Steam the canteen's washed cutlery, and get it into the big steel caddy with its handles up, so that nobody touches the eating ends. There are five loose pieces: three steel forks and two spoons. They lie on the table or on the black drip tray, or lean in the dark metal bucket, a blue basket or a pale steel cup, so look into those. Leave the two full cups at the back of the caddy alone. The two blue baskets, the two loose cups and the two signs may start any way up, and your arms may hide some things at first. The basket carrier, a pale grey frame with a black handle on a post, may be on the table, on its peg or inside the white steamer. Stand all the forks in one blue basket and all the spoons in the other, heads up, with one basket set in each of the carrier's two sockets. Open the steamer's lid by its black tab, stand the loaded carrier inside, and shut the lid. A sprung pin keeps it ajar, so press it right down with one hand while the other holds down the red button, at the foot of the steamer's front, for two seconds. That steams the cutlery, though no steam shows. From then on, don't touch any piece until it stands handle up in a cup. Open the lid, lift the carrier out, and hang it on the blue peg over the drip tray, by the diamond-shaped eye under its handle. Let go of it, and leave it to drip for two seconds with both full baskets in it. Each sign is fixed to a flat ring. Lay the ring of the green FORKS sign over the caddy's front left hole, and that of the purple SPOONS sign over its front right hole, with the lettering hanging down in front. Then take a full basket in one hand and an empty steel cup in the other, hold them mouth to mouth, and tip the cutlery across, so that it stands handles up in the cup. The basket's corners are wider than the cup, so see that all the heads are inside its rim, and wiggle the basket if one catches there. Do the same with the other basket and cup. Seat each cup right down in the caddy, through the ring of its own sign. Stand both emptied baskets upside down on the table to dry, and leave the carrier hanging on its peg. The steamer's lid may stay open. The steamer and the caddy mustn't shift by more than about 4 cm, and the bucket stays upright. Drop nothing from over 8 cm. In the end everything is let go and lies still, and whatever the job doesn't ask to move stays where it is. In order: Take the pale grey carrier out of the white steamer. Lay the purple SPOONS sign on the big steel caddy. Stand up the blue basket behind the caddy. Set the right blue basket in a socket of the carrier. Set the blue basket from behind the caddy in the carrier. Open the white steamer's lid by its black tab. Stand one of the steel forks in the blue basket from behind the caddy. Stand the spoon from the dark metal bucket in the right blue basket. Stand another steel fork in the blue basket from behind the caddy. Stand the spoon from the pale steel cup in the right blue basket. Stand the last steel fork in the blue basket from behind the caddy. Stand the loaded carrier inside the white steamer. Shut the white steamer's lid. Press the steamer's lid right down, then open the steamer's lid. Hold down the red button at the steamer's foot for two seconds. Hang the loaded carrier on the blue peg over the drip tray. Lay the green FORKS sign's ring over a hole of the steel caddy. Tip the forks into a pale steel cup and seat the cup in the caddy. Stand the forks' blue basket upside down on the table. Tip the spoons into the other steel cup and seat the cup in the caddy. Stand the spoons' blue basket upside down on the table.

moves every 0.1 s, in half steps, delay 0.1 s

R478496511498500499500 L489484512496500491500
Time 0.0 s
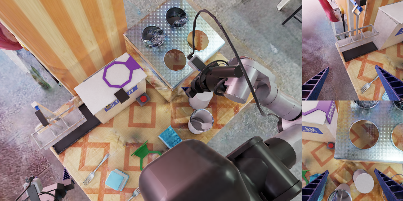C573 R543724347457581539567499574104e622684294 L411728257474559577595501531103e457699151

R458494523495500497500 L478468524489500483500
R444488531488500498460 L473452533488498484460
R440488531482500499460 L480450532487496486460
R435486535478502499474 L487448536485492490467
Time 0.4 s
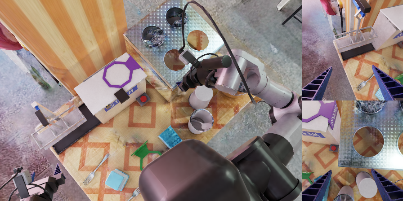C573 R532723352458585532567505574071e612682305 L407721262481569570594491534070e441694158

R433488536473502499494 L492448539484490491486
R425492534474506497500 L500454550486488497495
R421500528477508492500 L502462560486484501500
R417502523483508489500e399464552 L503470565487486502500
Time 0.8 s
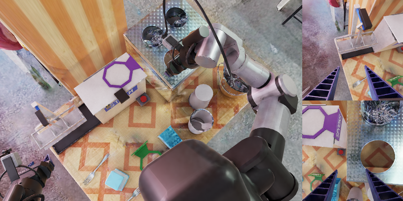C573 R517722358462591517570516569064e594678318 L407712271477577560589491545056e424686174

R419502524491508488500e402458542 L501476569489486503500
R419504524496506486500 L499482570491486504500
R418506521499508486500 L499486572491486504500e472454598
R415504522501508485500 L498490574490486501500e481452597
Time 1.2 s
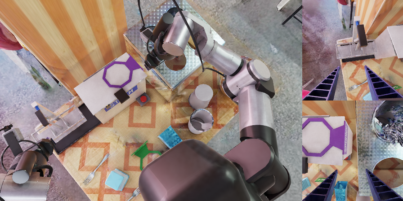C573 R500723363471595515575512565064e571672325 L407709286470581551583496555056e415679195

R414504524504506484500 L492492573490488501500
R428504520503506486500e396454491 L495494563493490501500
R440504518503506490500e410456485 L497496548496492500500
R472502514504504493500 L497498523e497474523
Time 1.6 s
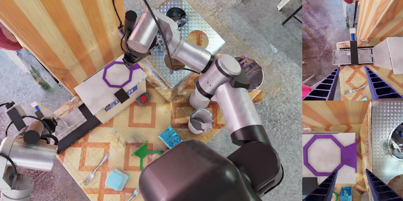C573 R485724367481596519579504562064e552666324 L406707298466583544579500561056e414673210

R492500502 L499500506e493476501
hold
hold
hold
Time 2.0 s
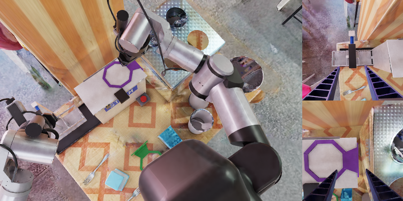C573 R484724367482597519579502561064e547664323 L405708299466583544578500562056e414671213

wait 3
R495512504 L494508506
R492526507500498500500 L491516513
R490540506497496501500 L488528518
R491544509497496501500 L487534520e500496504
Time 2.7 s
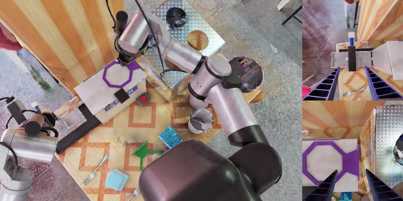C573 R482728369482596519578503563064e545665322 L404710302466583544579500562056e414671213

R496538507 L487536516e499494502
R498526504 L484530512
R499518502 L490522510
R498516499 L493518508
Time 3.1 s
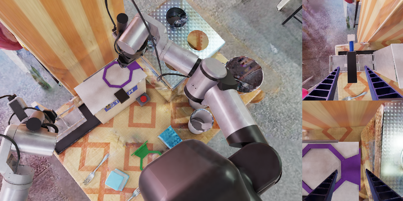C573 R481734370482597518577503563064e543666321 L401716305466583544578500562056e414671214

R500510500 L498508504499502502460
R501506498 L500504500499502502460
L500502500500500500460
L500502500500500500477
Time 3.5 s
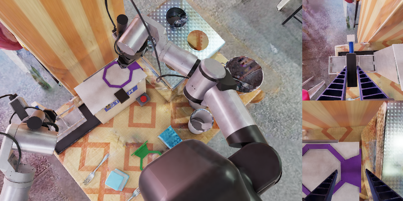C573 R481735370482597518577503563064e543667321 L401717305465583544579500562020e414672214

L500502500500500500481
L500502500500500500481
L500502500500500500481
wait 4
R499502502 L500498500
R499504502 L500494500
R497506501 L500488500
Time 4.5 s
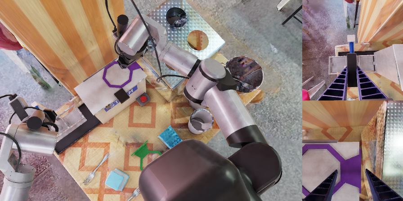C573 R482736370482597518578503563064e543667321 L401717305465583544579500562020e414672214

R497506501 L500482500
L499478502
L498480504
L499486502
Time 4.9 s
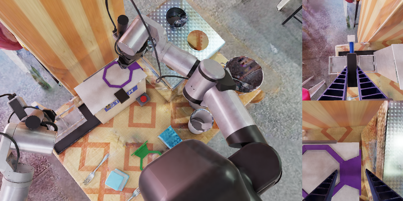C573 R481736370481597518578503563064e542667321 L401715305466583543579500562020e414671215

L499490502
L504494493
L510494485
L517494477e491486479
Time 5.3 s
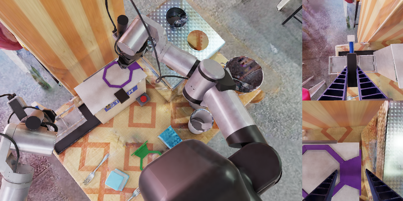C573 R481736370482597518577503563064e542667321 L402715303466583543579500562020e414670213

L523494474e491484475
L527494471
L531498469
L546506470493508496490
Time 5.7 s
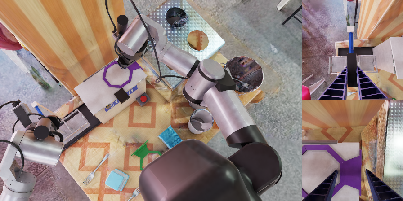C573 R481736370482597518577503563064e542667321 L408715297466583543578500562020e413669210

L564512471488516493490
L584520475484524491490
L599528477483530489490e500492512
L605532496491516491490e506502531
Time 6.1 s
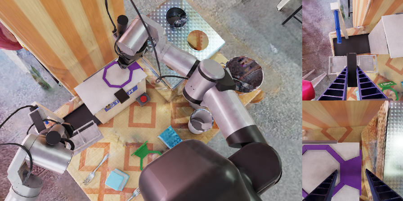C573 R481736370482597518577503563064e542667321 L425720291479590538587500549020e414671212

L598530512501500498490
L600532525505488503490
L597532527508476507490
L598532533510470507490e557518604
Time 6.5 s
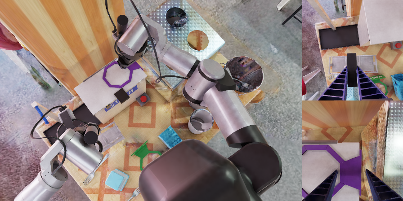C573 R481736370482597518577503563064e542667321 L445727295474589538581499558020e420675225

L596532532507466508490e571510609
L589530533505466512490
L590534531506464510490
L575536529505466512490
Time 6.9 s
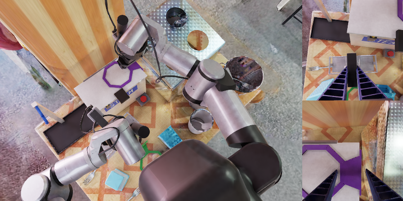C573 R481736370482597518577503563064e542667321 L466735301461586533562498578020e436677246

L562538524503470511490e597480573
L532540513502484508490e557490538
L505540507502496505490
L495530502
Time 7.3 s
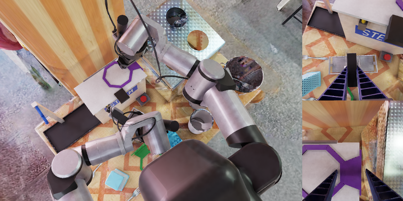C573 R481736370482597518577503563064e542667321 L474744304452583529551500586020e449674257

L499518502
R500500500500500500460 L499506502500500500531e500476509
R500500500500500500460 L499500502500500500531e500474509
R500502500500500500460 L496496503501502503524
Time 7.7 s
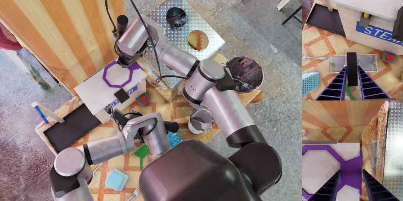C573 R481736370482597518577503563047e542667321 L474747304452583528551500586044e450674258

R500502500500500500460 L497498501500500500505
R500500500501500498460
R500500500501500498460
hold
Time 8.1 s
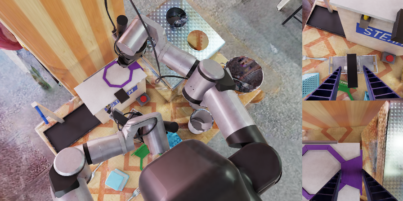C573 R481736370482597518577503563047e542667321 L474747305452583528551500586049e449672258

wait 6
R504492502 L500488500
R505484503 L500476500
R509458500 L495456493500494500500
R508434498 L491444484500490500500e493442510
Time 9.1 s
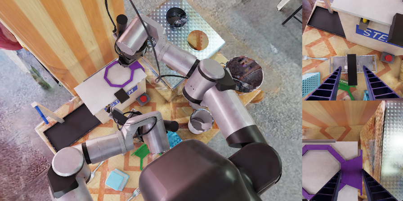C573 R483733370484597518578501563047e543665321 L473742304452584527550500587049e448669258

R506416494 L480444462497472496500e485438506
R508412489500498504490 L469448444496458495500
R523400474492502523490 L465458431494452494540
R538390464483506539490 L466466425494448494540
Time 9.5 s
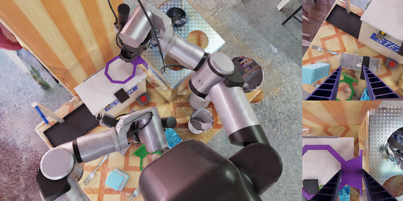C573 R487716366478596515578508562047e554662325 L468732292451586510524502597063e444660258

R567398466482514542490 L465482422493446501528e479452489
R576406464482524542490e654494506 L467498418492446502509e482470488
R600434479487540532490e666490488 L479528425492446507500
R617456491490552522490 L490552431491446513500
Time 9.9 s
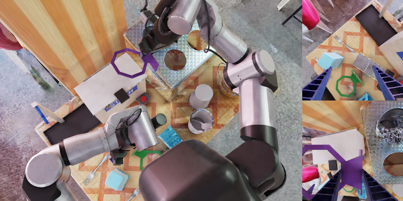C573 R504697361454588511583538542047e582661326 L462731276451586486482506598091e442656256

R623490503493558512490 L502572437491446516500
R623510517498564504490 L510578448493446517500e538534518
R622532523499566497490 L518582455492444519500e546534520
R618542530501564494490 L515578465495442522500
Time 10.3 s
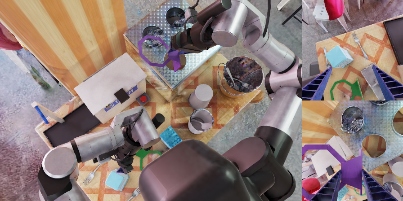C573 R530699364460587529590543497047e608659317 L465746265452578461444507583091e447665258

R613554534500562488490 L520576463495438518500
R609556539498560487490 L522570464496438516500
R602560542496556486490 L516552475496454511500e528526504
R602562546493554483490 L512538482496468507500e524510506
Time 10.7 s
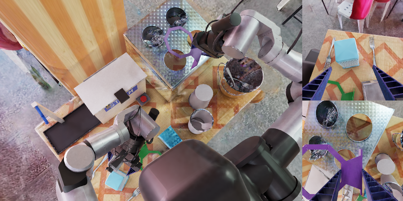C573 R553711373485590541583534456047e616657311 L470760257465572440415502553091e453674259

R598562546490550481490 L499516497501484507500
R588558548488546480490 L499506497
R554556539492532486490
R525554529494518494490
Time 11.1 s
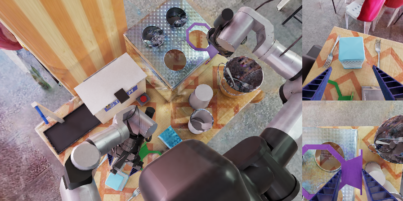C573 R572725382510593535568519430047e613661314 L470762257467571438412500547091e455674260

R504546518496508498490
R492536511 Le508490507
R487516507 Le508490507
R494500503 L495498504
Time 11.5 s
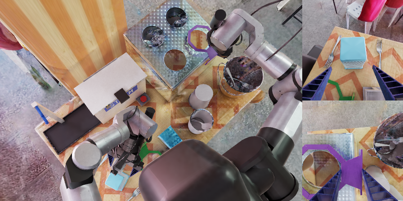C573 R572733384513594533566516427047e609666316 L470762257467571438412500547091e456674260

R495494504
R495494504
R495494504
R495494504
R494494503
R494494503
R496496503
R496496503
R496496503
R497496501
R497496501
R497498501
hold
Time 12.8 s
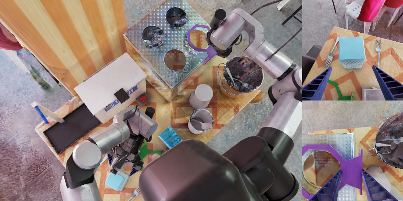C573 R572732385513593533566517427047e608666316 L470762257467571438412500547091e455674260

hold
R495506502 L494510490
R494510503 L488520480
R494518506500498500490 L480536469
R494522511 L477544463
R493524508 L479540463
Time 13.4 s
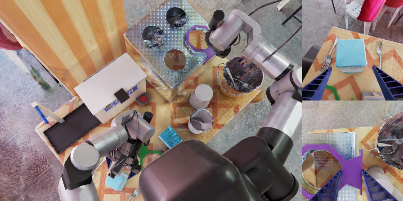C573 R571735386512593533567517427047e607667316 L466769252466571438412499547091e453676258

R494520506500498500490 L483534468
R495514504 L488526475e484530480
R496510503 L493520480e486530479
R497504501500500500514 L501510489498498499460
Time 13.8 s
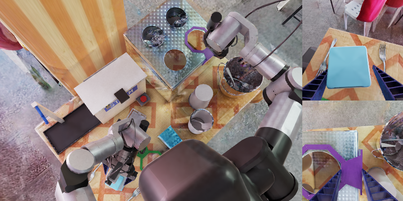C573 R570739387512593533567517428047e606669316 L463774246466571438412499547091e450680255

R497500501500500500511 L501504498498500499460
R499498502500500500508 L500502500500500500460
L501502498500500500460
L501502498500500500460
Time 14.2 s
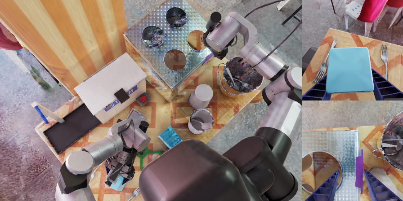C573 R570739387512593533567517428057e606669317 L463774246466571438412500547066e449681254

L501502498500500500460
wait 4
R502482496 L500484500501500498490
R505464496 L500466500500500496490
R496446482497490501500 L501456510504494475490
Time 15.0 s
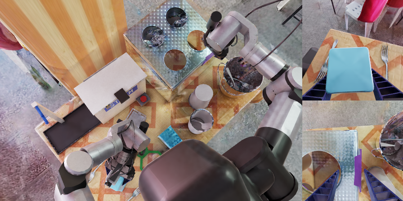C573 R571735386513594533567516428057e607668316 L463771246467571438412501547066e445679252

R486444463493480501500 L504458514508488456490
R465462431484460500500 L499466518514486444490
R449480402478442499500 L503472515519488435490
R442490393478438499535 L499480511524492435490
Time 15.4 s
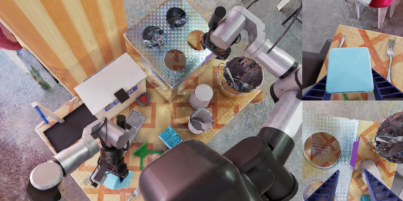C573 R564727372504597524585509448057e609663316 L464764249503582443415532542066e429672241

R441492395479438500535 L497488510527494437490
R438496396481438501522 L494496503531494439490
R435498397483438502500e488490509 L490504501536494442490
R434510396484438500500e479494514 L484516496542494448490
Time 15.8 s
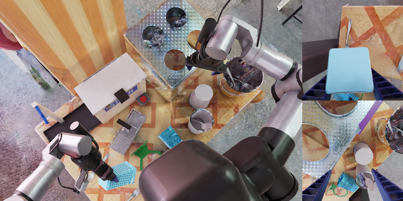C573 R551727350495600509599505490092e608663317 L463763250543582463436557552066e417672220

R436518399488438498500 L481524494548492453490e486536388
R435532398487442495500 L478536486554492463490e496538382
R435542401488446493500 L477544480559490471490
R442558409489452492500e430530524 L474554472563490484490
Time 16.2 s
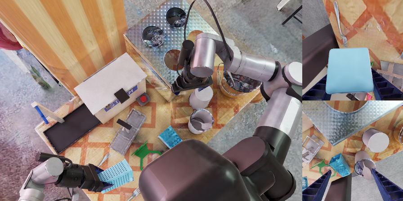C573 R538733329498600497595503532092e599668320 L460769248567574497451547573066e415678197

R447568417488456489500e422528522 L470562468564488496490
R455580423485462485500 L475560462561488506490
R458588427482468483500 L477558463559488514490
R464596433480476482500 L488550473536492508490
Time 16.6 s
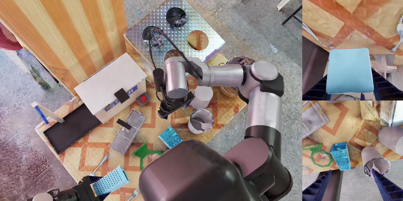C573 R527749312509599487582500557092e582677323 L455781241565567536447506584066e421685179

R467598439478480481500e405538491 L492546486514494503490
R476584453480486482500e419522490 L492528502506498501490
R484566471487492486500 L496516500
R492534485492498493500 L496506503502498501524
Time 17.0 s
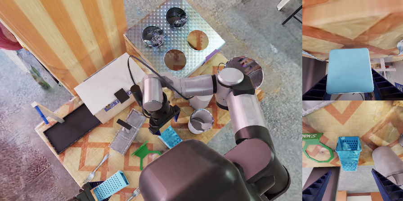C573 R521767302522594475574500567092e566685321 L454789239563566541445501583066e426691175

R499510497 L498500504502500501524
L498500504500500500520
L498498504
hold
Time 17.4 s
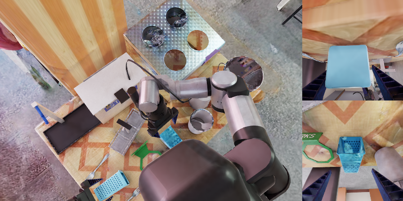C573 R521768301523594474574500567092e563686319 L454789240563566542444500583088e425691175

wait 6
R502508496 L500480500
R503514495 L500458500
R507524492 L499446502
R507530490 L503442504499500502500
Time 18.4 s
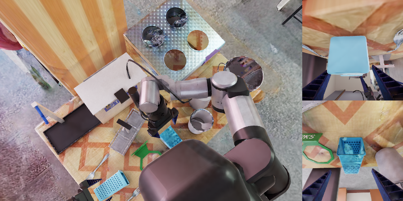C573 R521770301523594474575500566092e564687319 L454782239563566541445500583088e423685173

R510532490e500500500 L502448508486504508500
R509530491e497498501 L504454514476510514500
R509526496 L505456525468514521500
R507526495 L506462526460516524500
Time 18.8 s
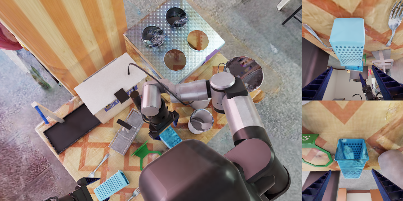C573 R523776299523594474575500566092e564688318 L453773241557578525448511584088e417674178

R507524490 L511470534460518533500
R507522492 L515480535462520541500
R507522492 L527488535464518549500
R507522492 L530492537468518555500
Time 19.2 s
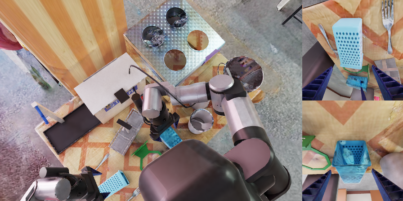C573 R524781298523594474575500566092e564690317 L455769246534594494451523584088e413671197

R507522492 L539498528474514561500e530554642
R507522492 L546502525484510564500e556566644
R506516494 L557508504493502562500
R505512496 L560508494504500564500
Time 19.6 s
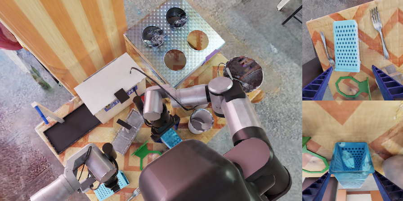C573 R525784297523594474575500566092e564692316 L463770251486597479444510583088e421680223

R502506496500500500460 L540504490503502536500
R502504496501500498460 L515502497501504507500
R501502498501500498460 L496500503
R501502498500500500460
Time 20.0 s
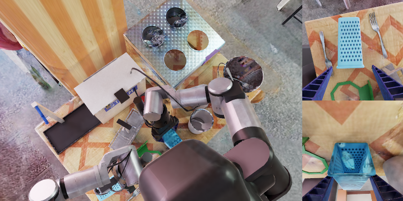C573 R525785297523594474575500566073e564692316 L468771249471594481444500583088e430687234

R501502498500500500460
R501502498500500500460
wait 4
R501484498 L503512495
R501466498 L505522491
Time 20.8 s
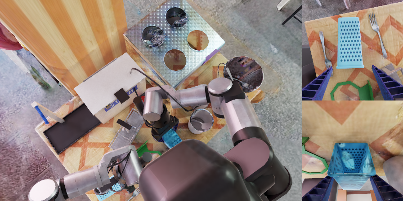C573 R525784296523594474575500566073e565691317 L468771250471594481444499583088e430687234

R485442510504500514490 L500532487e503498506
R471428520506502526490 L495538488e502496505
R460426533511500547490 L488538489
R452432538515498560490 L490538490
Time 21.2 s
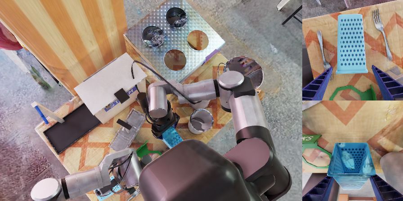C573 R520772301504598478575511565073e576684319 L467778248471594481445499583088e430687234

R462442536520494563490 L491534488
R467448532523492563490 L491530491
R472456526526492557490 L493526492
R473464524529492552490e591488458 L493524492
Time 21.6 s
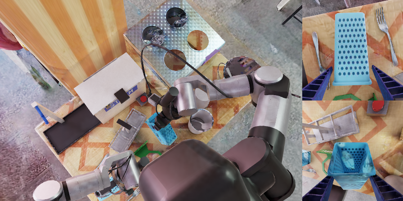C573 R512761310460592495562531572073e599677317 L465785246471594481444500583088e431689232

R471470516532494547490e573506453 L497520494
R467472514533498543490 L497516494
R461476509534498539490 L499510497
R456478510535502535490 L499506497
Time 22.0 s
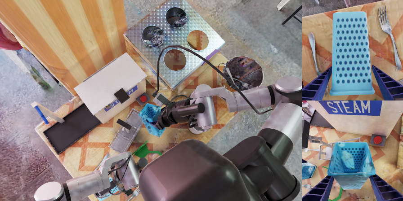C573 R505755315433572516549528582073e611681307 L464788245471594481444500583088e431690231

R449480506538504530490 L501504498
R444482506541506525490 L502502496
R443486505538508518490
R447492505536510513490
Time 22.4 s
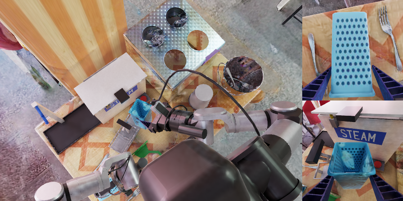C573 R492750317421550537548511587073e611698292 L464788245471594481444500583088e431691231

R460506503527508508490
R473524499517506502490
R488528500507502499490
R498528499
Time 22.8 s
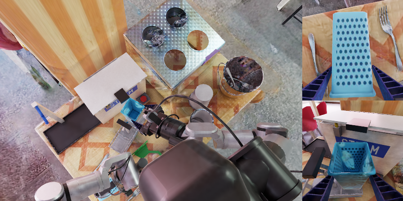C573 R486753317421540546551500586073e606709280 L464788245471594481444500583088e431691231

R503516504e498506483 L500500500500502500460
R501504503e499506486 L500500500500502500460
L500500500500500500460
L500500500500500500460
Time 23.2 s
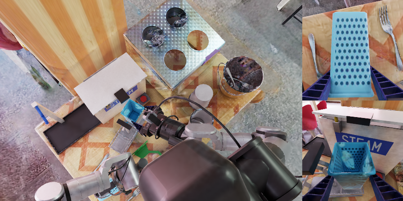C573 R486755317421541546550500586073e605710278 L465788245471594481445500583074e431691231

L500500500500500500460
L500500500500500500460
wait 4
R502500496 L500482500
R503502495497498501490 L500464500
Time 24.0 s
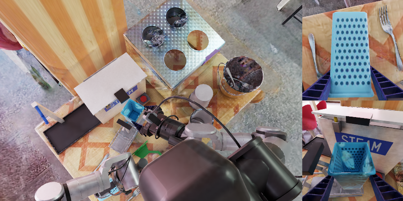C573 R486755317421541546551500586073e605710278 L465787245471594481445500583074e429689231

R503508495 L500436521503490490490
R503512495499498502490 L502418538505482478490
R504518497 L504408568512472461490
R503522499 L506408581517464448490
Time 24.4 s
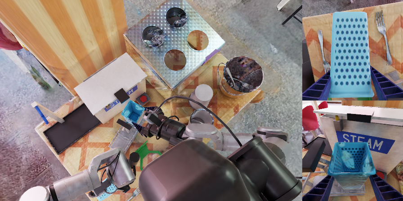C573 R487757316420541545550502587073e606710277 L466772251490598481436509576074e422681225

R502528501 L498416583524464443490e446454402
R502536501 L497428573529468443490e461474392
R502544501 L495446559536472447490
R503544499 L492456557545474451490
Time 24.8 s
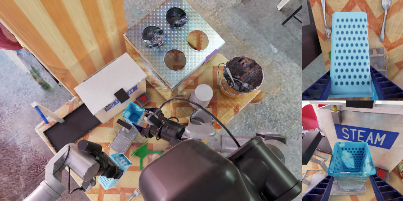C573 R486763316420540545550502587073e604712274 L467756267534594505427523565074e414673206

R503536499 L492474548551476461490
R503528499 L488484551557476470490
R502518501 L498490546560478478490
R503514499 L493494551560476482490
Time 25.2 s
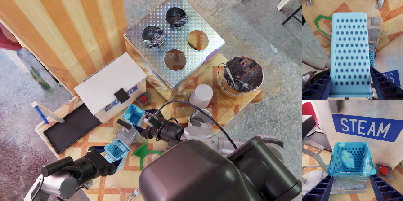C573 R487769316420541545550502587073e603713271 L466751278550572548422513562074e416676186

R502506501 L500494546554478484490
L497496548549476486490e586616433
L495510534534480489490
L491522520521486491490
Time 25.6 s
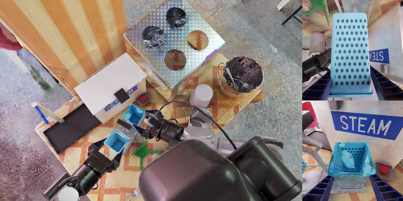C573 R487769316420541545550502587073e602713271 L468751287548545575416501554073e427692174

L493524510511494497490
L494526503
R500500500500500500517 L495514502
R500500500500500500517 L497504501
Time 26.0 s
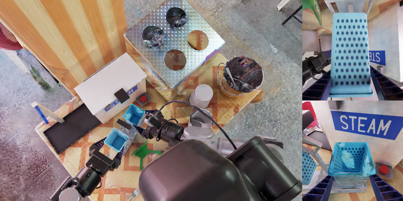C573 R487769316420541545550502587075e602713271 L467755289547541578414499551073e435701172

R500500500500500500513
hold
hold
hold
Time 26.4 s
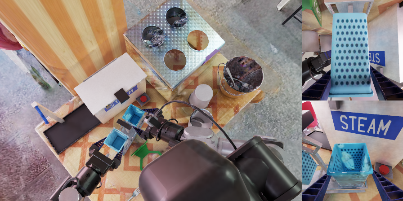C573 R487769316420541545550502587088e603713271 L467755289547541578414499551073e436702173

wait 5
R504492497 L497502501500500496490
R505486496 L496504500502500492490
R515460490 L491510500505498491490
R522436485 L491514500505498491490
R527416488495502504500 L494518499501498494490
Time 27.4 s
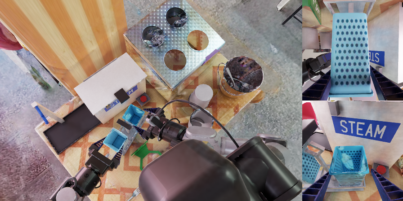C573 R490762316421541545550502586088e607710273 L466756289549535580414503552073e439705173

R532410492490504510500 L496522500
R531416522468516530464 L498528499
R527424547446528546464 L498532499
R511434538438534546477 L497538501
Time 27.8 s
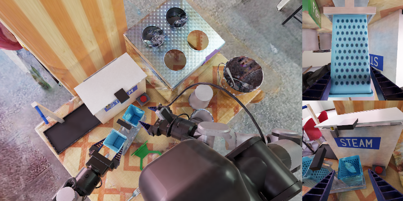C573 R496745319418536545556534576057e615704274 L465762289549535580414504551073e442708175

R491440516435534544495 L497542501
R474450502431534542500 L497536501
R464456503431536540500 L498530499
R456462506431538540500e429560443 L500518500
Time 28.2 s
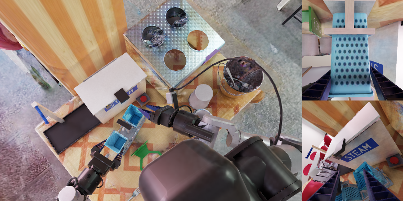C573 R492735321420535549553579530053e611708268 L465769289549535580414504551073e445711178

R452466513433540539500e410562435 L499510502
R459474517443534533500 L499504502
R465480518456526526500
R483492514477514513500 L498502499500500500516
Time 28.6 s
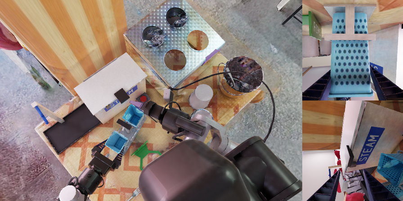C573 R483730324424537553533593481053e598716259 L466770289549535580414504551073e446712179

R495498504494504503500 L498502499500500500516
L498502499500500500514
hold
hold
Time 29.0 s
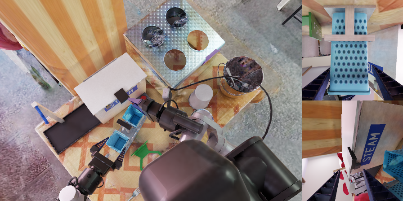C573 R483729324424538553531593478053e594718258 L465770289549535580414504551089e446712179

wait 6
R487506507 L498496499
R472514514 L499492497
R464514519502500501479 L495482493
R465514522502500501479 L492476489
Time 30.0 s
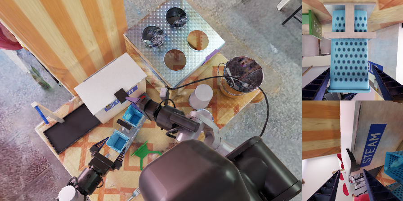C573 R478732327424538553531593478043e591719260 L465768288550534580414504552089e445710178

R472512519503500499489e485502535 L488458484
R476508514e493500537 L486444479
R482486508499498497500 L483446473
R489464508496498495500 L480454469
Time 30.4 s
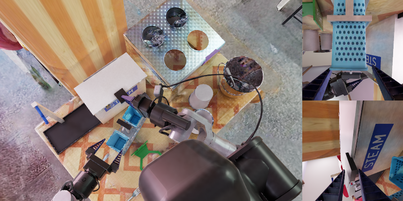C573 R474734330425540553532592477032e586720267 L462758284550534580414504551089e442706172

R487434516495500493500 L468484458500500504500
R483418523496500491500 L460508449
R471404532496500491500e437478607 L453530440499502506460
R468408537494500490500e429462618 L447540439498504508460
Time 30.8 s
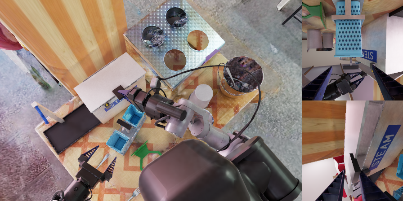C573 R471721333429549550539587470032e576717280 L455758275550535579415501553075e440702166

R463412548497498489500 L444548440494504511460
R460424553495498488500 L444552444492504514468
R456434560492500489510 L447556451491506520481
R454442564492502489510 L448562453489506524493
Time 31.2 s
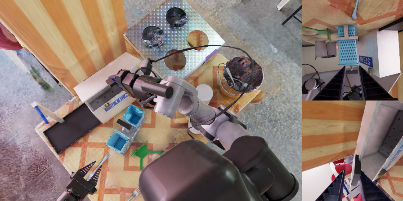C573 R463707343433559546548581466037e561707300 L444768263549544576418494556025e439701166

R451456565493502487511e439420567 L454562455492504523500
R451468565493500487506e446416557 L459564455493504521500
R455482566493500487509 L464558458496502516500
R453484566492500489506 L468550462500500513500e510518515
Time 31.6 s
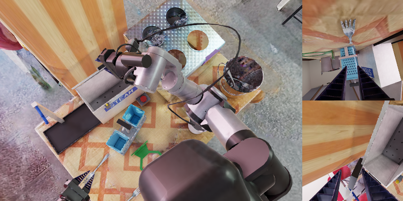C573 R453700356439567543555574462050e548691311 L436780254543554572421484560024e439702168

R458492561492502489506 L476538469499500511500
R458498557492502489500 L478528477499498506500
R464504549493500492500 L488514489
R469504540496500495500 L497506496
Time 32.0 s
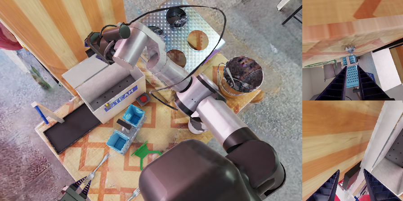C573 R445700367444573539560568458055e538678315 L432787249540556572422480559024e440704170

R484504521
R495500504
hold
hold
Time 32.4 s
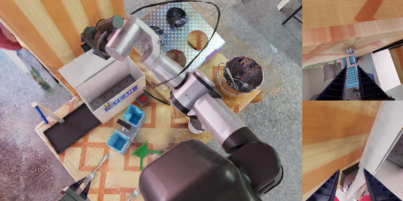C573 R443701370445574539560567457055e535673315 L432787249540556572422480559024e440704171

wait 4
R511480492 L504506509
R520462484 L509514516
R536444476 L515522526
R545436468 L518528530
R565458481500502500500 L518526530
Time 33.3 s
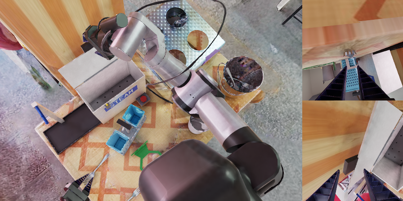C573 R450690365445574538561567457055e539675317 L435790255540556573422480559024e441706175

R582488492497504501500 L515526526
R607520504492510502500 L510520519
R618528509491514504500e602542517 L508514514
R626534511487518502466e611536513 L503508504
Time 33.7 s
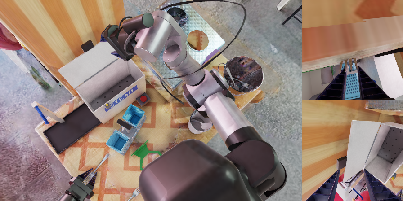C573 R470691364446575538556566450055e552681319 L437794260540556573422480559024e442709179

R625532509487518502466 L503504499
R624530506486520504480 L499504497
R628528508485522503500e608518490 L499504497
R626528507483524502500e613506489
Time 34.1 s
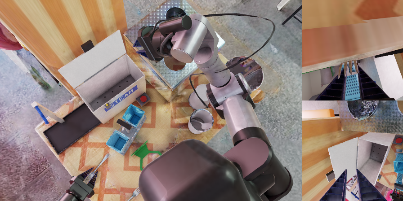C573 R495697365449578536547561436023e573687319 L437794260540556573422480559024e442709180

R627528510483526502500
R625530504481526501500
R627530505479528500500e597496468
R627532505479530500500e601486466
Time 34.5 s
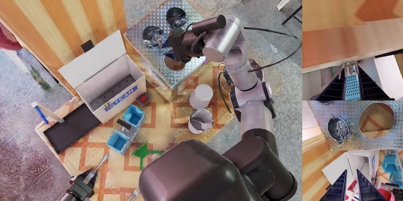C573 R521703366454582534532551420023e592689314 L437794260540556573422480559024e442709180

R629534506479532500500
R625536504478532499500
R627536505476534498500e573478462
R625540504474536497500e575468463
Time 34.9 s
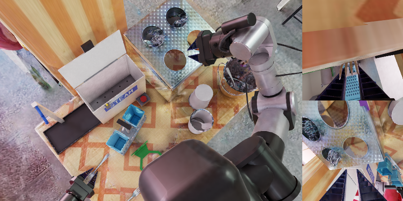C573 R546710367462587530513537408023e607687307 L437794260540556573422480559024e442709180

R627546505473536495500
R622550505472538494500
R621552504472542494500e543468476
R618560505471544491500e540460481
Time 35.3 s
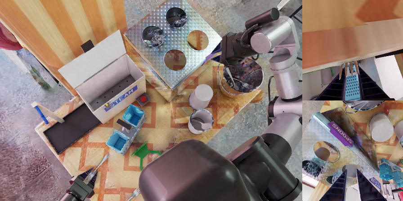C573 R571719369472593522487519403023e617682301 L437794260540556572422480559024e442709180

R618568505470546488500
R605580504469550486500
R597586505468554483500e499476515
R576598507472556480500e485482528
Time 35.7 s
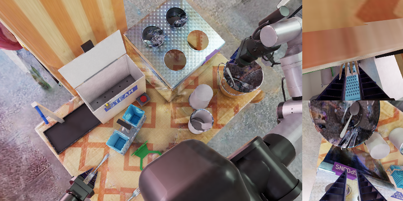C573 R592735370487599508454501411023e619678302 L437794260540556572422480559024e442709180

R568608509473558474500
R537606507477552476500
R515594510483546477500
R502552505491524488500 L500500500502502501476
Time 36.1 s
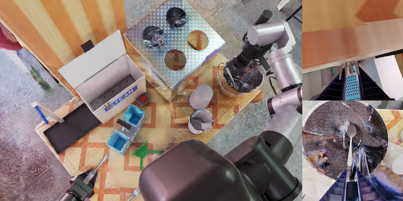C573 R602756372505600494423500436023e612678308 L437794260540556572422480559024e442709180

R497514501496506498500 L500500500502502501476
L500498500500500500489
L500498500500498500491
L498500499500500500491
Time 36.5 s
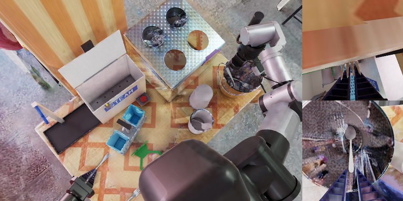C573 R602758372506600492421500438023e608680311 L438794260541556573423479560009e442709180

L496500498498500499491
hold
hold
hold
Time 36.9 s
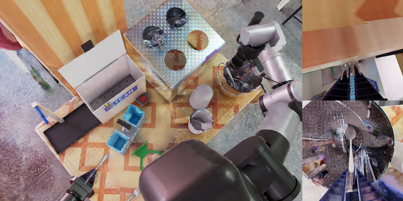C573 R602758372506600492421500438023e608680311 L437794260541556572422480560009e441709179

hold
R503510499 L498482499
R503520499499500497500 L500462500
R502538496496500495500 L501436498502510508491
R499550497495500497500 L502418496505520512491
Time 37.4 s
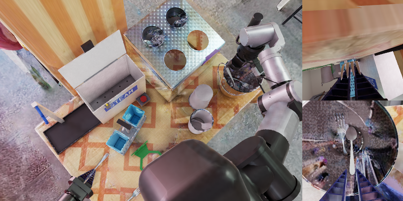C573 R603762372508599491422501438023e606681312 L437787259541557571424478561009e439705175

R500546496 L500406496508540523491
R501534494 L501402494509556530491
R503528495 L504396502510562533491
R502526496 L511396508510564533491
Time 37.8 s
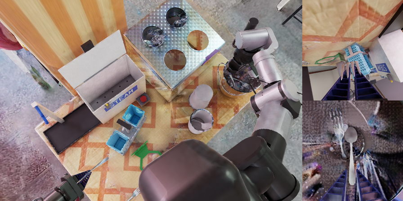C573 R603770372508599490422500438023e602683313 L437767258553563557456463582009e429693171

R502524496 L520394518508564532491
R500524496 L525394525507564533491
R502526496 L533396536509562534491e459458555
R502524496 L539400542509562534491e466468570
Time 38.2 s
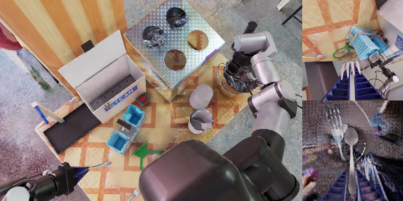C573 R603775371508599490422500438023e600685313 L441747262557575534506455589009e419681180

R500518496 L544406553511560538491
R499514497 L547416560512558541491
R501508498 L556432565513558543491
L559444568514556546491
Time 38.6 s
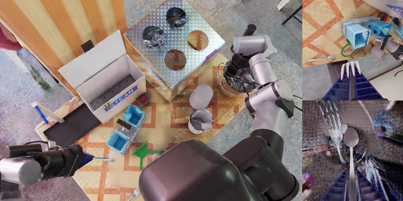C573 R603777371508599490421500438023e599685313 L450730273544588518554458573009e414676199

L559464568513552548491
L555480566513548551491
L550502559513548551491
L546518554513548552491
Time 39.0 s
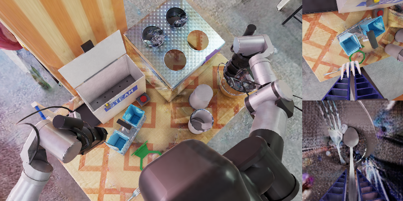C573 R604777371508599490421500438023e599685313 L461726288515597517588479544009e418672223

L535526537510538544491e532468579
L527526526507532533491e524464556
R497500501498500499477 L508516514504518518491
R499500502498500499477 L505504503500506504491
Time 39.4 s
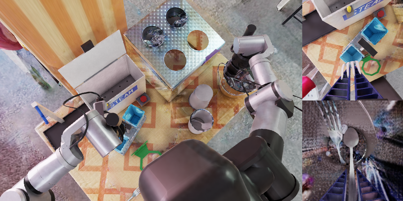C573 R604777371508599489421500438011e599686313 L466731294495598521597500522009e423668236

R497500501500500500490
R498500499500500500490
R500500500500500500490
hold
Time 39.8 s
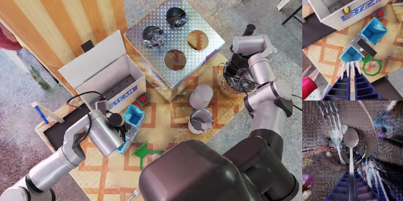C573 R603777371509599489422500438011e598685314 L466731294495598522598500522009e423668237

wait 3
R497484501 L502514501500498500491
R495470502 L501526503
R491444500 L502542501
R486426497 L501550498501498498491e499512493
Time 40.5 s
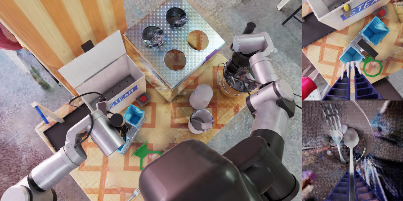C573 R602771370508599488421499439011e602683313 L466735294494597522597501523009e424669237

R489404496 L503556495e499514493
R488394493 L498554495
R497384494 L501554494
R499382490 L501554494
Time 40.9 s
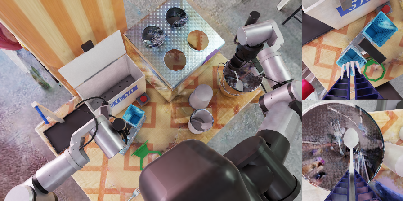C573 R600750369508599488421499438011e610677311 L466746293495597522597500523009e424673235

R500382488 L501552494
R496386486e530424500 L501550494
R465420456492500493490e522436501 L502544496
R442454423485502485490 L502542496
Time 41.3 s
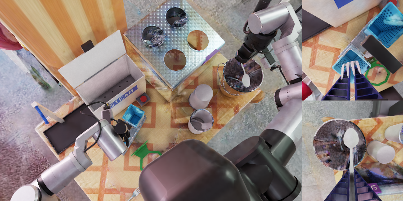C573 R597728364509599487420499440011e615666311 L466756292495598521597500524009e425678234

R419478406482500488490 L502538496
R414480408483500489490 L500536496
R413490405483498489490 L501532498
R413496405483496489490 L501532498e509526491
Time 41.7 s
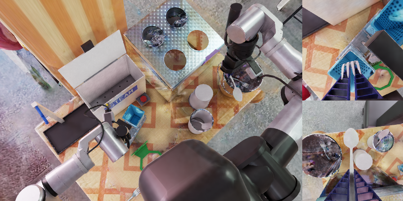C573 R579724344516595473419498442011e613660313 L466764292495598521597500524009e426682233

R412508407485496490490 L501524498e508524493
R411516408486496492490 L501516498
R410528410485492494490 L499506502
R412536416486492492490e431536531
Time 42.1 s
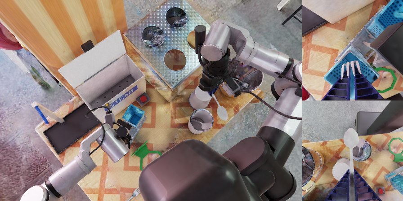C573 R560728325522590463419496441011e604662319 L466767291495598521597500524009e427685232

R414550419488492493490
R414562424489490494490
R421578432491490495490
R426586439493492496490e417544507
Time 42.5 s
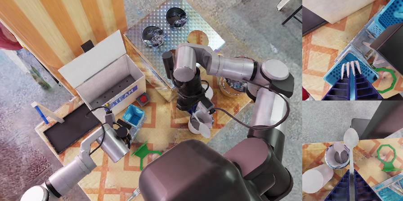C573 R542741309528586458423494436011e587673323 L467767291495598521597500524009e427685232

R438598450494492494490e418536501
R446606461496492491490
R456616472497494489490
R463622480499494490490
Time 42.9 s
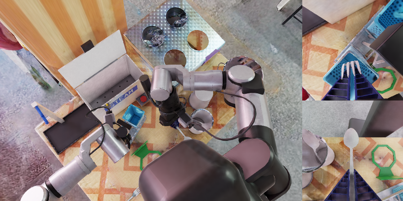C573 R529763300535583457427495432011e570684320 L467767291495598521597500524009e427685232

R480620491500496488490e418542467
R488614498501498489490e419538461
R499588506502500492490
R502564501
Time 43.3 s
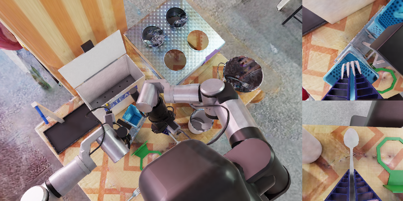C573 R525786299540581458429499430011e555693314 L467767291495598521597500524009e427685232

R505538503
R504522500
R504510502500502500518 L500500500500500500514
R501504498500500500518 L500500500500500500508
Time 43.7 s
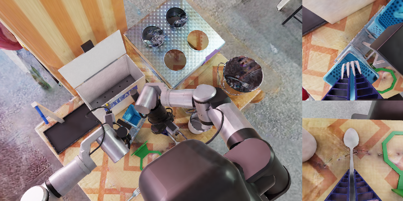C573 R526791299541581457428500431014e551695310 L467767291495598521597500524011e427685232

R503500499500500500514 L500500500500500500505
hold
hold
hold
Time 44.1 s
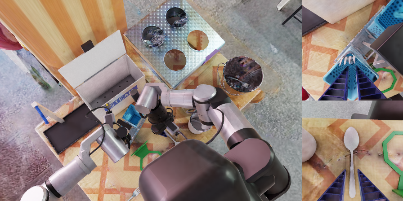C573 R526791299541581458428499430028e552695311 L467767291495598521597500524017e427685232

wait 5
R500484500 L501492498
R500468500 L502482496
R502458513504486509500 L501472494
R505454525508474518500 L502464492
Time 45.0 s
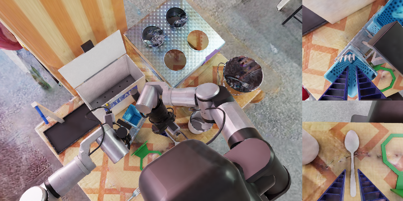C573 R527786300540582460430499428028e557693314 L467764291495598522597500524017e426683232

R511452534513464526500 L502458492
R512450536513456530500 L504454493
R517448536512448536500 L503450495
R517446536512444541500 L503448495
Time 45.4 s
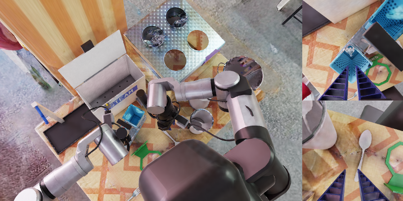C573 R530776309530593480456495410028e573683320 L467755289495598521597500524017e424679231

R519442528509442546500 L501446485496502498500
R516440520507440549500 L503444477494506494500
R517442502507438554500 L504452455487512486500
R516444488508438557500 L509462434480518478500
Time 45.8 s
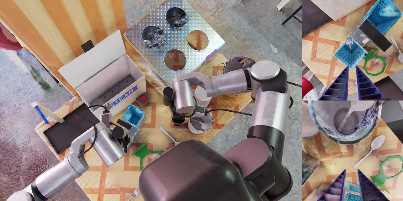C573 R533764314499600494502494400028e597669320 L468745283502599516598495519017e421675229

R515462472513444548500 L509484430480522478507
R511476463517450541500 L513498434484526480507
R509490450519452533500 L514510437486526483500
R511498454521456528500 L513516443488526484500
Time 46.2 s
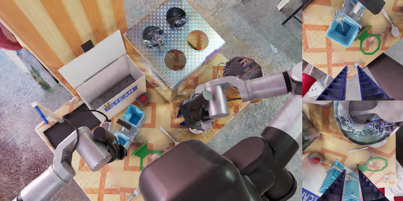C573 R535758309469595500540514410028e615656312 L471743269518598501598482501024e417673222

R508508452525458521500 L514526449490526490500
R508516456532462513500 L515532456490524493500
R504522455534462509500 L517538459490528497500
R505526457536460506500 L516544458489530499500
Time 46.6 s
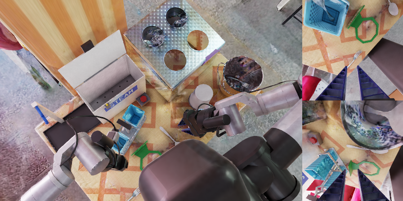C573 R536760301456589511563539433028e621658306 L474749260523597490596476483024e418676220

R506532460540458501500e523562462 L517550457489532503500
R507536463544456499500e522570455 L515554456488532505500
R506540467549454494500 L519560453484536509500
R509546471553448490500 L517568452481538515500
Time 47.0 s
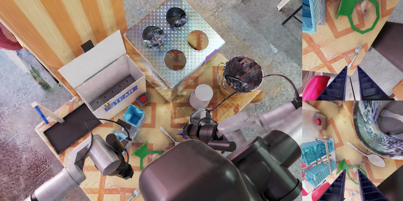C573 R536767295450583526579556475028e624670299 L477761251515596477590477462024e424683226

R511552472556444485500 L521570450476542519500
R513556475560440482500 L520572447473544524500
R512556477559440480500 L520570447468544526500
R514558483560440478500e495552459 L518568446463544530500e624536578
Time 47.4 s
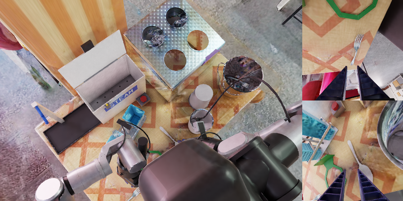C573 R537777290445574538583543536028e624683292 L482776240491590458576480439024e439692238

R510548485549450481500e496538466 L510552460472532526500e609520564
R513542489536460483500 L501536473480522521500
R506522497518480492500 L498518487490510510500
R503508499505496498500 L498504495
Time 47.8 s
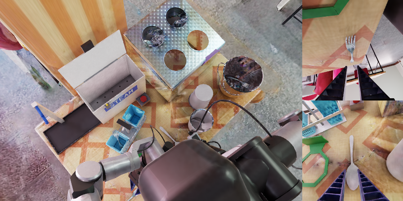C573 R539785288441570541571521567028e623689287 L484784234471580448567479429024e456697247

hold
hold
hold
hold
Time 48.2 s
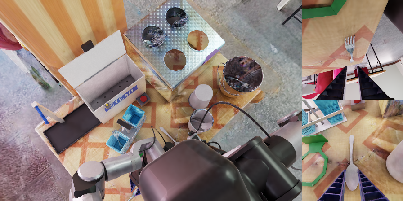C573 R539784288440569541571521568028e622691287 L484784234471580448568479429024e457697247

R489514508
R477528517
R468534526
R467536528
R471530523
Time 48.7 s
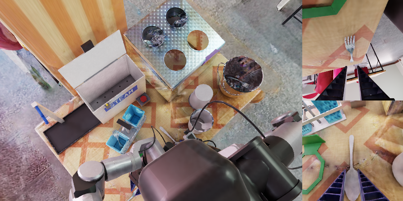C573 R534791292441569541571521567028e618695287 L484784234471580448568479429024e457697247

R478522520
R488512509500498500472
R494502506500498500472
R498500504500500500486
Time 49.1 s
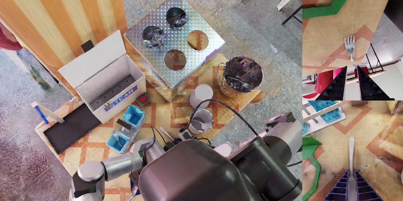C573 R531794294440569541571521568007e615697288 L484784234471580448568479429024e457697247

R499500502501500498494
R499500502501500498495
R499500502500500500495
hold
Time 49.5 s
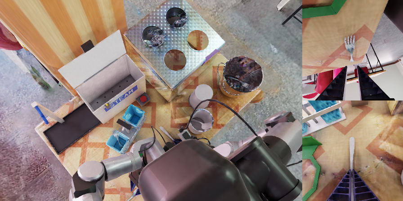C573 R531794294441569541571520568006e615697288 L484784234471580448568479429024e457697247

hold
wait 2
R499480502
R501462503
R492438514495502502495
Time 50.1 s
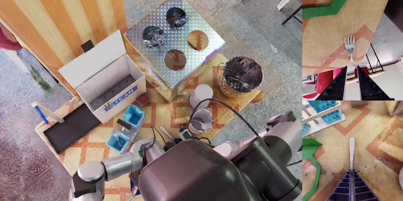C573 R531791294441569541571520568006e616694290 L484784234471580448568479429024e457697247

R488426526488504500495
R475414555484508500495
R466414570478512502495
R457408584478514504495
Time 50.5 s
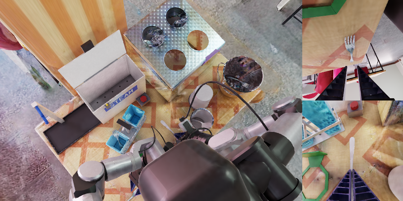C573 R529776303445576535576528559006e617682301 L484784234471580448568479429024e457697247

R459410580476516503495
R456408576476520503495
R457406570475524505495
R455404566476528507495e486436526
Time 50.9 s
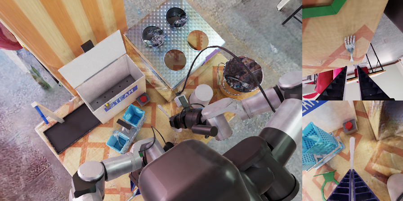C573 R522759318450582527584539538006e613666313 L484784234470580448568479429024e457697247

R455404562476532507495e486448517
R453404552473540508495
R450404546472544510495
R448412529468550512495
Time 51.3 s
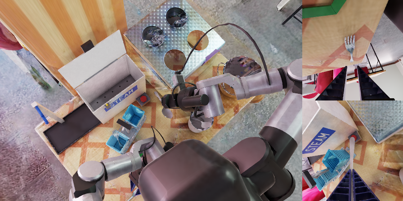C573 R513740327452585522588548502006e609656317 L484784234470580448568479429024e457697247

R449420518467554514495
R446434498467554514495
R447444489467554514495
R445460475465550515495
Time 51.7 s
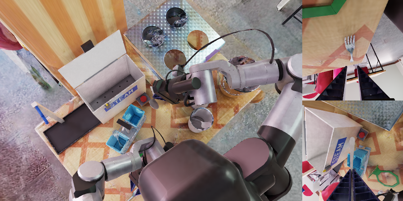C573 R503727328453586520573551454006e603656320 L484784234470580448568479429024e457697247

R446472470463550514495e462542516
R442492464459550508495e448556517
R440504463454548505495
R438520471452542497495
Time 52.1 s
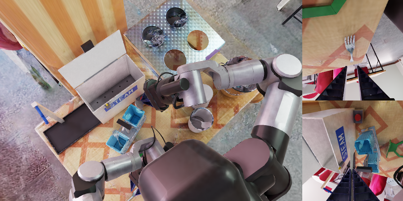C573 R491724321453588510545534417006e592664324 L484784234470580448568479429024e457697247

R439534478451538489495
R448538487458530486495
R457536495465520485495
R477520501481510492495
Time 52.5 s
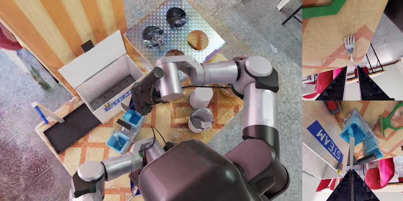C573 R480732317461592491527502404006e579671325 L484784234470580448568479429024e457697247

R494506503
hold
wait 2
R502528496500496500495 L498510495
R501556494500494500495 L494522490
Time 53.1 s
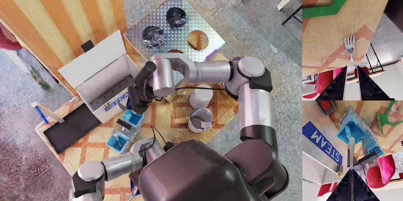C573 R479734318462592490527501404006e576674325 L483784233470580448568479429024e457698247

R506582494 L492534482
R506590497 L491538479
R510590499 L489536478
R508582498 L490532481
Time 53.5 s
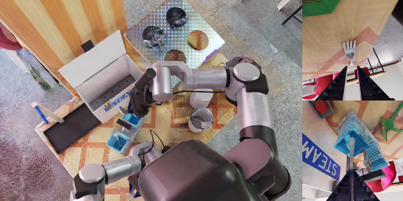C573 R480751317462592489528500404006e576681322 L482791230470580448568479429024e457700245

R507570499 L492524485
R508564498e498540478 L495516488
R504550500e497534480 L497510496
R504538497 L500504500
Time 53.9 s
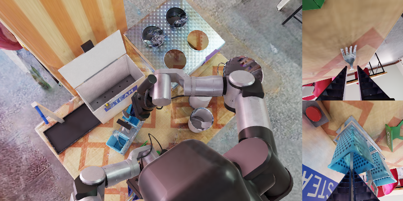C573 R481764317463592489528500404006e576687319 L480794227470580448568479429024e456702243

R500518500500500500514 L502502501500500500476
R501508498501500498512 L502502501500500500476
R500500500500500500508 L502502501500500500489
L503502499500500500494
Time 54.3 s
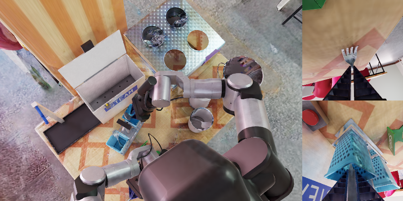C573 R481766317463592489528500404017e575689318 L480794227470580448568479430007e457702243

L503502499500500500494
L503502499500500500494
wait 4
R506484501 L502480501
R512468502 L502460501
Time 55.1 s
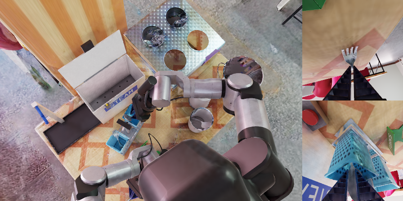C573 R482765318463592489528500404017e577688319 L480793227470580447568479430007e455700243

R518446505 L508434518505490491494
R519430506 L517418532510478485494
R522416505502494501500 L519402561522464476494
R524410502502490501500 L527396576529456468494
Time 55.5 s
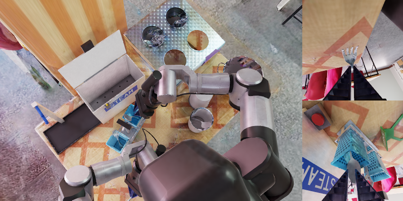C573 R487752318463592488529499404017e583682321 L483777233487586450577477440007e443692242

R553420495504466505500 L518388580535458469494e399416463
R583432486505442507500e564460499 L507384572538464473494e407416449
R606452489508436507511e573466487 L489382567542474477494
R609462491509436509511 L479382564543478480494
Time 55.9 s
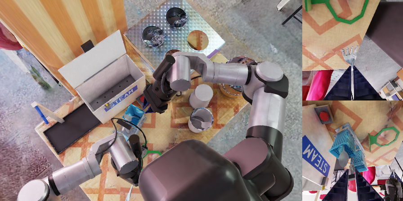C573 R502737316465591478562505422021e593672321 L484754248516595475586474457007e423675231

R617482495512434507506 L467382562545478484494
R618498496517434507500 L457386563548476487494
R618518496520434504500 L452400572550470491494e462444393
R617534498522432501500 L447410581551462494494e477456396
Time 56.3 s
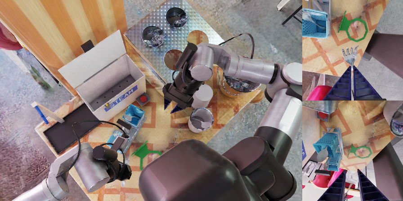C573 R527736316472592474591517463027e607665317 L475731262526596512592479466006e412661213

R613548498527430496500 L455438587549452497494
R608556497531430494500 L464464592545446502494
R600564488532426488500 L482490584538446502494
R597568485532426483500e521504482 L495502581534444505494
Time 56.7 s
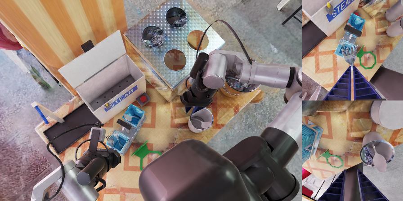C573 R549748317489598486597514519027e615660312 L466722282512585552599486500006e411661205

R575556479525438484500e515512485 L503512556523456503494
R559544480520452484500 L507512542516468504494
R527522488509474491500 L502508522508484502494e519544533
R507506488499492497500 L503502506e508520507
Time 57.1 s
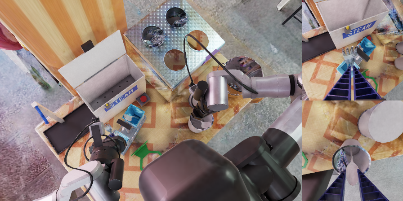C573 R561757314501600499585500553027e617661310 L467724292496577563596487523006e414671214

L496498503
hold
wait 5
R501510498 L498518499
R504520497 L498536499500498500494
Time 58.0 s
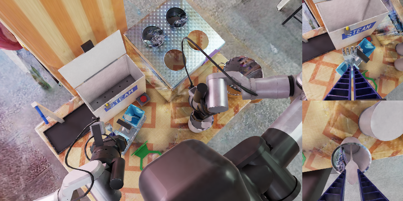C573 R561757314501600499584499554027e617663310 L466725292495576564596487523006e415675214

R506536494 L500562496498496499494
R509550491 L501574498
R507550490 L506586494
R507546492 L507586495
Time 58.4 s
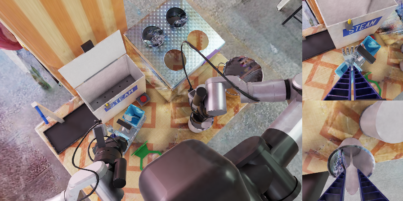C573 R562766313501600499584499554027e616667309 L466738293494576564596487525006e418682211

R504540497 L508582493e524554477
R504538497 L506578494e524552477
R503536499 L505568496
R504538497 L503560495
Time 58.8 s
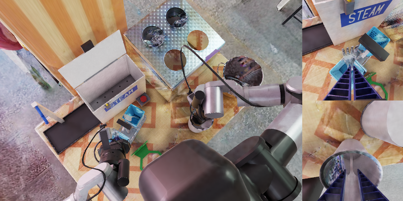C573 R562773312501600499584500554027e616673308 L467754292494577564596487525006e421691207

R504530497 L504546497
R504520497 L505536496
R503510499500500500473 L503516499498500499514
R503504499500500500473 L501506498498500499511
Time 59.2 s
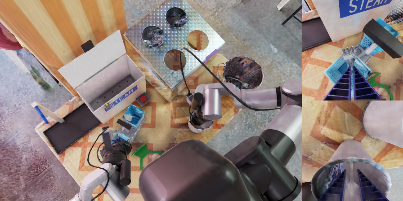C573 R562778312501600499584499554014e615676307 L467761292494577563596487525009e423694206

R501502498500500500486 L502500501500500500508
R501502498500500500494
R501502498500502500494
R501500498500502500494
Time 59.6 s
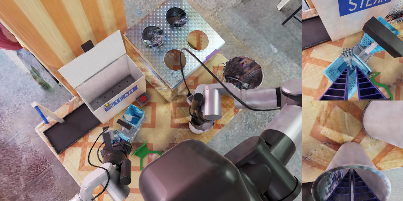C573 R562778312501600499584499554006e615676307 L468761292494577563596487525017e423694206

R501500498
R501502498
R503502499
hold
R503486499 L499492493
R503474499 L500484487
R501444498 L503470477
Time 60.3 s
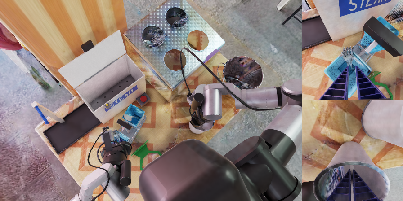C573 R563775312501600499584499554006e616672308 L468759291494577563596487525017e423693205

R500422500 L506462469
R498402504 L506452469
R498392499 L505446471
R497388501 L499436486502496496500
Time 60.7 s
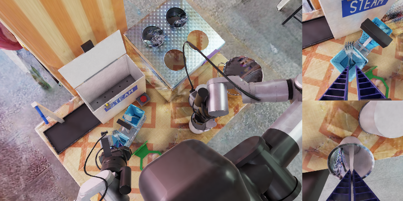C573 R563756311502600498585500553006e618660309 L468750284494578563596487526017e421690204

R499386502 L495430497500492496500e493488505
R465408501498518504494 L478428520499476490500e497490523
R431430501494538506494 L465430535497464480500
R400446507494554511494 L451428544500460479539
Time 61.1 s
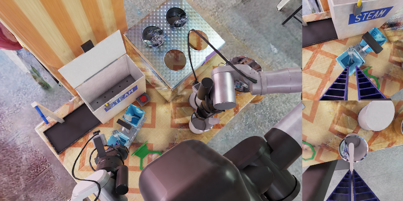C573 R557737310500600495591502541006e616651311 L464737286491580559589480541017e419687207

R385454515494566511494e444572540 L443430542501456478539
R380458516493568512494e439566537 L442432532503456474525
R381458522494566515494 L437434527505458473506
R385464527495566518494 L432436520508460473500
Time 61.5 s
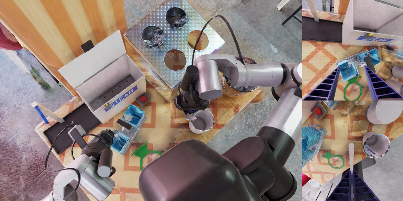C573 R533729313488599494599511491006e605662318 L453724292487582556566465566055e417681209

R390468527492566519494 L431436515509460471500
R394478524489564521494 L427440508512462470500
R395484522487564520494 L426442506514464469500
R398496515483566518494 L425444496515464467500
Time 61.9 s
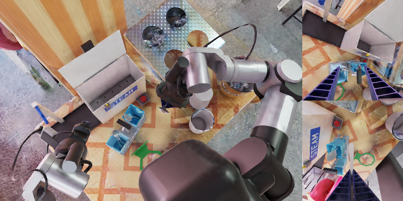C573 R510724318472596496580521444006e595668322 L438711294490580559536448577055e414677200

R399502509481564519494 L426444494520466468500
R407514500480562516494 L424446493522466469500
R413520493479560514494 L423448490522466471500
R432520488481546510494 L432452495521470477500
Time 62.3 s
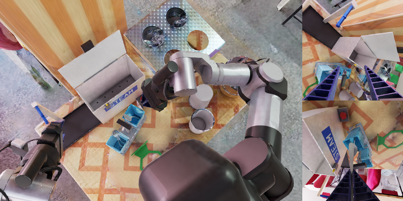C573 R490726319460591499542518411006e587676322 L423700293492572568504432573055e414675188

R448516490485534508494 L442458498521472482500
R472508496493518505494e482526490 L470476500512484491500
R492502498e494514494 L491494500
hold
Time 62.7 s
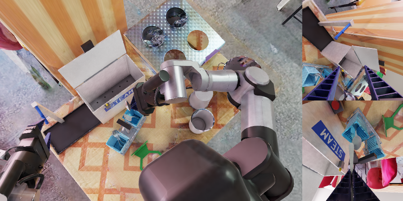C573 R484728318456590500528514405006e582682321 L416695293488567573490426566055e415677183

hold
hold
R502518501500502500509
R502534501
R501560498499502497500
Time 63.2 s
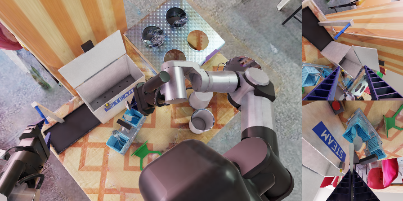C573 R484731318456590501527514405007e582684320 L416695293488567573490426566055e415677183

R502574501502504496500
R504584500
R504584502
R502580505
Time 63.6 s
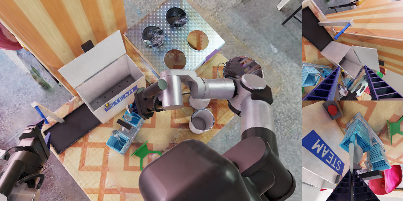C573 R483747319457590503526515405007e583690316 L416695293488567573490426566055e415677183

R503574504
R503564504e500534475
R503560504e497532476
R501544503
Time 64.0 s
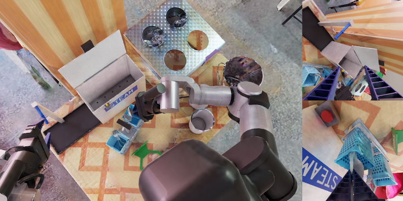C573 R483760320457590502526515405007e583695312 L416695293488567573490426566055e415677183

R503534504
R502518501500500500514
R502508501500500500510
R500502500500500500505
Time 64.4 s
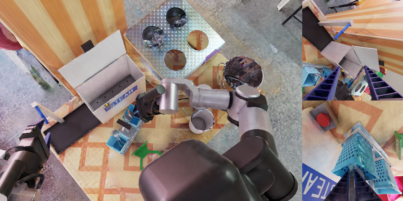C573 R484764320457590502526515405017e583698311 L416695293488567573490426566055e415677183

hold
hold
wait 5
R509482500
R519462499
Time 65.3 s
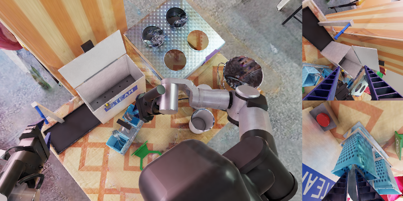C573 R484763320458591502526514404017e584696311 L416695293488567573490426566055e415677183

R525436500
R526420498
R534408505497506501500
R541402509493514501500
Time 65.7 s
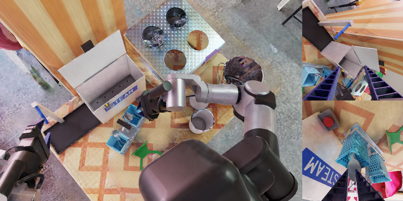C573 R491749320458591501524512404017e591691313 L416695293488567573490426566055e415677183

R573414521488530500500e564464496
R598426528482542499500e588462480
R615442535481544497511
R613446543487542495511
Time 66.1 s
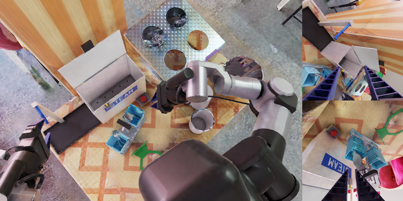C573 R510733325460591501497500400022e605681311 L416695293488567573490426566055e415677183

R615456549490540493506
R616462550490536493500
R621472554493534492500
R621480559497534489500e552468451
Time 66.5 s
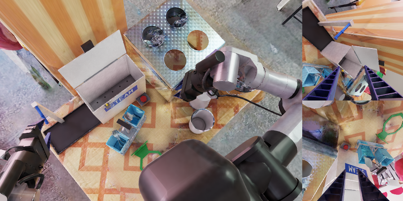C573 R534725335465594504470493405028e621669304 L416695293488567573490426566055e415677183

R623492555498532487500e540488451
R623498555499530490500
R623510551500528491500
R624518549503526490500
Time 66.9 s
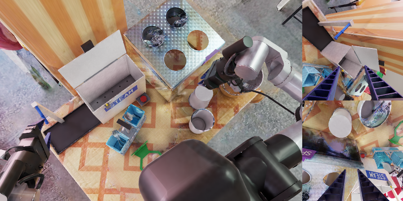C573 R559725346475596510450496414028e629667294 L416695293488567573490426566055e415677183

R624530544503524490500
R622538544505522491500
R619550537508518493500
R613558532510516494500
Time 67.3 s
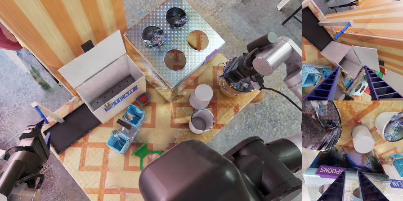C573 R584733356483597518438504422028e633671284 L416695293488567573490426566055e415677183

R611570522509514496500
R607576517509512496500
R602586510510510499500
R596590504511506501500
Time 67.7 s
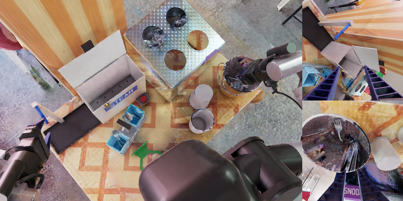C573 R606748360487595527432512427028e633677275 L416695293488567573490426566055e415677183

R579580497509506500500
R558564498507506499500e486538479
R528532499e489524492
R505508503
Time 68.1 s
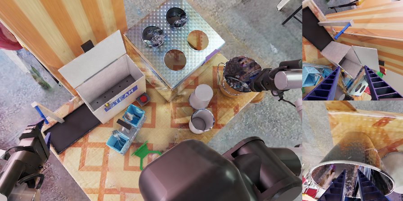C573 R619762359488594532430515431028e632684270 L416695293488567573490426566055e415677183

R497496505
R498498504
R498498504
R498496504
R498496504
R498498504
R498498504
R498496504
R498496504
R499498502
hold
R498498504
R498496504
R498496504
R498498504
R498498504
R498496504
R498496504
R498498504
R498498504
R498496504
R498496504
R498498504
R494484511500478496500
R490472518502456492500
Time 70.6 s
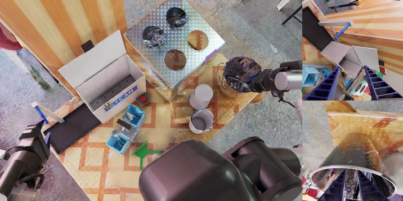C573 R618761359487594531435515426028e632683272 L416695293488567573490426566055e415677183

R486458529504436489500
R482454529504420484500
R478452531507414483500
R479458525507416483500
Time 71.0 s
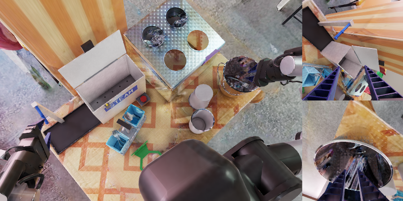C573 R614752365481595525487523404028e631677282 L416695293488567573490426566055e415677183

R480462521510416482500
R479466518511416481500
R481476510511416481500
R481482506513416480500
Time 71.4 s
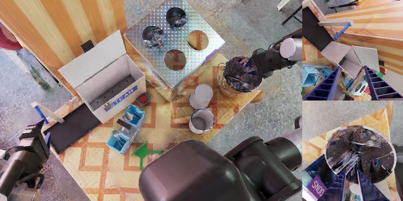C573 R611746368481596520551527418028e629672291 L416695293488567573490426566055e415677183

R488494498513416480500
R489500494513414480500
R499510490514414478500
R504514489514414478500
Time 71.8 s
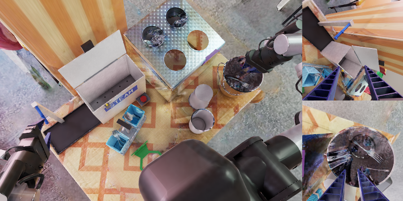C573 R609746367484597519593522469028e629669293 L416695293488567573490426566055e415677183

R511524483515416476500
R516528484517416477500
R522534480516414479500
R527534483517416477500
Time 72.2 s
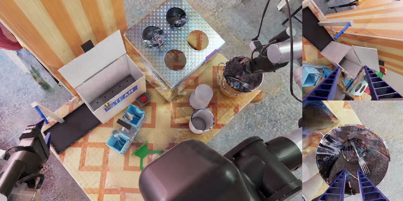C573 R613752363487597521594505534028e631669289 L416695293488567573490426566055e415677183

R526532485515432481500
R520526488511444483500
R512514495507470492500
R502504496501492498500e499508493
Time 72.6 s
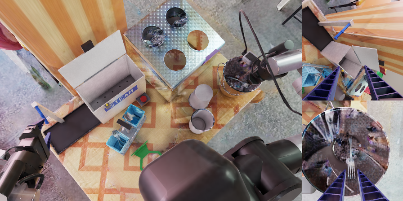C573 R618757361490596525573491567028e633670285 L416695293488567573490426566055e415677183

hold
R495496504
R495496504
R496498503
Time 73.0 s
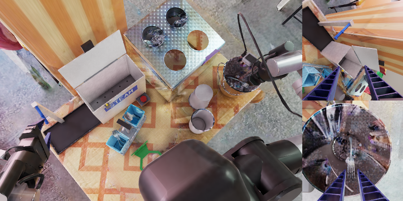C573 R618757361490596524573491567028e633671284 L416695293488567573490426566055e415677183

R496498503
R496498503
R496498503
R497498501
R497498501
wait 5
R498516504
R498534508
R496554511
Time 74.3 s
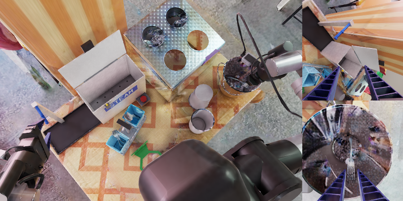C573 R617760362490596525573490568028e632673285 L416695293488567573490426566055e415677183

R494564515
R492560514
R492552514
R494548515
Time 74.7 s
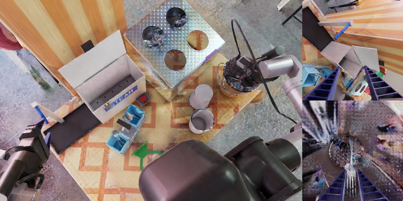C573 R616772364490596525573490568028e627680288 L416695293488567573490426566056e415677183

R493546512
R494538511
R495530509
R499516506502502501472
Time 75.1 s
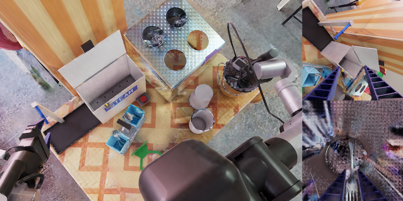C573 R615781366490596525573491568028e623685291 L416695293488567573490426566056e415677183

R500504504502502501472
R501500503500500500486
R502500501500500500492
R500500500500500500492
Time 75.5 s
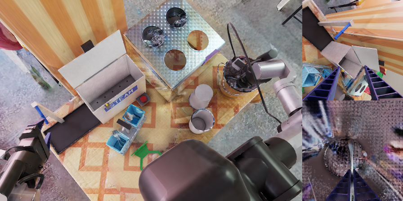C573 R615781367489596525573490568009e623685291 L416695293488567573490426566056e415677183

R500500500500500500492
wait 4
R500486500
R500470500
R502440501
R500416500
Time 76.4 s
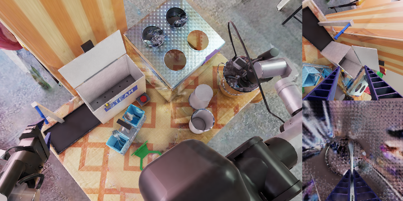C573 R616775366489596525573491567009e625681290 L416695293488567573490426566056e415677183

R502396501
R501388498
R504382497
R504382497
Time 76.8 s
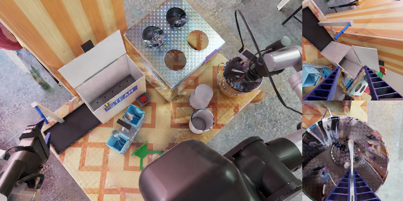C573 R616752366489596525573491568009e631669288 L416695293488567573490426566056e415677183

R499384497499498502492
R494388499500494504492
R454404489492472519492
R416418479485452533492
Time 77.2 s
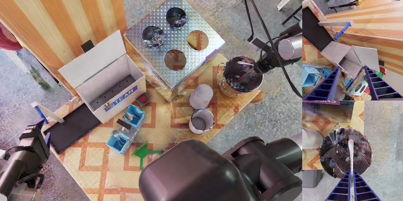C573 R611730363481596519566498575009e633660289 L416695293488567573490426566056e415677183

R399430472485448533492
R394440465486448529492
R388454455487448525492
R387462452489450519492
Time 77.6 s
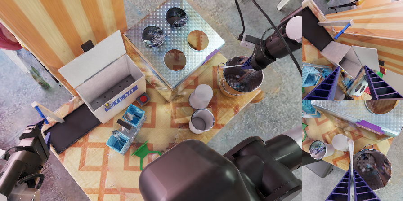C573 R589718355456590496530519593009e629657296 L416695293488567573490426566056e415677183

R385470444494450515492
R382476441498450512492
R383484434500450509492
R383490434502452508492
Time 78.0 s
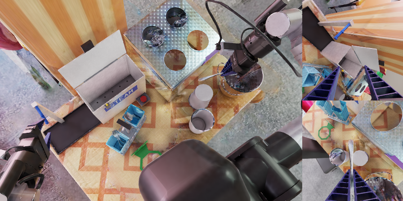C573 R565713343453585476494523597009e624656303 L416695293488567573490426566056e415677183

R386496433505452507492
R384498433509450505492
R384502433514450503492
R383504430516448504492
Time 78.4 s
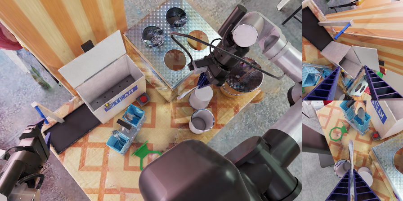C573 R541713329460585466460517590009e614660312 L416695293488567573490426566056e415677183

R384508428517444502492
R385510431520444502492
R385512431525440500492e381514551
R388516430530438500492e370500543
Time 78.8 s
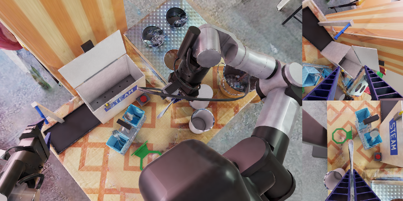C573 R518716315474590465427505569009e593667322 L416695293488567573490426566056e415677183

R392518435534434500492
R399520438537434499492
R408518448539436499492
R415518451541438500492e375460496
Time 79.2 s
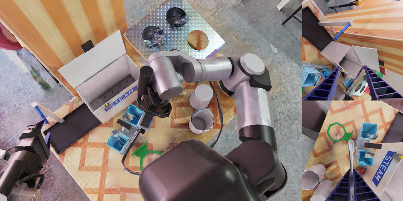C573 R496720303487597482404492527009e566666326 L416695293488567573490426566056e415677183

R423516461543440501492e389448487
R430516469547440501492
R437516470549444502492
R442516473548448503492
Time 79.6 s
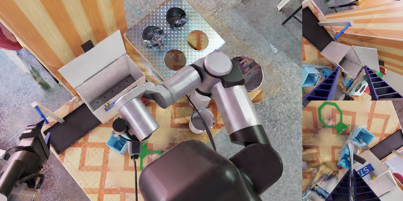C573 R481724296488599510402490482009e543660322 L416695293488567573490426566056e415677183

R451512480545452504492e426450464
R458510484545458504492e436440463
R469506494538468505492
R477506492528474504492
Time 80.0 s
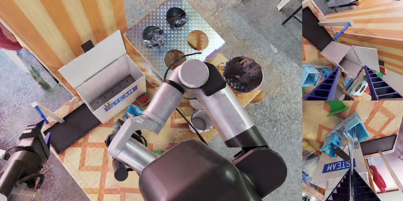C573 R472726292478591534413497452008e530653315 L416695293488567573490426566056e415677183

R488502498515488501492e479476484
R499500497504496500492e490476493
R498496504
hold
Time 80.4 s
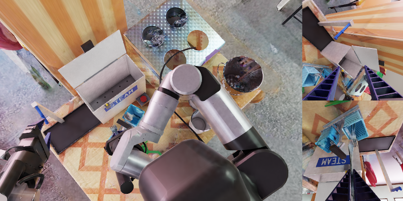C573 R470727292475589539415499447008e526650313 L416695293488567573490426566056e415677183

hold
hold
R498514499500500500509
R500528496
R502550492e486500488
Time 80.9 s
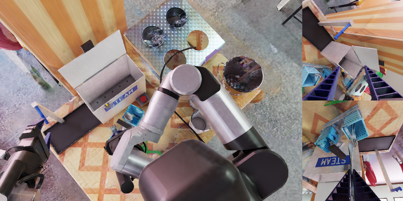C573 R470729291475589539416499446009e526651312 L416695293488567573490426566056e415677183

R502562492496500498500e483500486
R498566499
R497568501
R501570498
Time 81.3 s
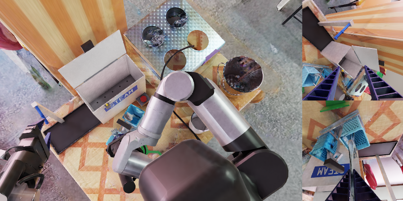C573 R470742290475589537416499446009e523654310 L416695293488567573490426566056e415677183

R500566500e486528483
R500560500e486524483
R499554502
R500548500
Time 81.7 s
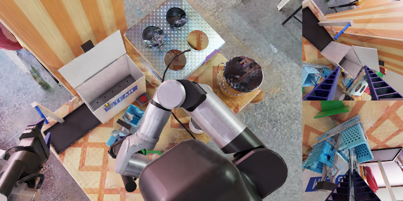C573 R469755290475589537416499446009e521660307 L416695293488567573490426566056e415677183

R501544498
R500534500
R501528498
R500514500500500500514
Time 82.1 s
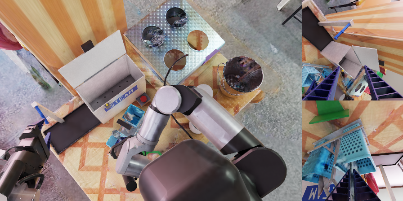C573 R469762290475589537416499446009e521665306 L416695293488567573490426566056e415677183

R501506498500500500508e504514500
Re504512502
hold
hold
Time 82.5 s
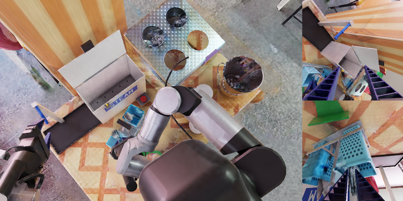C573 R469763290475589537416499446017e521667306 L416695293488567573490426566056e415677183

hold
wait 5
R503482495
R505464491
R505436487
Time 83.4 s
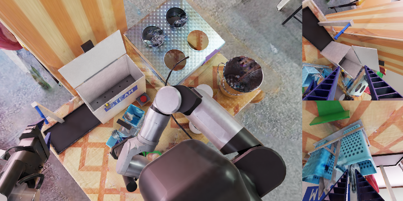C573 R470759289476589538415500447017e522664307 L416695293488567573490426566056e415677183

R505418487
R500408488495504504500
R496406491493510505500
R488432493475536516500
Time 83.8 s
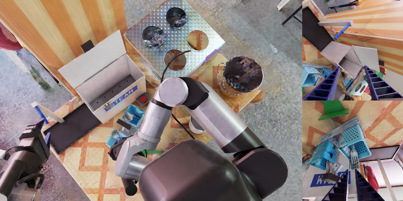C573 R471742288477590536413497450017e524657310 L416695293488567573490426566056e415677183

R477458492457562529500
R485474499452572533539
R486474504454574534539
R495474509454574534525
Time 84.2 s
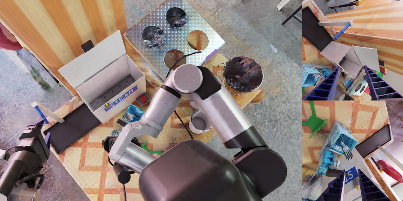C573 R467734288469593521406467504050e533658316 L416695293488567573490426566056e415677183

R500472513456574535506
R509478516458574536500
R515482519459574537500
R521488520460574535500e572562514
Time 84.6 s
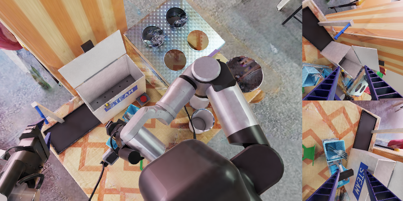C573 R468729293453587515438456564055e546666322 L416695293488567573490426566056e415677183

R525492521459574534500e572570505
R531506519460576533500
R532512520460578531500
R537526511460578528500
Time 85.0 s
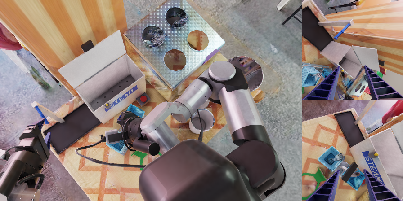C573 R474729299442579522496471596055e560679322 L416695293488567573490426566056e415677183

R539534512461580526500
R535540503466568520500
R529540497472558514500
R515522494483532507500
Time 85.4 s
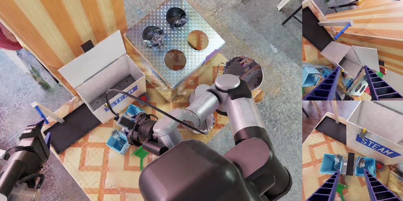C573 R481736301444576534550498587055e567691317 L416695293488567573490426566056e415677183

R504506493495508502500
hold
R500502496
R500502496
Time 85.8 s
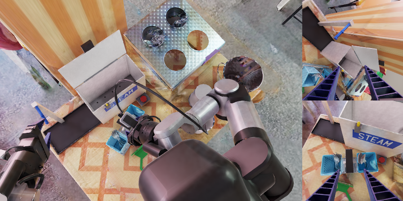C573 R481737301445576534553500585055e568694315 L416695293488567573490426566056e415677183

R498500495
R497498496
R497500496
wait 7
R489512503500496500500
R477526508
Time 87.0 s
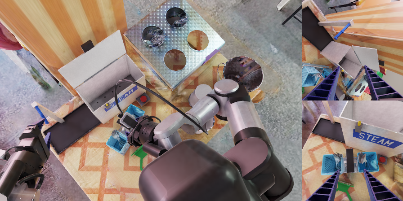C573 R480738300444576533551501586055e567694314 L416695293488567573490426566056e415677183

R475538516
R474540513501498498500
R482534513
R487526511
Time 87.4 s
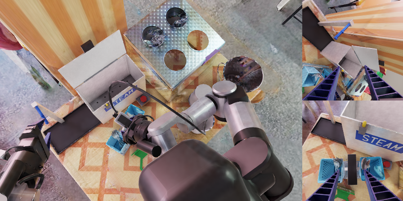C573 R475745303444576533550500586055e566695314 L416695293488567573490426566056e415677183

R494514506498500499460
R500506500498500499460
R502500501500500500460
R502500501500500500478
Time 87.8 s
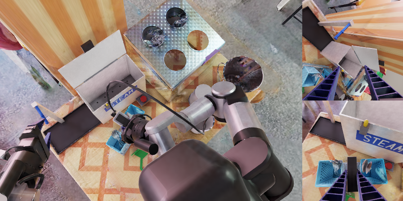C573 R474747304444577532550500586020e566696314 L416695293488567573490426566056e415677183

R502502501500500500481
R502502501500500500481
R502500501500500500481
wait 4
R502484501
R500468500
R495434504498502499490
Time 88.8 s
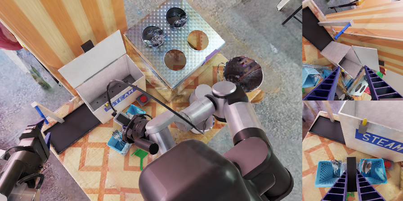C573 R475745304446578532551500586020e565694315 L416695293488567573490426566056e415677183

R493408508497502501490
R494386515493504501490
R500378521486506497490
R497372530488508498490
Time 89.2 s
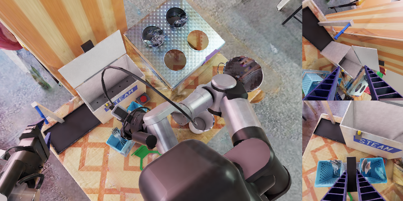C573 R477726305451583527553504585020e560685319 L416695293488567573490426566056e415677183

R495372534489510499490e473400538
R493376537491512500490e478388536
R490374543496512500490
R489380546497514501490
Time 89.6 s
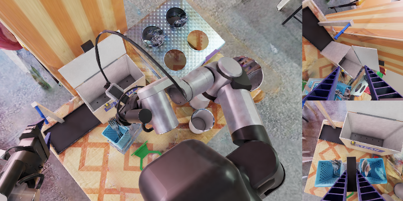C573 R477702312455586524559509580020e555667325 L416695293488567573490426566056e415677183

R485384549497516501490
R479390559503520504490e487400502
R473396567508522507490e492398498
R463418585514524508490
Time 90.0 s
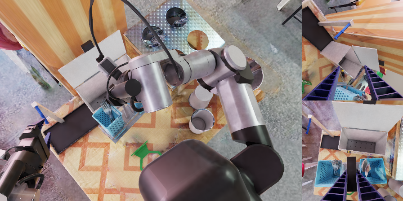C573 R473681324458585530570509571020e551652325 L416695293488567573490426566056e415677183

R453440591519524508490
R447478594519520506490
R443506592520514504490e481476489
R455536574513508500490e488488493
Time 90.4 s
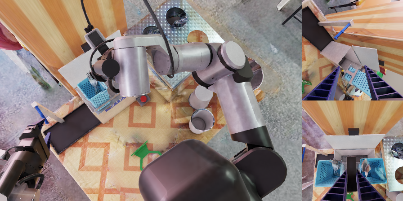C573 R463676342460579547578503562020e546644324 L416695293488567573490426566056e415677183

R468546560510504499490
R484544530
R495538509
R497514501
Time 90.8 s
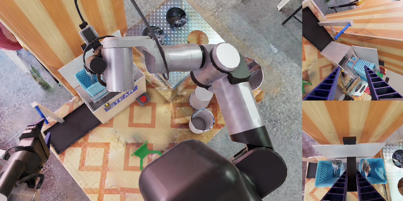C573 R459686350462577550580500561020e545645323 L416695293488567573490426566056e415677183

hold
R496492500
R497492501
R497492501
R496492503
R496492503
R496492503
R495508502
R495522502501498503490
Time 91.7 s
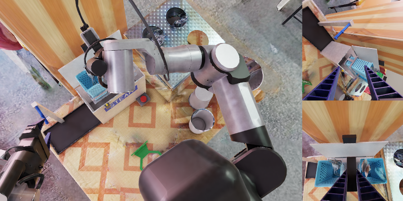C573 R459687350461577551580500561020e546648324 L416695293488567573490426566056e415677183

R499554497
R498574499499498502490
R500588500
R501590498
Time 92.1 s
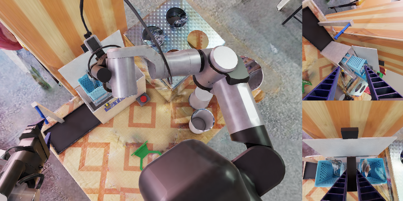C573 R459701350460577550579501561020e547655324 L416695293488567573490426566056e415677183

R499592497
R497594496
R499594497
R501594498
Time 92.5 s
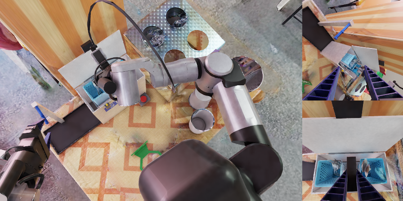C573 R458721350460577550579501562020e549665324 L416695293488567573490426566056e415677183

R500594500
R500594500e502562483
R501570498e501550485
R501546498
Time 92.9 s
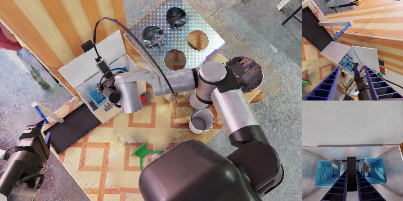C573 R459739350460577549579501562020e549674322 L416695293488567573490426566056e415677183

R495520502
R497514501
R497506501501500503531
R497500501501500503531
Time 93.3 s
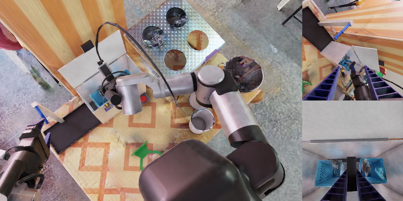C573 R458742350459577550579502562026e549677320 L416695293488567573490426566056e415677183

R501500498500500500524
R502502496498500499506
hold
hold
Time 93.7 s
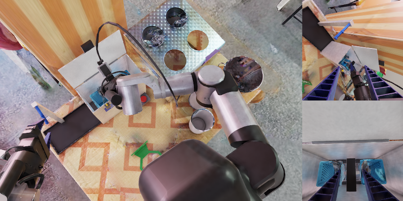C573 R458742350459576550578502562050e550677321 L416695293488567573490426566056e415677184

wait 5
R500478500 L508498518
R500454500 L517496536
R524428490505476491500 L528492558498502499500
R552420476506454481500 L533490573496502500500
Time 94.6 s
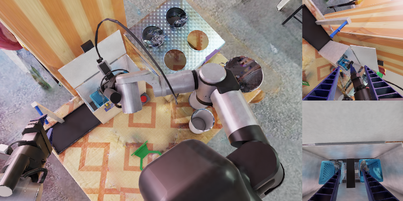C573 R461735349459578547574499567050e554672323 L419694300489567573489426567056e414676192

R574424468510436473460 L537488579
R583432456512422470460 L538490580496502500500
R587460454514418469464 L538490580
R580478453517416473483e579468504 L536488581496502500500
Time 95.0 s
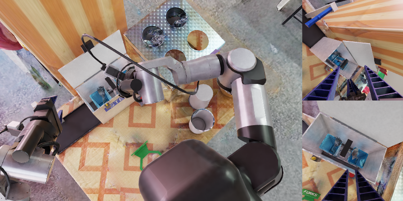C573 R479722341456585530526480594002e569661328 L427692316489569571490428568056e415674211

R574522456520418472500e565494497 L535490578
R566554463524420472500 L535490578496500500500
R549594477529424472500 L535492578
R534616491531428476500 L535490578
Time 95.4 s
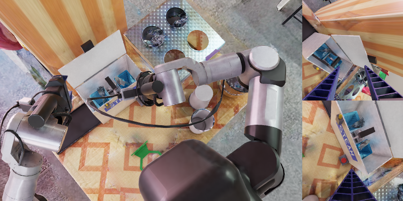C573 R491731335459589522463462585000e580660327 L434690333490571569490430571056e421671230

R525632500533434477500 L535490578496500500500
R517634511535438478500 L536488581e555478580
R511632522536442476500e485570485 L534488580496500498500e559476575
R508630532536444476500e480572482 L535492578
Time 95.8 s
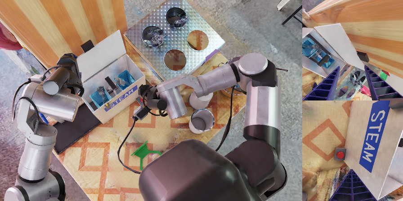C573 R494757338462589527423454544000e579670326 L442688349491573568490432572056e430666245

R505608528528454481500 L528490565497500501500
R508586527525464484500 L521494550
R503544515514482492500 L509496525
R504518502 L501500507
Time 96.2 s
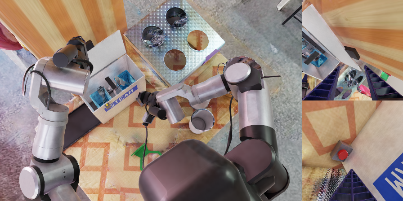C573 R495774343464588533410458514000e576679323 L446686359491574567490433573056e438661254

hold
hold
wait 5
L500512509
L498524520
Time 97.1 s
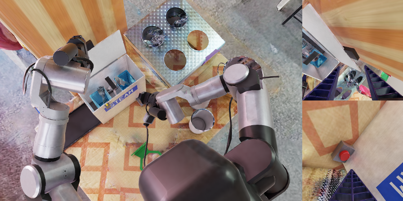C573 R495774343464587533410458514000e576679323 L446687360490574567491432573056e440661255

L495538529498502499500
L493546537
L494546531
L497540523
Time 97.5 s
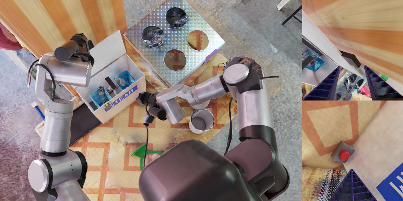C573 R495774343464587533410458514000e576679323 L445695367491574567491433573056e444662257

L496530516
L498524512
L507510495503500499500
L518500480504500500500
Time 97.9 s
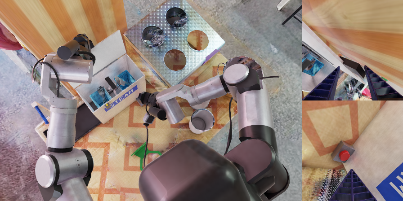C573 R495774343464587533410458514000e576679323 L445700369491573567491432573056e445664257

L527500462508500502491
L537502452511502501491
L544510444511502501489
L546514441511502501493
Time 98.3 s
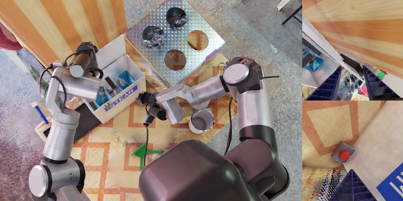C573 R495774343464587533410458514000e576679323 L451699361490568573491426567045e438673250

L550520438512502502491
L548524437514502503494
L553534436512502502493
L551542435515502501495
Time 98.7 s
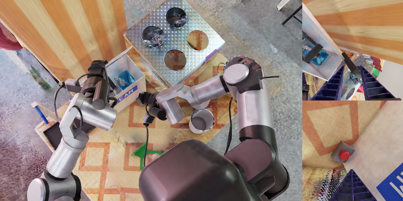C573 R495774343464587533410458514000e576679323 L461703349489559580492420559035e435686240

L550554438515502501500e514582437
L545562442513502500500e523584433
L543570450514502499500
L538576455515502501500
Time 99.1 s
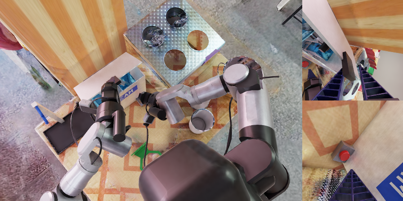C573 R495774343464587533410458514000e576679323 L469714338488548587494413548032e438700227

L533584461513502500500
L527586467513502500500
L517578477509500500500
L511568483507500499500e542538448
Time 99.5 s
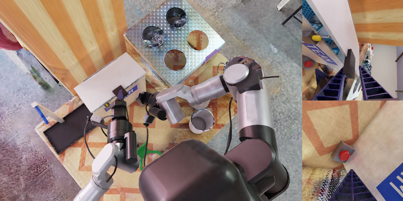C573 R495774343464587533410458514000e576679323 L474730332488539591496408539032e443711214

L504534493e529524468
L498518495
L497498501
hold
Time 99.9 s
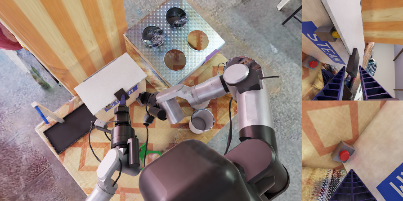C573 R495774343464587533410458514000e575680323 L475734331489537592496407537032e447714209

hold
R497514501 L498502499
R494528503 L498508499
R491548504 L498516499
R488558509 L500520500
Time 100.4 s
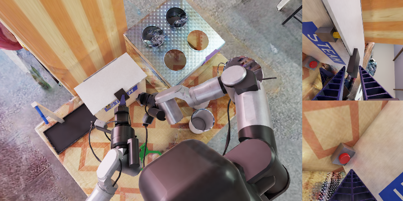C573 R493779343463587533411457514000e573682322 L474735331488537592496407536032e447714208

R494548506 L501522498
R502530505 L499526497
R502522501 L499528497
R502522501 L499528497
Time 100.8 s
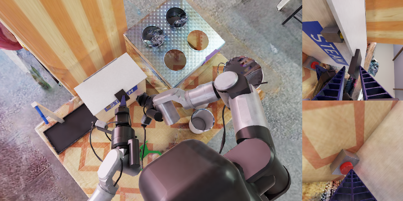C573 R492787344464587533410458514000e570687319 L474739331489536593496407536032e448715208

R502520501 L499524497
R504516500 L498524495
R504510500 L499522493
R506510497 L498522492494498499500
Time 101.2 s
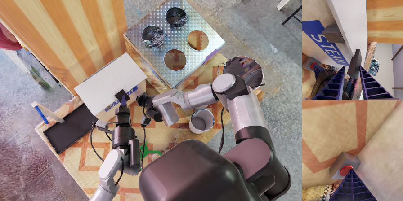C573 R491789345463587533411457513000e569689318 L475739332489535593496406534033e449716207

R509510496 L498522492494498499500
R510510494 L498522492494498499500
R510510494 L498522492494498499500
R510510494 L498522492494498499500
R510510494 L498522492494498499500
R510510494 L498522492494498499500
R510510494 L498522492494498499500
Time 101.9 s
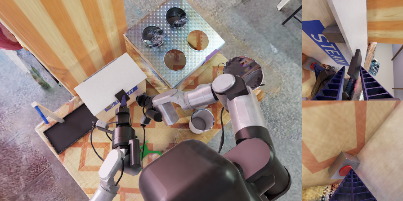C573 R491789345463587533411457513000e569689318 L475739332489535593496406535033e449716207

R510510494 L498522492494498499500
R510510494 L498522492494498499500
R510510494 L498522492
R510510494 L498520492
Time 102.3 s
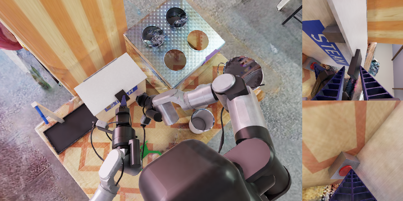C573 R491789345463587533411457513000e569689318 L475739332489535593496406535034e449716207

R510510494 L498522492
R510510494 L498522492
R510510494 L498522492
R510510494 L498522492
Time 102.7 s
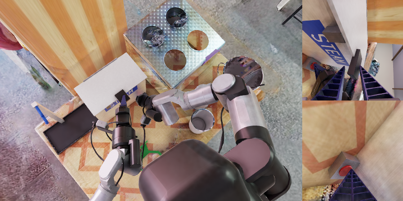C573 R491789345463587533411457513000e569689318 L475739332489535593496406535034e449716207

R510510494 L498520492
R510510494 L498522492
R510510494 L498522492
R510510494 L498520492
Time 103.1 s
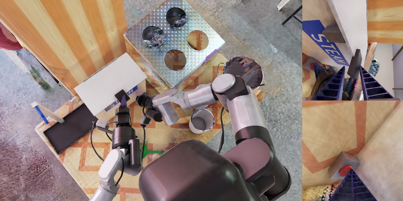C573 R491789345463587533411457513000e569689318 L475739332489535593496406535034e449716207

R510510494 L498520492
R510510494 L498522492
R510510494 L498522492
R510510494 L498520492
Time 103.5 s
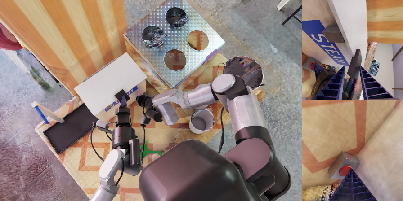C573 R491789345463587533411457513000e569689318 L475739332489535593496406535034e449716207

R510510494 L498522492
R510510494 L498522492
R510510494 L498522492
R510510494 L498522492
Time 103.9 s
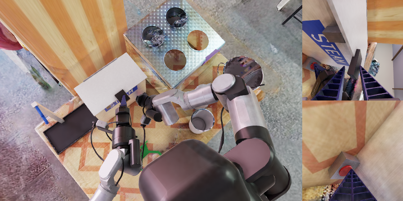C573 R491789345463587533411457513000e569688319 L475739332489535593496406535034e449715208

R510496494 L499482497494498499500
R510484494 L499442502492496498500
R507462495 L493414512492498498500
R505446496 L488410518488500498500
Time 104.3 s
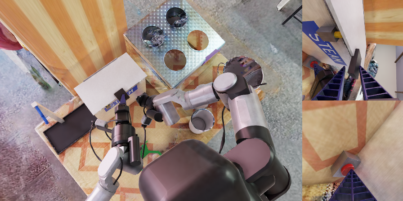C573 R493786344464588533410458514000e571686320 L475732332488542590494409541032e447713213

R507434490 L478408527487500500500e483468566
R510426485 L473408533489500499500e490464569
R510438460510518510500 L469418540489498496500
R504450438519536519500 L464424546488498498500
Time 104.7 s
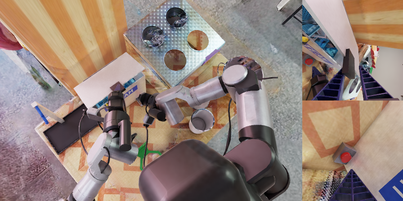C573 R495772343464584540413454518000e574683321 L470716338489552585493414551032e443704227

R507458399505550521540 L456432551487498500506
R506442401495562522540 L453440554487498500506
R505422419476558519540 L451452557488498498508
R513410439459552517540 L451464557488498498505
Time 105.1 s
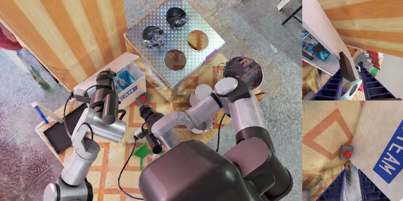C573 R498761323473583549434447553044e572692317 L462703349490560580492420559040e440691241

R516396470454548518532 L447480555485498499508
R525398484448542520516 L452480556485498499506
R532406504452536522500 L454486555488498498509
R535412515455530524500e594428524 L456492551488498498506
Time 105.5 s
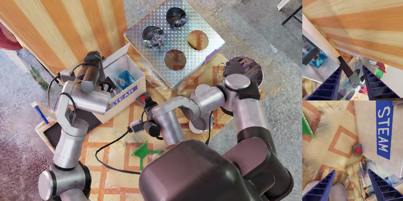C573 R503742318474593524462467587075e579686318 L453700360491568573492426567050e442678251

R541424520459524525500e614420512 L460500544488498498505
R543430530467520528500 L464500542490496497500
R547446530471514528500 L471504532493498496500
R549456536477510531500 L478506524495498497500
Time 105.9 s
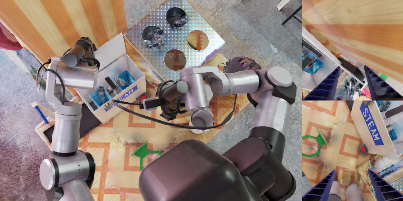C573 R512728321457590502479488597075e601674316 L446700369491573568491431572055e447668258

R551466537479508530500 L484506516
R550470534482508529500 L489504512496498498500
R544476533486506526500 L494502506
R543482530488504523500
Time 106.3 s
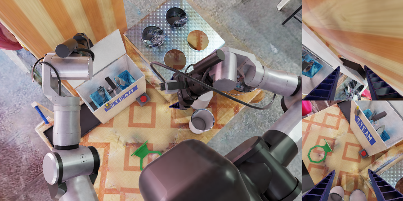C573 R521721327438578492483497598075e619667306 L443701372491574566490433574055e451663261

R525490521493504512500
R509498509
hold
hold
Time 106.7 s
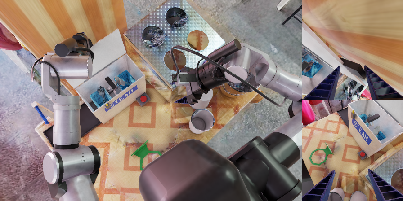C573 R524720329434575490485499599075e624668301 L443701372491574566489433574055e450662260

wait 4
L505482487
L510464473
L508446456
L507436445
L521466441495516522500
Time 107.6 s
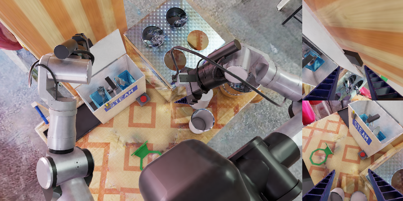C573 R524720329434575490485499599075e624668301 L445691363491575566489434574055e446664258

L538504439487528541500
L543564446479538555500
L540598456477544563500
L537622461476542562500
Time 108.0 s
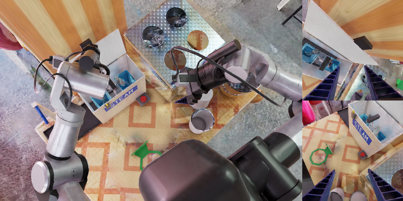C573 R524720329434575490485499599075e624668301 L453700353479577560532447579055e443669255

L538622468479540559500
L535622469477538558500
L535622469476540557500
L531604472480534549500
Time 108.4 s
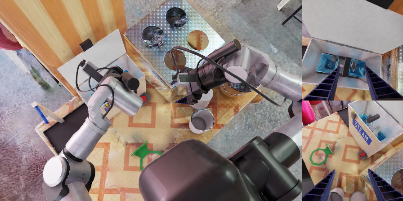C573 R524720329434575490485499599075e624668301 L461724347464574557570482569055e448676255

L527588471483526541500
L516546484490514522500
L502514492496504507500
L492500498
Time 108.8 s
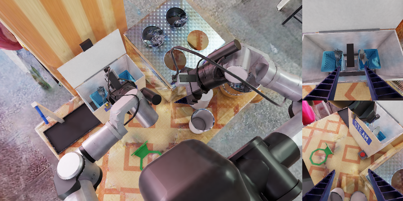C573 R524720329434575490485499599075e624668301 L465735343458571556579499561055e452680256

L496500500
L496500500
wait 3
L490512510
L481524522
L477534526
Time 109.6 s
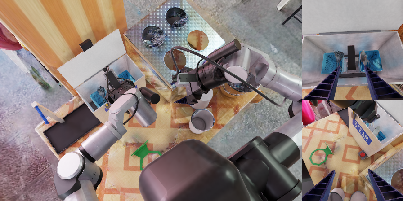C573 R524720329434575490485499599075e624668301 L463737346457571556580500561055e453681256

L474538527
L478532520
L483524514
L493514508500500500460
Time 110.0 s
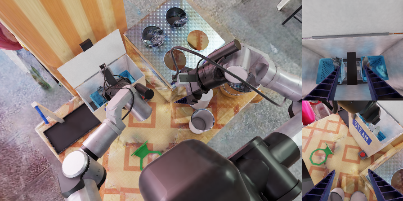C573 R524720329434575490485499599075e624668301 L458743350457571556579500561055e455681257

L497506501500500500460
L501502498500500500460e496492503
L501502498500500500478e498492504
L500502500500500500481
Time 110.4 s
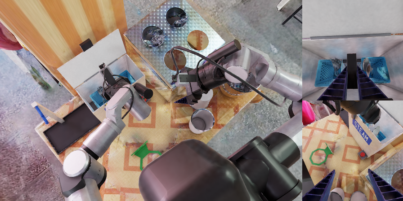C573 R524720329434575490485499599075e624668301 L458744351457571556579500561020e455681257

L500502500500500500481
L501502498500500500481
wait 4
L500486500
L500470500
L499432502
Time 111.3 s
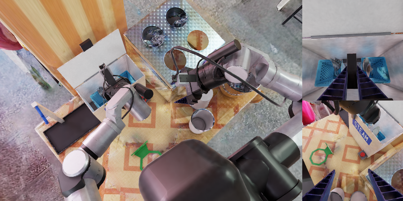C573 R524720329434575490485499599075e624668301 L458743349457572555579500561020e454679258

L501400507
L500376512
L501370510
L500368509
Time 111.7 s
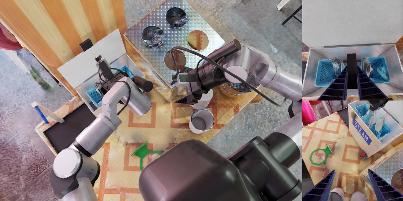C573 R524720329434575490485499599075e624668301 L458722350457572555579501561020e452670259

L502370508
L501374507
L501376507
L499380506
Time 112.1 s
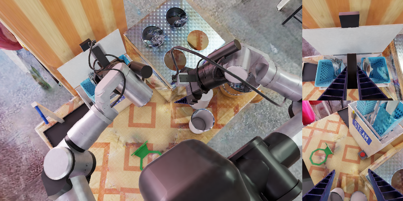C573 R524720329434575490485499599075e624668301 L459698350457572555580501561020e451658261

L499382506
L483398477499510493490e463432480
L468414446497520485490e418444453
L451436419495524484490
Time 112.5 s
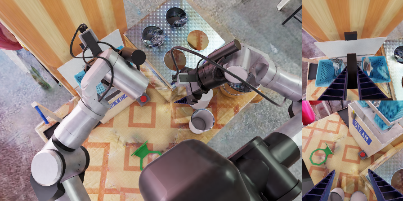C573 R524720329434575490485499599075e624668301 L455679344465575556583498555020e444648256

L458458405496528482490
L459484396497528485490
L462498393499526486490e405502389
L463518396500522491490e419504381
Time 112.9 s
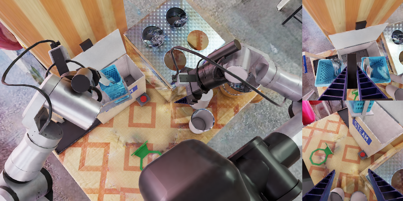C573 R524720329434575490485499599075e624668301 L447676322487581557592488537020e424648238

L461526399502516496490
L463544405501512498490
L459550412504508500490
L452564421504498505490
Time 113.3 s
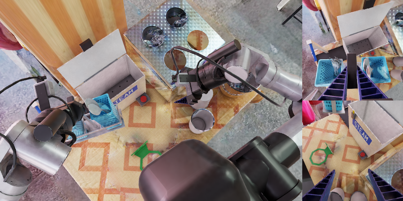C573 R524720329434575490485499599075e624668301 L438685302494581558595487529020e412651213

L444570431505490507490
L436574450508482511490
L429578464508474515490
L428576486507468517490
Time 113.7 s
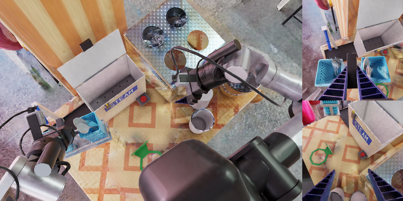C573 R524720329434575490485499599075e624668301 L424701291478577560591493541020e410656196

L428572499507462517490
L438550518507470513490
L448536529504480509490
L459514534503488506490
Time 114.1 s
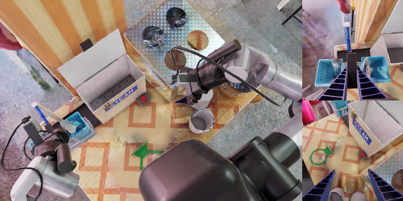C573 R524720329434575490485499599075e624668301 L411714293459572556580500560020e411663197

L471500532
L483490523
L492488511e502508501
L497490505e501508498
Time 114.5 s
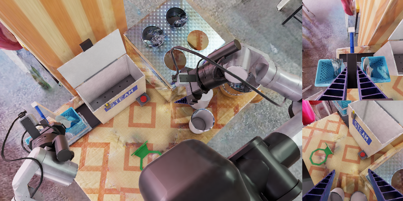C573 R524720329434575490485499599075e624668301 L408715297457572555579501561020e411666201

L495490504
L497490505
L496490507
L497490505
L495490504
L495490504
L490488510
L487486516
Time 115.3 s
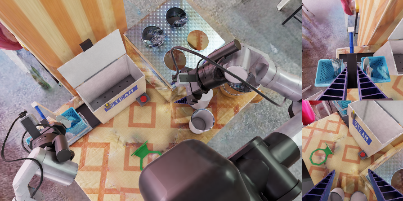C573 R524720329434575490485499599075e624668301 L407715297457572554579501562020e411667201

L484484525503500499490
L482486529
L477486531
L476488532
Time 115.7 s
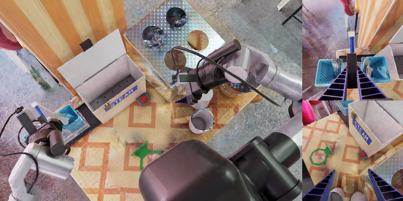C573 R524720329434575490485499599075e624668301 L404715301457572554579500562020e411667204

L478490531
L479490530
L489500521
L496508511
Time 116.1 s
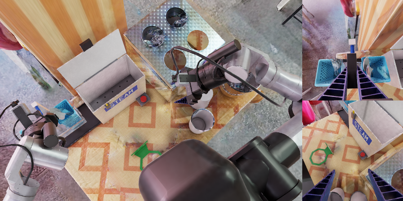C573 R524720329434575490485499599075e624668301 L401715305457572554579500562020e412668206

L497508505
L497504505
L496498507502500501531
L497494505502500501531
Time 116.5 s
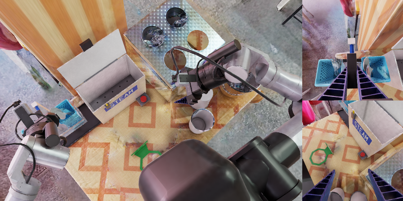C573 R524720329434575490485499599075e624668301 L401718306457572554579500561025e412669206

L498494504502500501524
L499496502503500499505
L499496502
hold
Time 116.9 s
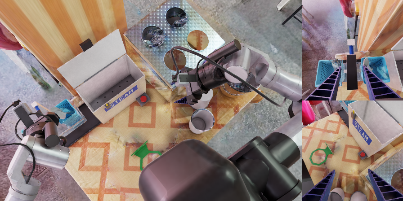C573 R524720329434575490485499599075e624668301 L400717306457572555579500561049e412669206

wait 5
L509482487
L522464473
L540460460496504500500
L555464453494508499500
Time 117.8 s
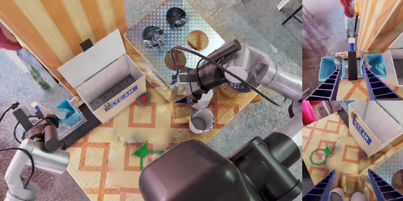C573 R524720329434575490485499599075e624668301 L405712301459573554579499561049e411667204

L579506454487520495500
L599550456478530490500
L605574453472534489500
L606576455472536489500e509538512
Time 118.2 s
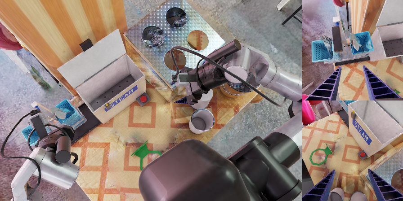C573 R524720329434575490485499599075e624668301 L424718291473582550589502545049e411666202

L606580460472538489487e512546520
L606582464472540489487
L602588471471546491492
L597592480473550492500
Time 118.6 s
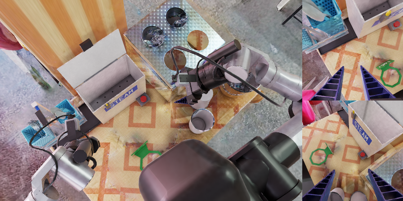C573 R524720329434575490485499599075e624668301 L446735284493593537599501515036e414675209

L591596495473558495500
L587600507474564497500
L586600513477564505500
L586600513480566512500e570554588
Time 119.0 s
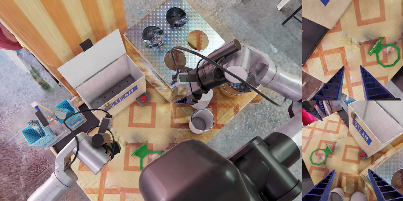C573 R524720329434575490485499599075e624668301 L465756285508598519595499469036e423684222

L591594504481564515500e582550588
L596590495478558515500
L582572492482548516500
L565556490486538513500
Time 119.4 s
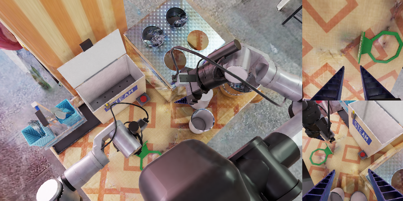C573 R524720329434575490485499599075e624668301 L485773285503600504573500432036e438692238

L532530492491520509500
L505510498498504504500
L495500502
hold
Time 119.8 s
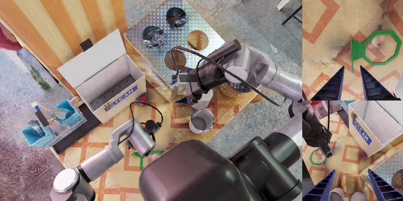C573 R524720329434575490485499599075e624668301 L489777284500600500567500426036e445694243

hold
hold
L500520500
L502540501
L502554496
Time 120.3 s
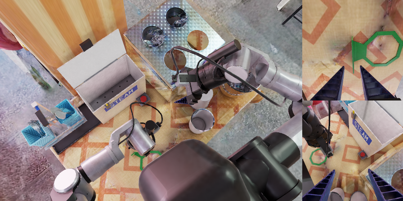C573 R524720329434575490485499599075e624668301 L489781284500600500567500426036e446695242

L501556498
L499546497
L499536497
L498520499499502502464
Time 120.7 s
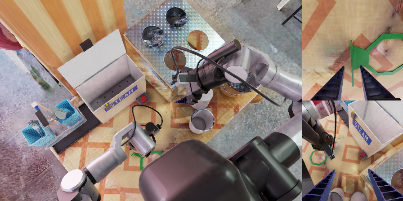C573 R524720329434575490485499599075e624668301 L490790284500600500567500426036e449698242

L499508497499502502464
L500500500500500500479
hold
hold
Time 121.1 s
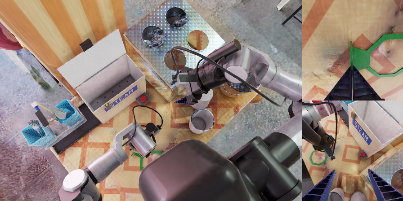C573 R524720329434575490485499599075e623668302 L489791284500600500567500425004e449698242

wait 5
R510486499487504500500 L500478500
R522472498475506500500 L500456500
R533456506464512499500 L476434510509512505497
R539448508455514496500 L454424514516522509497
R534450514452516497500 L423422520529534514497
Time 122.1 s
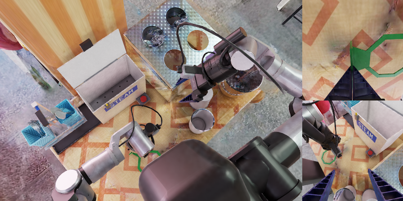C573 R530712328434571475491526596075e622666304 L484779285497600505561506421004e441693239

R526456519454518498500 L406426522537542516497
R503460515452520497500 L400428512542544518497
R480458512452522497500 L405424508545542518497
R463458501459518496500 L420428493544538519497
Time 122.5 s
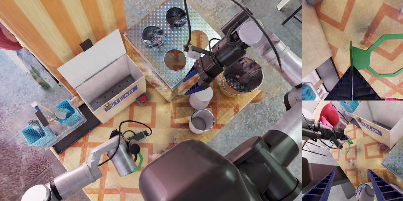C573 R531703330431560461506559580075e617664309 L463763290490592537533539414004e424683225

R456458492464514494500 L430432487544534519497e442462375
R461462488473510495500 L453440477544530519497e461478374
R469470490481508497500 L462442473543524521497
R481480492488506498500 L486454467538520523497
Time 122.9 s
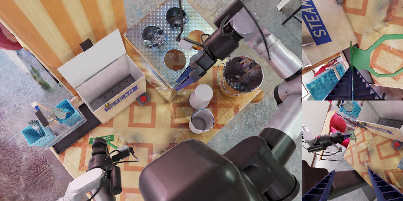C573 R524695328429554455515574565075e612664314 L450748288488571569506570429004e414676203

R489488496492504498500 L493456471539516525497
R494494499 L509462471539514525497
R496498500 L516466470538512527497
L529470475537510532497e534558450
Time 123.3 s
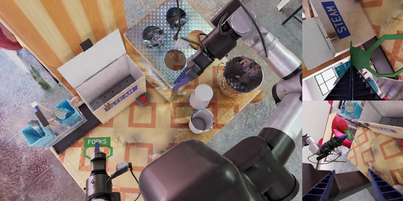C573 R522694327429553454517576562075e611664314 L451737284485543589482588455004e416680188

L541472479537510536497e542568461
L555470487540510540497
L565470494541510545497
L579470506542512548497
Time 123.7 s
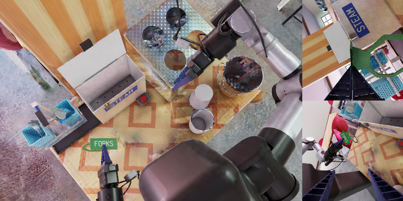C573 R522694327429553454517576562075e611664314 L462728282485508599453587486004e425694185

L585470515543514551497
L589468528545514552497
L591468538545514552497
L592466548545514552497
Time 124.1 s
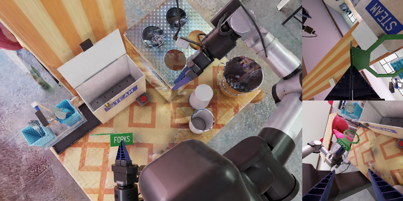C573 R522694327429553454517576562075e611663314 L481720287499472596425563518004e435707194

Re502488501 L594466553544514553497e545532577
Re502488501 L594462562544514553497e542520586
L592464570544514553497
L590462576547516553497
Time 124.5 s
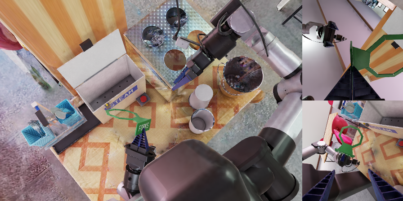C573 R522694327429553454517576562075e611662315 L501712299525447581411522541004e445711212

L589464580547516553497
L572470569538512543497
L555474557531508535497
L529488530517504518497
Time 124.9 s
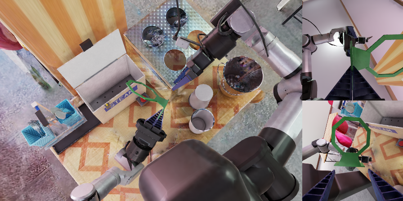C573 R522694327429553454517576562075e611662314 L517706313550439562416481550004e452709231

L508494511506500506497
hold
hold
hold
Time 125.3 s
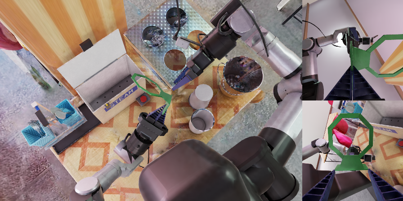C573 R522694327429553454517576562075e611663315 L518705314551439560416478549004e455708234

hold
R488510493497498501500
R474520486497496501500
R465528476
R461528472498496499500
R469524474
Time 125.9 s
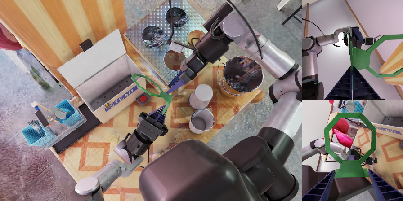C573 R515699324430552452515577562075e609666316 L518705314552439560416478549004e455708234

R477518480
R488510489500500500460
R496504495500500500460
R498502499500500500460
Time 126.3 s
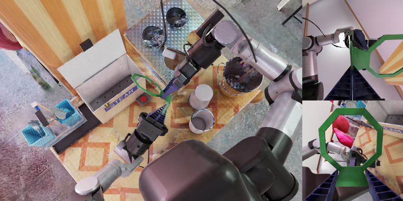C573 R513701321430552451515577561056e607668316 L518705315551439560416478549004e455708234

R499500502500500500460
R499500502500502500460 L502502496
R499500502500502500460
hold
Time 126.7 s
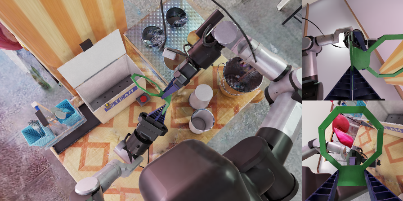C573 R513701321430552451515578561056e607668316 L518705314551439560416478549004e455708234

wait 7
L501500498500500500523
L501500498500500500523
L500500500500500500516
L495498504
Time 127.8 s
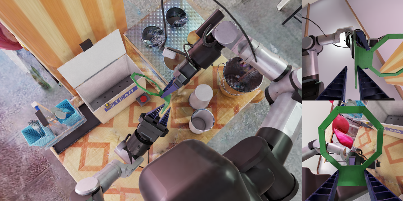C573 R512701322429552452515577561056e607668316 L519706314552439560416478550025e455708234

L495498504
L495498504
L495498504
L484512491
L474526477
L470536468
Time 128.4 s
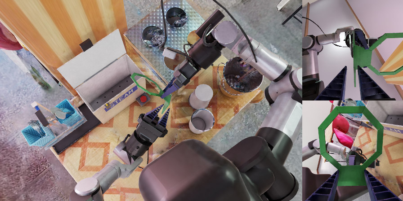C573 R512701321430552452515577561056e607668316 L516708311552439560416477550025e454708233

L470536468
L480522482
L493508496
hold
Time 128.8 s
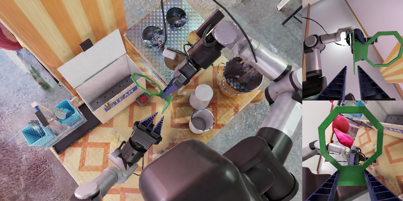C573 R512701321430552452515577561056e608667316 L513713307552439560416477550025e452709229

hold
R514512517507502490490 L461502501495486504500
R528524533515504481490 L424504502492472511500
R539528551522508473490 L394510499487456511540
R546534557526510469490 L382512495486446508540
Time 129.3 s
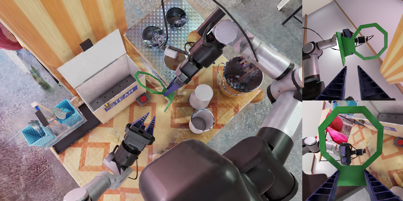C573 R518706328436565460527569567056e608664316 L499714308543446572410473533040e444709221

R549534561528514470490 L378522486484440500540
R547534560530516471490 L379528480483436493524
R548536558531518472490 L382538470483438486512
R546536557530518473490 L382542466484438482500
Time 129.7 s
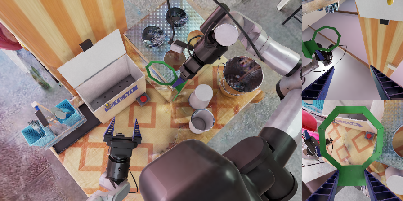C573 R528714341450585483550544575056e611656315 L473720304504456590403476493083e440710205

R549538556531520476490 L383544459485442478500
R549536556532522479490 L387546457484448475500
R546534550530522482490 L389546458486456476500
R541532545529522484490 L389546458487462477500e520506451
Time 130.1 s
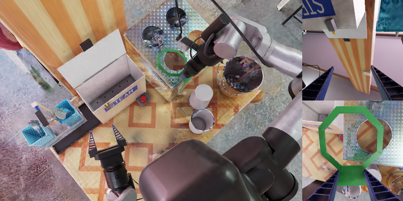C573 R539721354464592512568517572056e615650313 L449730296464469588410489459083e444713193

R529532534522516489490e509504491 L387544457487470482500e507498454
R515534522515510494490e504520497 L385546456487474482500
R500536513508504498490 L382542461490482485500
R492536507 L386540463492486489500
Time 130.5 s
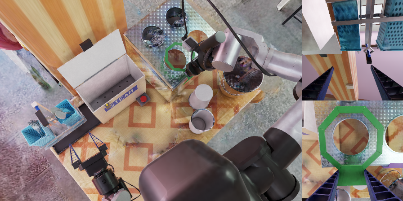C573 R543729360471592527575504567056e616652311 L426739288445482582417497444083e443712186

R490526506 L380538465492490493500
R492516507 L384538467493494492500
R495506504 L401528473495496497500
L421522482496498498500
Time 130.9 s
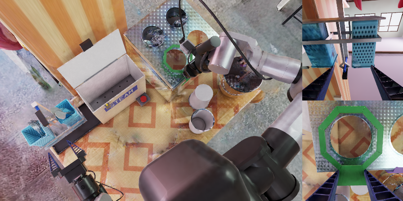C573 R542733360472592526574504567056e615655312 L403746281440488579420498440083e438708184

R496498503 L457512490
R496498503 L484502496
R496498503
R498496504
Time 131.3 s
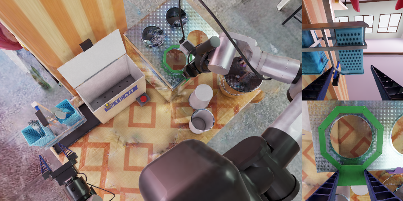C573 R542733361471592526574504567056e615656312 L398747280440490579420498440083e436706184

R499496502
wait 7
R496506503
R493512505
R491518509498500499490
R490520510
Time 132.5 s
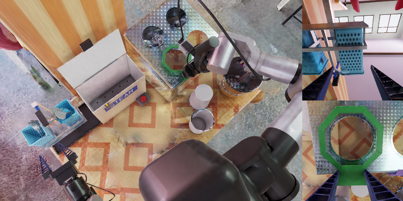C573 R541735361471592526574504567056e614658313 L398747280440490579420498440083e436706184

R493516508
R498512504
R499506502501500498515
R499502502500500500515
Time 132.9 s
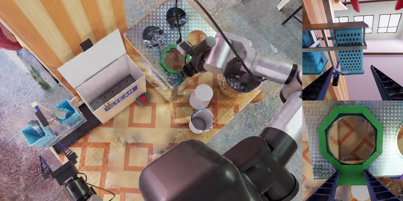C573 R540738362472592526574504567057e613660314 L398747280440490579420498440083e436706184

R499500502500500500513
hold
hold
hold
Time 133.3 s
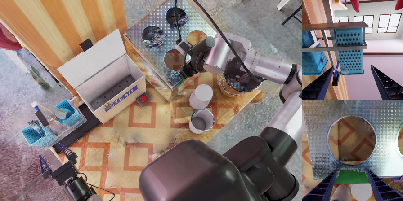C573 R540738362472592526574504567070e612660314 L398747280440490579420498440083e436706184

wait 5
R501482498
R505464496
R500450487496512498500
R496450473492524498500
R479464446481542501500
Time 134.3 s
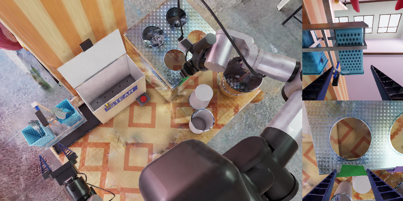C573 R540730359475594525581506559070e612657315 L398747280440490579420498440083e436706184

R473480424470558502500
R467494405459558509534
R471498402453556515534
R482506404446554516520
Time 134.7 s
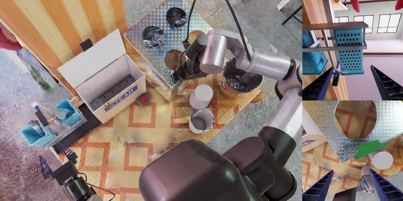C573 R535727341477597507597522514100e611659315 L398747280440490579420498440083e436706184

R486510404442550519500e529522475
R501518414441548520500e542520464
R509524421441546520500
R525532434443548517500
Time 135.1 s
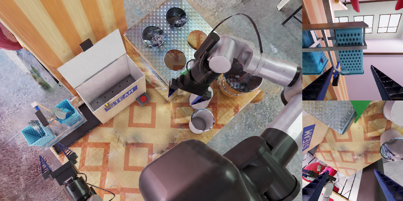C573 R533730321460588476589532468103e617662309 L398747280440490579420498440083e436706184

R535536439443548517500
R554544452447548514500
R562550461448550513500
R575558475455550512500
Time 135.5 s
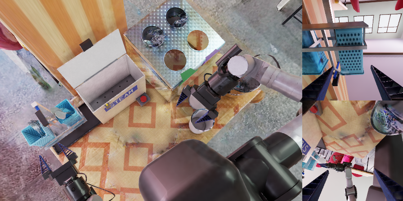C573 R542738310439569461568521429103e627667296 L398747280440490579420498440083e436706184

R586562485460552510500
R596564500468552508500
R599564511476552507500
R599564519483550507500
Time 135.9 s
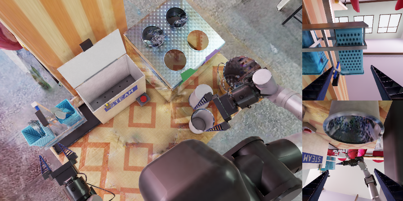C573 R560750309421555472536505407103e632676282 L398747280440490579420498440083e436706184

R599562524487548507500
R582550524493538505500
R566540520495530504500
R533518515498516504500
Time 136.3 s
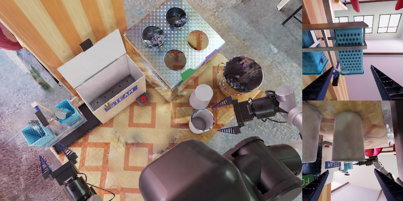C573 R576761313414550492509500400103e631684275 L398747280440490579420498440083e436706184

R511506506498506499500
R500498504
hold
hold
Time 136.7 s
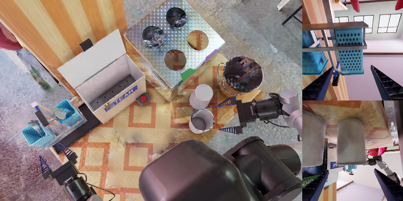C573 R578762314414550494507499400103e630686274 L398747280440490579420498440083e436706185

hold
R487508500 L489500517
R471516498 L477500533
R452528492 L471496546
R442532494 L467496548
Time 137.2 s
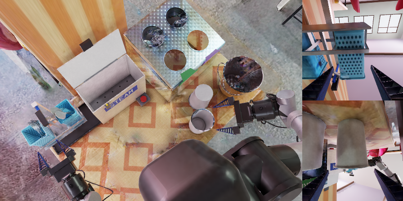C573 R573765314414551494506500400103e629687274 L394748285440490579420499440083e436707188

R442528494 L466494545
R450524496 L467492544
R462518498 L475494534
R471514498 L478494527
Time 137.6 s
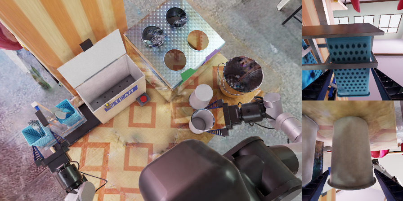C573 R563770313414550494507499400103e627691273 L388746294440489579420498440083e435707195

R482508499502500501460 L488500514501500498460
R492502498502500501460 L497500505503500499460
R498500499500500500460 L500502500500500500460
R498500499500500500460 L501502498499500502460
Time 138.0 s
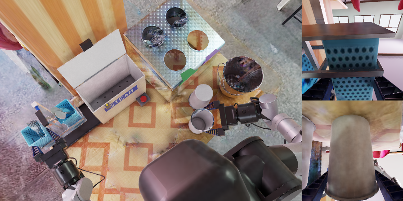C573 R561771313414550494506500400096e626693273 L386746296440489579420499440069e435707198

R498500499500500500460 L501502498500500500460
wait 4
R500490500 L503488499502500501490
R500480500 L504472497504500505490
R501462503 L503450495508500507490
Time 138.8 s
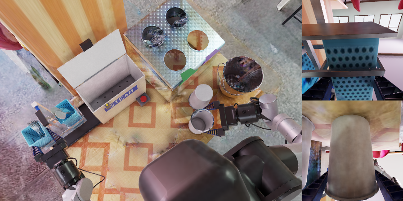C573 R561770312414550494506500400096e627690272 L387744295440488579420499440069e434706196

R499450502 L504438493511500508490
R492434498510492503490 L506434494511500508490
R485426494518486505490 L507434495511500508490
R479414493527482508490 L522448471511512506490
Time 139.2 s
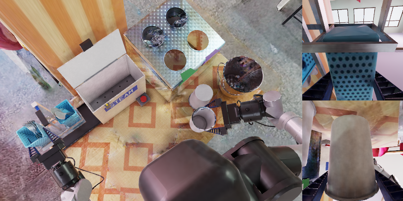C573 R560758312413549493511506401096e632683270 L388732294441479578420499439069e431703191

R473408490534480509490 L542462448507524504490
R471404495535480510490 L557476437504530497490
R472404501535480510490 L570474447505532491490
R471406512539480512490 L585470464505536478490
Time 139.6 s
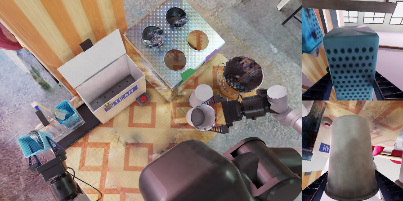C573 R555739311411545492524531408096e636675267 L399725283457476587410503457069e426695181

R471406516539480512490 L597468477505540466490
R471408525539484512490 L606468485503544461490
R468412533541486513490 L606474485502542462490
R467418544542490516490 L606478485504542463490
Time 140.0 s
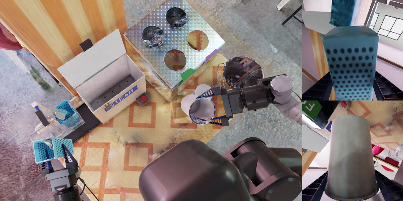C573 R549721316409540494530558424096e636673268 L420720279480482596405529486069e422685174

R467420553543492517490 L607480483504544463490
R466428559542494516490 L606484485503544465490
R464432567542496516490 L607486488502544467490
R462442575542500514490 L608490490501546469490
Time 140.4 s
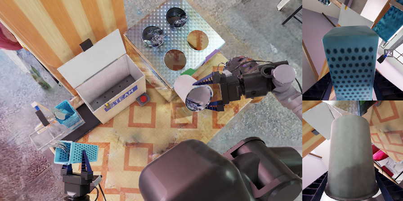C573 R542706328405531500526581447096e634677273 L442717275507482598417554516069e420681173

R458448577542502514490 L607490492501546469490
R450456575545502513490 L607492499501546469490
R444464574546502511490 L607494504500546470490
R430470558546498511490 L607494513500546470490
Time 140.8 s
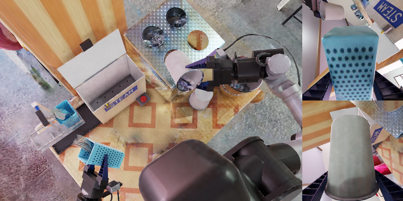C573 R532698343403521510518595476096e628684281 L465715274535477591442571540069e420683179

R419474545547496510490 L609492518500548470490
R410478515546490507490 L606484528502546471490
R408480493543486505490 L602480535502544471490e516546570
R411482467537480504490 L596472545505540471490e525548580
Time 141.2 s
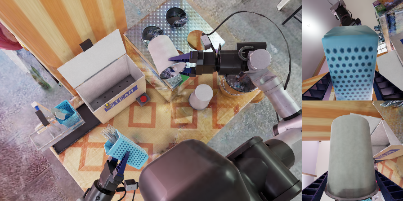C573 R515695348401514509514598510096e619691290 L488713279557466575478581554069e422691192

R414484453534478505490e454528530 L589468555506536472490
R422484446529478505490e457526524 L584458559509534471490
R430484441523478503490 L578454561511530472490
R437484441521478503490 L569450562513526473490
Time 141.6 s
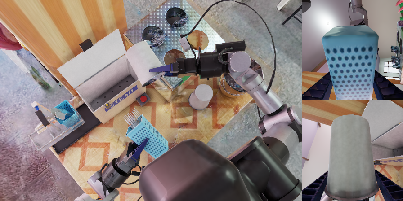C573 R499692337401511496509594532096e611695295 L506705291564449558510580559069e431700211

R441486441519478503490 L563450564514522474490
R454488455514484503490 L548458554513516480490
R467490468510488503490 L533468543510512485490
R484492484506494501490 L514482524505506491490
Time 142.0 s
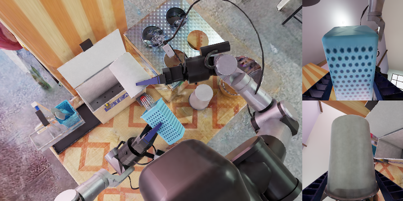C573 R489691328402510486503591542096e607696299 L516697302561435545532572562069e442705226

R494496494 L502492508
hold
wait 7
R509504500 L500498500500498500490
R520508502
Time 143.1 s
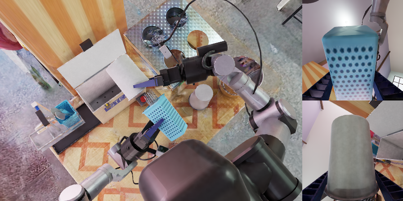C573 R489690327402510485503590544096e606697299 L517696303560433544532571563069e444706228

R528514495 L501496498495498497490
R532516488 L501494498492500493490
R531514476 L502490496486506488490
R529514472 L501490498480512487490
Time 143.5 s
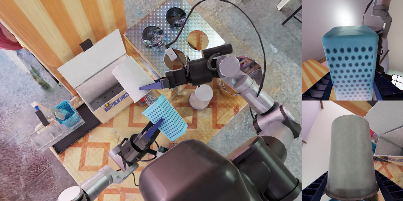C573 R495693325402511485503590544096e610697295 L516694303557433547537573558069e443706227

R526514478493502496490 L502490496478514486490
R522516485488506493490 L502490496479514484490
R516514495482512488490 L502488496479514484490
R513518500478514481490 L501490498478512486490
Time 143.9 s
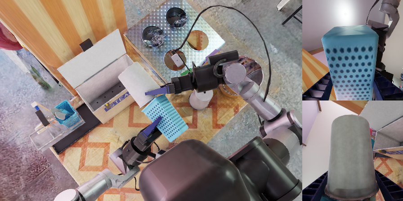C573 R499696322402514489510593535096e615695291 L516692302555435552550576542069e440704225

R513516500478514481490 L500490500479512489490
R514516499478514481490 L499490502476514489490
R514516499476514482490 L499490502476514489490
R514516496475512484490 L497490501477514488490
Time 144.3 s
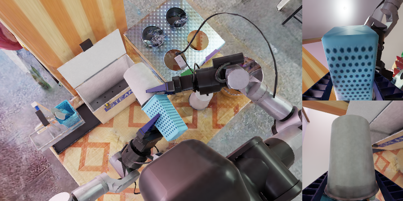C573 R502699323404526496526595517096e622687291 L516690303554439558560576524069e436702223

R514516496476514485490 L499490502477514488490
R513516498475514484490 L498490504478512490490
R512514495474514486490e515470501 L498492504477514492490
R512514495474514488490e513474500 L497492505477514492490
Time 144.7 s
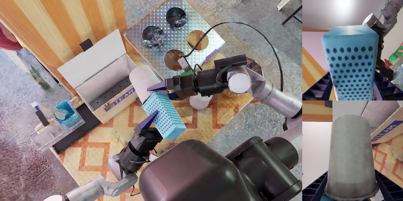C573 R504702323407537501537593495096e626679292 L515688304555445562568573505069e431698221

R513512493474514488490 L499490506477514492490
R513514493473514487490 L499490506475514491490
R513514493474514488490 L499492506476514494490
R513514493473514490490 L499492506475514496490
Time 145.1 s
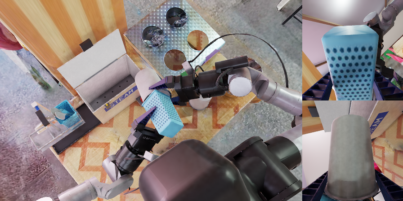C573 R506704322410545503542586472096e628672293 L514687305559453566572568485069e426692220

R513510493473514490490 L498492508475514496490
R511510492473514492490 L500492509478514495490
R511508492473514492490 L500492509478514495490
R512510491470514493490 L500494509475514496490
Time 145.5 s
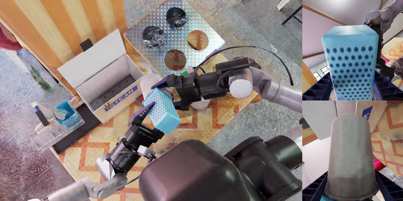C573 R509706321414551502543575451096e629666293 L513685307563462567572560466069e421684220

R509518500473514495490 L501478498477514497490
R507528508473514495490 L505466487480514498490
R506530515478512495490 L507464483485510499490
R503526515484510496490 L507472483488508500490
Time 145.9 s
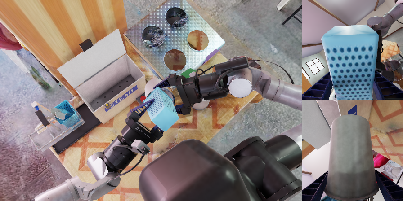C573 R510711321416554500541563434096e629664295 L513680306568471567570551451069e417676219

R501514510492506498490 L506484489495506502490
R500504504 L505494496
hold
Re499510497
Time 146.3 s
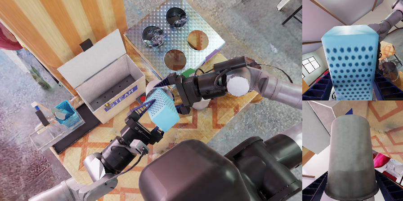C573 R510713322416555500540560431096e629664295 L513678305570473566569550448069e416673218

Re500510496
hold
hold
hold
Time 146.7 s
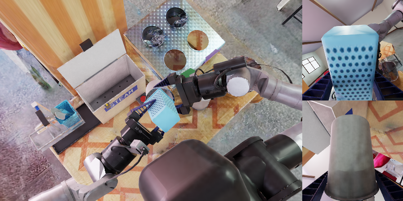C573 R510713322417555500539560430096e629665295 L514678305570473566569551448069e415671217

R510496507 L477504488
R519490511 L454508475
R533484518 L426512464
R544478524 L411512454
R545474531497504501490 L416536466498494499490
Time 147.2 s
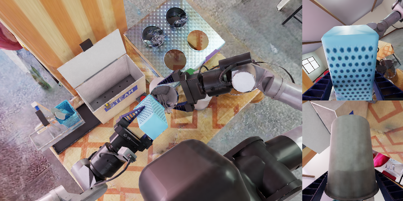C573 R516709325416555500540560431096e631665292 L500680297570473566569550448069e412667210

R542474532495508502490 L431558481496490495490
R532472542486520504490 L451594498491484491490
R521472550478530506490 L465616515491478488490
R517474557476534510490 L474626518486474483490
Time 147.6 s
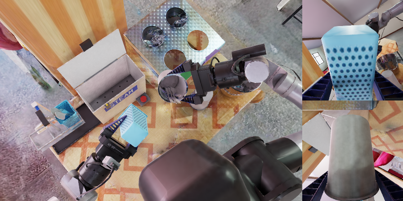C573 R522703334415553506528554420096e632665288 L490696296561472574577544454069e413673204

R518478560475536512490 L472626519486470483490
R521484566475536512490 L473626520484468484490
R523488567476536514490 L472626519482466483490
R523494571475534516490 L472624519480464482490
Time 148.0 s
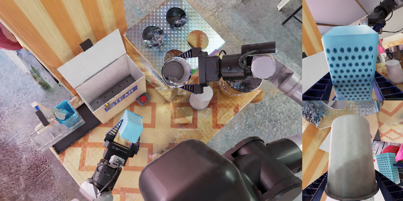C573 R526699347414547519501540408096e633665287 L484722301539475589590529469069e423692204

R522500573475534516490 L472626519477464483490
R522504576474532518490 L473622517473462483490
R522506573472530519490 L470624518471460482490
R521510571473528517490 L474622518468460480490
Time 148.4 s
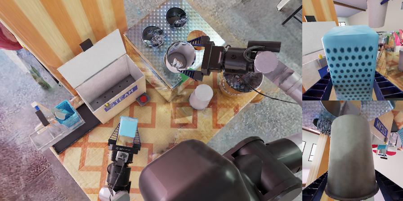C573 R531699362414540531475519405096e632668287 L479748305510490599599512491069e436707203

R518512564475526516490 L473624517465458481490
R509526541485516510490 L480610512472468485490
R499538518494506503490 L485598508479478489490
R497534505 L486574504488488493490
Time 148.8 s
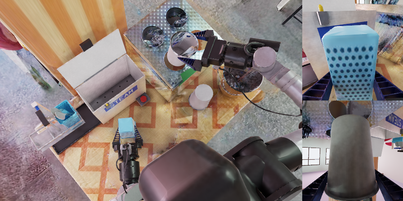C573 R533704371415538537463506407096e630671290 L474772308486512598599501514069e449716204

R498524504 L496550500
R499514502 L496526498
R500506500 L500508500
hold
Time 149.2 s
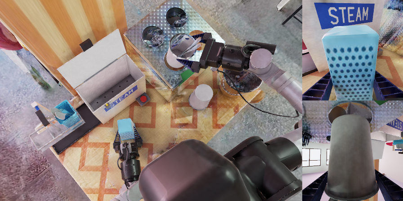C573 R532707371415538537462505408096e629674290 L473778308485514598599500515069e454718206

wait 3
R497506501 L500500500
R495512502502498501490 L500504500
R495520502 L500508500
R496526503 L500512500
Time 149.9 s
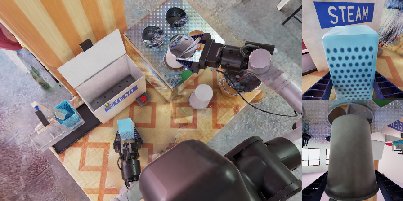C573 R532710372415537536463506407096e628676290 L474779308485514598599500515069e455718206

R496534503 L498510499
R495542504 L498508499
R494552506
R494556506
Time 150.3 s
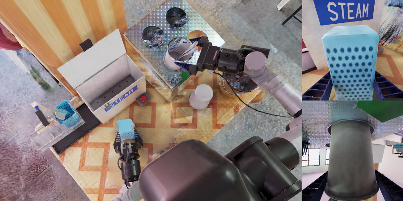C573 R531718373415537536463506407096e625682290 L474780308485513598599500515069e456719207

R494558506
R492560507
R494552506
R495540504
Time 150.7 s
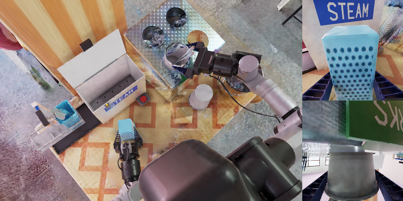C573 R529730374415537536463506407096e620690291 L474781308485513598599500515069e456719207

R497526505
R496520503
R499510502500500500514 L500500500499500502523
R498504499500500500508 L500500500501500503523
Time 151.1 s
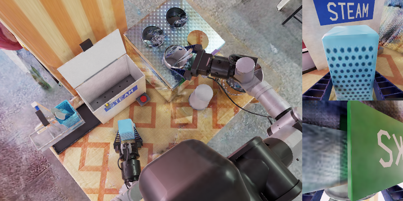C573 R529734374415538536463506407096e618693291 L474781308485513598599501515072e456719207

R500500500500500500507 L500500500500500500519
hold
hold
hold
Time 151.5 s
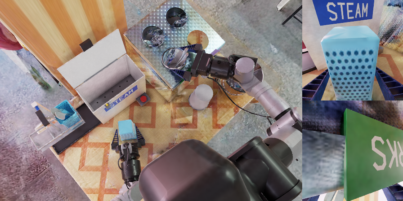C573 R529734374415538537463506407103e617693291 L474781308485513598599501515091e456719206

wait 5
R506500497 L501500485
R512500495 L505498471
R518502492 L509490450
R521504491 L513480439
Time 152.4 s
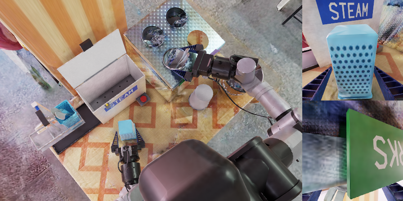C573 R531734374415537536463506407103e618693290 L474780303485514598599501515091e454718202

R524506490 L507466424501498510500
R525506491 L500450416503496520500
R534494489 L482448408503490545500
R539482487 L466448407502486567500
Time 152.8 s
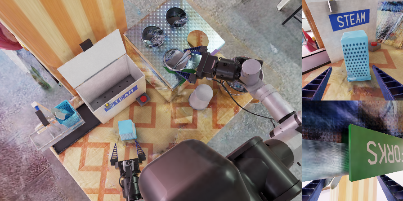C573 R536734372415537536463506407104e621691287 L472771286479508597596521519091e451717190

R542464482503496495500 L465456410499482577493
R545452476506494489500 L466458416496482582493
R537458474520482472500 L471462427492480582500
R528474470530470457500 L471464436487480582500
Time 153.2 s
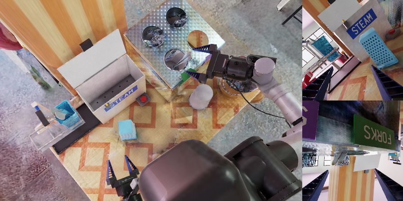C573 R545725368416543534470516406104e628682285 L465761268465494594563573528084e454716181

R527482467539462449500 L473468453485480578500
R532488463542460443500 L474474463482478575500
R541494454539462444500 L477476480481478569500
R550498450539464446500 L477480492478480565500
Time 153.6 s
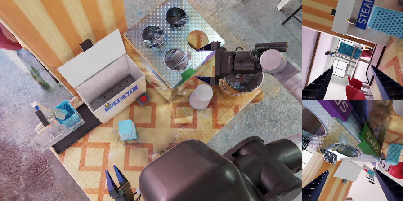C573 R551722360429565528509548413104e634665284 L460755261458485589509597521084e458716177

R557510445537468449500 L474480506478480561500e519500485
R557516445535470453500 L474484511477480556500e519502485
R551530448530476457500 L471490516476482548500
R541540454526480464500 L474490522479486543500
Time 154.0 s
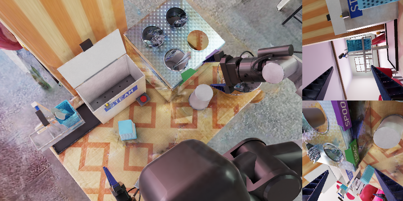C573 R563725350449579534545559433104e638655277 L454752263453482586465594501084e460717176

R532544458524482468500e509496459 L476490528479486539500
R527546462523484469500e507502463 L477492531480488537500
R514546466524486472500 L475492534481488531500
R508546468523486474500 L473494533481488531500
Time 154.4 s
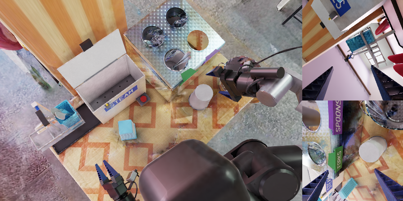C573 R569734344464582545566557450104e639655269 L449751268450482585442579482084e459717178

R501546469523486474500 L475492534482490529500
R504548472524486472500 L474494536481490531500
R495548472524484472500 L470492543478488531500
R491550475525486470500 L464494549476488532500
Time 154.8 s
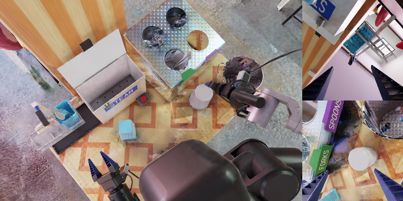C573 R571744340476578558582548469104e638665263 L443750276447484583427559465084e458718181

R486550476527486471500 L462492552476488532500
R487552474528484470500 L462492552476488532500
R487556474530484466500 L461492556475488534500
R486560476531484464500 L456494560472488535500
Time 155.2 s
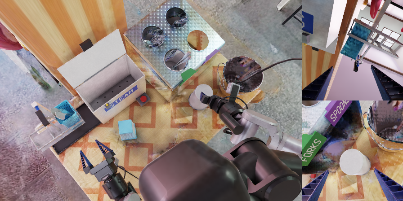C573 R570753337488567574595530489104e632683254 L435750287443486581420531449084e456718187

R484560475527484467500 L457494558474490531500
R486556476527484467500 L459494555475490530500
R488550480525486470500e441548434 L464496549478490527500
R489548483522488473500e444540444 L468494546481492522500
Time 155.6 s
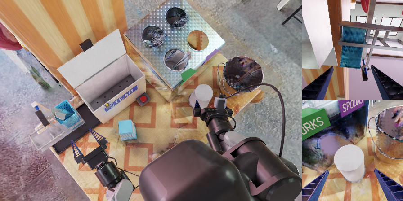C573 R567763334493551586600507504104e622695241 L427749298440489579420502440084e454718193

R498530487511494483500 L481498526489496512500
R498516492 L495496509
hold
hold
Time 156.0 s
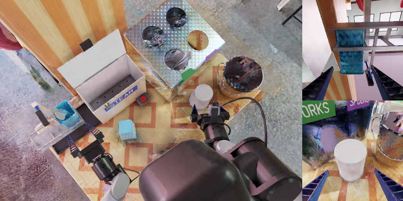C573 R567766333494547588600500507104e617700237 L424749301439489578422494438084e454718196

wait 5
R498508512
R497514526
R498520542
R498526554
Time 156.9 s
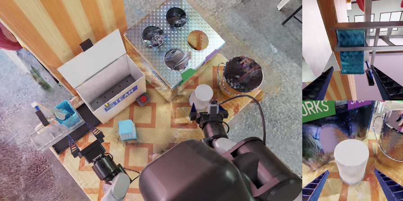C573 R566769337494547588600500507104e616702240 L424749301439489578422494438084e454718196

R499524552
R500520546
R500516534
R499512527
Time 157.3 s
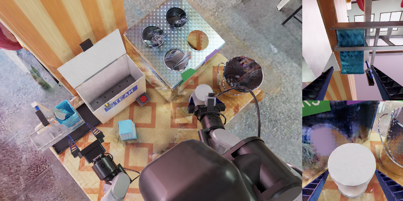C573 R566774346494547588600500507104e614706247 L424749301439489578422494438084e454718196

R502508513500500500460
R503502504500500500460
R502500501500500500460
R502500501500500500460
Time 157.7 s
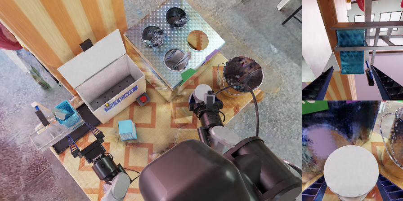C573 R565775348494547588600500507091e613707249 L424749301439489578422494438084e454718196

R502500501501500498460
hold
hold
hold
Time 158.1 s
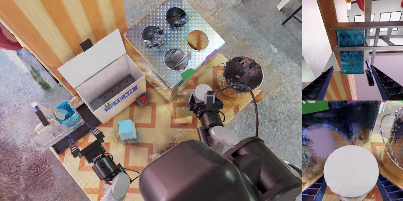C573 R565775348494547588600500507091e613707249 L424749301439489578422494438084e454718196

hold
R503482499
R503466499499502502490
R504450484488510518490
R508446468476520532490
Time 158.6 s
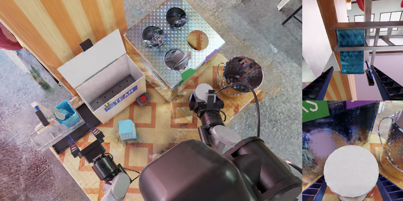C573 R566770346495551586600505503091e616704249 L424749301439489578422494438084e454718196

R499452461468524537490
R487464457462526541490
R478476456459528542490
R474484461458530539490
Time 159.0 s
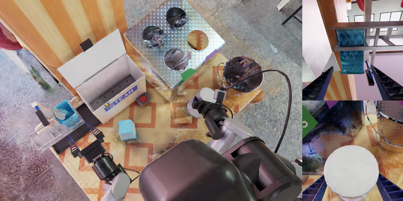C573 R565765336493572569592531477091e621699251 L424749301439489578422494438084e454718196

R467494464457528538490
R463498468458528539490
R466506470455528537490e490514522
R468514471454526534490
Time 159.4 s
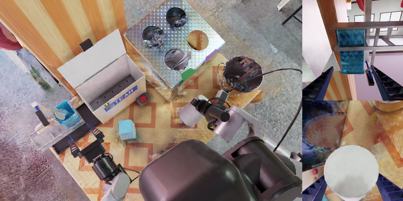C573 R557766326481589542574541446091e621700257 L424749301439489578422494438084e454718196

R471520478452528533490
R473526478450528534490
R481528489452524529490
R487532495455520524490
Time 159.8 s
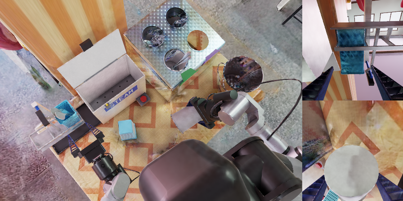C573 R551771321464592513552531420091e618703263 L424749301439489578422494438084e454718196

R495534504455518519490
R502536508455516516490
R508536515461512513490
R509538516465510510490
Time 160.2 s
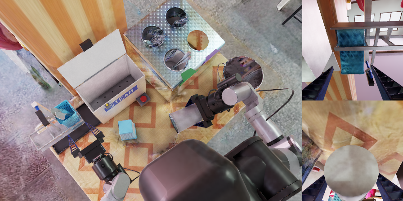C573 R550779321453587488540510409091e613706273 L424749301439489578422494438084e454718196

R508538511477506505490
R505536507488504500490
R501524503
R498514504
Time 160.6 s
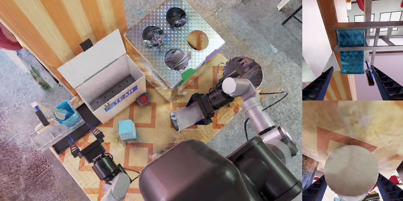C573 R552786322451585480537500407091e609707280 L424749301439489578422494438084e454718196

R498506504501500503514
R499500502499500502513
R499498502500500500511
hold
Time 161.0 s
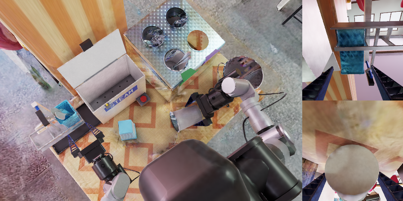C573 R551786323450584480537500407103e608707281 L424749301439489578422494438084e454718196

hold
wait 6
R500480500
R500460500
R496438498501498498500
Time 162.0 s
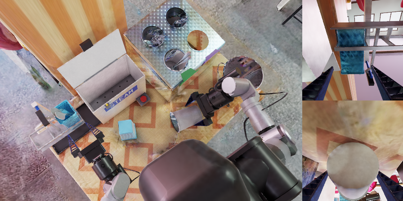C573 R551783323451585480537500407103e609706281 L424749301439489578422494438084e454718196

R496428495500496496500
R481422476504484475500
R468422458508474456500
R447432455514472462500
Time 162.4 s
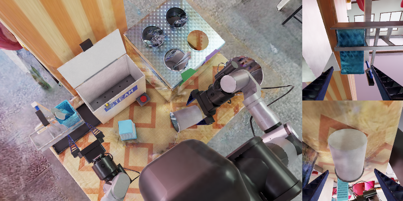C573 R549768318469592477544492410103e612702284 L424749301439489578422494438084e454718196

R447450464517480468500e481476565
R447466467520486477500e481476560
R448474474524488481500
R456490481521496482500
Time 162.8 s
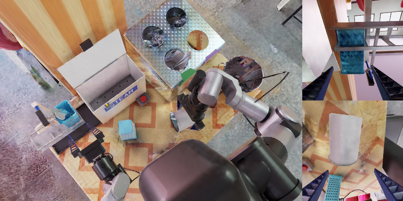C573 R539760312491599489550495413103e607699296 L424749301439489578422494438084e454718196

R461500492521500482500e449496547
R472512501520506477500e443492551
R481518510519508474500
R482522508517510473500
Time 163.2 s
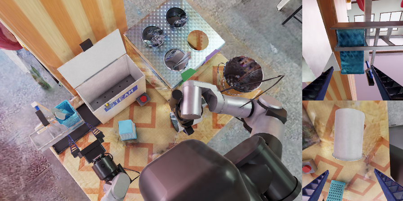C573 R533762312507600504545501411103e595699304 L424749301439489578422494438084e454718196

R481522510519510474500e422488544
R486516508515508472500e422460560
R496512511510504469500
R498510512508502468500
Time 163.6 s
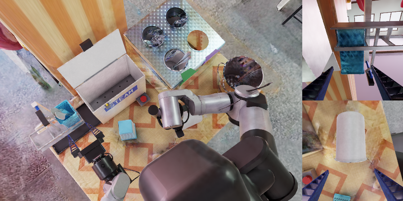C573 R531766313528595513538501408103e579696312 L424749301439489578422494438084e454718196

R497508510509504471500
R497504510507502483500
R499500506503500495500
hold
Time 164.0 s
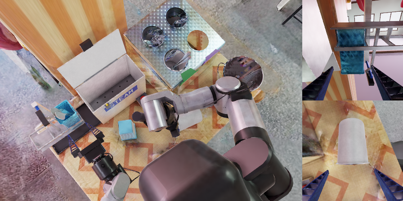C573 R530767314540590516537500407103e568691317 L424749301439489578422494438084e454718196

Re494492506
Re494492506
R498498504
hold
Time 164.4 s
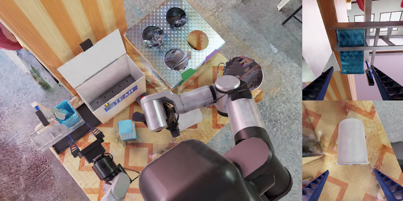C573 R530767314540590516537500407103e568691317 L424749301439489578422494438084e454718197

hold
R505514503 L487500516
R514530503 L474498531499500502500
R529550505 L463494543
R536562506499498497500e513494505 L459496546496500503500
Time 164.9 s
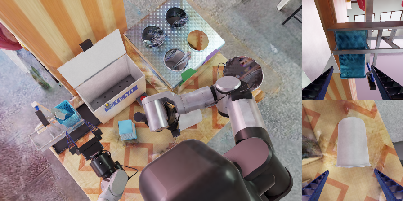C573 R532773315539591516537501407103e569691317 L420748306439489579422494438084e453718201

R533558506e508488507 L462496545
R527546513 L465494543
R518534510 L472496535
R518528505 L476496528
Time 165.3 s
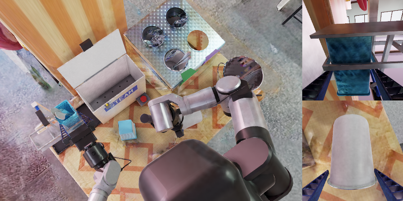C573 R538783316540590516538500407103e571691317 L413747315439489579421492439084e451716208

R510516503500500500460 L488500514500500500460
R504506500500500500460e498494504 L495500504500500500460
R502500501500500500460e497492505 L500502500500500500460
R502500501500500500460 L500502500500500500460
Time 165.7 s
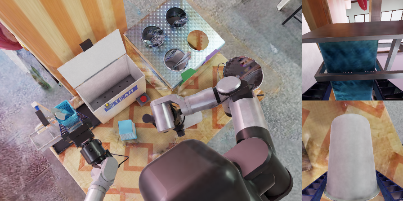C573 R539785317540590516538500407096e572691317 L412747317439489579422492438069e451716211

R500502500500500500460 L500502500500500500460
L500502500500500500460
hold
hold
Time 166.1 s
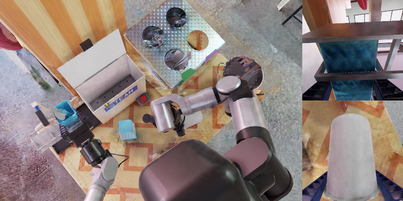C573 R539785317540590516538500407096e572691317 L412747317439489579422492438069e451716211

hold
hold
R500490500 L504486497502500501490
R500480500 L506470497505500503490
R498460499 L505452496509500505490
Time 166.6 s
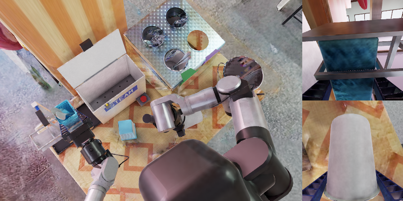C573 R539784316540590516537500407096e573690318 L413744317440487579421492439069e450716210

R494446499499498502490 L504438493511498508490
R473440483490484515490e515452526 L507434492511500508490
R455438469482472524490e524446527 L509436491511502508490
R446432466480464528490 L526450464510512507490
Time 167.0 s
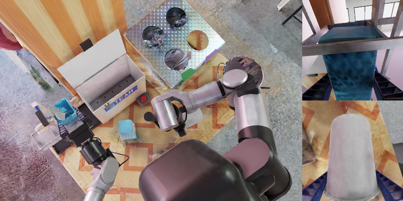C573 R535772313531594513547497412096e576683321 L415732316441478578422492439069e447714204

R443430467478464531490 L545466438507524504490
R440428476481464535490 L555474432505534496490
R441426484484466534490 L558466440506538489490
R439422492485466535490 L561458451504542480490
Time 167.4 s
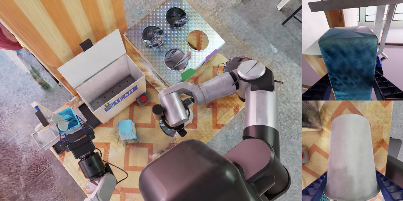C573 R524758306506600502569498428096e584673324 L425725303459475588410496457069e438708190

R439420499488466539490 L564454457502546471490
R442420507491466541490 L570452456504548468490
R444422511494468540490 L575458454505548466490
R448422517499470540490e543480487 L579468454503546465490
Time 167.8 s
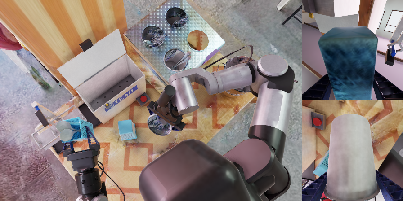C573 R511742307477597492584515448096e593665323 L439716294486479597403520491069e428696179

R447420521500472541490e543486484 L584474455503546465490
R449422527504474543490 L591480458503546465490
R452424533509476546490 L592484461505544466490
R457426533512478545490 L597488468504544463490
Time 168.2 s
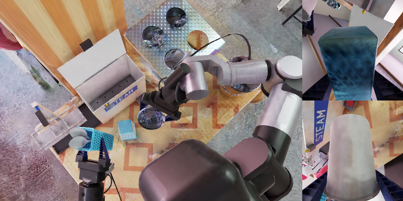C573 R501725311450586487584544468096e601661321 L458712285514476596414545524069e423689177

R460428535516480543490 L598494474504544463490
R464432537520480543490 L601494486504544463490
R467434539520482543490 L599496497503544465490
R473440538523484542490 L596488511503544465490
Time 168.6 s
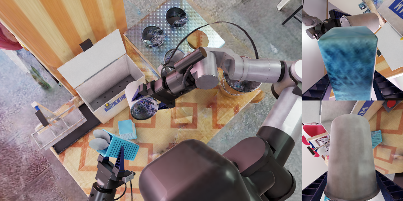C573 R493711317427567487569572489096e608661317 L479711281537467587442565549069e424693184

R475442539525486541490 L593486521503544465490
R479448534525486541490e517550477 L588476532503546465490
R482450533527488542490e512566474 L584474539503546465490
R490456531528490540490 L579464547505544466490
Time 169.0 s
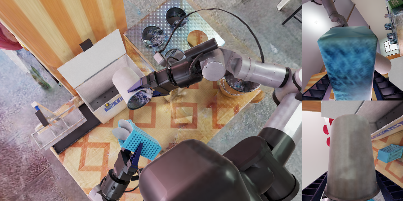C573 R488700324411545488544589513096e611669313 L498707287553454571482576562069e428700201

R492458527528490540490 L576462553506546469490
R497464526527488542490 L566458554506542472490
R501468523527488542490 L557460554505538473490
R503478520520494534490 L544466544505532478490
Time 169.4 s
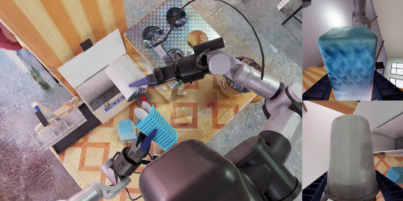C573 R487693328403519486513592536096e610684307 L513699298560439552521574564069e437704220

R504484514516496525490 L533472536506524485490
R503490506507498513490 L515486519504512493490
R502494505 L503496506
hold
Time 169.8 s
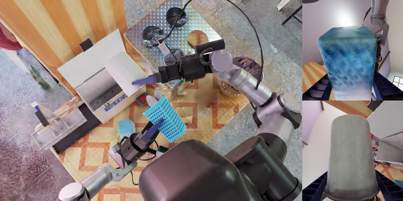C573 R487691330402510485503591542096e607692303 L517696303561434544532571562069e444704230

hold
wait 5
R509504496 L500498500500498500490
R519508494 L502498501501496498490
R529514488 L502498501501494498490
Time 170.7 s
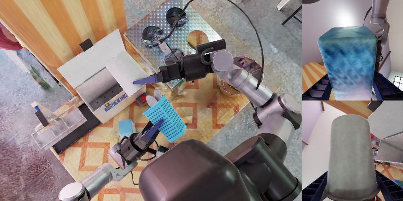C573 R489691330401509485502591542096e608692302 L517695302560433544532570563069e444705230

R534514487 L504498502499492497490
R533516477 L501494503491500491490
R529516472 L500492500483508486490
R527514471498500499490 L498490499478512486490
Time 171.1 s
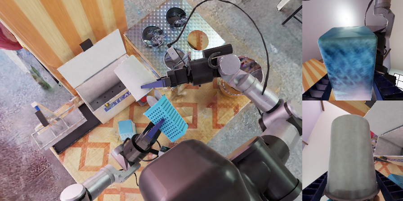C573 R496694326401509486502591542096e613693296 L517694303556432547537571560069e444705229

R528514474497502496490 L499492497476514485490
R522516485488508489490 L499490497479514484490
R515516497480514482490 L499490497479512484490
R513516500478514481490 L497492501475512487490
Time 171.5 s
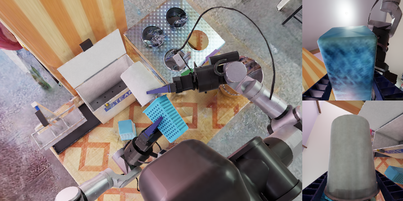C573 R500697323402515490511594533096e619689292 L517691302553433552550575544069e441704226

R514518499477514480490 L497492501475514487490
R514518499476516482490 L497490501477514488490
R514516496477514483490 L497490501476514489490
R514516496476514482490 L497490501474514488490
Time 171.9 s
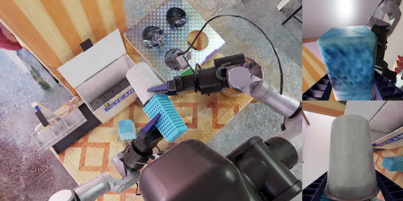C573 R503700323404527497526596513096e625680292 L516690303553439559561576524069e436701224

R514516496475514484490 L497488501476514489490
R515516494475514484490e515458501 L498490504476514489490
R515514494474516486490 L497492505475514491490
R512510495474516488490 L497492505475514491490
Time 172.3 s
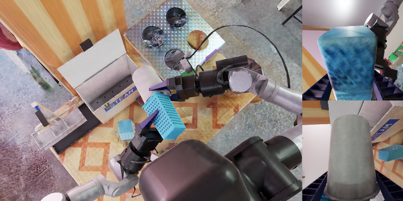C573 R506703323407537502537592490096e628670293 L515688304554445564568573504069e431696223

R513514493474514488490 L497490505475514491490
R514514492473514487490 L497490505474514493490
R514512492473514487490 L496490507474514493490
R512510491473514490490 L498492508474514493490
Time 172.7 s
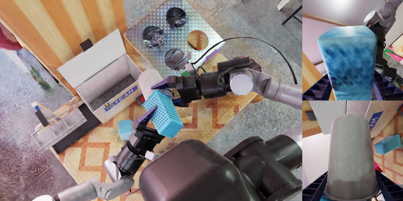C573 R509706322411546503542584467096e630660294 L514686305558454568572567484069e425690222

R510510490473516492490 L498492508475516496490
R510510490471516491490 L497492510475516496490
R511510488471514491490 L496492511475514496490
R509518496473514492490 L501480498477514497490
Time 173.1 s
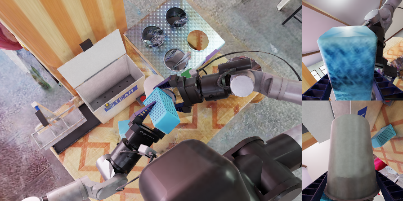C573 R511707320415552503542572445096e630653296 L514685307564465569572559463069e420681222

R507526504473514495490 L502466488479512497490
R505530512480512496490 L504464484483510498490
R503528515484510496490 L504470484488508498490
R501516510492506498490 L502486492491504500490
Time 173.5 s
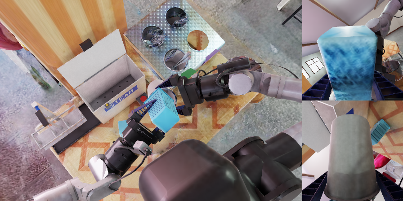C573 R512713322417555502539560430096e628651297 L514678305568472568570552451069e417674220

R500506504 L502496496
hold
hold
hold
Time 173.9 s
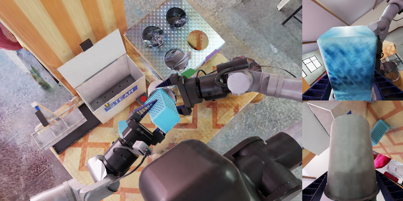C573 R512713322417555502538560429096e628651298 L515678305568473568570551450069e416672219

hold
hold
hold
hold
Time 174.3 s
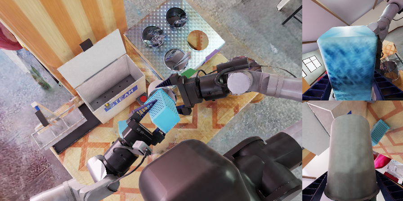C573 R512713322417555502538560430096e628651298 L514678305568473568570551450069e416672219

hold
hold
R514492508 L473504487
R529484514 L446508473
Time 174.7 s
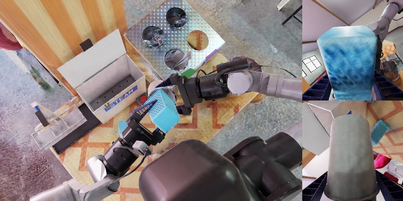C573 R513713322417555502538560430096e629651297 L513678303569473568570551449069e415670216

R546476528 L419514461
R557470533 L404516450
R556460556492510507490 L408546455497498496490
R552454572485516515490 L419572461494496494490
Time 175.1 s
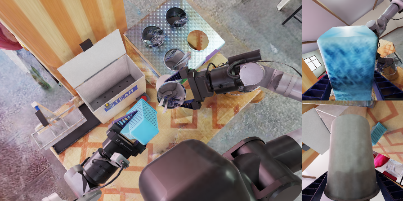C573 R523706329416554502536558427096e632654291 L495682294568472568570550450069e411664205

R553454586481522519490 L430604466488490493490
R555454591477526522490 L435616469487486491490
R556458594474528522490 L441622466482480490490
R559462593471528523490 L441622466480474491490e518564450
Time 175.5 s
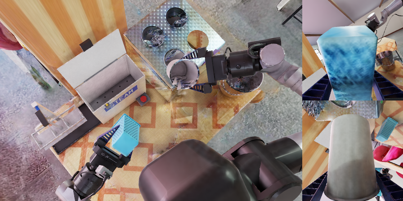C573 R534697347409542509514549414096e633660288 L481704288559475576578541453069e412671198

R560468594469530524490 L441622466478464490490e524570443
R559472596468532521490 L438622468478458490490
R559480596467532519490 L441622470477452488490
R559486596468532517490e487518520 L439620474477446488490
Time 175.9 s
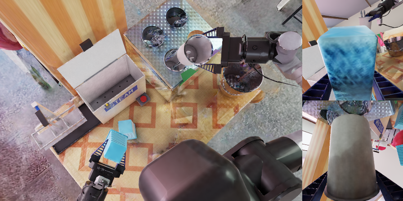C573 R546691366407531521487527404096e631663291 L468729282532485594592529473069e418685189

R556498599469536511490e487514520 L441620479477440483490
R549504602469538506490 L437620486478436481490
R539526601473540495490 L438620496479436475490
R530542596478542486490 L435618503479436472490e584580491
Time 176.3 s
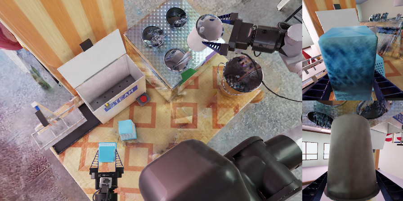C573 R556693387415534539460505409096e629663295 L455755279486501599598514514069e431701184

R515556565485532485490 L445606509484448475490e577564505
R500560538492518486490 L456600510487462477490
R496552516495508493490 L474574506494480490490
R496534507 L492552502
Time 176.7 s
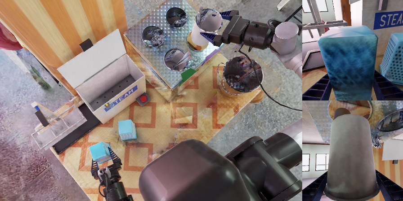C573 R557705397426545550445502416096e627660299 L446774281459514590591501541069e443712186

R499518502 L498528499
L500508500
hold
L502498501
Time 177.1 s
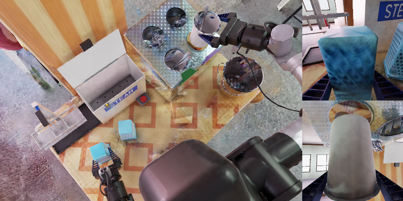C573 R557707397426545550445502416096e626662299 L445778281459515590591502541069e446714188

hold
hold
hold
hold
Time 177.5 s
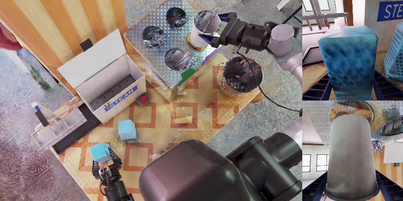C573 R557707398426545550445502417096e626663300 L445778281459514590591502541069e447714188

hold
R499506502 L502500501
R498512504 L502504501
R499524502 L500510500
R497528501500498500490 L500512500
R497536501 L500510500
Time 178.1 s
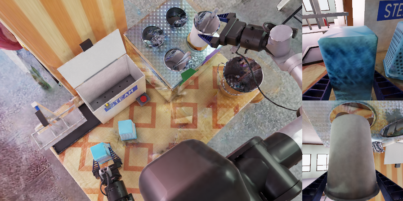C573 R557710399426545550445503416096e625666300 L446780281459514590591502541069e447715189

R497542501 L500508500
R497554501
R496560503
R496564503
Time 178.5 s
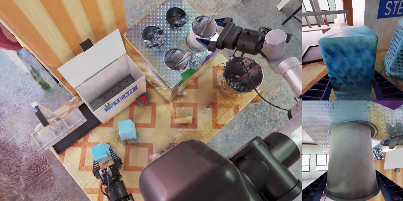C573 R557720399426545550446503416096e622673301 L446781281459514590591502541069e448715189

R496564503
R497556501
R497546501
R497532501
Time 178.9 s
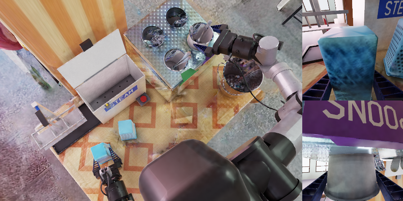C573 R556731400426545550445503416096e617680303 L446781281459514590591502541069e448715189

R497524501
R500512500500500500514 L500500500500500500523
R499506497498500499508 L500500500500500500523
R499504497498498499507 L500500500500500500519
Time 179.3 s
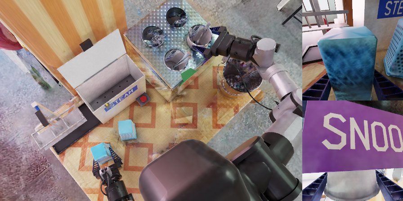C573 R556734400426545550445503416102e615682303 L446781281459514590591502541088e448715189

R499504497
hold
R497504496
R497504496
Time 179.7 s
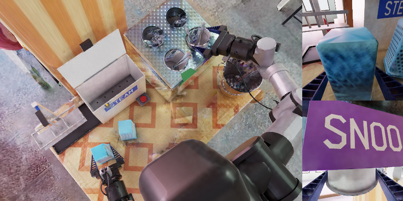C573 R556734400426545549446503416103e615682304 L446781281459514590591502541091e448715189

hold
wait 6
R507502495 L505500491
R512502491 L508498481
R522504489 L515498467
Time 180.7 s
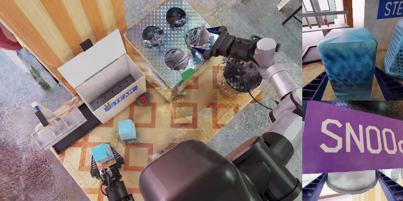C573 R557735399425545549446502416104e616682303 L446780280459514590591502541091e448715188

R525502488 L518498458
R527502488 L524484447
R527502488 L525468441
R536482481 L521470452
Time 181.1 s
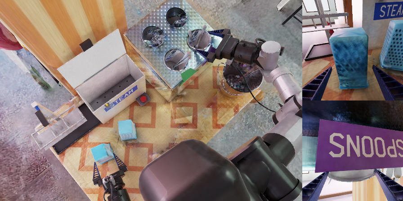C573 R561735396425545549446502416104e619681300 L451776270459514590591503541091e448714182

R545462476 L517478464
R545454476 L508488481
R537456477 L504498493
R521474486
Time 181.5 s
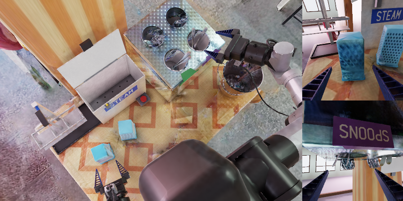C573 R569726391425545549446502416104e625676296 L453774265459514590591502541091e447712178

R509494496
R503504499
R503502499
R504502500
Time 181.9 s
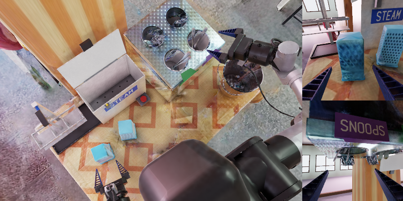C573 R569725391425545549446502416104e627674294 L453774265459514590591502541091e447712178

R504502500
R504502502
R504502502
R504502502
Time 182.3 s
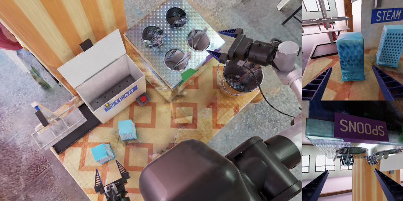C573 R569725391425545549446502416104e627674294 L453774265459514590591502541091e447712178

R504502500
R504502500
R504502502
hold
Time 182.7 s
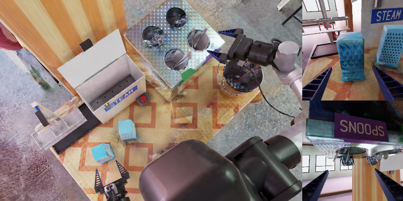C573 R570725391425545549446502416104e627674294 L453774265459514590591502541091e447712178

hold
hold
hold
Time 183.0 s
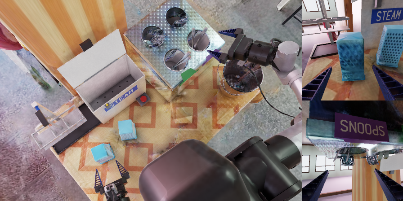C573 R570725391425545549446502416104e627674294 L453774265459514590591502541091e447712178

hold
hold
hold
hold
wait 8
done
